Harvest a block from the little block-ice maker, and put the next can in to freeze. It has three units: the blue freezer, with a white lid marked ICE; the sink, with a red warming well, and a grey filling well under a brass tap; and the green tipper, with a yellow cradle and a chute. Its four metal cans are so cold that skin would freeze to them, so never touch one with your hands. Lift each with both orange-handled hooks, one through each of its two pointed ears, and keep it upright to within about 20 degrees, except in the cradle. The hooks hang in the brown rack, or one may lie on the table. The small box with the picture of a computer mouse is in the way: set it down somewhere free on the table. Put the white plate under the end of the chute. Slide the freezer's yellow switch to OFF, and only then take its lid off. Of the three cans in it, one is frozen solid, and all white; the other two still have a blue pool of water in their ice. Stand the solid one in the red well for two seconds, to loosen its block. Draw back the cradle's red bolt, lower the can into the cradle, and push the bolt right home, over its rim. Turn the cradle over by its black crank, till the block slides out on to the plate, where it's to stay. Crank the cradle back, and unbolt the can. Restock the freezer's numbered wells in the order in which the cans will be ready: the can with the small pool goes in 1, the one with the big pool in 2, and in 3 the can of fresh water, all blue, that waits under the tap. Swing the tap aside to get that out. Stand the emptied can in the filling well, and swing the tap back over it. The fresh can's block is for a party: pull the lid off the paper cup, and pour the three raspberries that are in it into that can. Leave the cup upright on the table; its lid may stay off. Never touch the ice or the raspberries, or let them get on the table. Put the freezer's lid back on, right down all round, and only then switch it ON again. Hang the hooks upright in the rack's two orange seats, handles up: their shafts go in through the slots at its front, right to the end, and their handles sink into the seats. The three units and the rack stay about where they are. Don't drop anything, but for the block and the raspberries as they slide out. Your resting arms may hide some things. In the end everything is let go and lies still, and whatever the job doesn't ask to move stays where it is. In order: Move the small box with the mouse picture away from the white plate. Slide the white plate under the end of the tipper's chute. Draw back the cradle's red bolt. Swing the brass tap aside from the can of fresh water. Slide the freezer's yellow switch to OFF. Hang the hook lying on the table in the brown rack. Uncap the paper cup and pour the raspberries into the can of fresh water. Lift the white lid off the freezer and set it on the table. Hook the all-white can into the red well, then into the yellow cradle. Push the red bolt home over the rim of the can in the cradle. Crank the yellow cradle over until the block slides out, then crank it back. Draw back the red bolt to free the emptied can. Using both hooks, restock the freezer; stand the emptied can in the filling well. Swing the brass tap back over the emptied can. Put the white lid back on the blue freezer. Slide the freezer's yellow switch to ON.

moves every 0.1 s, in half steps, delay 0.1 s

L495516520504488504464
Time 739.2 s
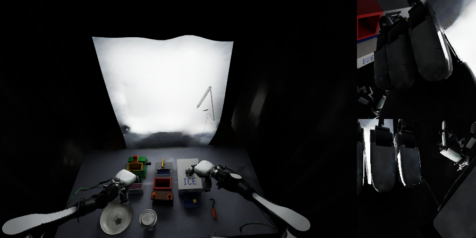C546 R529740357439569462557505418094 L437748349551584480533502594094

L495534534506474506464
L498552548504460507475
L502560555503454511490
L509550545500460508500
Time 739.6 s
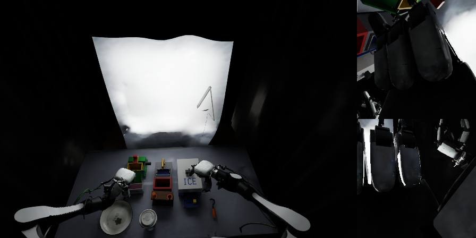C546 R529740357439569462557505418094 L432756359545589497508499600061

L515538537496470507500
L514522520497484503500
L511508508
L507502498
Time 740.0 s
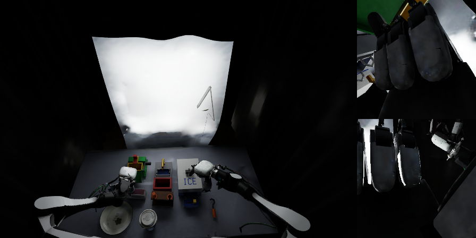C546 R529740357439569462557505418094 L433760364542591502495500600061

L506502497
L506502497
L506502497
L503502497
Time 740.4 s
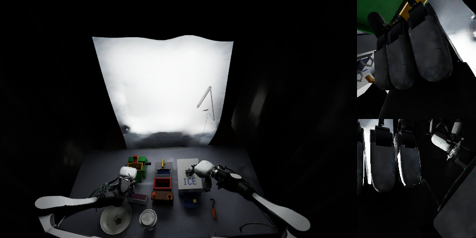C546 R529740357439569462557505418094 L433760364542591502494500600061

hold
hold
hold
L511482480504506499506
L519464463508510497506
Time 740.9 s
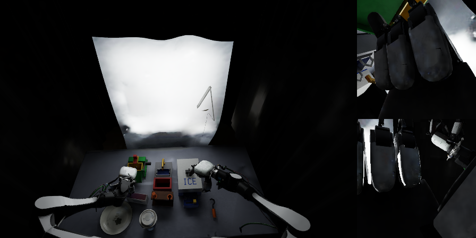C546 R529740357439569462557505418094 L434759363543590503495499600061

L529482439504520499500
L533508423499524501500
L526528433493520504500
L520532453490516504500
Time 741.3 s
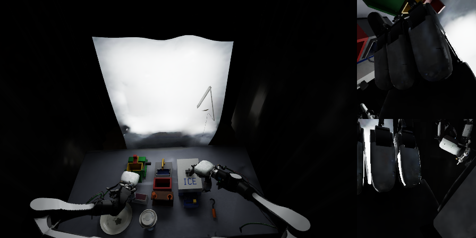C546 R529740357439569462557505418094 L440759351543590498509498600061

L512520479494508503500
L503508494
hold
hold
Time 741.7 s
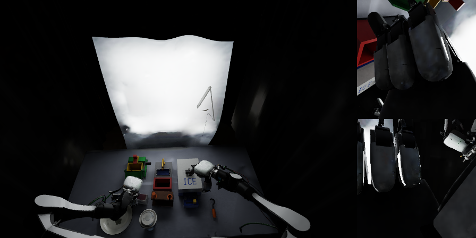C546 R529740357439569462557505418094 L442761349542590495512500599061

hold
L497524500
L497546500
L496556499
L496554499
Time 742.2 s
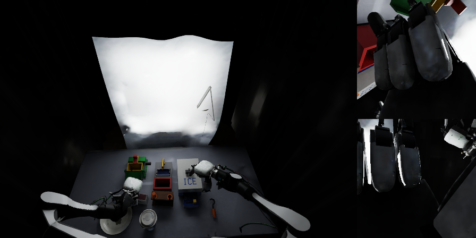C546 R529740357439569462557505418094 L441768349543590495512500599061

L497532503
L499514501
hold
hold
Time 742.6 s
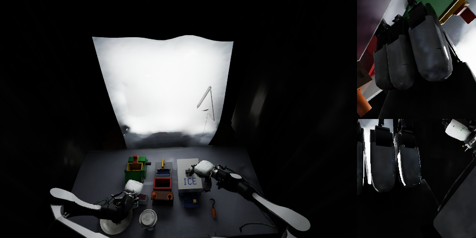C546 R529740357439569462557505418094 L441772348542591494513501599061

hold
hold
L499498501501500501460
L500498500500500500460
L500500500500500500460
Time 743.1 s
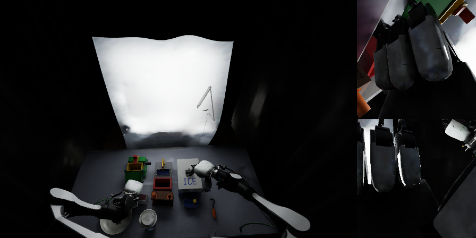C546 R529740357439569462557505418094 L441772349542591495512500599036

L501500499500500500467
L500500500500500500474
L500500500500500500474
L500500500500500500474
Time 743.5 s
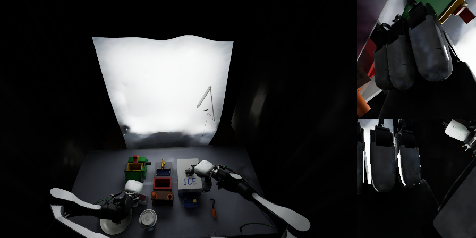C546 R529740357439569462557505418094 L441772349542591494513501599030

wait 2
L499474501
L496448501
L449444518504494499490
L406458528504486499490
L358478535500480506490
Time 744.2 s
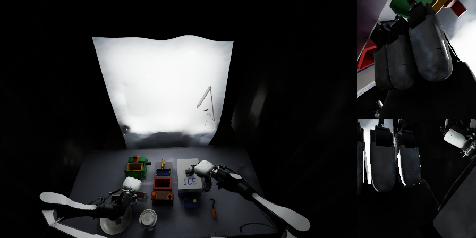C546 R529740357439569462557505418094 L436764350545589495510500599030

L341486541502478507490
L337492542502480507490
L335492544502480510490
L335492544502480510490
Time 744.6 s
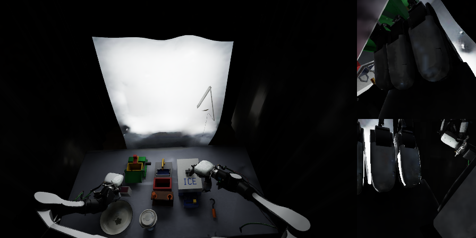C546 R529740357439569462557505418094 L408763357546589501496501600030

L338490544503480508490
L342492542502480510490
L351494542502482510490
L394518531502488507490
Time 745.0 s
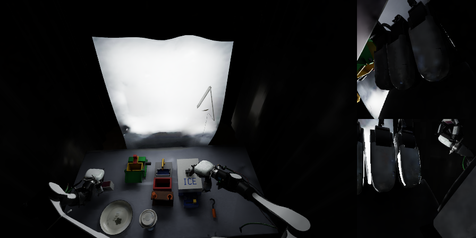C546 R529740357439569462557505418094 L381762364545589508482500598030

L432542518502494507490
L472552509
L493554502
L500530500
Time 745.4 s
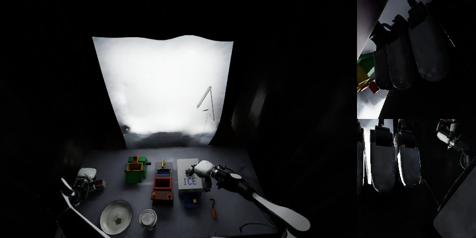C546 R529740357439569462557505418094 L373771366542590509480500598030

L499510501
L497500503
L496498501
L496498501
L496498501
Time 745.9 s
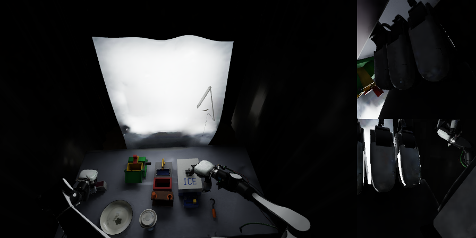C546 R529740357439569462557505418094 L373772366542590509480499598030

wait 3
L499500501499500501539
L496498501499500501539
L497498500500498500531
L499500499500500500518
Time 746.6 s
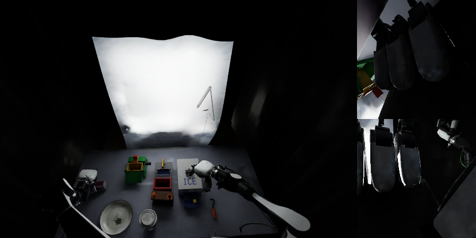C546 R529740357439569462557505418094 L372771367541591510479499598052

L501474499499500499511
L501446499499500499507
L508420480503482491506
L518412459504462482505
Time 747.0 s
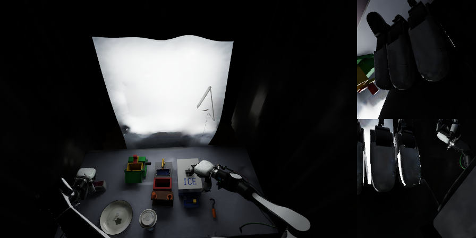C546 R529740357439569462557505418094 L372763366543590513474498597059

L531440436502448472500
L538466426504442467500
L544498420501440467500
L545520416497438469500
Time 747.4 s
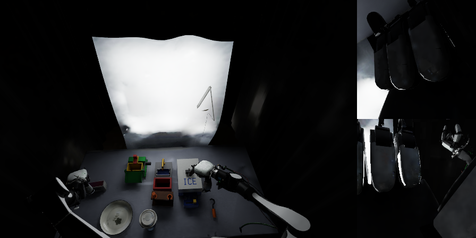C546 R529740357439569462557505418094 L375754355549579536438503578059

L547532420497438469500
L548536424498438468500
L544538426498438468500
L543538427499438469500
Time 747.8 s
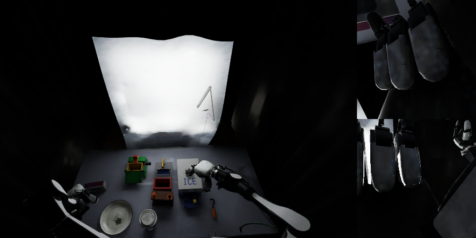C546 R529740357439569462557505418094 L382759341543569558412519543059

L543538427499440469500
L543538427497442469500
L536534437495454473500
L532526450498462479500
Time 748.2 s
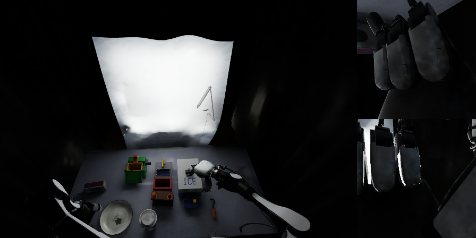C546 R529740357439569462557505418094 L387766328528560575407537505059

L521516470497482489500
L512508484497496494500
L507504496
L506502497
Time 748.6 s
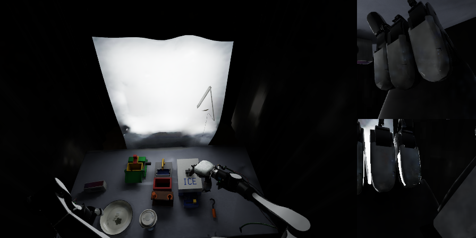C546 R529740357439569462557505418094 L390768325524560576409542497059

L506502497
L507502498
L504502499
hold
L511520500499500499471
L520538500500500500471
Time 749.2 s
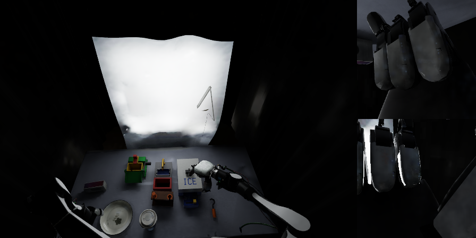C546 R529740357439569462557505418094 L390769324525560576409541497055

L527550498499500499479
L525550497499500499492
L514530500
L506512500
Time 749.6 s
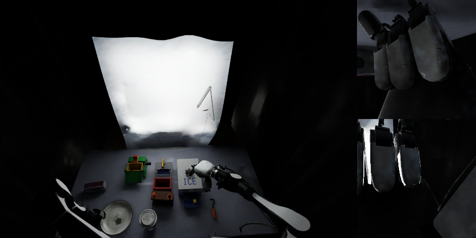C546 R529740357439569462557505418094 L395777323525560575410543496035

hold
L496498504
L497500503
hold
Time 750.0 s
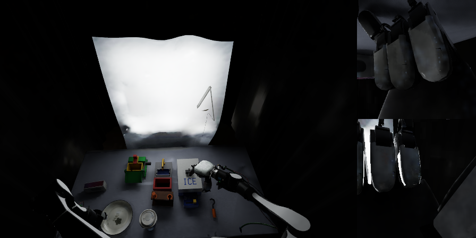C546 R529740357439569462557505418094 L395777324525560576410542496035

hold
hold
hold
L500500500500500500467
L500500500500500500467
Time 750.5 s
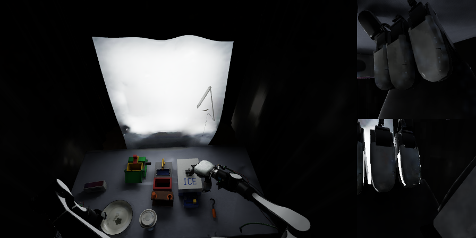C546 R529740357439569462557505418094 L395777324525560576409542496022

L500500500500500500479
hold
hold
hold
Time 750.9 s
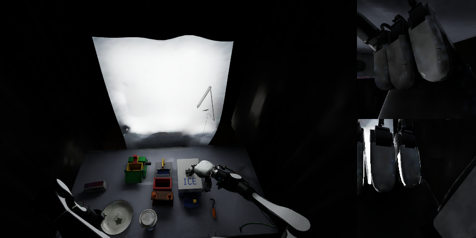C546 R529740357439569462557505418094 L395777324525560576409542496002

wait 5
L513500527
L526500550
L537498574
L537498577
L535498579
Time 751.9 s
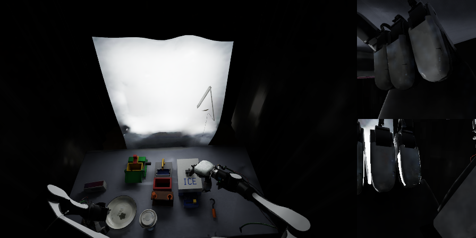C546 R529740357439569462557505418094 L401777334526562575409542497002

L534498580
L537500580
L538500579
L534500572
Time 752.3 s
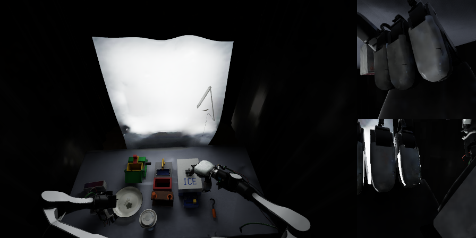C546 R529740357439569462557505418094 L407777348525561575409542497002

L531500563
L518500539
L509502517
L499500501
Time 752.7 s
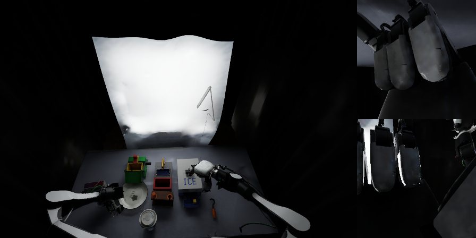C546 R529740357439569462557505418094 L412777356526560576410542497002

hold
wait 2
L500500500499500501536
L500500500499500501536
L499500501500500500529
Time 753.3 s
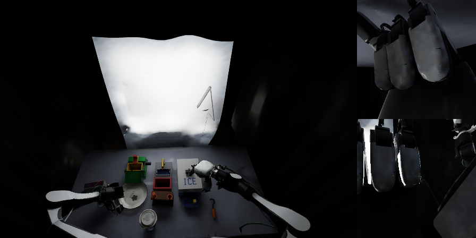C546 R529740357439569462557505418094 L411777356524561576409542496018

L500500500500500500517
L500500500500500500510
L500502500499500499507
L500502500500500500506
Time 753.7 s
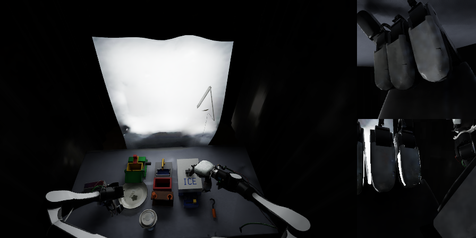C546 R529740357439569462557505418094 L411777356525561576409542496029

L500500500500500500505
L501500499500502500505
hold
hold
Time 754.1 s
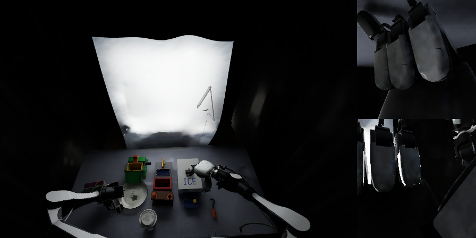C546 R529740357439569462557505418094 L411777357525560576409542496030

L489474500
L477450500
L472436515520518508500
L478436526536536515500
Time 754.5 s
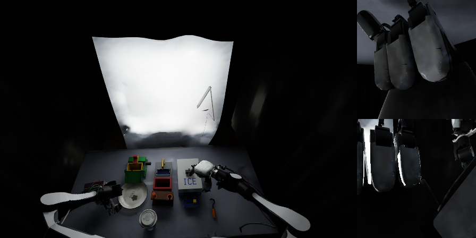C546 R529740357439569462557505418094 L408770359527557577408540503030

L502454521538554515500
L517470517536560512500
L523480519527566509500
L522482521523568508500
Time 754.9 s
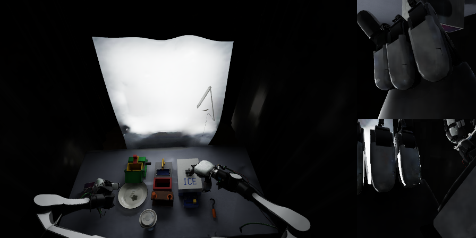C546 R529740357439569462557505418094 L410761365554539574416524549030

L515478528519570507500
L503478531514570511500
L501474540510568510500
L499474544506566511500
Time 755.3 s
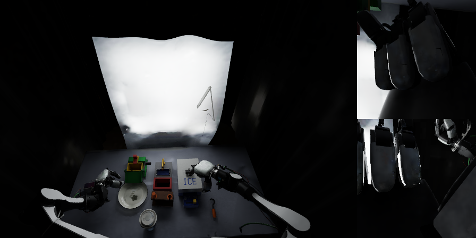C546 R529740357439569462557505418094 L416756371584533543451514586030

L497472547503560511500
L495470551503552511500
L498470554503540514500
L504472557502532516500
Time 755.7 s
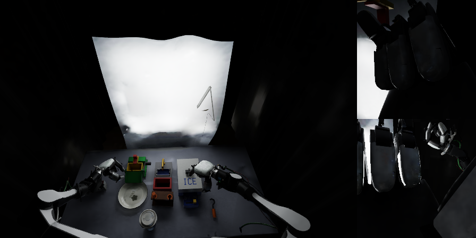C546 R529740357439569462557505418094 L418750379592539508487510599030

L512466562505520521500
L515464568509512531500
L531468572505510535500
L542478577501514545500
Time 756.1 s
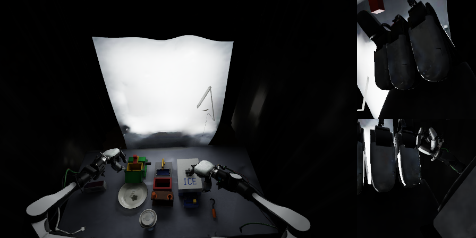C546 R529740357439569462557505418094 L421744391582557499498505600030

L546494573495512554500
L549506567493510560500
L543522556498502562500
L540532547508496561500
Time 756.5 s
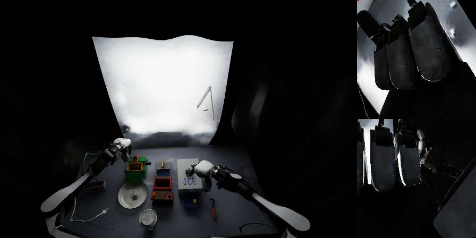C546 R529740357439569462557505418094 L426745405552585495500506600030

L532552531509498545500
L526570517506500528500
L512558517502500513500
L498534525500500508500
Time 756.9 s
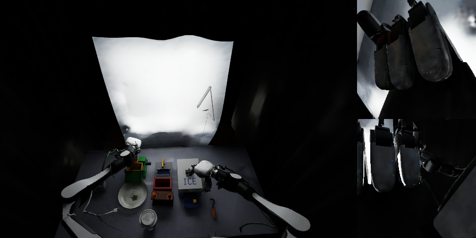C546 R529740357439569462557505418094 L431755410532595499499501600030

L495510537
L498502540
L499500527
L499500513
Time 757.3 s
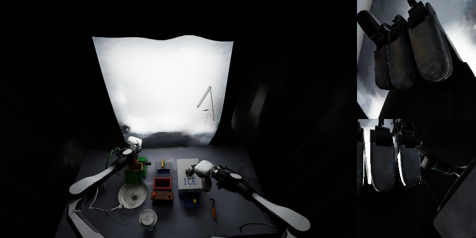C546 R529740357439569462557505418094 L430756415531595500498501600031

L500482497
L501464490
L501456487
L500462486
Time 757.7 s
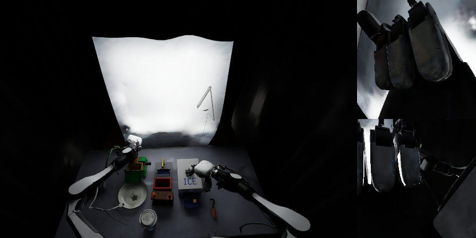C546 R529740357439569462557505418094 L430751415530595501498500600031

L500480489
L500492494
hold
hold
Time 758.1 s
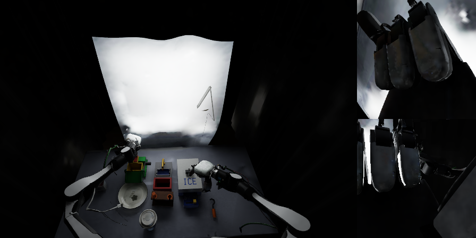C546 R529740357439569462557505418094 L430749414531595501498500600031

hold
R503516486490518490460 L527498484500502494467
R505532474478538479460 L555496469498504487467
R504544459476552474460 L593492450498508482479
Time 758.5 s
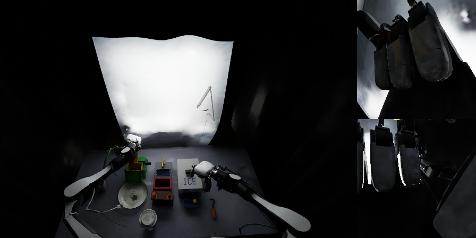C546 R530744356439571465546496411068 L433749411534594500498500600004

R502548455478554471460 L615490439500510477500
R499542458494546477460 L629490430501512476500
R495538462505536483460 L630490429498512476500
R499538460513524490473 L616498434500512480500
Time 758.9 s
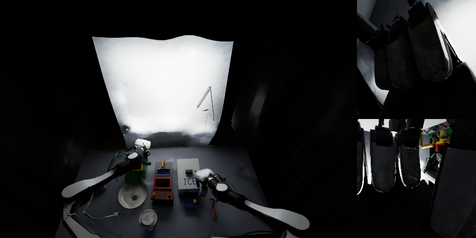C546 R532751350440578482512487402014 L456747399550586498503501600000

R498536462516518498488 L602504443501510482500
R502536463517508505500 L569530461500508492500
R504534467514500511500 L534554477
R508524477507498504500 L531540485
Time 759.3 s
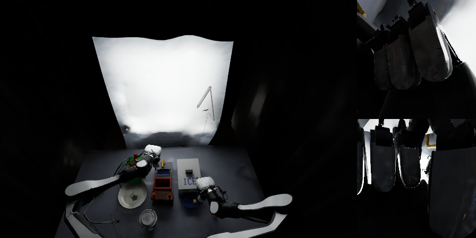C546 R531757344434575496505499400000 L472751391558581496508500600000

R510512490 L541516489
L554500499
L562498505
L561500515
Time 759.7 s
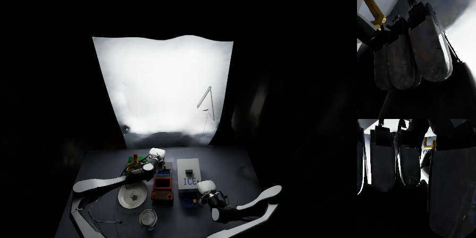C546 R532758343435576497505500400000 L478753391556583496507500600000

L557500525
L549502527
L541502526
L527502515
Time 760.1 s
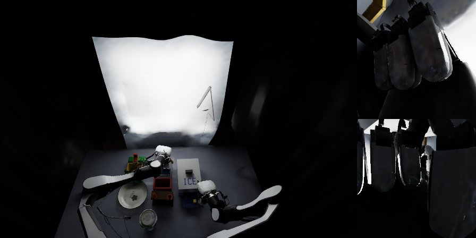C546 R532758343435576497505500400000 L486753396556583497507499600000

L516502504
L506484494
L498466493
L497458494
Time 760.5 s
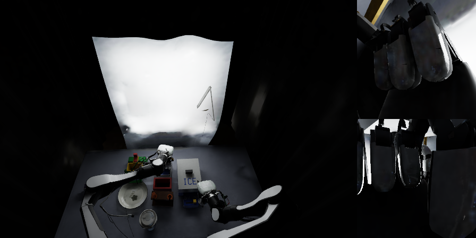C546 R532758343435576497505500400000 L488751396556582495508501600000

L496460496
L496480496
L497492497
hold
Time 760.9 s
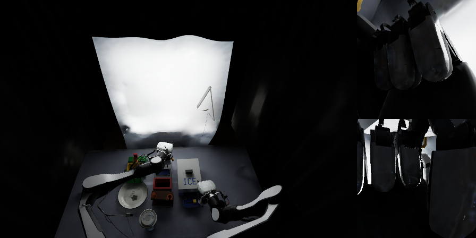C546 R532758343435576497505500400000 L487745396557582496507500600000

hold
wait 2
R500520500
R499540501
R490550499
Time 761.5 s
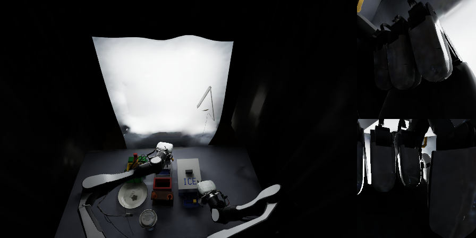C546 R532761343435576498505501400000 L487745395557582496507500600000

R480546498
R465528496
R453514497
R445502497
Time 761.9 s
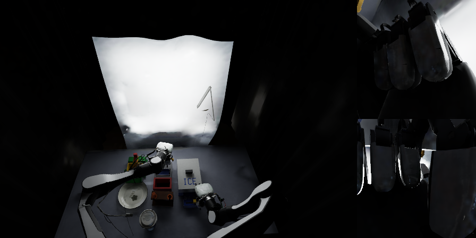C546 R528768342436577497504499400000 L487745395557582496507500600000

R442498497
R445496497
R448496497
R463496498
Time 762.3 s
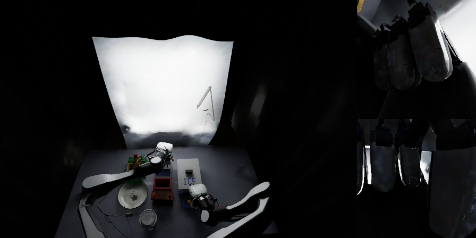C546 R520768342436577497504499400000 L487745395557582496507500600000

R479496499
R489478500502498507500
R494460500502496507500
R499452501503496506500
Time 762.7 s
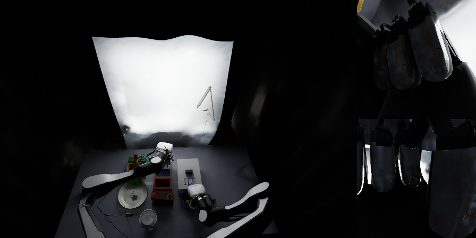C546 R519766342436576496504498400000 L487745395557582496507500600000

R504454504
R507476501
R506492500
hold
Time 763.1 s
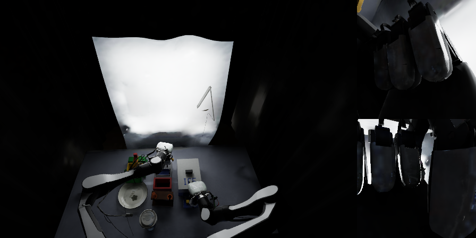C546 R520760343434575498505501400000 L487745395557582496507500600000

hold
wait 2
R521488501499498499500 L518500476506514503536
R544480504499498496500 L535500453511528508536
R584466517500496494500 L559502416516546515529
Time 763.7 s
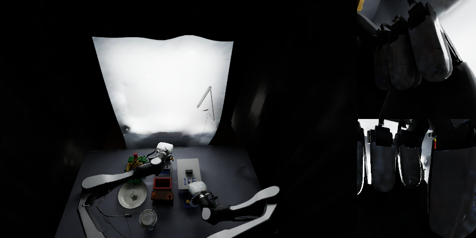C546 R522758342434575495507499400000 L488745393554584496514495599017

R612456525500496492500 L577504391519558521517
R630464553501500487500 L587504378522564521511
R632472583503506489500 L591502374522564521508
R614484607504508493500 L590502373522564521506
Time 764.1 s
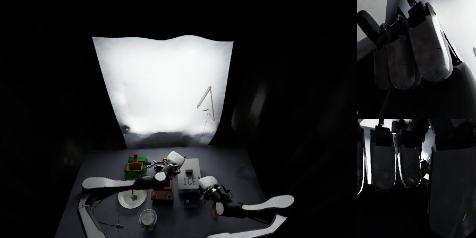C546 R539752349435576492510498401000 L502745373536593492552487584029

R597494619503508497500 L590502373522564521505
R577498613503508500500 L594512377523564522505
R565502599503506500500 L598520381523562522500
R547504576 L606544396526554522500
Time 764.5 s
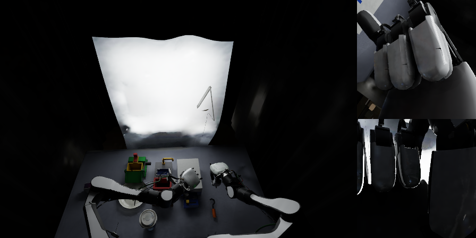C546 R554750369435576496506500400000 L518747353516599499583487553030

R538504559501504501500 L610564412527546521500
R520504534 L612580422529540522500
R510504513 L609584430530536521500
R503502503 L602576437527532518500
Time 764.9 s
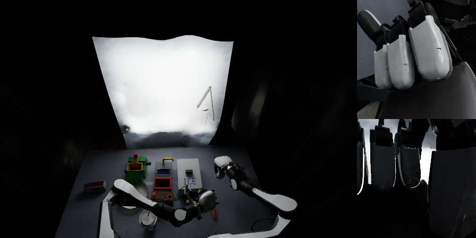C546 R559750376434575498504501400000 L538759339503598520597492524030

L592570442523530517500
L570554456519522512500
L553542468514516508500
L529522484507508504500
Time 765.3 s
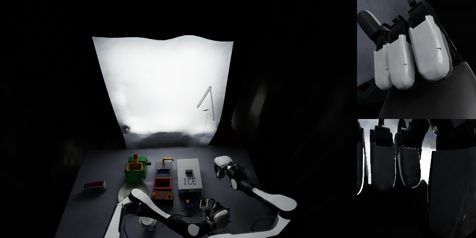C546 R559750376434575498504501400000 L552769330498594533600499507030

L513510496
hold
hold
hold
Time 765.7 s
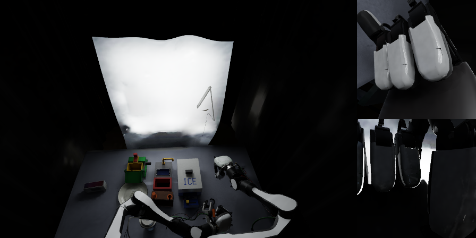C546 R559751376434575497504501400000 L553771329498594534600500506030

hold
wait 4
L499520501
L499540501
L497552500
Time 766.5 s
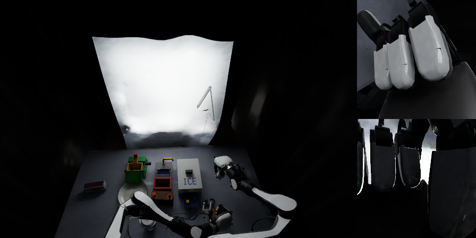C546 R559751376434575497504501400000 L554772331499593536600499506030

L496556496
L499532499
L500514497
hold
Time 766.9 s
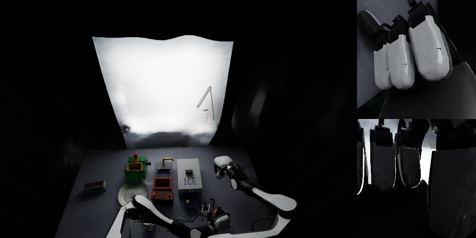C546 R559751376434575497504501400000 L553780330497594534600501507030

hold
hold
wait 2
L500500500500500500468
L500500500500500500468
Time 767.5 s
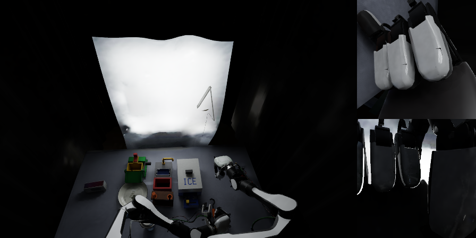C546 R559751376434575497504501400000 L553780330497594534600500506022

L500500500500500500480
L500500500500500500488
L500500500500500500488
L500500500500500500488
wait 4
L500478500
L500454500
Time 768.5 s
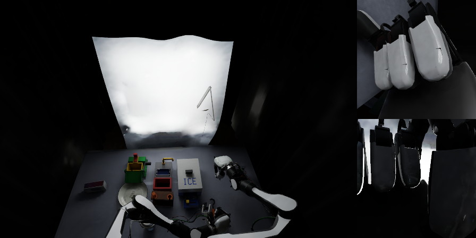C546 R559751376434575497504501400000 L553780330496594534600501507016

L487422496489508492490
L473404491479514485490
L443400490469520481490
L425402486461524479490
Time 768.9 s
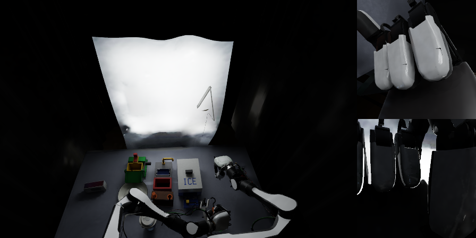C546 R559751376434575497504501400000 L549764328507598519600493499016

L411398483459522482490
L405392483460520484490
L404388482460516484490
L402390483460512487490
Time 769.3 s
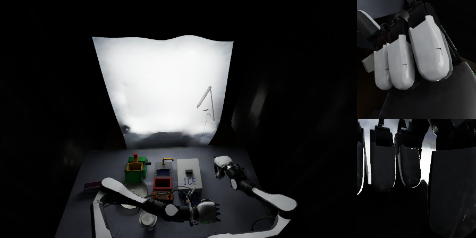C546 R559751376434575497504501400000 L533745322520597485597479490016

L395418505453504494490
L391444520443498501490
L393480544439490508490
L401504568442484514490
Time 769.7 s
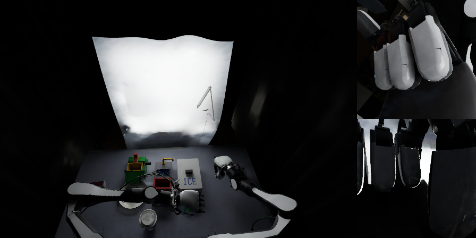C546 R559751376434575497504501400000 L515733321520583448597475498016

L408516572439484517490
L411520569439486517490
L413520567442486514490
L418520562444486515490
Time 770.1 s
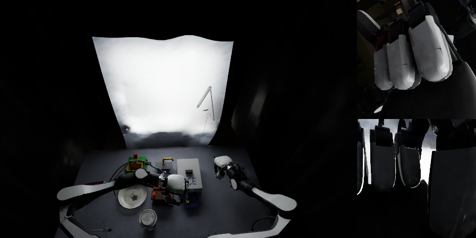C546 R559751376434575497504501400000 L498736331518555418598489515016

L434518551455488512490
L450516543468492508490
L473508522483496503490
L490502507
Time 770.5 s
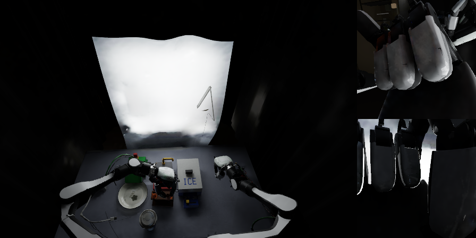C546 R559751376434575497504501400000 L488739339522535409597500523016

hold
hold
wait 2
L503516500499502501490
L504536501499506504490
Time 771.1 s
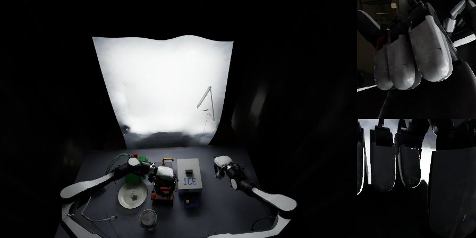C546 R559751376434575497504501400000 L488739339521535409597500522016

L506554503497508509490
L504564507499508510490
L506554506499508507490
L506542503497506506490
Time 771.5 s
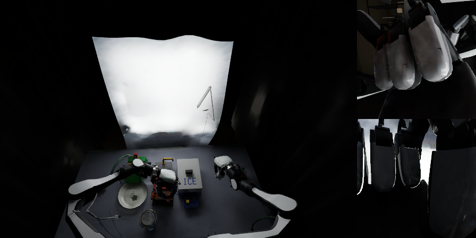C546 R559751376434575497504501400000 L489750339514535407598505517016

L503522508
L502510518
L503504520
L507502518
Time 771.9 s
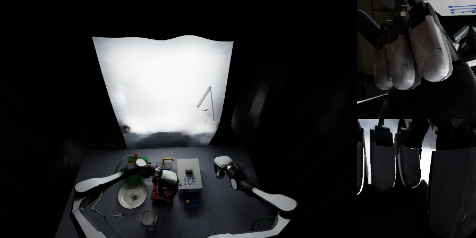C546 R559751376434575497504501400000 L489753342512534407599507515016

L513500515
L514500514
L506500517
L500500523
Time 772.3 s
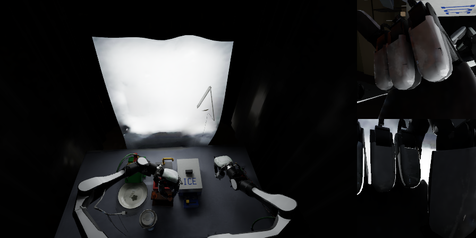C546 R559751376434575497504501400000 L491753343511533406599507514016

L499502527
L499504530
L500510523
L500516508
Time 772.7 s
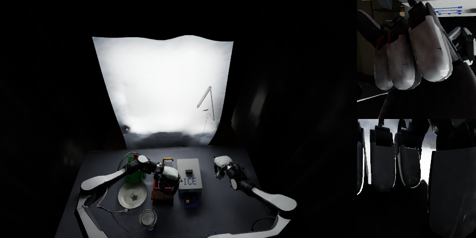C546 R559751376434575497504501400000 L490753348512534407599507516016

L501518499
L500518497
L501510499
L501508499
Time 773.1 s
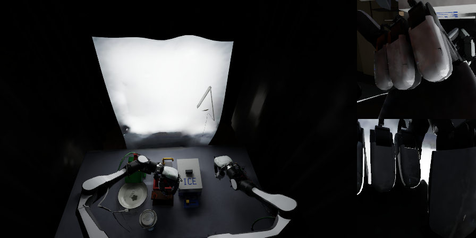C546 R559751376434575497504501400000 L490754347513533407599506516016

L501508499
L501508499
L501508499
L501506499
L501506499
L500506500
L501506501
L500506503
L500506500
L500506500
L500506500
L500506500
L500506500
L500506500503500500540
L500504500503500500540
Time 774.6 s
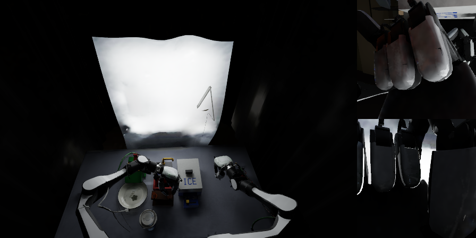C546 R559751376434575497504501400000 L491755348513534407599505516018

L500504500501500501540
L500484497497500497540
L500484503497500497540
L499490501499500499540
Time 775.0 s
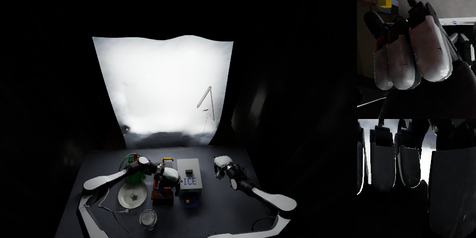C546 R559751376434575497504501400000 L491756347512534407599507515062

L499496501500500500530
L499498501500500500521
L499500501500500500513
L499500501500500500509
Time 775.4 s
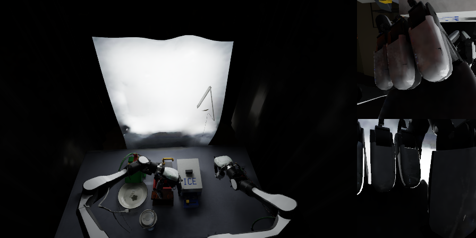C546 R559751376434575497504501400000 L491756347512534407599506515086

L500500500500500500506
L500500500500500500505
L500500500500500500505
hold
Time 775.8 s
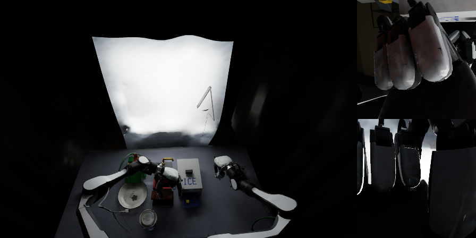C546 R559751376434575497504501400000 L491756347512534407599506515088

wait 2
L499476504
L499450507
L499422513503500494500
L499406510506500491500
L471420484501494470500
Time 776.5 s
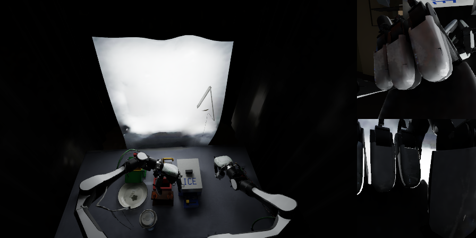C546 R559751376434575497504501400000 L491743349514534407599505516088

L444440460496486449500
L413480443486470454500
L406500442481458462500
L411504442478448476500
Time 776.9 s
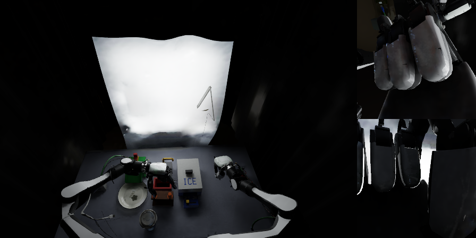C546 R559751376434575497504501400000 L480735342541522412589471534088

L418502441479446488500
L427500438479442505500
L432500437478440515500
L440496439481440526500
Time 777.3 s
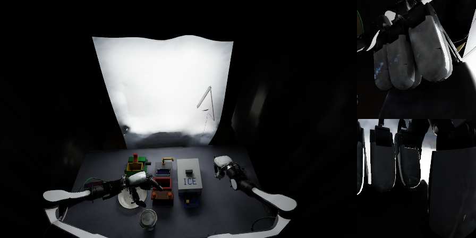C546 R559751376434575497504501400000 L465736334575513435566475571088

L444494440482442536500
L454492444487444543500
L460494450491446547500
L457514455488452544500
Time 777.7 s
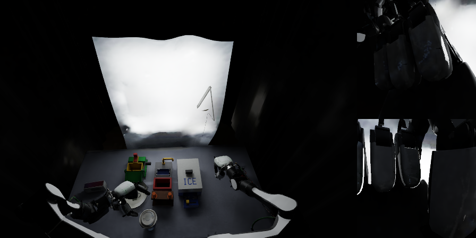C546 R559751376434575497504501400000 L454737327589534468536494593088

L451536458487454543500
L466572472480470517500
L488594483477486489500
L505612486478494476500
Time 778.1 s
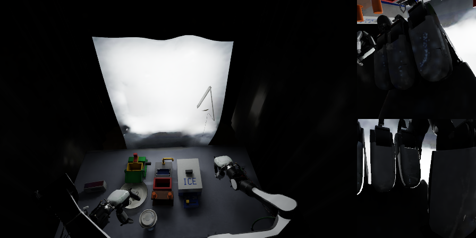C546 R559751376434575497504501400000 L447748322588544483515508599088

L507622487481494479500
L515600481484498482500
L518576481488498486500
L510540490494498492500
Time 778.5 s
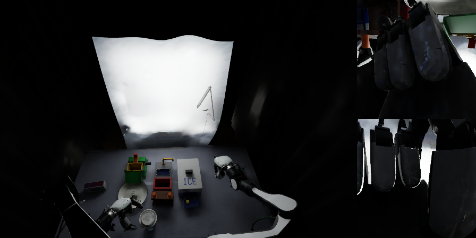C546 R559751376434575497504501400000 L448766319593532482513517598088

L506516497
hold
hold
hold
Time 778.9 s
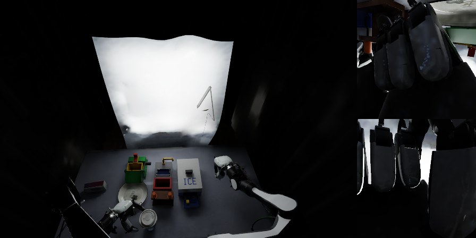C546 R559751376434575497504501400000 L449768319594530482513518598088

hold
L518504495
L537508494
L554510488
L563510481
L558510481
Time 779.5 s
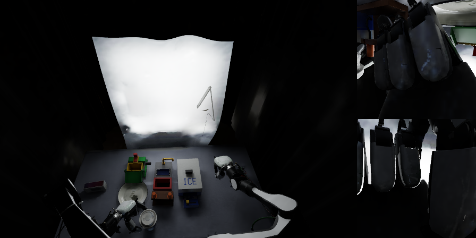C546 R559751376434575497504501400000 L456771319593533483513516598088

L551506482
L531504488
L515500493
L504500496
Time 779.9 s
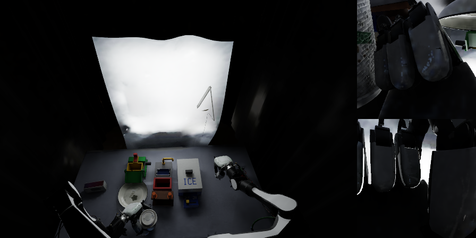C546 R559751376434575497504501400000 L462772317594531482513517598088

hold
hold
R466488498507500504540 L501500499500500500460
R433476494514502508540 L501500499500502500460
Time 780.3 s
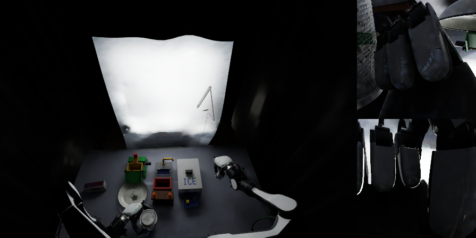C546 R559750377435576499503502400005 L462772317594531482513517598081

R388462486519504515540 L501500499500500500460
R362456481517506517540 L500500500500500500460
R347450480512506520540 L500500500500500500460
R341450477506502520540 L500500500500500500460
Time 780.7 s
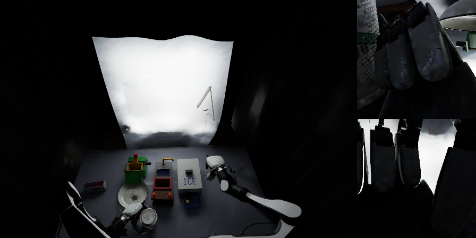C546 R539743375430571512496513401048 L462772317593531482513517598066

R341448480499496513540 L500476500
R344448480493492504534 L500454500
R347446486489482497524 L502424507503502500490
R355448485487476490515 L502408510504504499490
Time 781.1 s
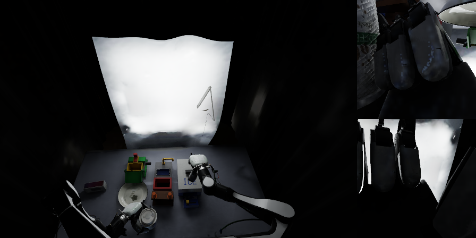C546 R513735372430571506498507400083 L462765317594530482513518597066

R382456492490476487509 L505384524515512495490
R409464499491480486507 L506372534523518494490
R449480501494488492505 L512380545522526488490
R476488505499496499505 L516398549517532483490
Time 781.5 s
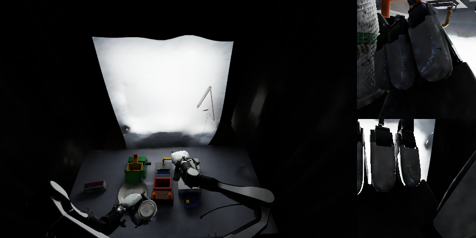C546 R495728370436576492513500401088 L466741321593523472527507596066

R497498503 L509438554507536484490
L497470564500536489490
L493498576493526499490
L497508583492516506490
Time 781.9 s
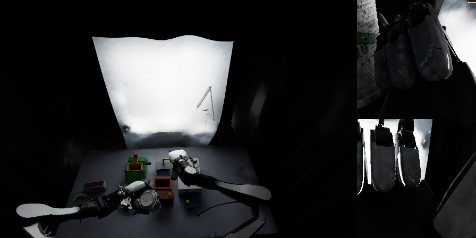C546 R495728370436577492512500401089 L470731328585511448552505585066

L504510582492502511490
L513506579493492516490
L521504587493470519490
L529502603500452520490
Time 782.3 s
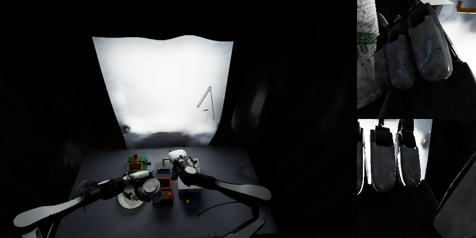C546 R495728370436577492512500401089 L471733344587516452545516588066

L531518600499444518490
L534534594502444518490
L532558581507454518490
L531568566506464511490
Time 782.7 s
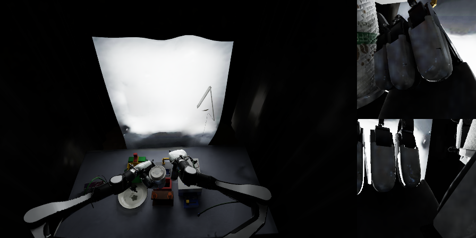C546 R495728371436577492512500401089 L476737364596525488507518598066

L523566536502480510490
L515554522500488508490
L506528514501492504490
L500512508
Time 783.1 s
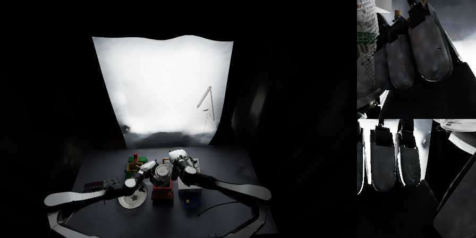C546 R495728371436577492512500401089 L480747368596529497497518598066

L500504503
L497502503
hold
hold
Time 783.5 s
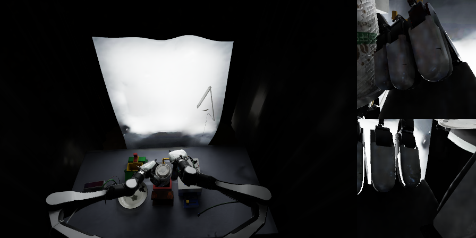C546 R495728371436577492512500401089 L479748368595530498496517598066

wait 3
R484506499
R470514496
R459520494
R453522491
R455520492
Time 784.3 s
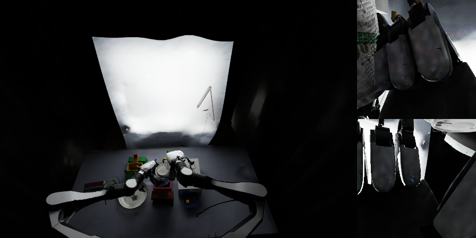C546 R490731370436576493511500401089 L479748368595530498496517598066

R457518492
R472512495
R486506495
R496502499
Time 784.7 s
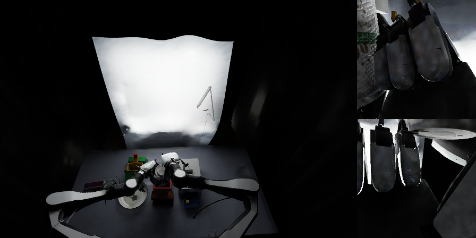C546 R484733369436577492513500401089 L479748368595530498496517598066

hold
hold
hold
R499500499500502500460
R499500499500500500460
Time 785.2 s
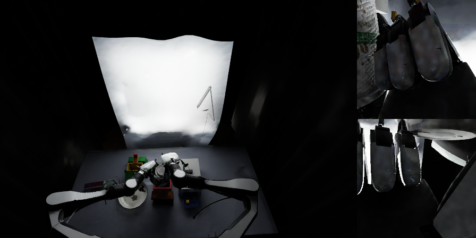C546 R485733370436577492512500401086 L479748368595530499496517598066

R499500499500500500460
R499500499500500500460
R500484500500500500460
R500468500
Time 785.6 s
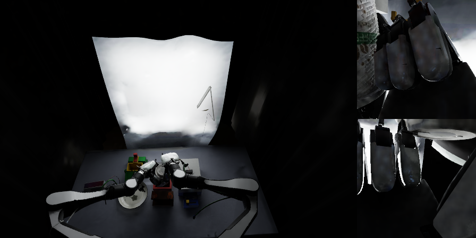C546 R485733369437577492512499401085 L480747368596529498496517598066

R507456501
R511450505 L496504501
R547446515506506506490 L472506512497506517490
R584448525507512507490 L454502525495510528490
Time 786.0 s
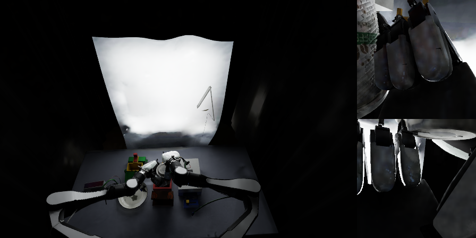C546 R487725370436577492513500401085 L478750367593536495498519598066

R631476540506532508490 L465476536495512523490
R649494553507548513490 L475466537498514520490
R656502554507554513490 L472468537496514521490
R656504551507554513490 L470470540495514526490
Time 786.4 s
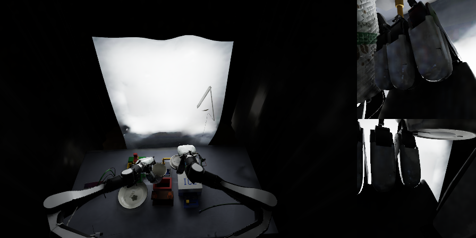C546 R512721379432572513487505401085 L467748373581556483504523597066

R654504551507554513490 L464470546493516530490
R655504553506552511490 L457470550494518535490
R655510553504552510490 L451470556494518544490
R655514555506552508490 L449474559492520551490
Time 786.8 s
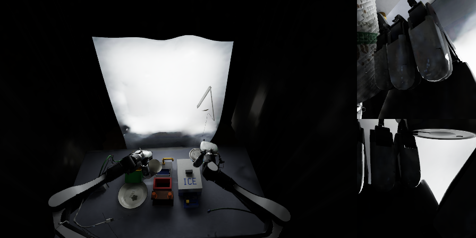C546 R538722388434564539455507411085 L455745381555577469509531595066

R615564539493536490490 L472478546492514557490
R578612523478520476490 L495482531494508561490
R530644509467504468490 L517486514497506564490
R503646508467494465490 L537488505500504564490
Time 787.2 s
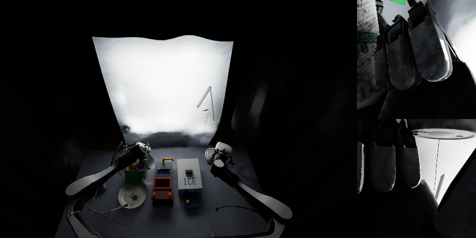C546 R557739393450576542440506420085 L446743387515591462498539592066

R490646507467492465490 L538492501501504554490
R492646506468494467490 L535498498499502544490
R490624507477496478490 L527498501502502521490
R490604504486496486490 L518496504
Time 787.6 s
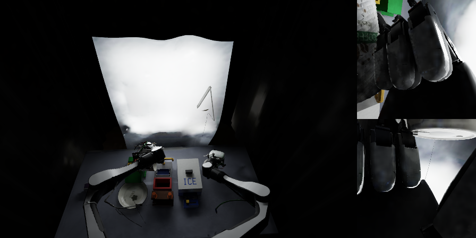C546 R557766394467591523445501417085 L450743387483591461488537592066

R493576504494498494490 L511494505
R497558503 L509494506
R500530503 L510494507
R501512501 L509494506
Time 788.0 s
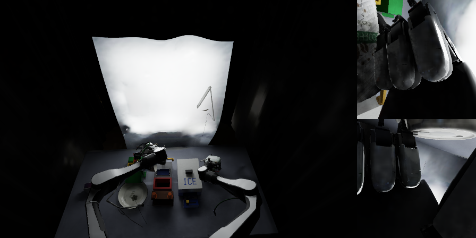C546 R556778394468593520446500416085 L451742387484591461488537592066

L506496503
hold
hold
hold
R500498503500500500514 L503502500499500516490
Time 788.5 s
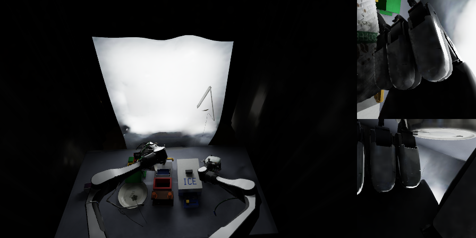C546 R556778394469593520445500416085 L451742387485591462488536592066

R500498500500500500512 L503504500499500533490
R500500500500500500511 L516512498499500541490
R500500500500500500507 L525518494498500540490
R500470500500500500505 L525508494498500534490
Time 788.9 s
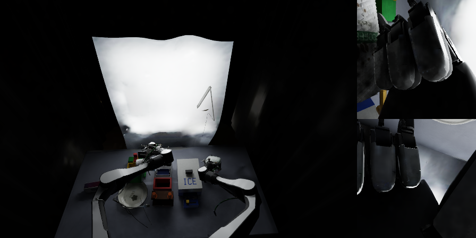C546 R556778394469593520445500416088 L452743388463585463480532593066

R499442499500500500505 L523494497498500528490
R517402503 L518490498499498524490
R535382501 L516490498500498523490
R557378502 L511492497499498518490
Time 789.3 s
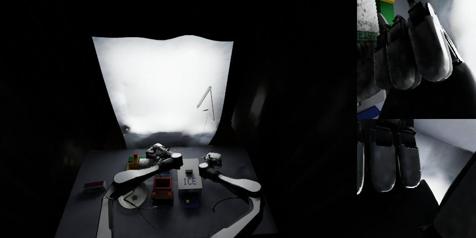C546 R557763395469593519447499415089 L455740388449578463475528593066

R568384502 L510498496499498516490
R558412498 L511496497499500516490
R542434499 L511494497499500516490
R520468497 L511496497499500516490
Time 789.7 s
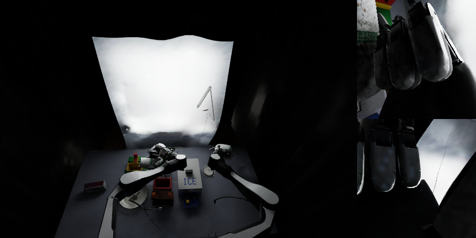C546 R569745395470593520445501417089 L457739388441572462472526593066

R506488500 L511496497499500516490
L511498497499498516490
L511498497500498517490
L511498497502498516490
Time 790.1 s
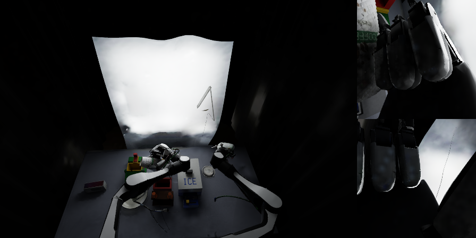C546 R569743395469593521445501417089 L459738388434565462470523593066

L511498497499500516490
L514496497497500517490
L516496498500498520490
L517498497500498520490
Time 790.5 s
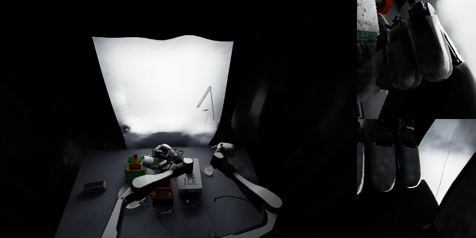C546 R569743395469593521445500417089 L461736388427557462467519592066

L517500497500500520490
L511502497499500513490
L506502497
hold
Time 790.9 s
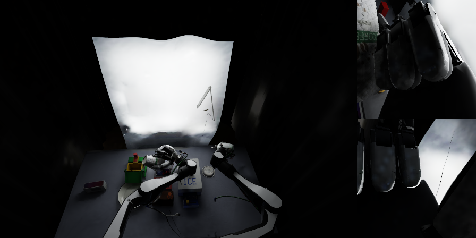C546 R569743395469593521445500417089 L464737387422550462466516593066

hold
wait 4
L487504499501500482490
L476508499499500463490
L460502503499500449490
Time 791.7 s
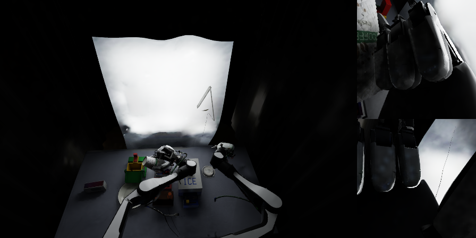C546 R569743395469593521445500417089 L462739387429559461467521592066

L452496509502500441490
L448496508502502432490
L446494507502502429490
L455488501500502428490
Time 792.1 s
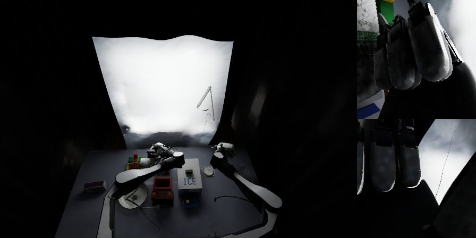C546 R569743395469593521445500417089 L455740388463584461479533592066

L460484498502500426490
L463484495506504428490
L460488492509508428490
L460500472516516437490
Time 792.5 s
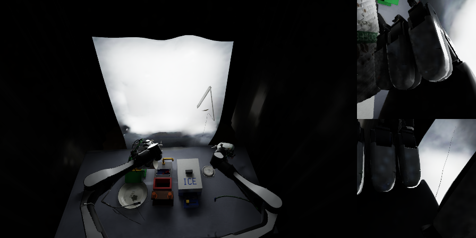C546 R569743395469593521445500417089 L450738387507593463500537593066

L460508455523522447490
L456518433526524456490
L456524419523522459490
L449530403518522464490
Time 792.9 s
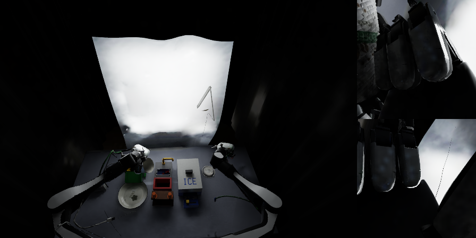C546 R569743395469593521445500417089 L444741377534591475524517596066

L445532396514524469490
L442532393504526476490
L440530395497530483490
L446526403490532485490
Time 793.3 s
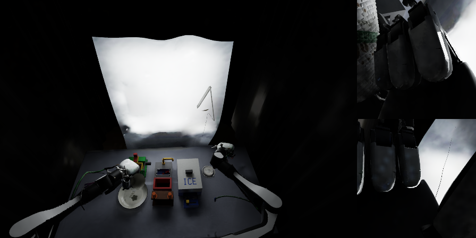C546 R569743395469593521445500417089 L434748358544585471543508590066

L450526410481534488490
L450528410473542488490
L446530412467542485490
L446532412459544479490
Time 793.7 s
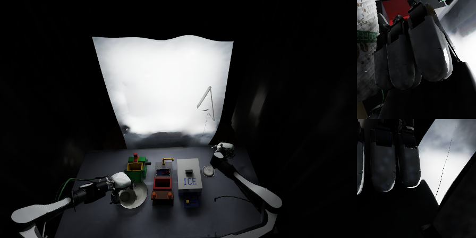C546 R569743395469593521445500417089 L425753339541573445567517573066

L452536412451544473490
L456538419453542465490
L458542423453538463490
L471552447467526474490
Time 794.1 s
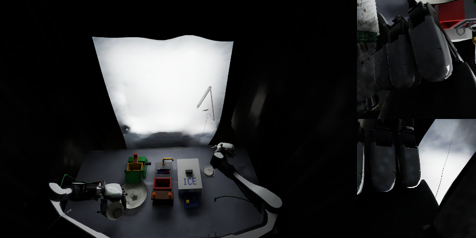C546 R569743395469593521445500417089 L417759322534542416587520545066

L484564471481514485490
L498558490491504492490
L501548496
L501528499
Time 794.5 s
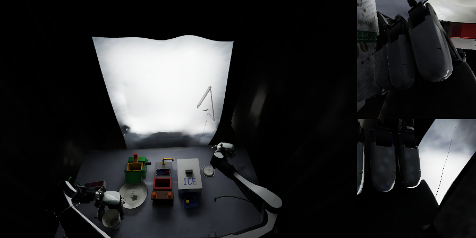C546 R569743395469593521445500417089 L415770318531532410591517537066

L500510500
hold
hold
hold
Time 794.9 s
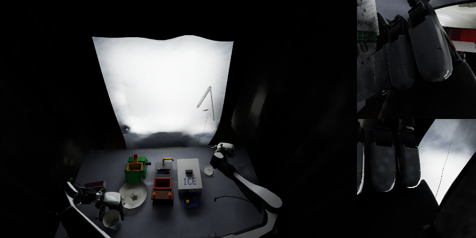C546 R569743395469593521445500417089 L415771319531532410591517537066

hold
R469502492500490503460 L501502499500500500532
R437502484500478503460 L501502499500500500532
R396504472501464504460 L501502499500500500526
R369506465502454507477 L501500499500500500516
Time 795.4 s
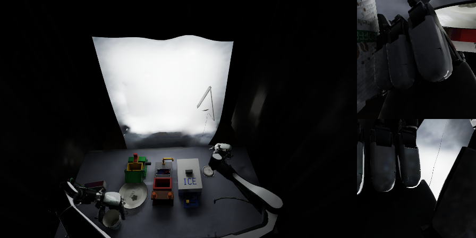C546 R560743393466592518455500411054 L415771319531532410591517537082

R358508460502450510489 L493492521500500500510
R356508459502448510500 L485484541500500500507
R368508461502452507500 L480472564504500501505
R376506464502456507500 L477464573506500500505
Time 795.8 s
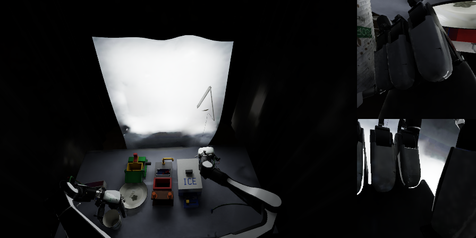C546 R534745386456590506486500401043 L413769324531530410591518537088

R402506472500466506500 L487426557511496500500
R422504477501474504500 L494394538517494503500
R459502488500486503500 L524394521514484508500
R484502493 L551414519510474515500
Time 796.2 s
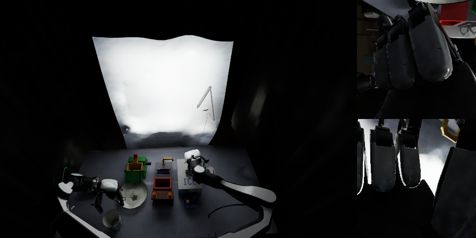C546 R519745382453588498504500400043 L413753333535538414588517544088

L578452517509466520500
L594480521512462520500
L604492522516456518500
L608494524519454515500
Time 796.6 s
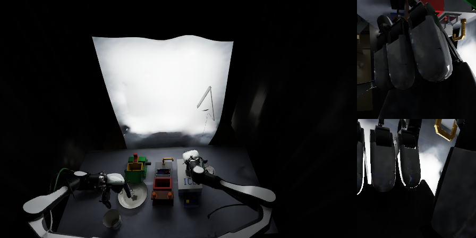C546 R518745381453588497505500400043 L428748338550548428570526566088

L608494521521454512500
L606496522526456511500
L608496518527460507500
L609496517525464502500
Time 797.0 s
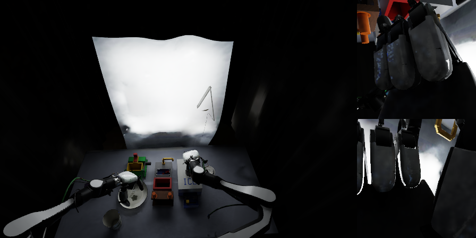C546 R518745381453588498505500400043 L447747344565562456543518589088

L603498514524468498500
L601500514524474495500
L576500507518482493500
L558500500511490491500
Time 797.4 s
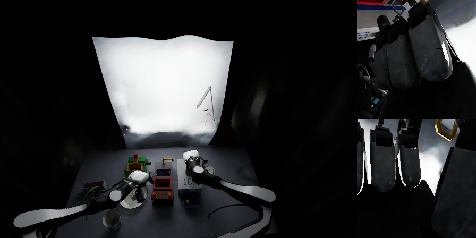C546 R518745381453588498505500400043 L465747348574564479524503597088

L528502500506496497500
L511500500
hold
hold
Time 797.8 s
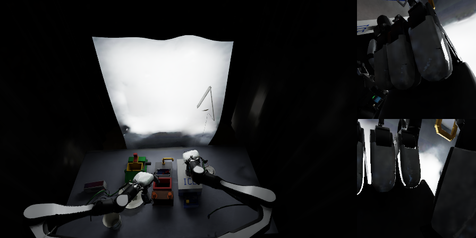C546 R518745381453588498505500400043 L468747347575564482523500597088

hold
hold
R500520500 L500500500500500500460
R500538500 L500500500500500500460
R501548499 L500500500500500500460
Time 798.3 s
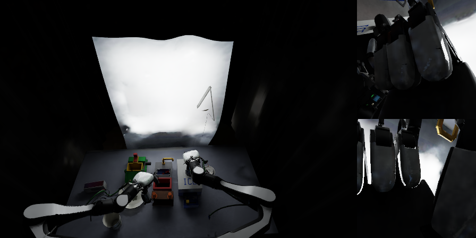C546 R519748382453588499504501400043 L468747347575564482523500597064

R499546499 L500500500500500500474
R497526500 L500500500500500500485
R496510499 L500500500500500500495
R497502500
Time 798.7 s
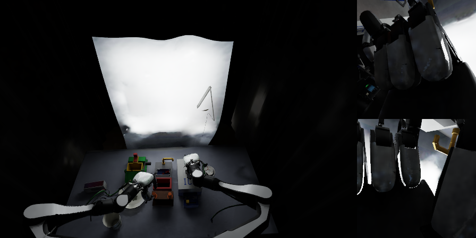C546 R520754382453589498504500400043 L468747347575564482523500597039

hold
hold
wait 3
R497500500500500500460
R497500500500500500460
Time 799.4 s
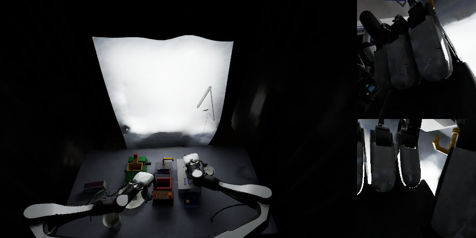C546 R519754382453588498504500400028 L468747347575564482523500597039

R499500499500500500474
R500500500501500499489
R500500500501500499489
R500500500500500500489
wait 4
R500480500
R500460500
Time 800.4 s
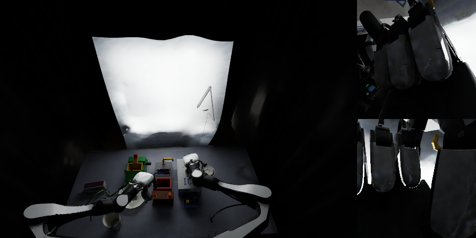C546 R519754381454589497505499400015 L468747347575564482523500597039

R499432501
R499410504
R534424485506502503490
R572448463506504503490
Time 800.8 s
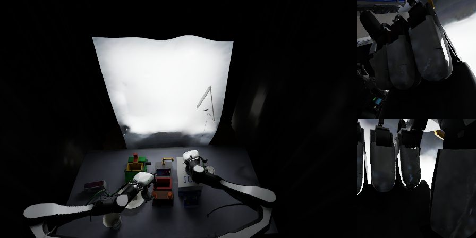C546 R519741380453588497506500400015 L468747347575564482523500597039

R612480439
R628492431
R632496430
R629498430
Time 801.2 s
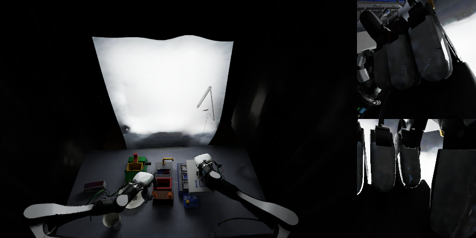C546 R540740368453588497505499400015 L468747347575564482523500597039

R609500444504508501490
R593500459506510500490
R573506470503506494490
R556514476500506492490
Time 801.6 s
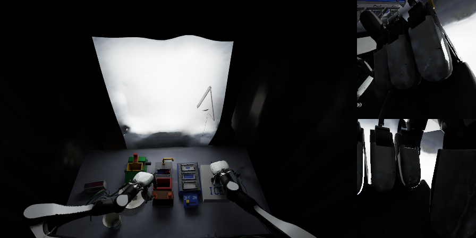C546 R557740360453588502500502400015 L468747347575564482523500597039

R544518484500504492490
R534522485498500493490
R521528487499496496490
R510532487499494499490
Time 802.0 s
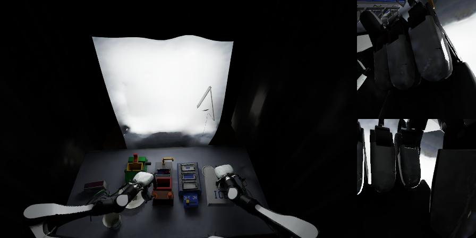C546 R561744356452588501500501400015 L468747347575564482523500597039

R511550491500494497490
R514566494
R516578498
R508582500
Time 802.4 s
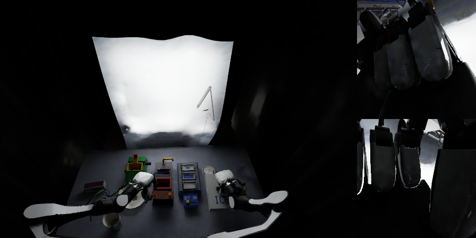C546 R563756353454589498503499400015 L468747347575564482523500597039

R504568504
R500552506
R497526509
R500506508
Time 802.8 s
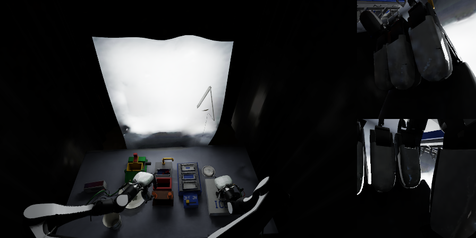C546 R563767353453588498503499400015 L468747347575564482523500597039

R502498507
R502496507
R503496508
R503496506
R503496506
R501498504
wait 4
R500498500500500500529
R500498500500500500529
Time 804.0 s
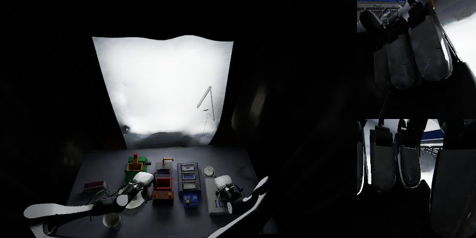C546 R563767354453588499503500400015 L468747347575564482523500597039

R500470500500500500523
R499446496497498500514
R457434492497496511510
R419436489498496520507
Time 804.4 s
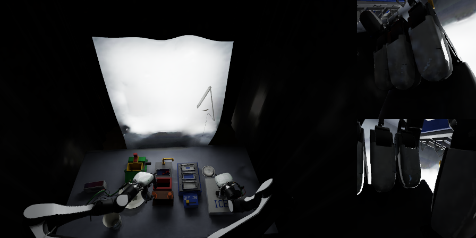C546 R562758355452588500503502400033 L468747347575564482523500597039

R378458479495492528506
R352476471492488534505
R340486470489486537505
R334486470491486538505
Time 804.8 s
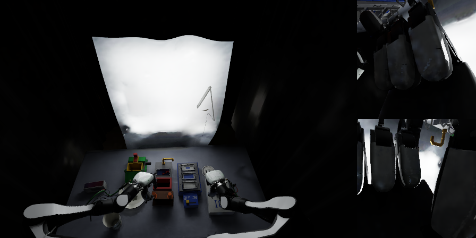C546 R539751353437577497507501400034 L468747347575564482523500597039

R334486470494484538505
R333486469492484537500
R337486470492484537500
R335484472494484535500
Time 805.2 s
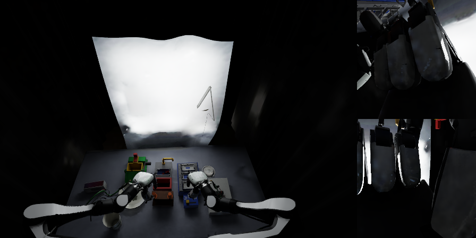C546 R510748351421560490513501401035 L468747347575564482523500597039

R369508474495486528500 L500518500
R399530478496486521500 L499538501
R449548484494492509500 L499548499
R480552489 L497548500
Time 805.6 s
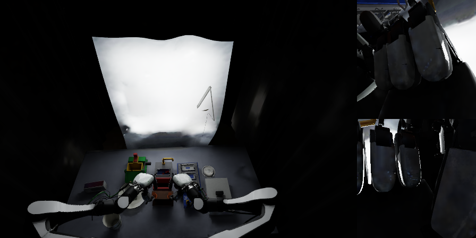C546 R491751348413547483520502402035 L468752347575563482523500597039

R493534493 L499530501
R497518494 L499514501
R497506494
R497502494
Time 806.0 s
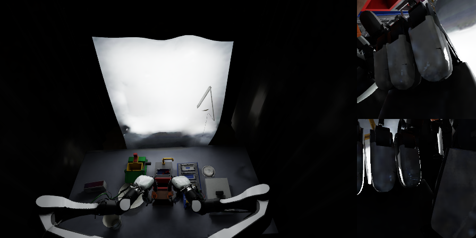C546 R491755348414547483520501402035 L468756347575564482523501597039

R496502493
R496502493
R497502494
R499502496
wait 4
R500500500500500500464 L500500500500500500463
R500500500500500500464 L500500500500500500463
R500500500500500500479 L501500499500500500477
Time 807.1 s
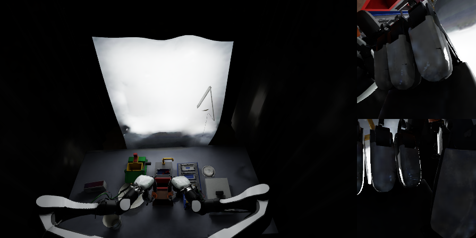C546 R491755347414547483520501402017 L468756347575564482523501597017

R500500500500500500487 L501500499500500500486
R500500500500500500487 L501500499500500500486
R500500500500500500487 L500500500500500500486
R500486497 L500486497
R500472494 L500470494
R500476477 L498474479
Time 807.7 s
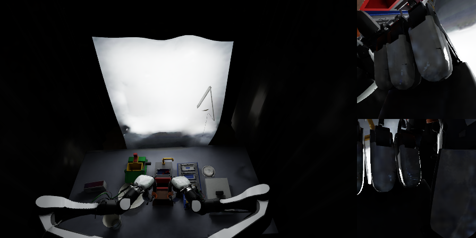C546 R491753347414547482520500402017 L468754347574564482522501597017

R499486460 L499486460
R499474455 L499476452
R498454456 L499456455
R505418480 L504428479
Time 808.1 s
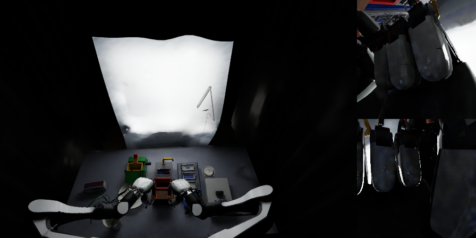C546 R490749339414547482520499402017 L468749340574564482523501597017

R513398498501504501490 L506414494501498499490
R557416536504514501490 L531422519503492494490
R592444561504522504490 L557440536504486493490
R626476577503528500490 L577468547501484496490
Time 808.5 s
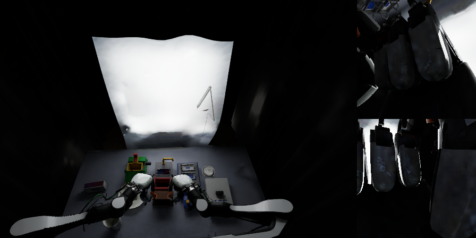C546 R497734342413547485517499401017 L471736343575565487516501599017

R636486587504532499490 L587484554500484497490
R639492587503530497490 L590494565500480500490
R637494585500530497490 L595494569500478500490
R623500577501526496490 L602494573500476500490
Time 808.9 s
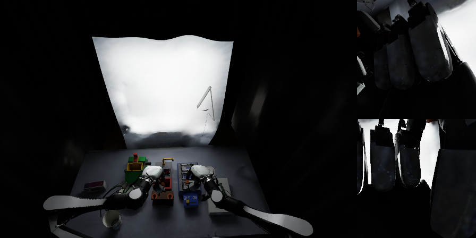C546 R520732357411546501499500400017 L486733354577564498502501600017

R609504569501524499490 L606496577500476500490
R573530543500516497490 L583524558501482501490
R541550523500508497490 L557552539501488501490
R517556508500502494490 L523564514497494503490
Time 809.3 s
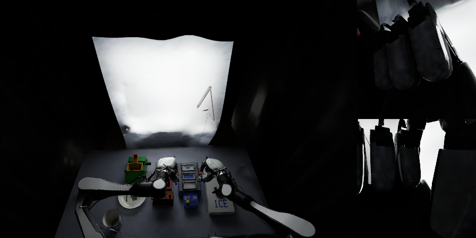C546 R535736367412545513486502401017 L502736366577563509489499599017

R504554501 L506558503
R500530500 L499530504
R503512503 L499510504
hold
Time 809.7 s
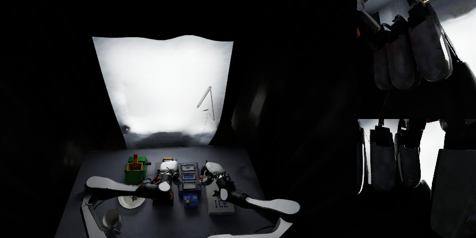C546 R535743366412547511488500401017 L502744366576564509488501599017

R503498503
hold
hold
hold
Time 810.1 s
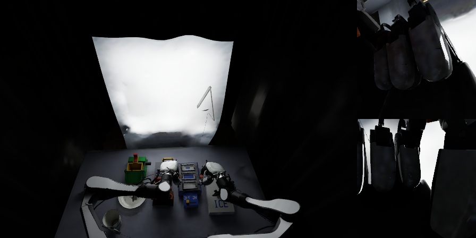C546 R535743366412547511487501401017 L502744366576564509488501599017

hold
R500500500503500500490 L503500500500500497490
R499500499507500498490 L507500498498500493490
R487504499 L516502498
R472506500 L524506498
R463500501 L530502498
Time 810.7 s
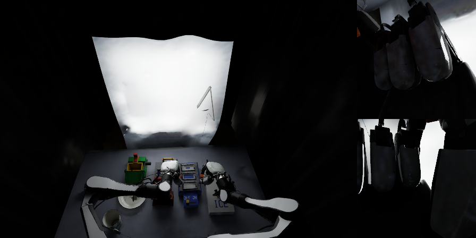C546 R535743367414548514486504401017 L505743367578562509488501599017

R463494501 L530496495
R473482499 L520482497
R483474497 L510472501
R491468497 L503468503
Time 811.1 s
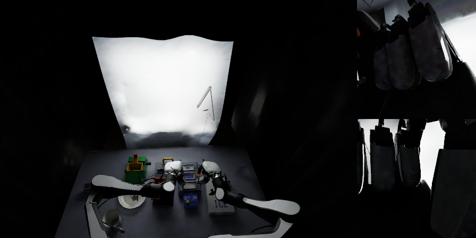C546 R530741367413548513487504401017 L509741366578562508488502599017

R499468499 L501470501
R500478500 L501480501
R500488503 L501486504
R501496501 L501494501
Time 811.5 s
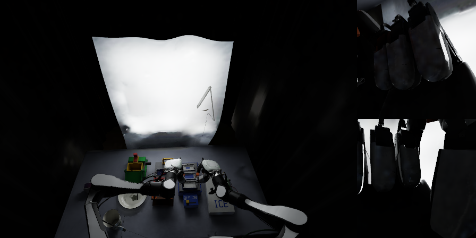C546 R530737367413548513487503401017 L509739366578563508487502599017

R499496501 L501494501
L501494501
L503494500
L501494501
L501496501
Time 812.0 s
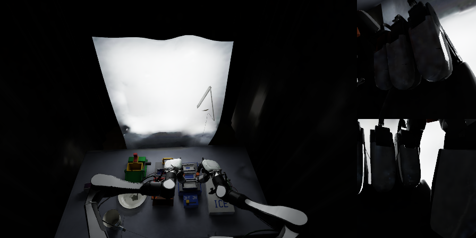C546 R530737367413548513487504401017 L509738366578562508487502599017

hold
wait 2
R500494500 L501492499
R500490500 L501488499
R500478500 L501476501
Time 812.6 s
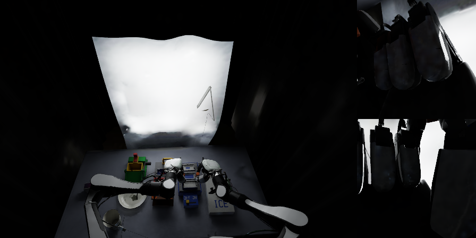C546 R530736367413548513487504401017 L509737366578562509487502599017

R499470499 L500468500
R499456499499500501490 L499458501
R499450499 L499452501
R493444502 L496452501
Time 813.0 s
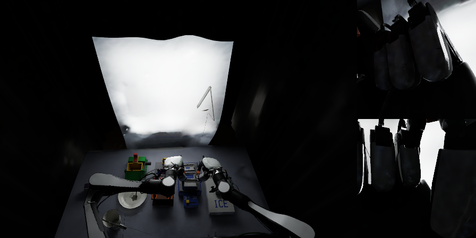C546 R530730366414549512487502401016 L509730366578562508488502599017

R490446502 L492452503
R472454503 L472460503
R455460506 L455466506501500501490
R421474504501500501490 L422480508500498500490
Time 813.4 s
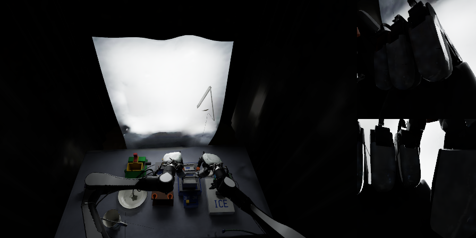C546 R527721367413547515484502401016 L506721366578562507489502599017

R394482506 L397488512500492500490
R369494504500496500490 L373498513500488500490
R354498504500496497490 L360500515500486500490
R366508501500496494490 L370510513497486500490
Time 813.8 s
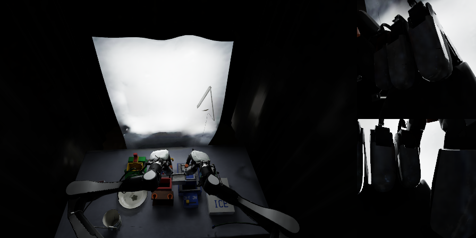C546 R507719369413546518480502402016 L486719368578562511485501599017

R376514499501494496490 L384514510499486499490
R412522501 L418522507499490499490
R439526502 L446528501
R469524501 L476526499
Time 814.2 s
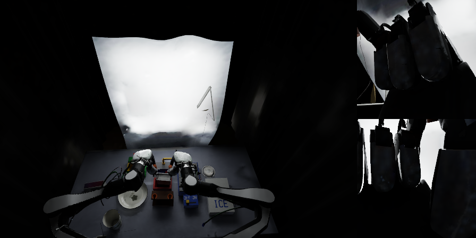C546 R490722369413547517483503402016 L468723370577561517478501598017

R487520502 L491522497
R496510501 L499514499
R497504503 L500508497
L500504497
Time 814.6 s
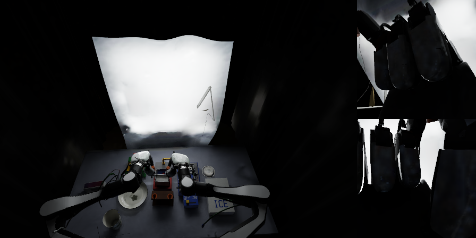C546 R489725369414548517482502402016 L468725370577561516479501598017

hold
hold
hold
hold
hold
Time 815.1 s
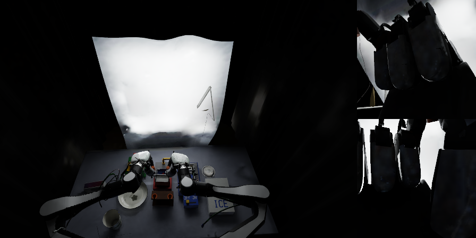C546 R488725370414548516483503402016 L468725370577562516479502598017

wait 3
R499514501500502500490 L499514499
R499526501 L499528499
R497546500 L500546497
R500556500 L499556499
R500560497 L499558499
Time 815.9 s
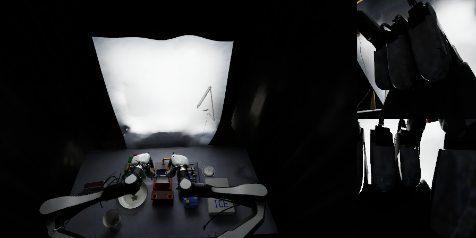C546 R488732370414547518482504402016 L467733370578561517478501598017

R500558497 L499556499
R500544500 L499544501500500503490
R500534500 L500534500
R501518501 L500518503
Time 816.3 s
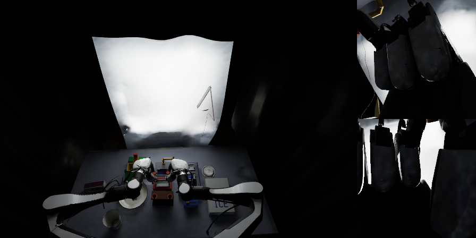C546 R488740370413547517483504402016 L468741369578561516479501598017

R503510500 L499510501
R503506500 L496504501
R506506500 L496502501
R504506499 L494504503
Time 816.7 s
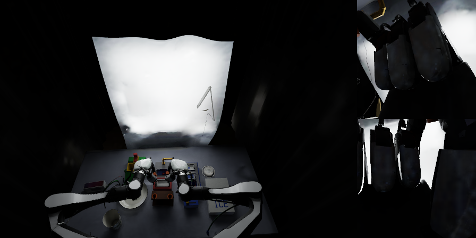C546 R487741370413547517483504402016 L468742369578561516479501598017

R506504500 L496504501
R504502499 L496502501
R503502500
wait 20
R500490500 L500490500
R501480499 L500480500
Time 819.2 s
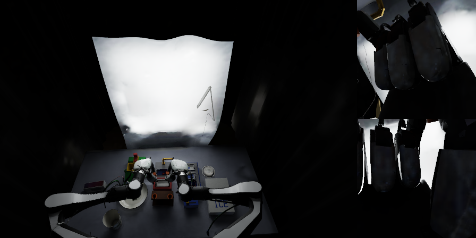C546 R488741370414548517482503402016 L468742369577562516479501598017

R501456501 L503456500
R499436501 L500436503
R496412504 L500414506
R496400507504500504490 L499402507
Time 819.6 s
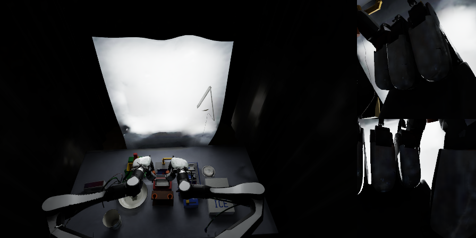C546 R488732369414549515483501402016 L467733369576563514479503598017

R483406514504500504490 L486408514504498496490
R469416523504500504490 L473418522504498496490
R438440538 L443442536
R413456550504500504490 L417458551504496496490
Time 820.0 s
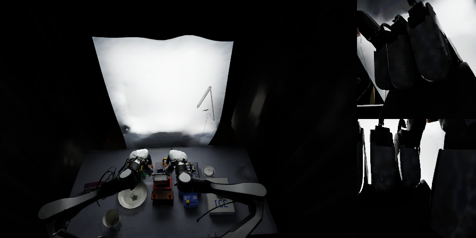C546 R484718373414548516482501402016 L463718371576563513481503598017

R388476558 L392478565504494496490
R374486564 L378488571504494496490
R368490567 L373492574503492494490
R367492566 L373492574503492494490
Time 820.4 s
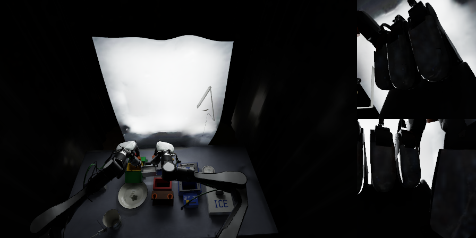C546 R463716384414548516482501402016 L443717382576563514481502598017

R381498560504498501490 L388498567503494494490
R395504554 L402506558503494494490
R426512539 L431514542503496494490
R450516526 L454518530
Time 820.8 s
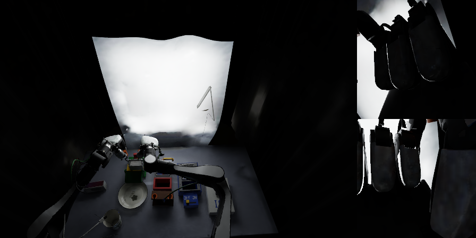C546 R444718394413547515484502401016 L423718393577562516477502597017

R476514516 L479518516
R492512509 L496514507
R497500506 L503506503
R499494504 L503498503
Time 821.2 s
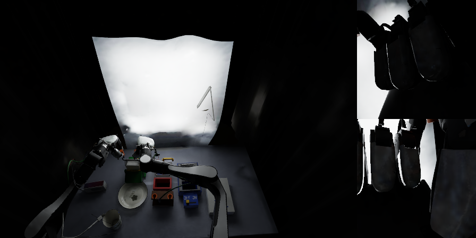C546 R441722395414548516483502401016 L420722394577562517477503597017

R500490506 L503494503
R499490504 L504494501
R499490504 L504494501
R499490504 L503496503
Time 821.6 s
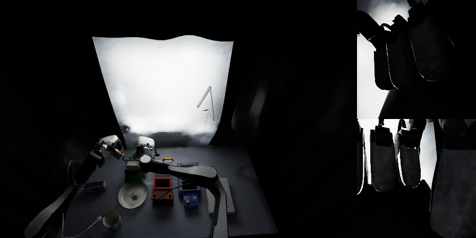C546 R442722395414548516483502401016 L420722394577562517477502597017

R499492504 L503496503
R499494504 L504498501
R499496501
hold
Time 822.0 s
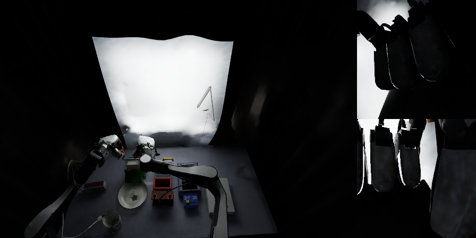C546 R442721396414547517483503402016 L420721395577561517477502597017

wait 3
R497502497 L499504499
R496506499 L497508500
R496512499 L499512499
R497518497 L500514500
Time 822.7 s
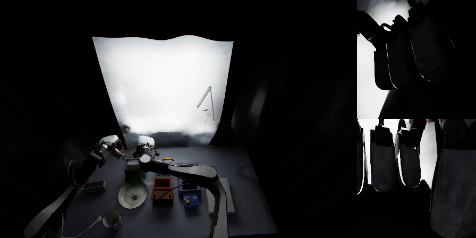C546 R441721396413547517483503402016 L420723395577561517477501597017

R500518497 L500514500
R499516499 L500512500
R500510500 L500506500
R500506500
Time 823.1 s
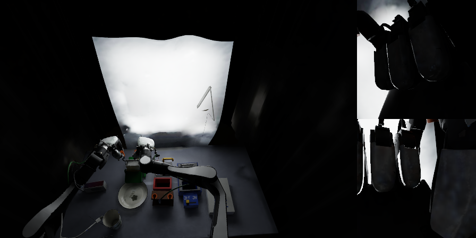C546 R441724396413547517483503402016 L420725395577562517477501597017

hold
hold
R500526500 L499524501
R499550501 L499548501
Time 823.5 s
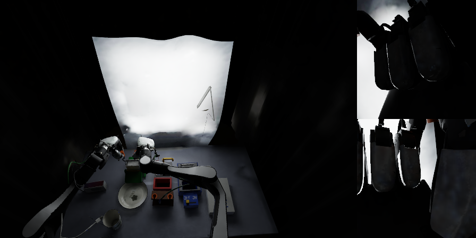C546 R441724396413547517483504402016 L420725395577561518477500597017

R499564499 L499562499
R499564496 L499560499499502504490
R500548497 L501548499
R499536499 L501538499
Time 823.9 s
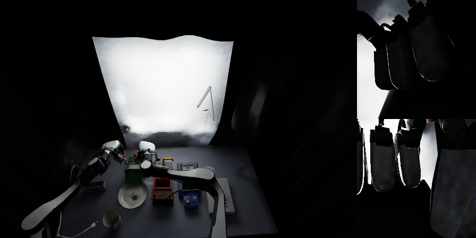C546 R441736396413547517483503402016 L420736395577561518477501597017

R500518500 L500520500
R501510499 L497510500
R503510497 L493504502
R504510499 L492504500
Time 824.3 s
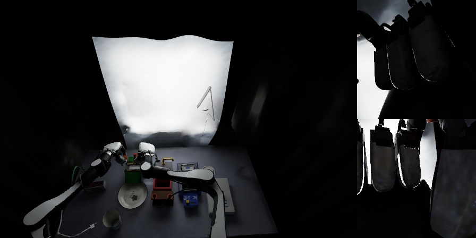C546 R441737396413546517483504402016 L422738395578560517478501598017

R504510499 L492504500
R504506499 L494504500
R501504499 L494502500
hold
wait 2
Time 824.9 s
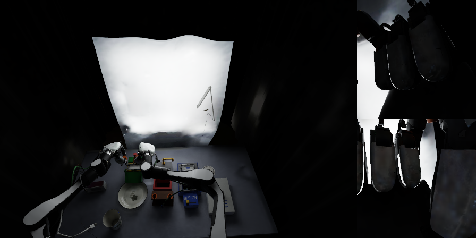C546 R441737396413546517483504402016 L421738395578561517478501598017

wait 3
R510508498 L489508500
R520516497 L480516500
R532502495 L470502499
R538482495499498499490 L466482498
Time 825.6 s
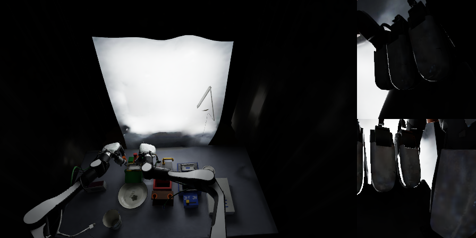C546 R443740395413547516483502401016 L418741395576563516479501598017

R539440494 L482448499
R539406494503498503490 L493428499
R579428476504492507490 L540440464501504493490
R620468457503488508490 L577464427501512493490
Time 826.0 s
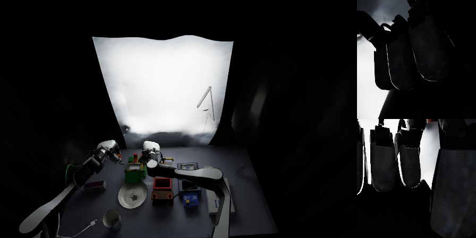C546 R450725393412545513488505401016 L415730393576563517478500598017

R656504448499488504490 L603492394500522497490
R666506449499490504490 L610506384501526499490
R664504469500494503490 L608514379500526500490
R662508487 L607516378499526501490
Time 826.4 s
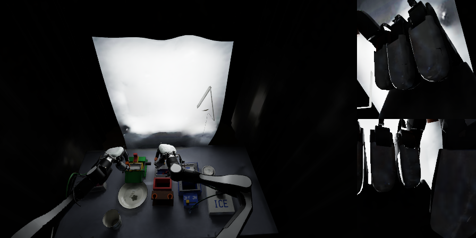C546 R477727383410543505496503400016 L435730374579561507491500600017

R662516523500508497490 L607514378499526501490
R661522547499516496490 L608516377499526501490
R648522557500518494490 L604516381499526501490
R637520557501518496490 L601516384497524503490
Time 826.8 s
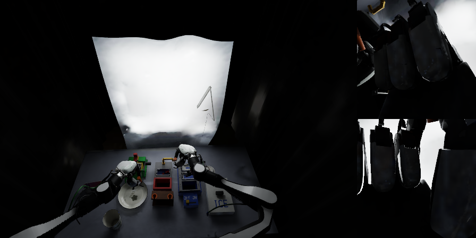C546 R505731389411545509491503400016 L454733353579561495507500600017

R608516543501514496490 L583512405499520501490
R583514533499510496490 L568508424499516501490
R543506516499506499490 L537506456499510501490
R516502507 L517502480
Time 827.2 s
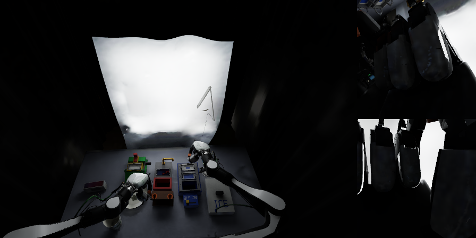C546 R521733396413547516483503401016 L467734338578561486517501598017

L504500496
hold
hold
hold
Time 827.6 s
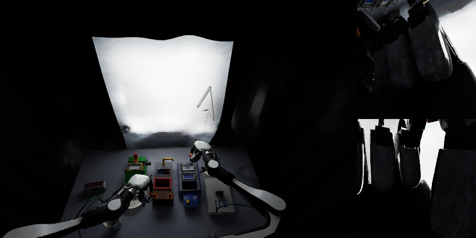C546 R521733396413547516483503401016 L467734338577562486517501599017

hold
L499524501
L499546504501498499490
L494574503
L494584503500498506490
L497574503
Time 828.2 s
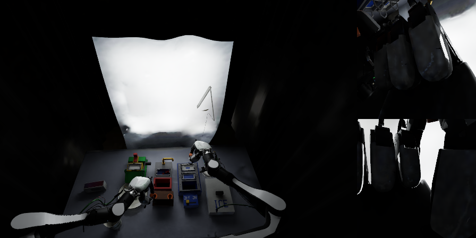C546 R521733396413547516483503401016 L467745339579561488515499599017

L500558503
L502530513
L499512518
L503502520
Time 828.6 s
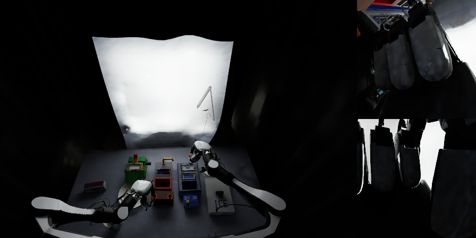C546 R521733396413547516484503401016 L467752340578562487516501599017

L507500518
L513500515
L516500512
L509498517
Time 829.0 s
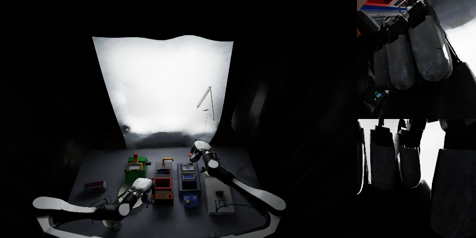C546 R521733396413547516484503401016 L468752343577562488515500599017

L502498518
L499500521
L499502521
L499510513
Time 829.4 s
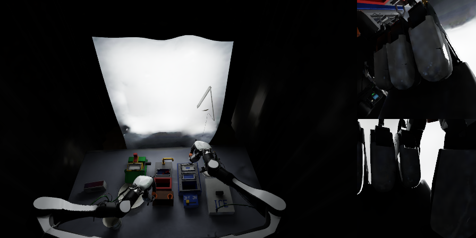C546 R521733396413547516484503401016 L468752347578562488515500599017

L501516504
L501518499
L500516497
L499510499
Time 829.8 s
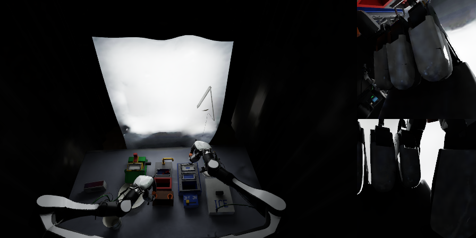C546 R521733396413547516484503401016 L468755347578562488515500599017

L500504500
hold
hold
L500500500500498500523
L500502500500498500523
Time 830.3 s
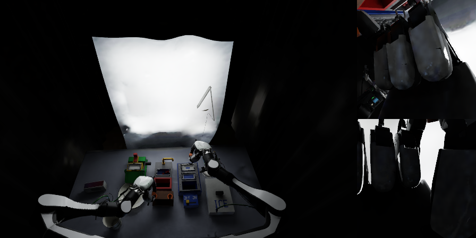C546 R521733396413547516484503401016 L468755347578562488515500599017

L503500500500500500517
L501500499500500500511
L499478499500500500507
L496454501500500500506
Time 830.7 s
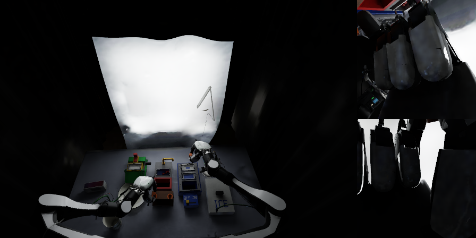C546 R521733396413547516484503401016 L468755347577562488514501599029

L472438526504496504505
L450436546507492510505
L423450573510484515500
L407462594513480518500
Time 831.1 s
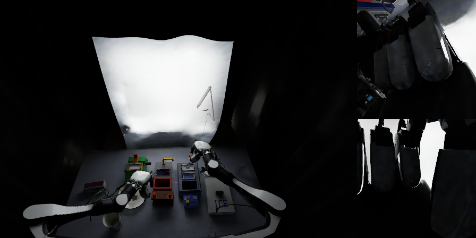C546 R521733396413547516484503401016 L461745354573568492512499599030

L397472601513478521500
L396472602512478522500
L406478606509482522500
L414484612509484522500
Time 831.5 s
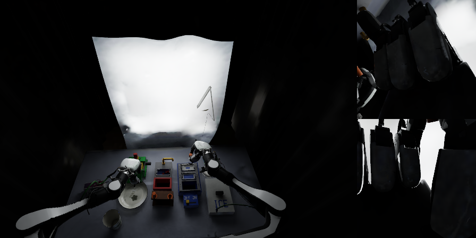C546 R521733396413547516484503401016 L440740373559580506500492600030

L444504621502490524500
L467520629492494526500
L489526629489498523500
L499526627490500521500
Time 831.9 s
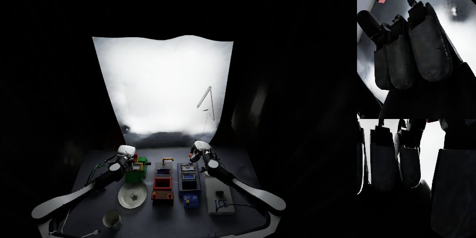C546 R521733396413547516484503401016 L430743395542591505498495600030

L499536610490500519500
L500542598493498516500
L500554558496498510500
L500564523
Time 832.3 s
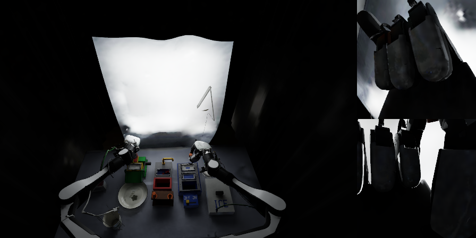C546 R521733396413547516484503401016 L430750413532595502498499600030

L498544487
L498520470
L498500465
L499500463
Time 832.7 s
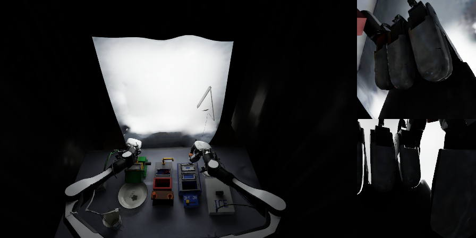C546 R521733396413547516484503401016 L430755409531595501498499600031

L500500475
L498500487
L499486499
L499468507
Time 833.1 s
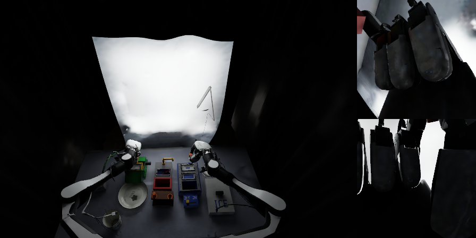C546 R521733396413547516484503401016 L430754407530595501499499600031

L499462513
L499462516
L499480510
L499492504
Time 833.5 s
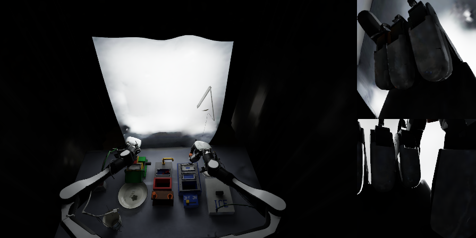C546 R521733396413547516483503401016 L431748409531595501499500600032

hold
hold
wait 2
L517488494503500500500
L537474488506500503500
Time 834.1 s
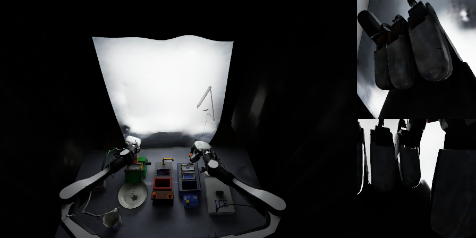C546 R521733396413547516484503401016 L430748409531595501497500600032

L573486479506502511500
L606508471505504515500
L610554467496506521500
L596586470491504524500
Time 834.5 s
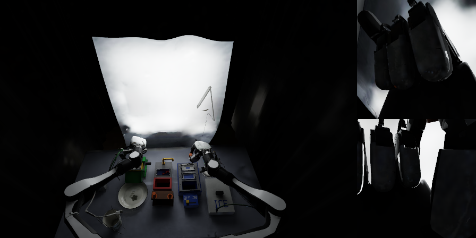C546 R521733396413547516483503401016 L444748405521598505498495600032

L559592479490500519500
L532580490495500511500
L508558500
L499544501
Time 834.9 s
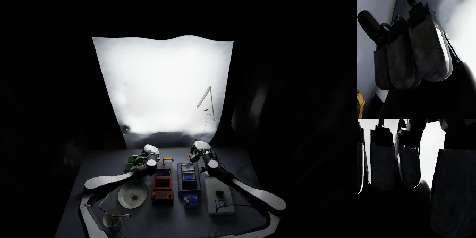C546 R521733396413547516483503401016 L453764402513599500498500600032

L499524501
L500508500
hold
hold
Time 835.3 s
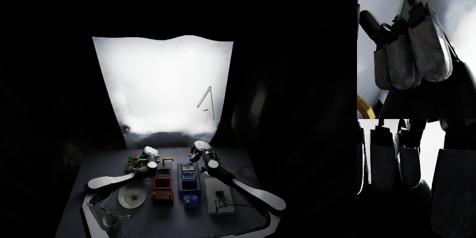C546 R521733396413547516483503401016 L452767402512599500497500600032

hold
hold
L503500500500500497467
L501500501501500499467
L499500501500500500479
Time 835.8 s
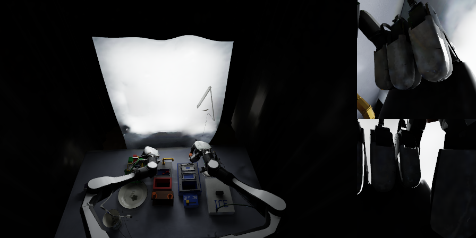C546 R521733396413547516483503401016 L452767403512599500498500600019

L499500499500500500485
L497500500500500500485
L500500500500500500485
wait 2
L499492501
L500484503
L503468500
L501456499
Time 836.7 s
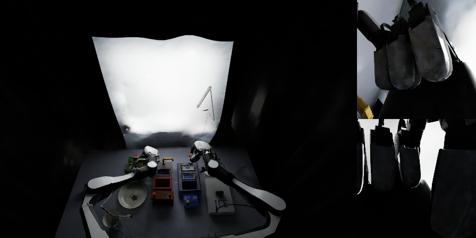C546 R521733396413547516484503401016 L452765403513599500498501600019

L503446489
L502442480
L502446469
L502454460
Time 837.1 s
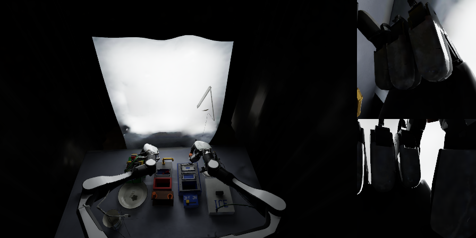C546 R521733396413547516483503401016 L452756400512599500499500600019

L502464452
L502472449
L502484449
L503492450
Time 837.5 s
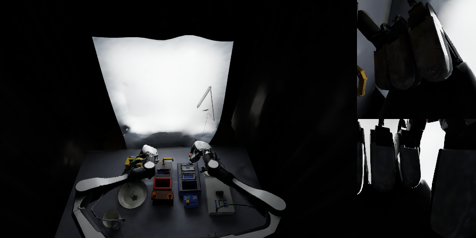C546 R521733396413547516483503401016 L452751392512599501499499600019

L502500458
L502504463
L501506470
L502506475
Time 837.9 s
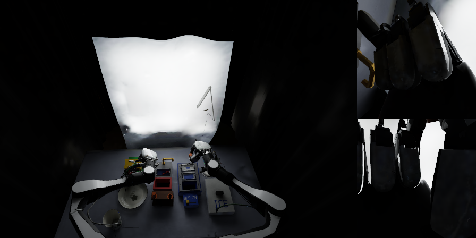C546 R521733396413547516483503401016 L452751386512599502498499600019

L501506482
L501504487
L501502493
L501502496
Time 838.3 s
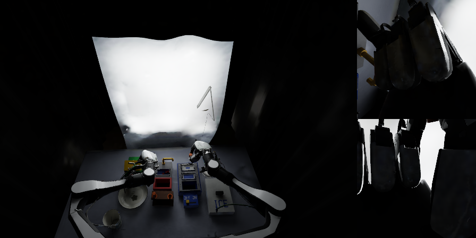C546 R521733396413547516483503401016 L452751385512599501498499600019

L501502496
L501502496
hold
hold
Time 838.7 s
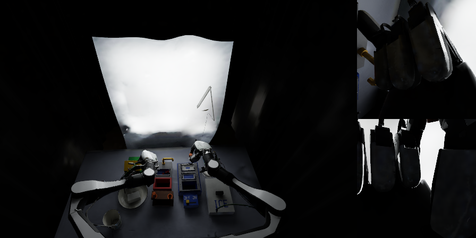C546 R521733396413547516484503401016 L452751384512599501498499600019

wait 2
L500496511
L499494524
L501494540
L498496554
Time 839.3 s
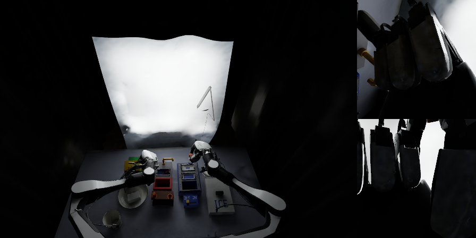C546 R521733396413547516483503401016 L452751386512599499498501600019

L501506562
L501518565
L501532559
L499540552
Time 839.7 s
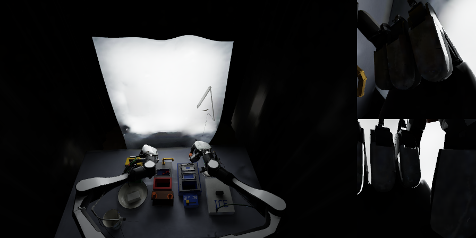C546 R521733396413547516483503401016 L452753397512599500497500600019

L501548540
L499552530
L500548517
L500542508
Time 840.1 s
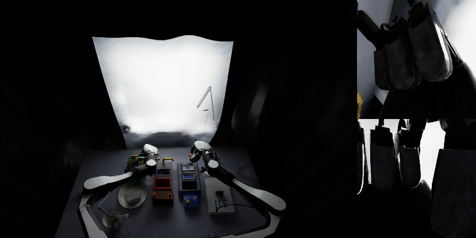C546 R521733396413547516483503401016 L452762402513599501497499600019

L501532504
L501524501
L501512501
L501504501
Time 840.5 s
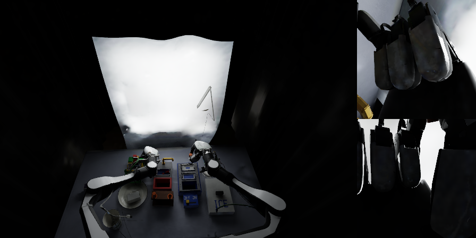C546 R521733396413547516483503401016 L452767402513599500497500600019

hold
hold
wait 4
L501500501500500500521
L501500501500500500521
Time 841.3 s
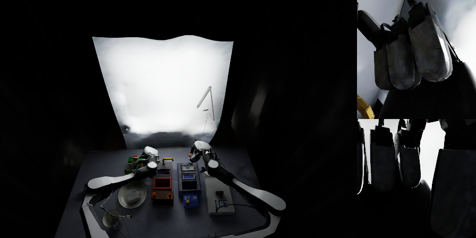C546 R521733396413547516484503401016 L452767402513599500497500600019

L501500501500500500517
L499500501500500500510
L496498501500500500507
L497498500500500500505
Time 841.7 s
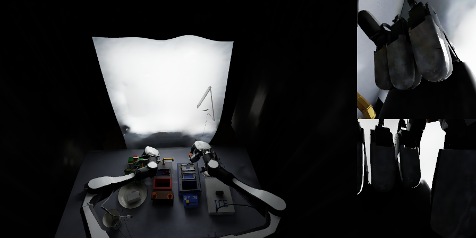C546 R521733396413547516483503401016 L453767402513599500498500600029

L497500500500498500505
L497500500500498500505
L497470500
L497442500
L472406512505502489500
L449388521508502477500
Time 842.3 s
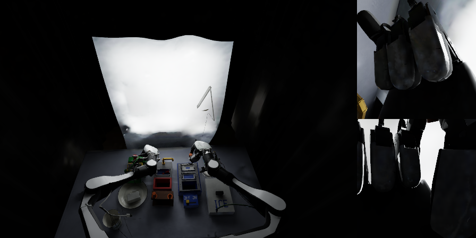C546 R521733396413547516483503401016 L452758403515599500500500600030

L400420531505498474500
L365460539500494475500
L389518526497494483500
L428548520500494492500
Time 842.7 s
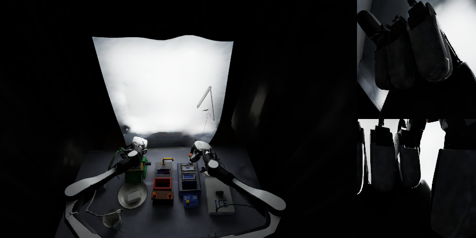C546 R521733396413547516483503401016 L433748409531595502497499600030

L469550520
L502534527
L508512538
L503504540
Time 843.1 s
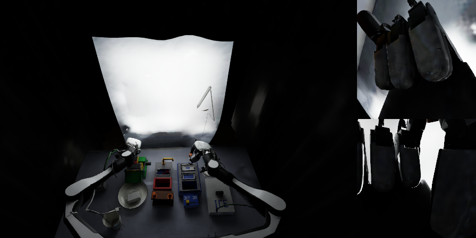C546 R521733396413547516483503401016 L430756413531595500498500600031

L500500525
L502500513
L501482499
L501464490
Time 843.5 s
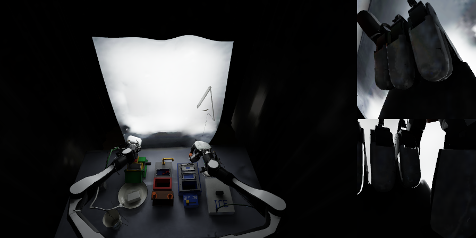C546 R521733396413547516483503401016 L430756415531595500498501600032

L503454489
L501462484
L501480490
L501494496
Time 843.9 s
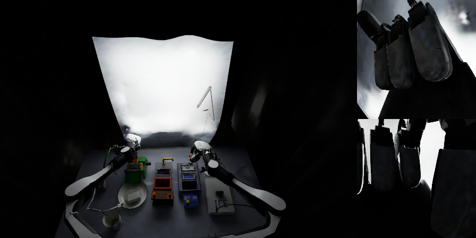C546 R521733396413547516483503401016 L430749414531595501498500600032

L501498499
hold
L511482480504504493500
L522464463510508484500
L538452429514514477500
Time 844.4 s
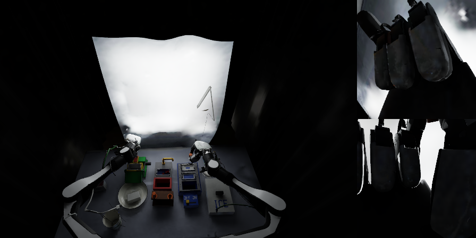C546 R521733396413547516483503401016 L432746411536593503500497600032

L551450402512518473500
L563468377505522472500
L571486366500524472500
L573498362497524475500
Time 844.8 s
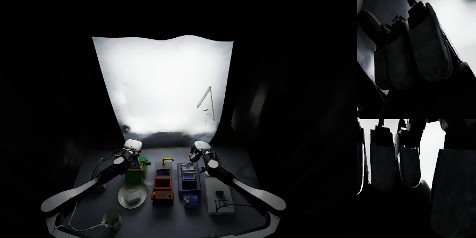C546 R521733396413547516483503401016 L444738391555584503510490599032

L573502362495524476500
L570504364494524477500
L570506362494524477500
L566526369487524482500
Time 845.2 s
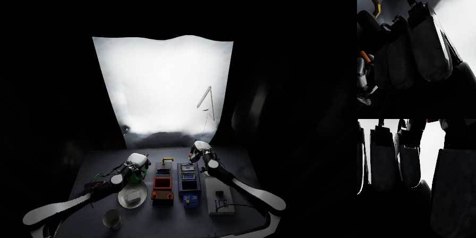C546 R521733396413547516483503401016 L458739367570571492522490597032

L560544375481526488500
L545560410481520493500
L526570444484512499500
L514564474492506500500
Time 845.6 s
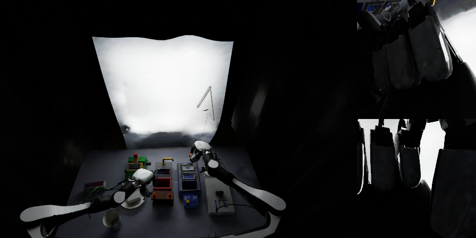C546 R521733396413547516483503401016 L468748348573564474534499594032

L503556491
L499532501
L497514503
hold
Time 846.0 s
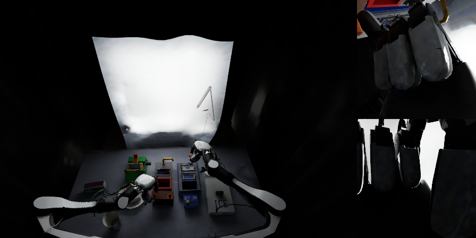C546 R521733396413547516483503401016 L468756347572564473535500594032

hold
hold
hold
R521496501 L500500500500500500467
R542494502500498500490 L500500500500500500467
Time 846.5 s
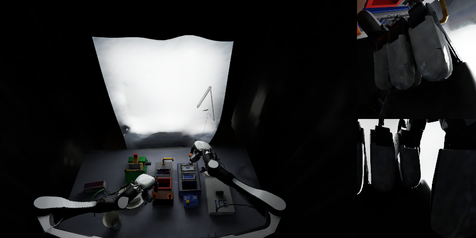C546 R521733395413547515485503401016 L468756347572564473535500594023

R567500506501496499490 L500500500500500500479
R586508511 L500500500500500500487
R565530507 L500500500500500500487
R538546504499502499490 L500500500500500500487
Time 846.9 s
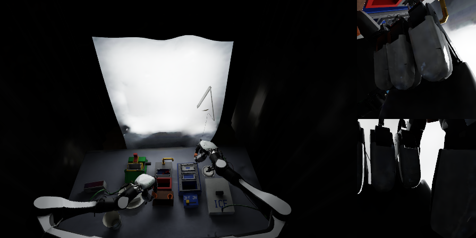C546 R533734397412546515486504401016 L468756347572564473535500594016

R513550498 L500486497
R500546497 L501470493
R500526500 L500474477
R501510501 L499486458
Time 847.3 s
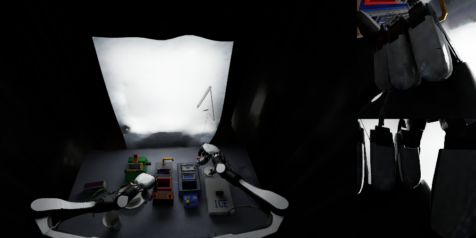C546 R533743396413547512487502401016 L468752347572564474534499594016

L499472452
L499446458
L501426482
L503426494501496499490
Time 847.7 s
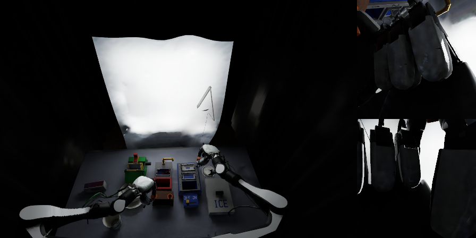C546 R534743396413547512487502401016 L467745339571565473535501594016

L517434517501494496490
L532442531501492493490
L553462566501486493490
L568480596499480496490
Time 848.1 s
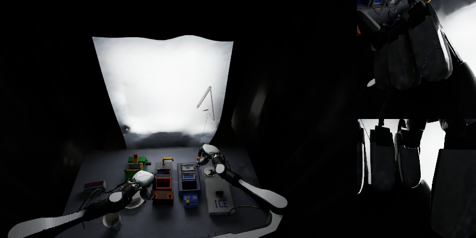C546 R534743396413547513487503401016 L472734345574564478529500596016

L576492620500476500490
L583494627500476500490
L587494629500476500490
L586494630500474500490
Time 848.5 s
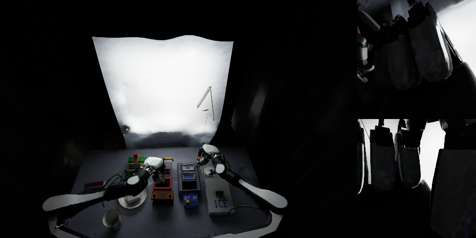C546 R534742396413547513487503401016 L485733369576564491512500599016

L584494629500472500490
L583494630500472500490
L564522598500480500490
L545548566500486500490
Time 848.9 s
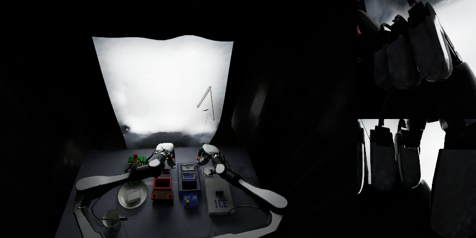C546 R534742396413547513487503401016 L499732392577563505494499600016

L519564529499494501490
L506560508
L499532501
L499510501
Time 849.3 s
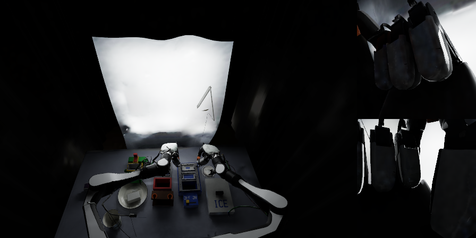C546 R534742396413547513487503401016 L501744395576564506491501600016

hold
hold
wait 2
L503498503500500497490
R501500501 L504498501500500494490
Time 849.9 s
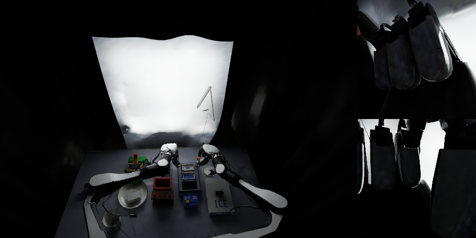C546 R534742396413547513487503401016 L501743395577564506491501600016

R489504503 L514502503
R475506503 L523506502
R468500502 L528502502
R466494501 L531496499
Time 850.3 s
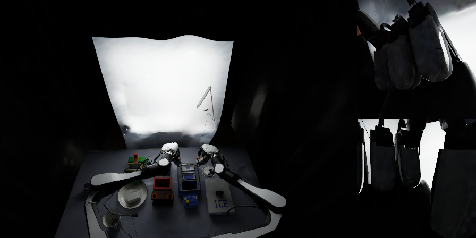C546 R532743397413548514486503401016 L505743396578562506492500600016

R476482499 L520486500
R484474499 L510474501
R490470499 L501470501
R496470499 L500472500
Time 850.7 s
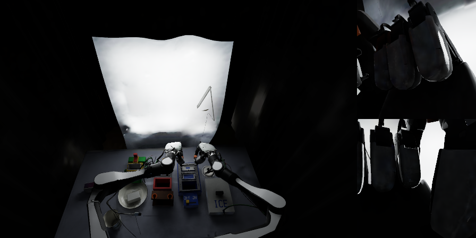C546 R528739397413548512487503401016 L508740396578563506492501600016

R500480500 L499480501
R500488500 L500486503
R500496500 L501494501
L499496501
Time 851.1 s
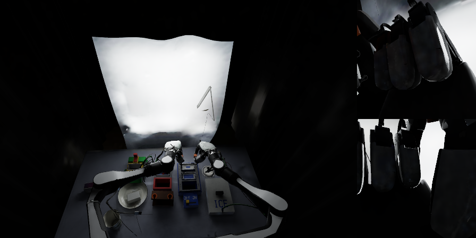C546 R529737397413548513487503401016 L507738396578562506491501600016

L499496501
L500496503
L501496501
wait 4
R499490499 L500490500
R499480499 L500482500
R499458499 L500458500
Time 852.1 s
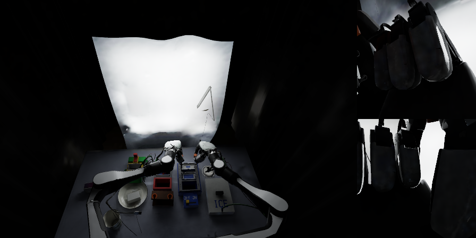C546 R528735397413548513487503401016 L507736396578562506491501600016

R500442500 L500442500
R499424496 L500424497
R500416492 L500418492
R500424472 L501428470
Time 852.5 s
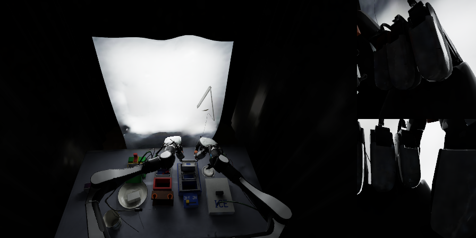C546 R529723396414549512487502401016 L508723395578562506492501600016

R502438455 L502440452
R503462422 L504464421
R504476401 L505480399
R504496392 L505502391
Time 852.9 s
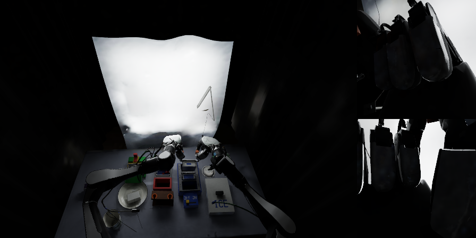C546 R529714384413548513486502401016 L508714383578562508490501599016

R504508395 L507514392
R503526422 L504528421
R500536445 L502540443
R498542470 L502546469
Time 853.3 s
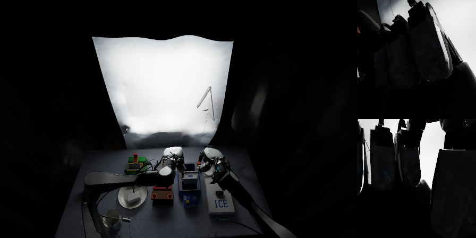C546 R531718369413547515484503401016 L509718368579561507491501600016

R497544483 L498546487
R497534492500494497490 L499534499
R497528492499494496490 L499526499
R497514497 L500512500
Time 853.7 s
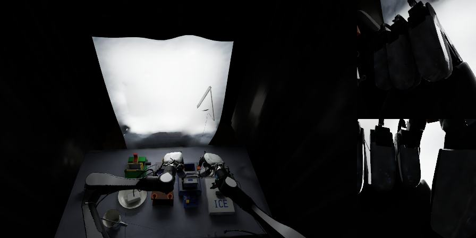C546 R530723368413547514486503401016 L509724366578562507491501600016

R499508499 L500506500
hold
hold
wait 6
R497512500 L497512500
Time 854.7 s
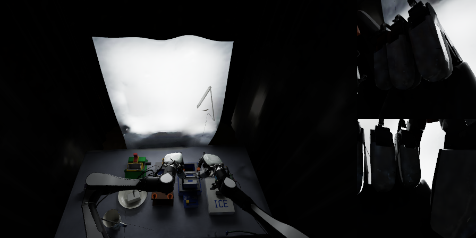C546 R530724367413548513487503401016 L509725366578562506491501600016

R496524501 L496524499499500501490
R496546499 L496544496
R499558499 L499556499
R501564496 L500560497
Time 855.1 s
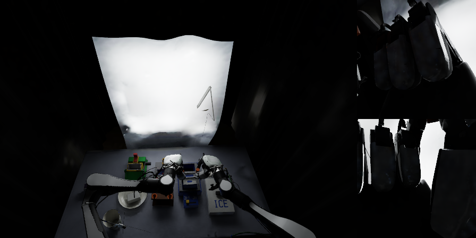C546 R529731368412546513487504401016 L508732366578563507491501600016

R501562499 L500560497
R501550501 L501546499
R503538503 L503536497
R503518503 L503518500
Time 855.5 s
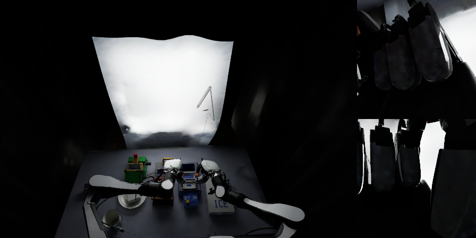C546 R529740367413547512488503401016 L508741366578562506491500600016

R503508503 L500510497
L497506497
R504500504 L497506497
R504500501 L499508496
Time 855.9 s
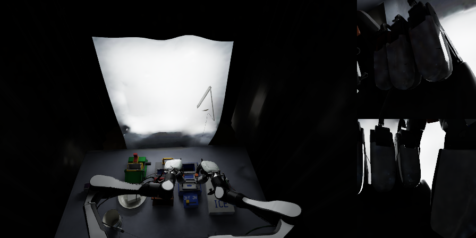C546 R528741367412547512488503401016 L509741367578562506492500600016

L499508496
L499506499
hold
hold
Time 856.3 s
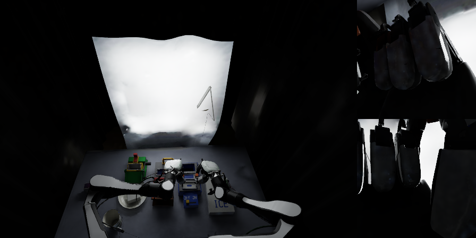C546 R529741367413547512488503401016 L508741367578562506491500600016

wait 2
R510508498 L490508499
R521516498 L480516498
R532498498 L467498496
R540474499 L463474498
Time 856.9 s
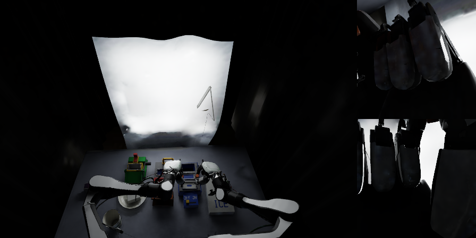C546 R531743366412547511489502401016 L506744366578563505491502600016

R513442510 L462442508
R486428517 L461424518
R424442532503502508490 L429446539
R382472544502500510490 L399476555503496497490
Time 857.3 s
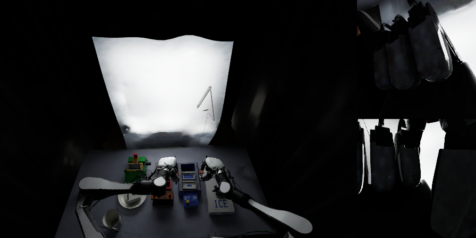C546 R532732371415549517483504402016 L499732368578562505494500600016

R361494549500498506490 L374498562500488500490
R355496552500496506490 L367500566500484500490
R362498556 L371498564501486499490
R367498557501500501490 L372498563501486499490
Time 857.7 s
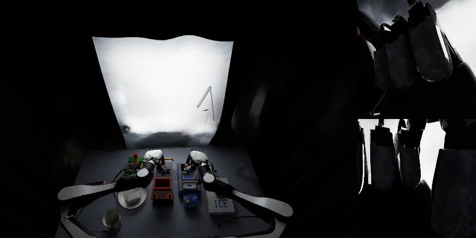C546 R509732380413547516483503402016 L476732379578562509488500599016

R395522543 L400522548500488500490
R421544527 L428544534500490500490
R456562511 L472560515
R477562506 L499558504
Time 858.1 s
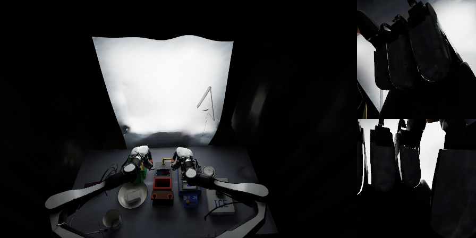C546 R493738387413546517483503402016 L461739387577562515480501598016

R476536505 L521534504
R469512506 L533512504
R469486506 L528486505
R475474503 L520474505
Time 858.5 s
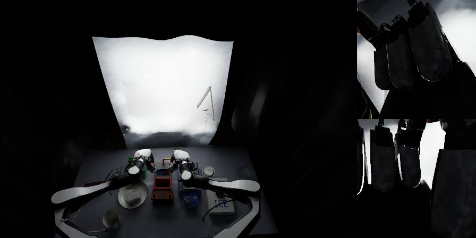C546 R489742387413547516483503402016 L466743387577563513483501598016

R487468502 L510466504
R496466501 L503466503
R499476501 L501478501
R497484503 L499486504
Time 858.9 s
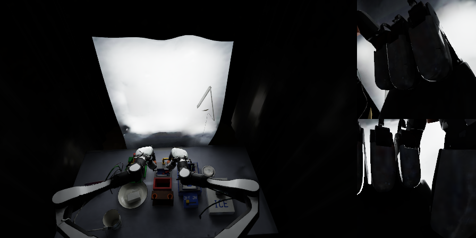C546 R488738388414548516483502402016 L467739387577563513482502598016

R499492501 L499492501
R499494501 L499494501
R499494501 L499494501
R499494501 L500494503
R499494501 L500494503
hold
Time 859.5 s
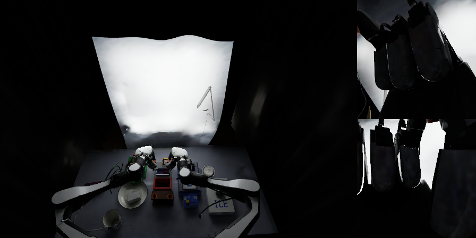C546 R488737388414547517483503402016 L467738387577563513482501598016

hold
hold
hold
R500496500 L500494500
R500490500 L500490500
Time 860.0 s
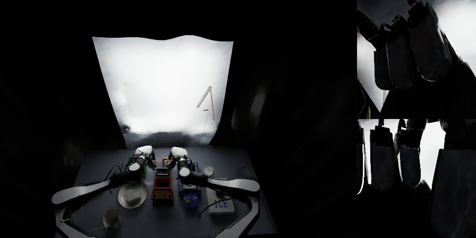C546 R488737388414547517483503402016 L467737388577563513482501598016

R500478500 L500478500
R500468500 L500470500
R500458500 L500458500
R500452500 L501452499
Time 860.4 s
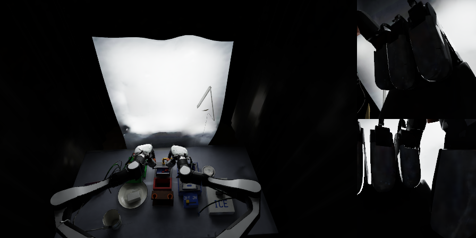C546 R488731388414548516483503401016 L467732387577563513482501598016

R504450501 L504450501
R506450503 L507452501
R526458508 L526458505501502499490
R541466512 L541466509501504499490
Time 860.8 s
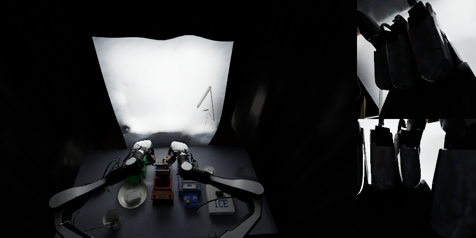C546 R489722388413547515484503401016 L468723388576563514482501598016

R575478520500500500490 L578478514499508499490
R598486525 L598486520499510499490
R622492532500500503490 L623492525500514500490
R638496539 L636496526500514500490
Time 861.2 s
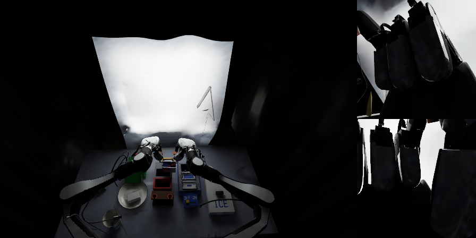C546 R504719391414549513487503401016 L483720391577563510487501599016

R629504536500502503490 L628506523500510500490
R617510532 L615514519499508499490
R582518521 L579522513
R555524515499500504490 L554526510
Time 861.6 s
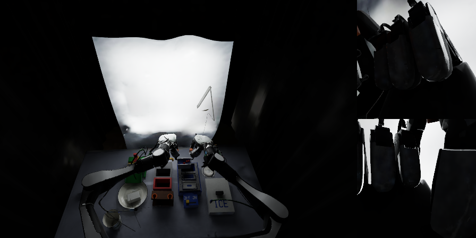C546 R525721397414548514486504401016 L504721395578562505493501600016

R524524507 L526524505
R509520503 L509520503
R500512500 L501510501
R499506499 L501504501
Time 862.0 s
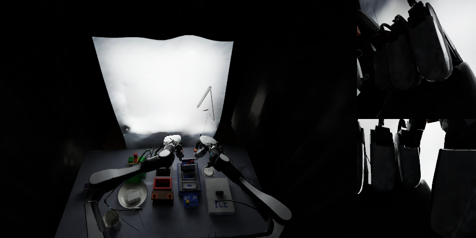C546 R528724397413547513487503401016 L507725396578563505492501600016

hold
hold
R500516500 L501516501
R499530501 L501530501500498500490
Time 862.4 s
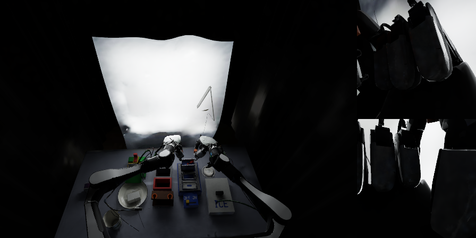C546 R528725398413547514487504401016 L507725396578562506492501600016

R499548499 L501550499
R499560499 L501560499
R500562497 L503560497
R500560497 L503556497
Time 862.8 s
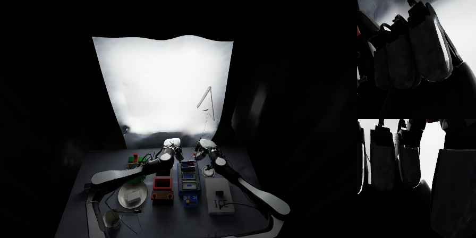C546 R528734398412546513487504401016 L507735396578562507491501600016

R500548497 L503544497
R500538500 L503534497
R501520501 L504518499
R501510501 L501510499
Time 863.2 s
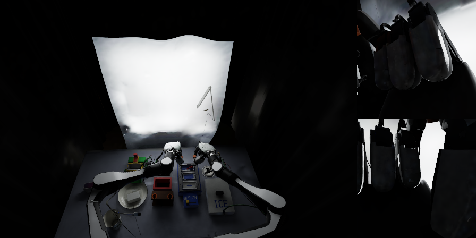C546 R528740397412547512488503401016 L507741396578562507491500600016

R500506500 L500508497
R500504500 L500506497
R500504500 L500508497
R503504500 L500508497
L500504497
L500504497
hold
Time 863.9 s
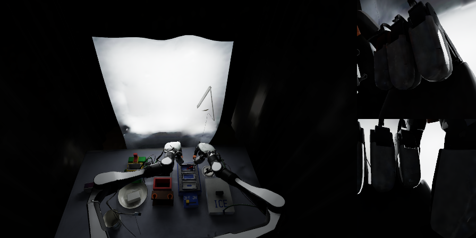C546 R528741397413547512488503401016 L507741397578562507491500600016

hold
hold
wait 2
R510508498 L492508500
R518516498 L482516499
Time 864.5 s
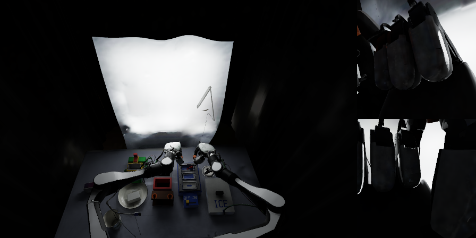C546 R528741397412546512488503401016 L507742396578562506491501600016

R531500497 L470500496
R540478497 L460478498
R528440500 L473440502
R514416500 L487412504
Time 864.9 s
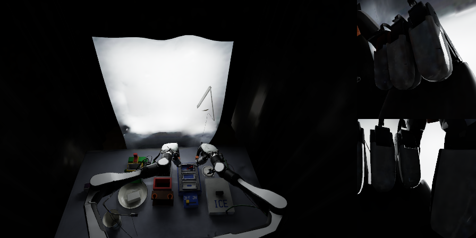C546 R534739397414550512487502401016 L501740395577563505491502600016

R453424499503502506490 L456426502
R408448497503500506490 L418452501503498497490
R368478492 L376486499500490500490
R353492491 L359498502499482501490
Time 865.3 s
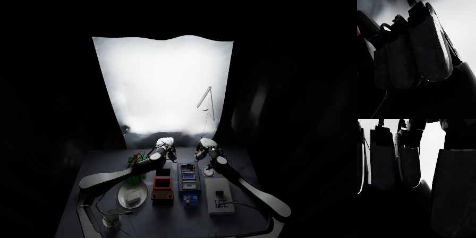C546 R524729397414548515484503401016 L490729395578562506491501600016

R351498490501496501490 L357500498501482501490
R354498490 L364500494500484500490
R354498490 L367498494500490500490
R354498493500496500490 L364498497500492500490
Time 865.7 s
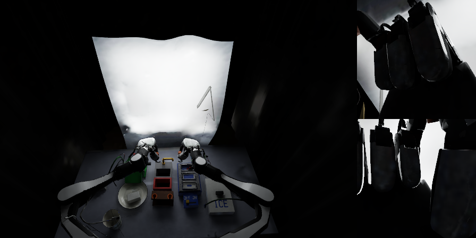C546 R498729396413547515484503401016 L465729395577563514482501598016

R356498494 L364498499501494499490
R358496494500500500490 L363498501
R357496492 L363498501
R356496491 L361498502
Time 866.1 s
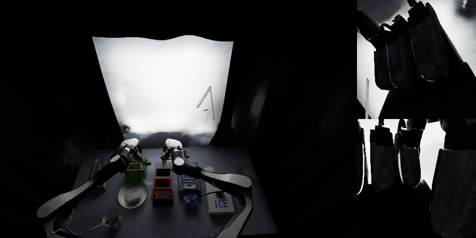C546 R474729396414548516483503401016 L442729394577563513482501598016

R357498492 L359498502501496499490
R358498494 L359498502
R397522495 L395522505
R433546494 L434546505503496497490
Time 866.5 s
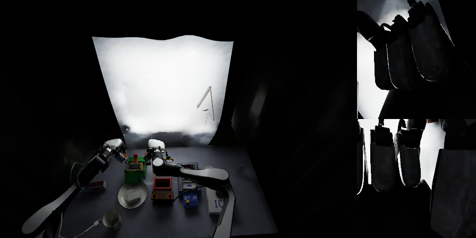C546 R450729395413546515485504401016 L418730394578561516480501598016

R467562499 L475560500
R483562503 L506556500
R477528506 L524534501499504504490
R470502505 L531512502497504506490
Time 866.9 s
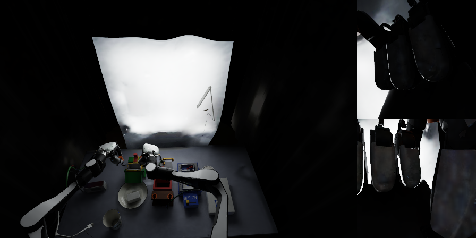C546 R446740396414548515484502401016 L416740395577562515480500598016

R470480502 L527488504
R477472500 L521474504
R487466502 L511468503
R494464503 L504466501
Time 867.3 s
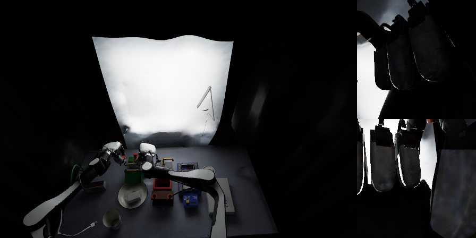C546 R441736396413547515485503401016 L420737395576563514481501598016

R499476501 L501478501
R499486501 L499488501
R500494500 L497496500
R500494500
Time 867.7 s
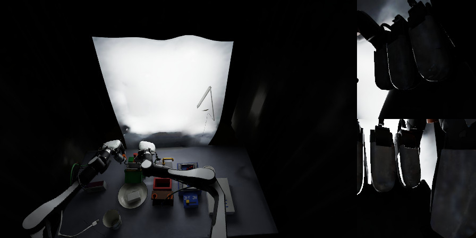C546 R441734396413548515484502401016 L421734395576563514481501598016

R500494500 L497498500
R497496500
R497496500
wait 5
R501490501 L500490500
R501478501 L500480500
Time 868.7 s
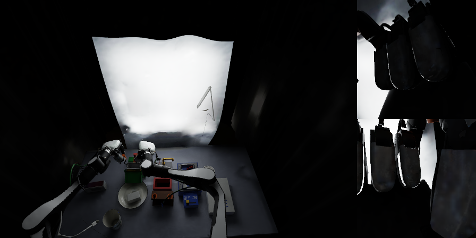C546 R441733396413547515484503401016 L420734395576563514481501598016

R500456500 L501456501
R500440500 L501440501
R511428500 L513428501
R521424498 L523426497
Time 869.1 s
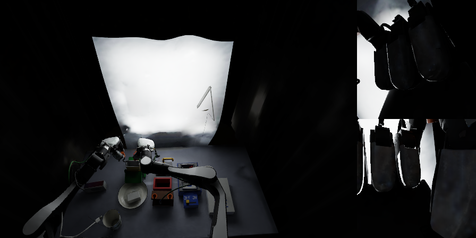C546 R441723396413547514485502401016 L420724395576563515480501598016

R549440495501504501490 L551438491
R573454493 L576454487
R606478485 L607474481
R624490484 L627486478500508500490
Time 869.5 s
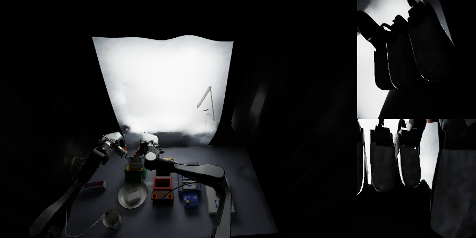C546 R452713393413547515484503401016 L431714394577562517477501597016

R638498481 L640496474500510503490
R643502479 L644500472499508504490
R627508481 L630510472499508504490
R613514484 L616516475499508504490
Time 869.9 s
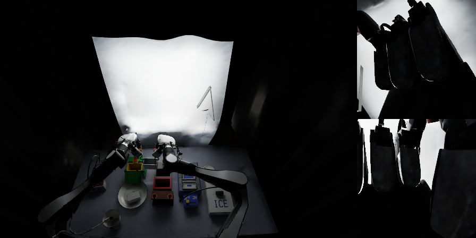C546 R477713390414548517483504401016 L455713390577561516480501598016

R580530486 L580530483
R554542488 L554540488
R525548491 L527544492
R508548494 L510546496
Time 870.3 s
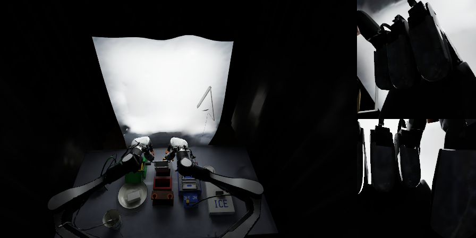C546 R488719389413547517482503402016 L467720388577562514482501598016

R503536497 L501536499
R500526497 L501524499
R500512500 L501510499
R500506500 L501504499
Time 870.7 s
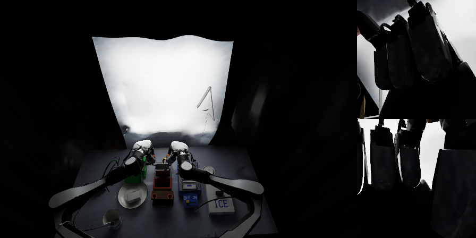C546 R488724388413547517483503402016 L467725388577563513482501598016

hold
hold
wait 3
R501514499 L503516500
R501528499500502500490 L503530500
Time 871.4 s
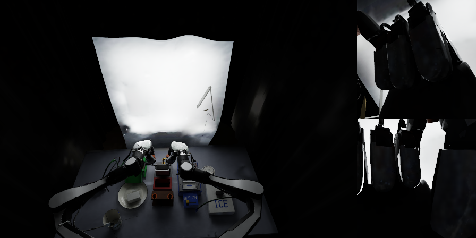C546 R488724388413547517483504402016 L467725388577563514481500598016

R501548499 L503548497
R501558499 L501558499
R499560499 L501558499
R499556499 L503556497
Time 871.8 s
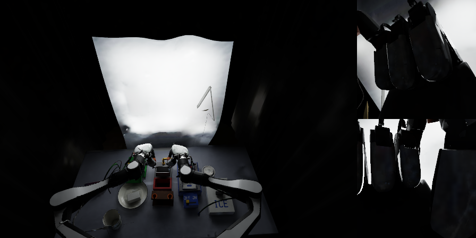C546 R488735388413547518482503402016 L467735387577562513482501598016

R500542500 L500542500
R500534500 L500534500
R500518500 L500518503
R499508499 L499508501
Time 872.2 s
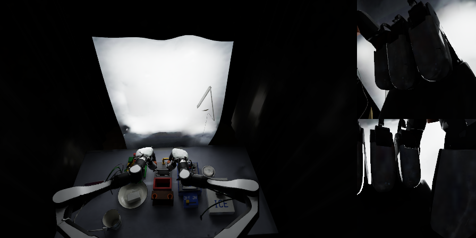C546 R488741388413547517482504402016 L468741387577562513483501598016

hold
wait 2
R510510498 L490510499
R520518497 L482518496
R532502495 L470502493
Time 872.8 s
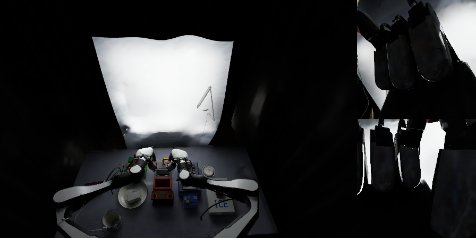C546 R489742388413546517483504401016 L467743387577562512483501599016

R540480497 L459482494
R527440484500496500490 L473442485
R512414473500492500490 L492416473501504499490
R497438422501478504490 L511438425501516496490
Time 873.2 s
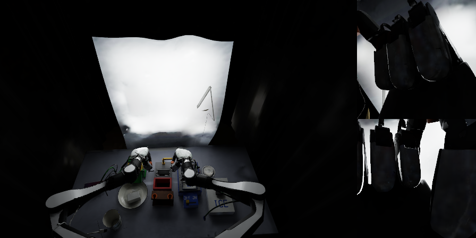C546 R494734385414549514485502401016 L461735384576564512483502599016

R494476380501466504490 L518476384503524494490
R496510346497458500490 L514510350499530499490
R497510344499456499490 L512514347499532501490
R500510356499460499490 L512510358499528501490
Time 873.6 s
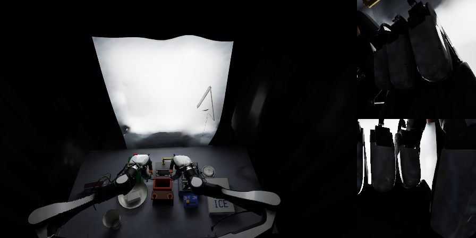C546 R492732361412547492511504401016 L465733361578562499502500600016

R501510367497464500490 L512508367499526499490
R504508395499472499490 L508508394500522500490
R504506421499480499490 L503508417499516501490
R505504457499490499490 L501504453499508501490
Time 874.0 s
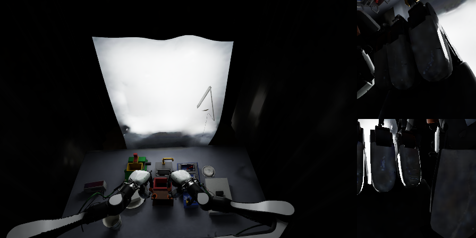C546 R491733340415547474531504405016 L467734340578562486517500598016

R505504483 L498502482
hold
hold
hold
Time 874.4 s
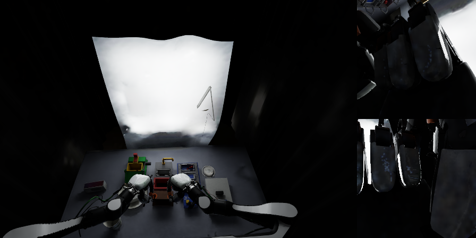C546 R492734338416547473533503406016 L467734338577562485518501598016

hold
R500522503 L499524501
R499546504501498501490 L499546504
R501572504 L494574500497500506490
R503584506500496497490 L496584504500498506490
R502572507 L496574504
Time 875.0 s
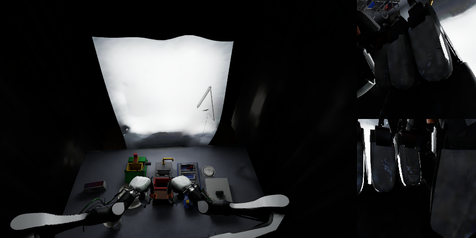C546 R492744339416546471535505406016 L467745339578562488517499599016

R500558508 L499558501
R497532514 L500530511
R498512520 L500512520
R495502520 L505502521
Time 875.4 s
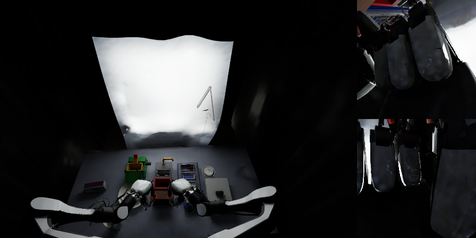C546 R492752340417547470535504407016 L467752341576563487517500599016

R492500520 L509500517
R489500517 L513500513
R486500514 L516500512
R492498517 L509498517
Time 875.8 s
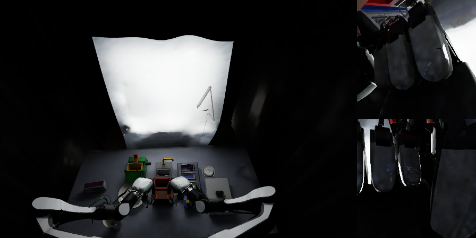C546 R490751344417547471535504406016 L468752343576563487517500599016

R499500518 L502500518
R503502520 L499500521
R503502523 L498502520
R502510516 L499510513
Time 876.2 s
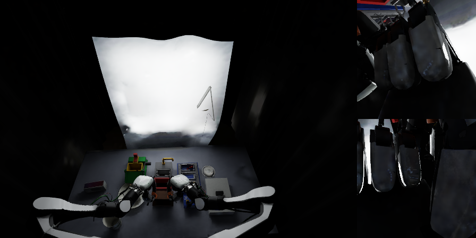C546 R491752347417547471535504406016 L468752347577563487517500599016

R500516506 L500516506
R499518499 L500518500
R499516499 L500516500
R497508500 L500510500
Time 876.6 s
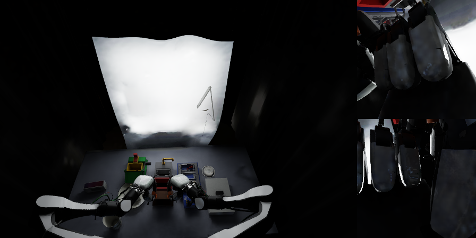C546 R490754347417547471535504406016 L468755347577563487517500599016

R499504501 L500504500
hold
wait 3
R500500500500500500524 L500502500500498500523
R500500500500500500524 L500502500500500500523
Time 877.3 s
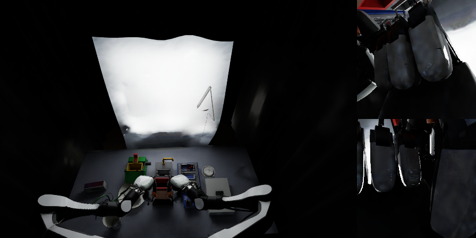C546 R490755347417547471535504406016 L468755347577563487516500599016

R500500500500500500518 L501500499500500500519
R500500500500500500512 L500500500500500500511
R504478501500500500508 L499474501500500500508
R507456501500498500506 L497450500500500500506
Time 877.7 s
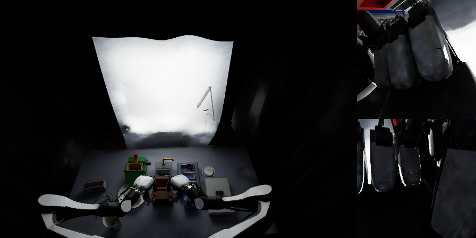C546 R490754347417547471535503406029 L468755347576563487516501599029

R510446504501500501505 L506426537507500498505
R511448503501500501505 L518418568513500498505
R507470498500500500505 L536434607516498498505
R504488499500500500505 L542456632514496503500
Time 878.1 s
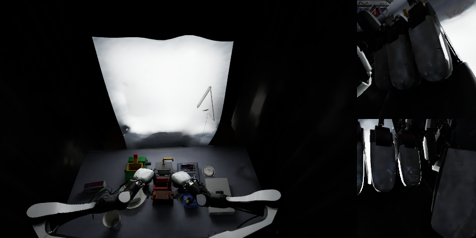C546 R492745349416547471535505406030 L470741358575566491516494598030

L549488642504494510500
L552506645497492514500
L556514643496492516500
L553516641496492516500
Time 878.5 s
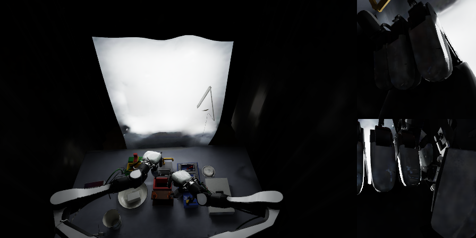C546 R492745349416547471535505406030 L477742384567574494513496599030

L549516631496492516500
L543514622496492516500
L538512598497494511500
L531508580499494507500
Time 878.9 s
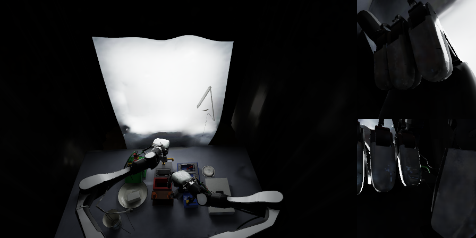C546 R492745348416547471535505406031 L484745407559581495509500600030

L518504545
L507500518
L501498504
hold
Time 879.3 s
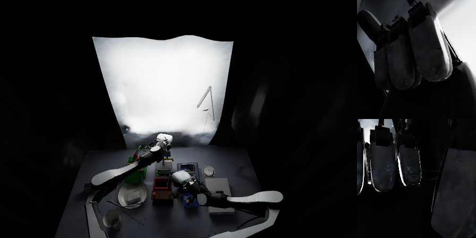C546 R492745348416547471535505406031 L486746412557582496508500600030

hold
L500500500500502500468
L500498500500502500468
L500520500500500500480
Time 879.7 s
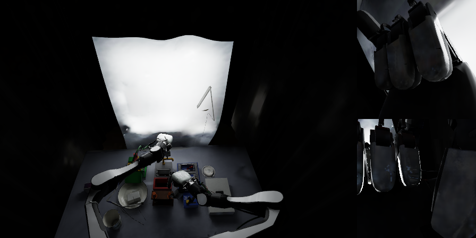C546 R492745348416547471535504406031 L487746412557582495508500600004

L500542500
L504546487
L514540471
L519518460
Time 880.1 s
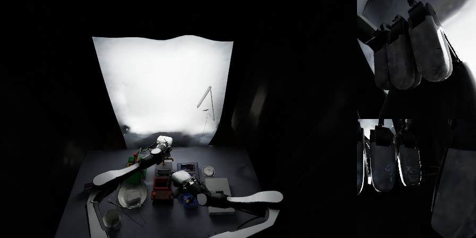C546 R492745348416547471535504406031 L486753411558582496506500600000

L522506452
L516504443
L509506439
L496508438
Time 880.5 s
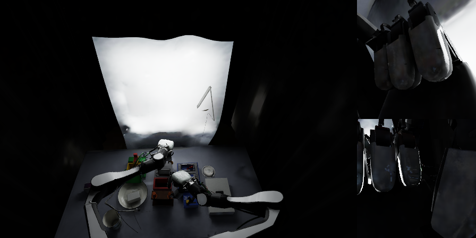C546 R492745348416547471535504406031 L488751404557582498506498600000

L486510439
L474512444
L464512451
L464512460
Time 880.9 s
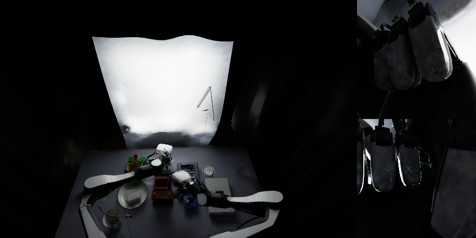C546 R492745348416547471535504406031 L486751395558581497508498600000

L461512468
L476512476
L490512482
L504496487
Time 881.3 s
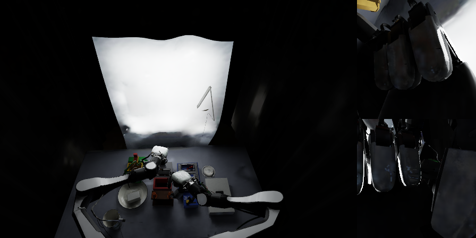C546 R492745348416547471535504406031 L480751393558582498507497600000

L508478489
L513470493
L513464501
L507478501
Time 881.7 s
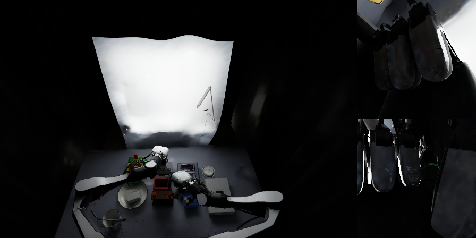C546 R492745348416547471535504406031 L481747392557582496507500600000

L504494499
hold
L501502496
L500502497
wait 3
R535506504501504490508 L500502500500500500540
R574514507502510480508 L500500500500500500540
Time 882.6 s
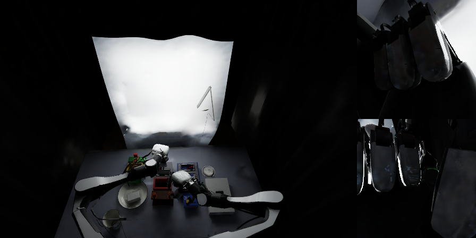C546 R493745348417548471535504406031 L482745392558582496507500600005

R619520512504518473507 L477486498501496496540
R643524516505520469506 L456470496506494491539
R656526517506522465505 L408470494505486489530
R657524519506524462505 L373474496507478487521
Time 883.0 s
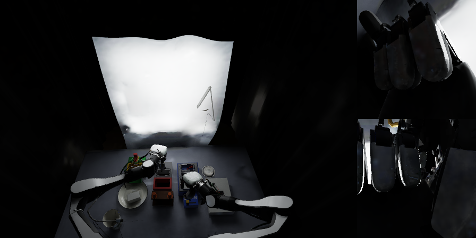C546 R517751350426564481525500403034 L476742390562578499505498600045

R654522519505524463505 L350502494501474493513
R653522517506522465505 L346526490497472500509
R650522520506520465500 L360536487496474501507
R645522520506518465500 L374532489496478501505
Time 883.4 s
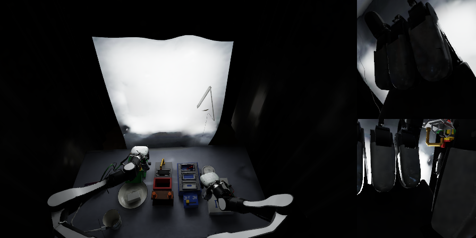C546 R545756352441580492511498401035 L449745389564576510486498599053

R615516516507514473500 L405524492496484501505
R591512513504512479500 L426516496497488500500
R550506509503506489500 L462508499
R519502507 L482502502
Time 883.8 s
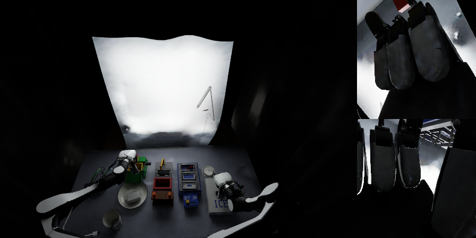C546 R563758354453588498503500400035 L436749387564576513479501598054

L494500503
hold
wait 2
R500520500
R500538500
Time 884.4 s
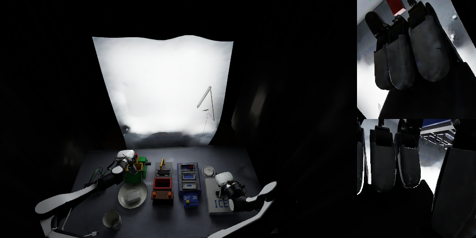C546 R563759354453588499503501400035 L435749387563576513479500598054

R497548500
R496548499
R497530500
R500514500
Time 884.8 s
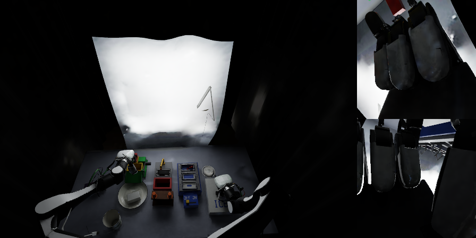C546 R563767354452588498503500400035 L435749387563576513479500598054

hold
hold
hold
hold
R500500500501500499464
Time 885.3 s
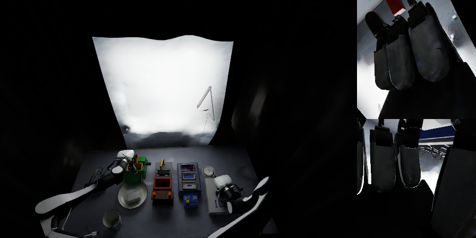C546 R563767354452588499503500400035 L435749387563576513479500598054

R500500500501500499464
R499500499500500500477
R500500500500500500490
R500500500500500500490
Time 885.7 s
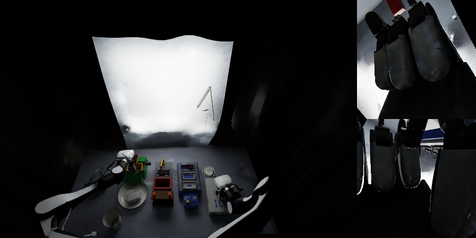C546 R563767354453588499503501400014 L435749387563576513479500598054

R500500500500500500490
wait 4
R499472501
R500444503
R496418513
R495402526
R491412530506504500490
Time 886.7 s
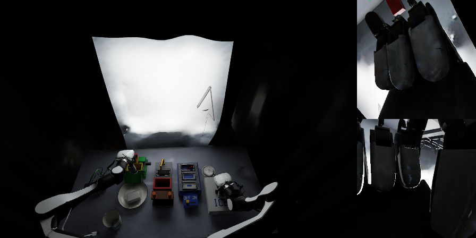C546 R561756355454589496504498400014 L435749387563576513479500598054

R485430527
R481448523
R476458522504500507490
R481464523504502504490
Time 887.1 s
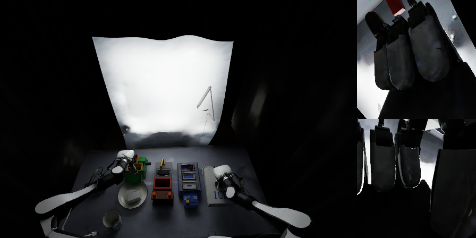C546 R559746359455589498502499400014 L435749387563576513479500598054

R482466524504504504490
R464466526504500507490
R452470529501498504490
R419478544500498506490
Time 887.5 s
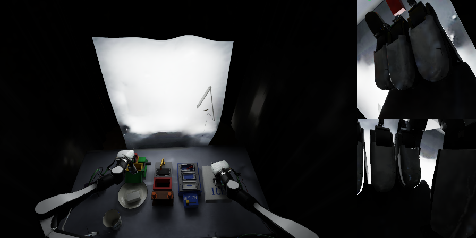C546 R555741363455589498502499400014 L435749387563576513479500598054

R392486557501498504490
R368492564503494503490
R360496565501492501490
R365500562501492501490
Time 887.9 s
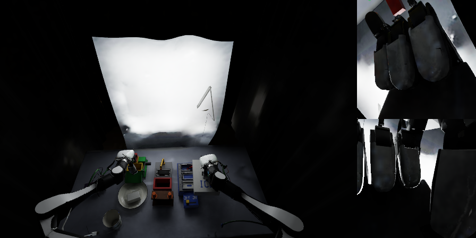C546 R535740373454589498501499400014 L435749387563576513479500598054

R378504560501494501490
R420526540
R459546522
R492554506
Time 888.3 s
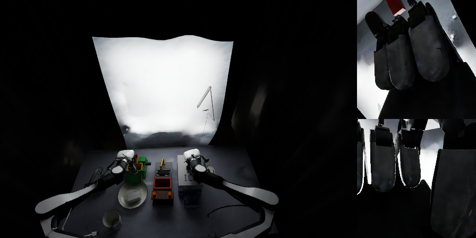C546 R518744381452587498504500400014 L435749387563576513479500598054

R504548504
R503524506
R501506504
R497496506
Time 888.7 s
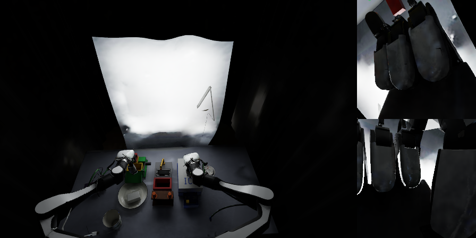C546 R519751381453588497504498400014 L435749387563576513479500598054

R497494506
R499494504
R500494506
R499496504
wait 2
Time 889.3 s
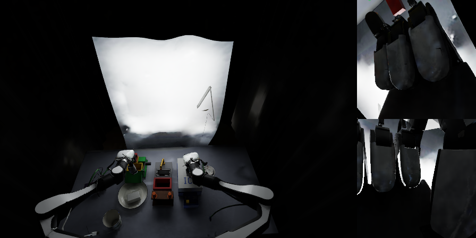C546 R519751381453588497504499400014 L435749387563576513479500598054

hold
R499508501501498499490
R497516500501496499490
R497524497
R499526496
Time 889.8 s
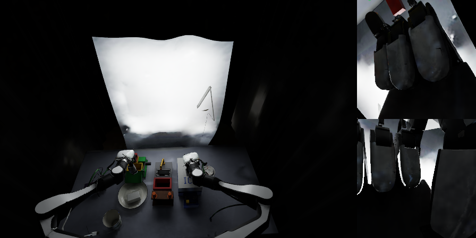C546 R519753381453588498505500400014 L435749387563576513479500598054

R501516499
R501508499
R501506499
R501506499
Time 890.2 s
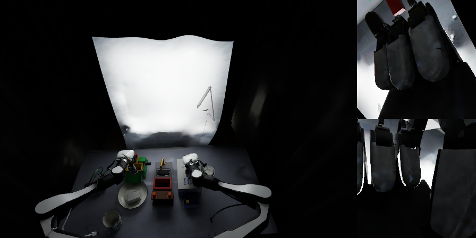C546 R518754382453588498506501400014 L435749387563576513479500598054

R500504497
R501504499
R501504499
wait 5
R501502499499500501530
R500502500499500501530
R501502499500500500524
R499498499500500500514
R499500499499500501510
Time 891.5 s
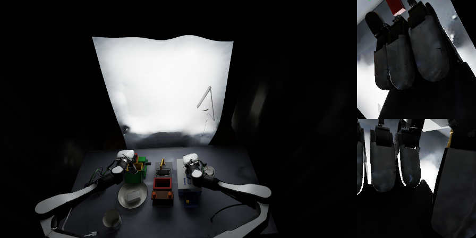C546 R519754382453588498506501400031 L435749387563576513479500598055

R499500499499500501507
R500500500500500500506
R499500499500500500506
R500500500500500500506
R500474500500500500506
R499448499500500500506
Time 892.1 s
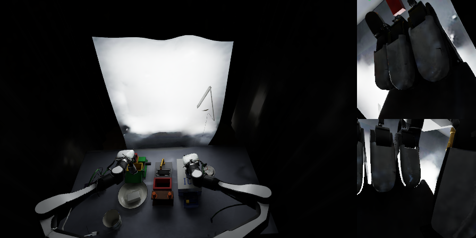C546 R519754381454589496506499400033 L435749387563576513479500598055

R489432462507502513505
R483430425513504521505
R478450382515504525505
R474462363516504529500
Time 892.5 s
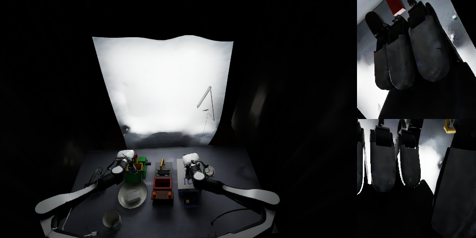C546 R515741371442582505502508400034 L435749387563576513479500598055

R478506359505500521500
R479544363496498513500
R486574400486496503500
R488588429482494496500
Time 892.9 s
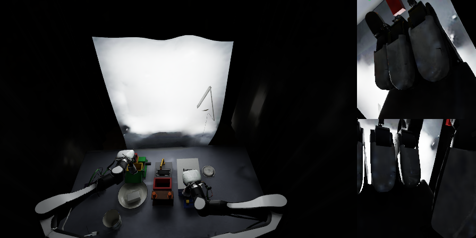C546 R511747348433574505501508400035 L435749387563576513479500598055

R488574458484494496500
R491556472489496497500
R494528486
R497508497
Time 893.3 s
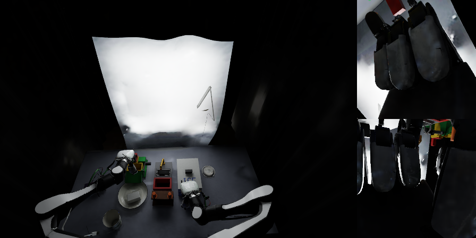C546 R509758341435576497505499400035 L435749387563576513479500598055

hold
hold
hold
R500498503503500500464
R501498501500500500464
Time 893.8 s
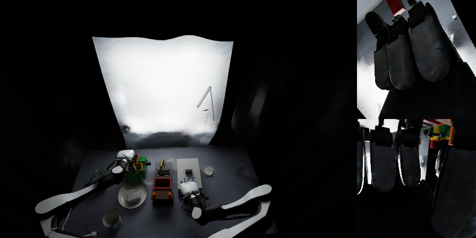C546 R509758342435576497505500400025 L435749387563576513479500598055

R500524500500500500477
R500552500
R517554500
R531540499
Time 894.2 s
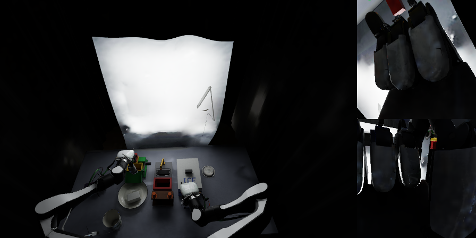C546 R509765341434575497505500400000 L435749387563576513479500598055

R547518503
R560508507
R569504509501504493500
R568502510501504493500
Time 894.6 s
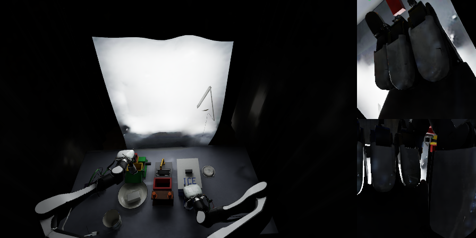C546 R516767341432574496506499400000 L435749387563576513479500598055

R545500511503502494500
R527500509
R509482508
R503464508
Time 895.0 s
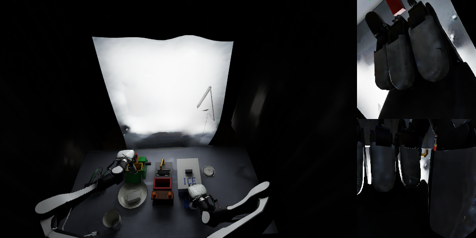C546 R520767341434575495506498400000 L435749387563576513479500598055

R499456507
R494456509
R496474501
R494488497
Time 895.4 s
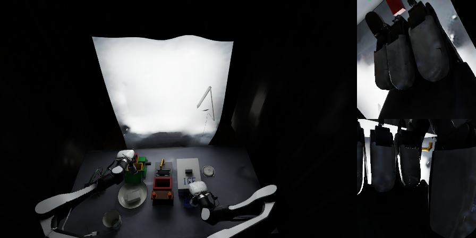C546 R520760343435576498504501400000 L435749387563576513479500598055

hold
hold
hold
R510480496500500500540
R521460493500500500540
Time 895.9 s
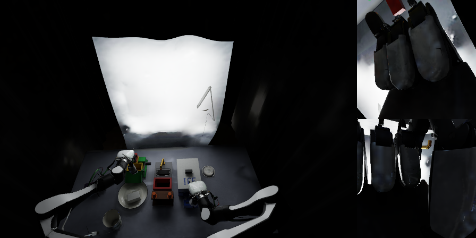C546 R520759342435576497505500400005 L435749387563576513479500598055

R532440492500500500533
R539430494501502499520
R538438495503502500512
R530452495503502500508
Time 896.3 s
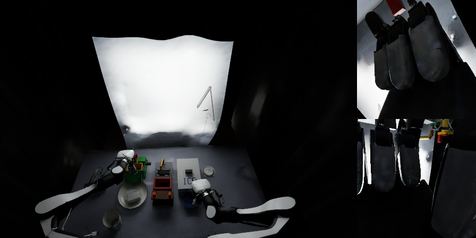C546 R526748341434575497505500400032 L435749387563576513479500598055

R520474497501502499507
R508488500501502499506
R501498499500500500505
R499500499500500500505
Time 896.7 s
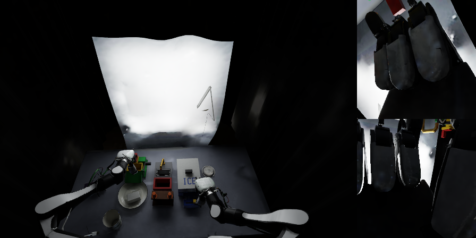C546 R528745340435576498504501400034 L435749387563576513479500598055

hold
hold
hold
hold
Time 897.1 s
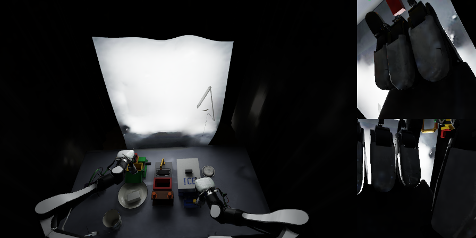C546 R528744340435576498504501400035 L435749387563576513479500598055

hold
hold
hold
hold
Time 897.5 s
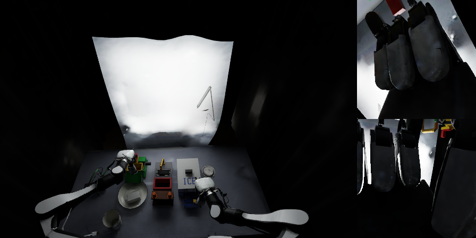C546 R528744340435576498504501400035 L435749387563576513479500598055

hold
hold
hold
hold
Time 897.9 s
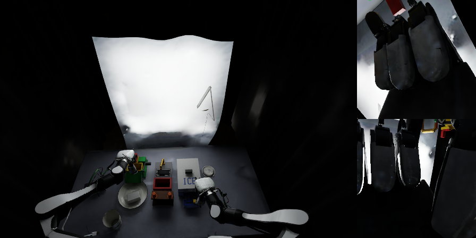C546 R528744340435576498504501400035 L435749387563576513479500598055

hold
hold
hold
hold
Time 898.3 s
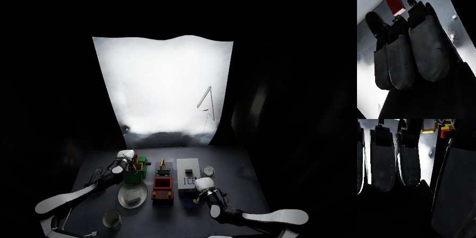C546 R528745340435576498504501400035 L435749387563576513479500598055

done
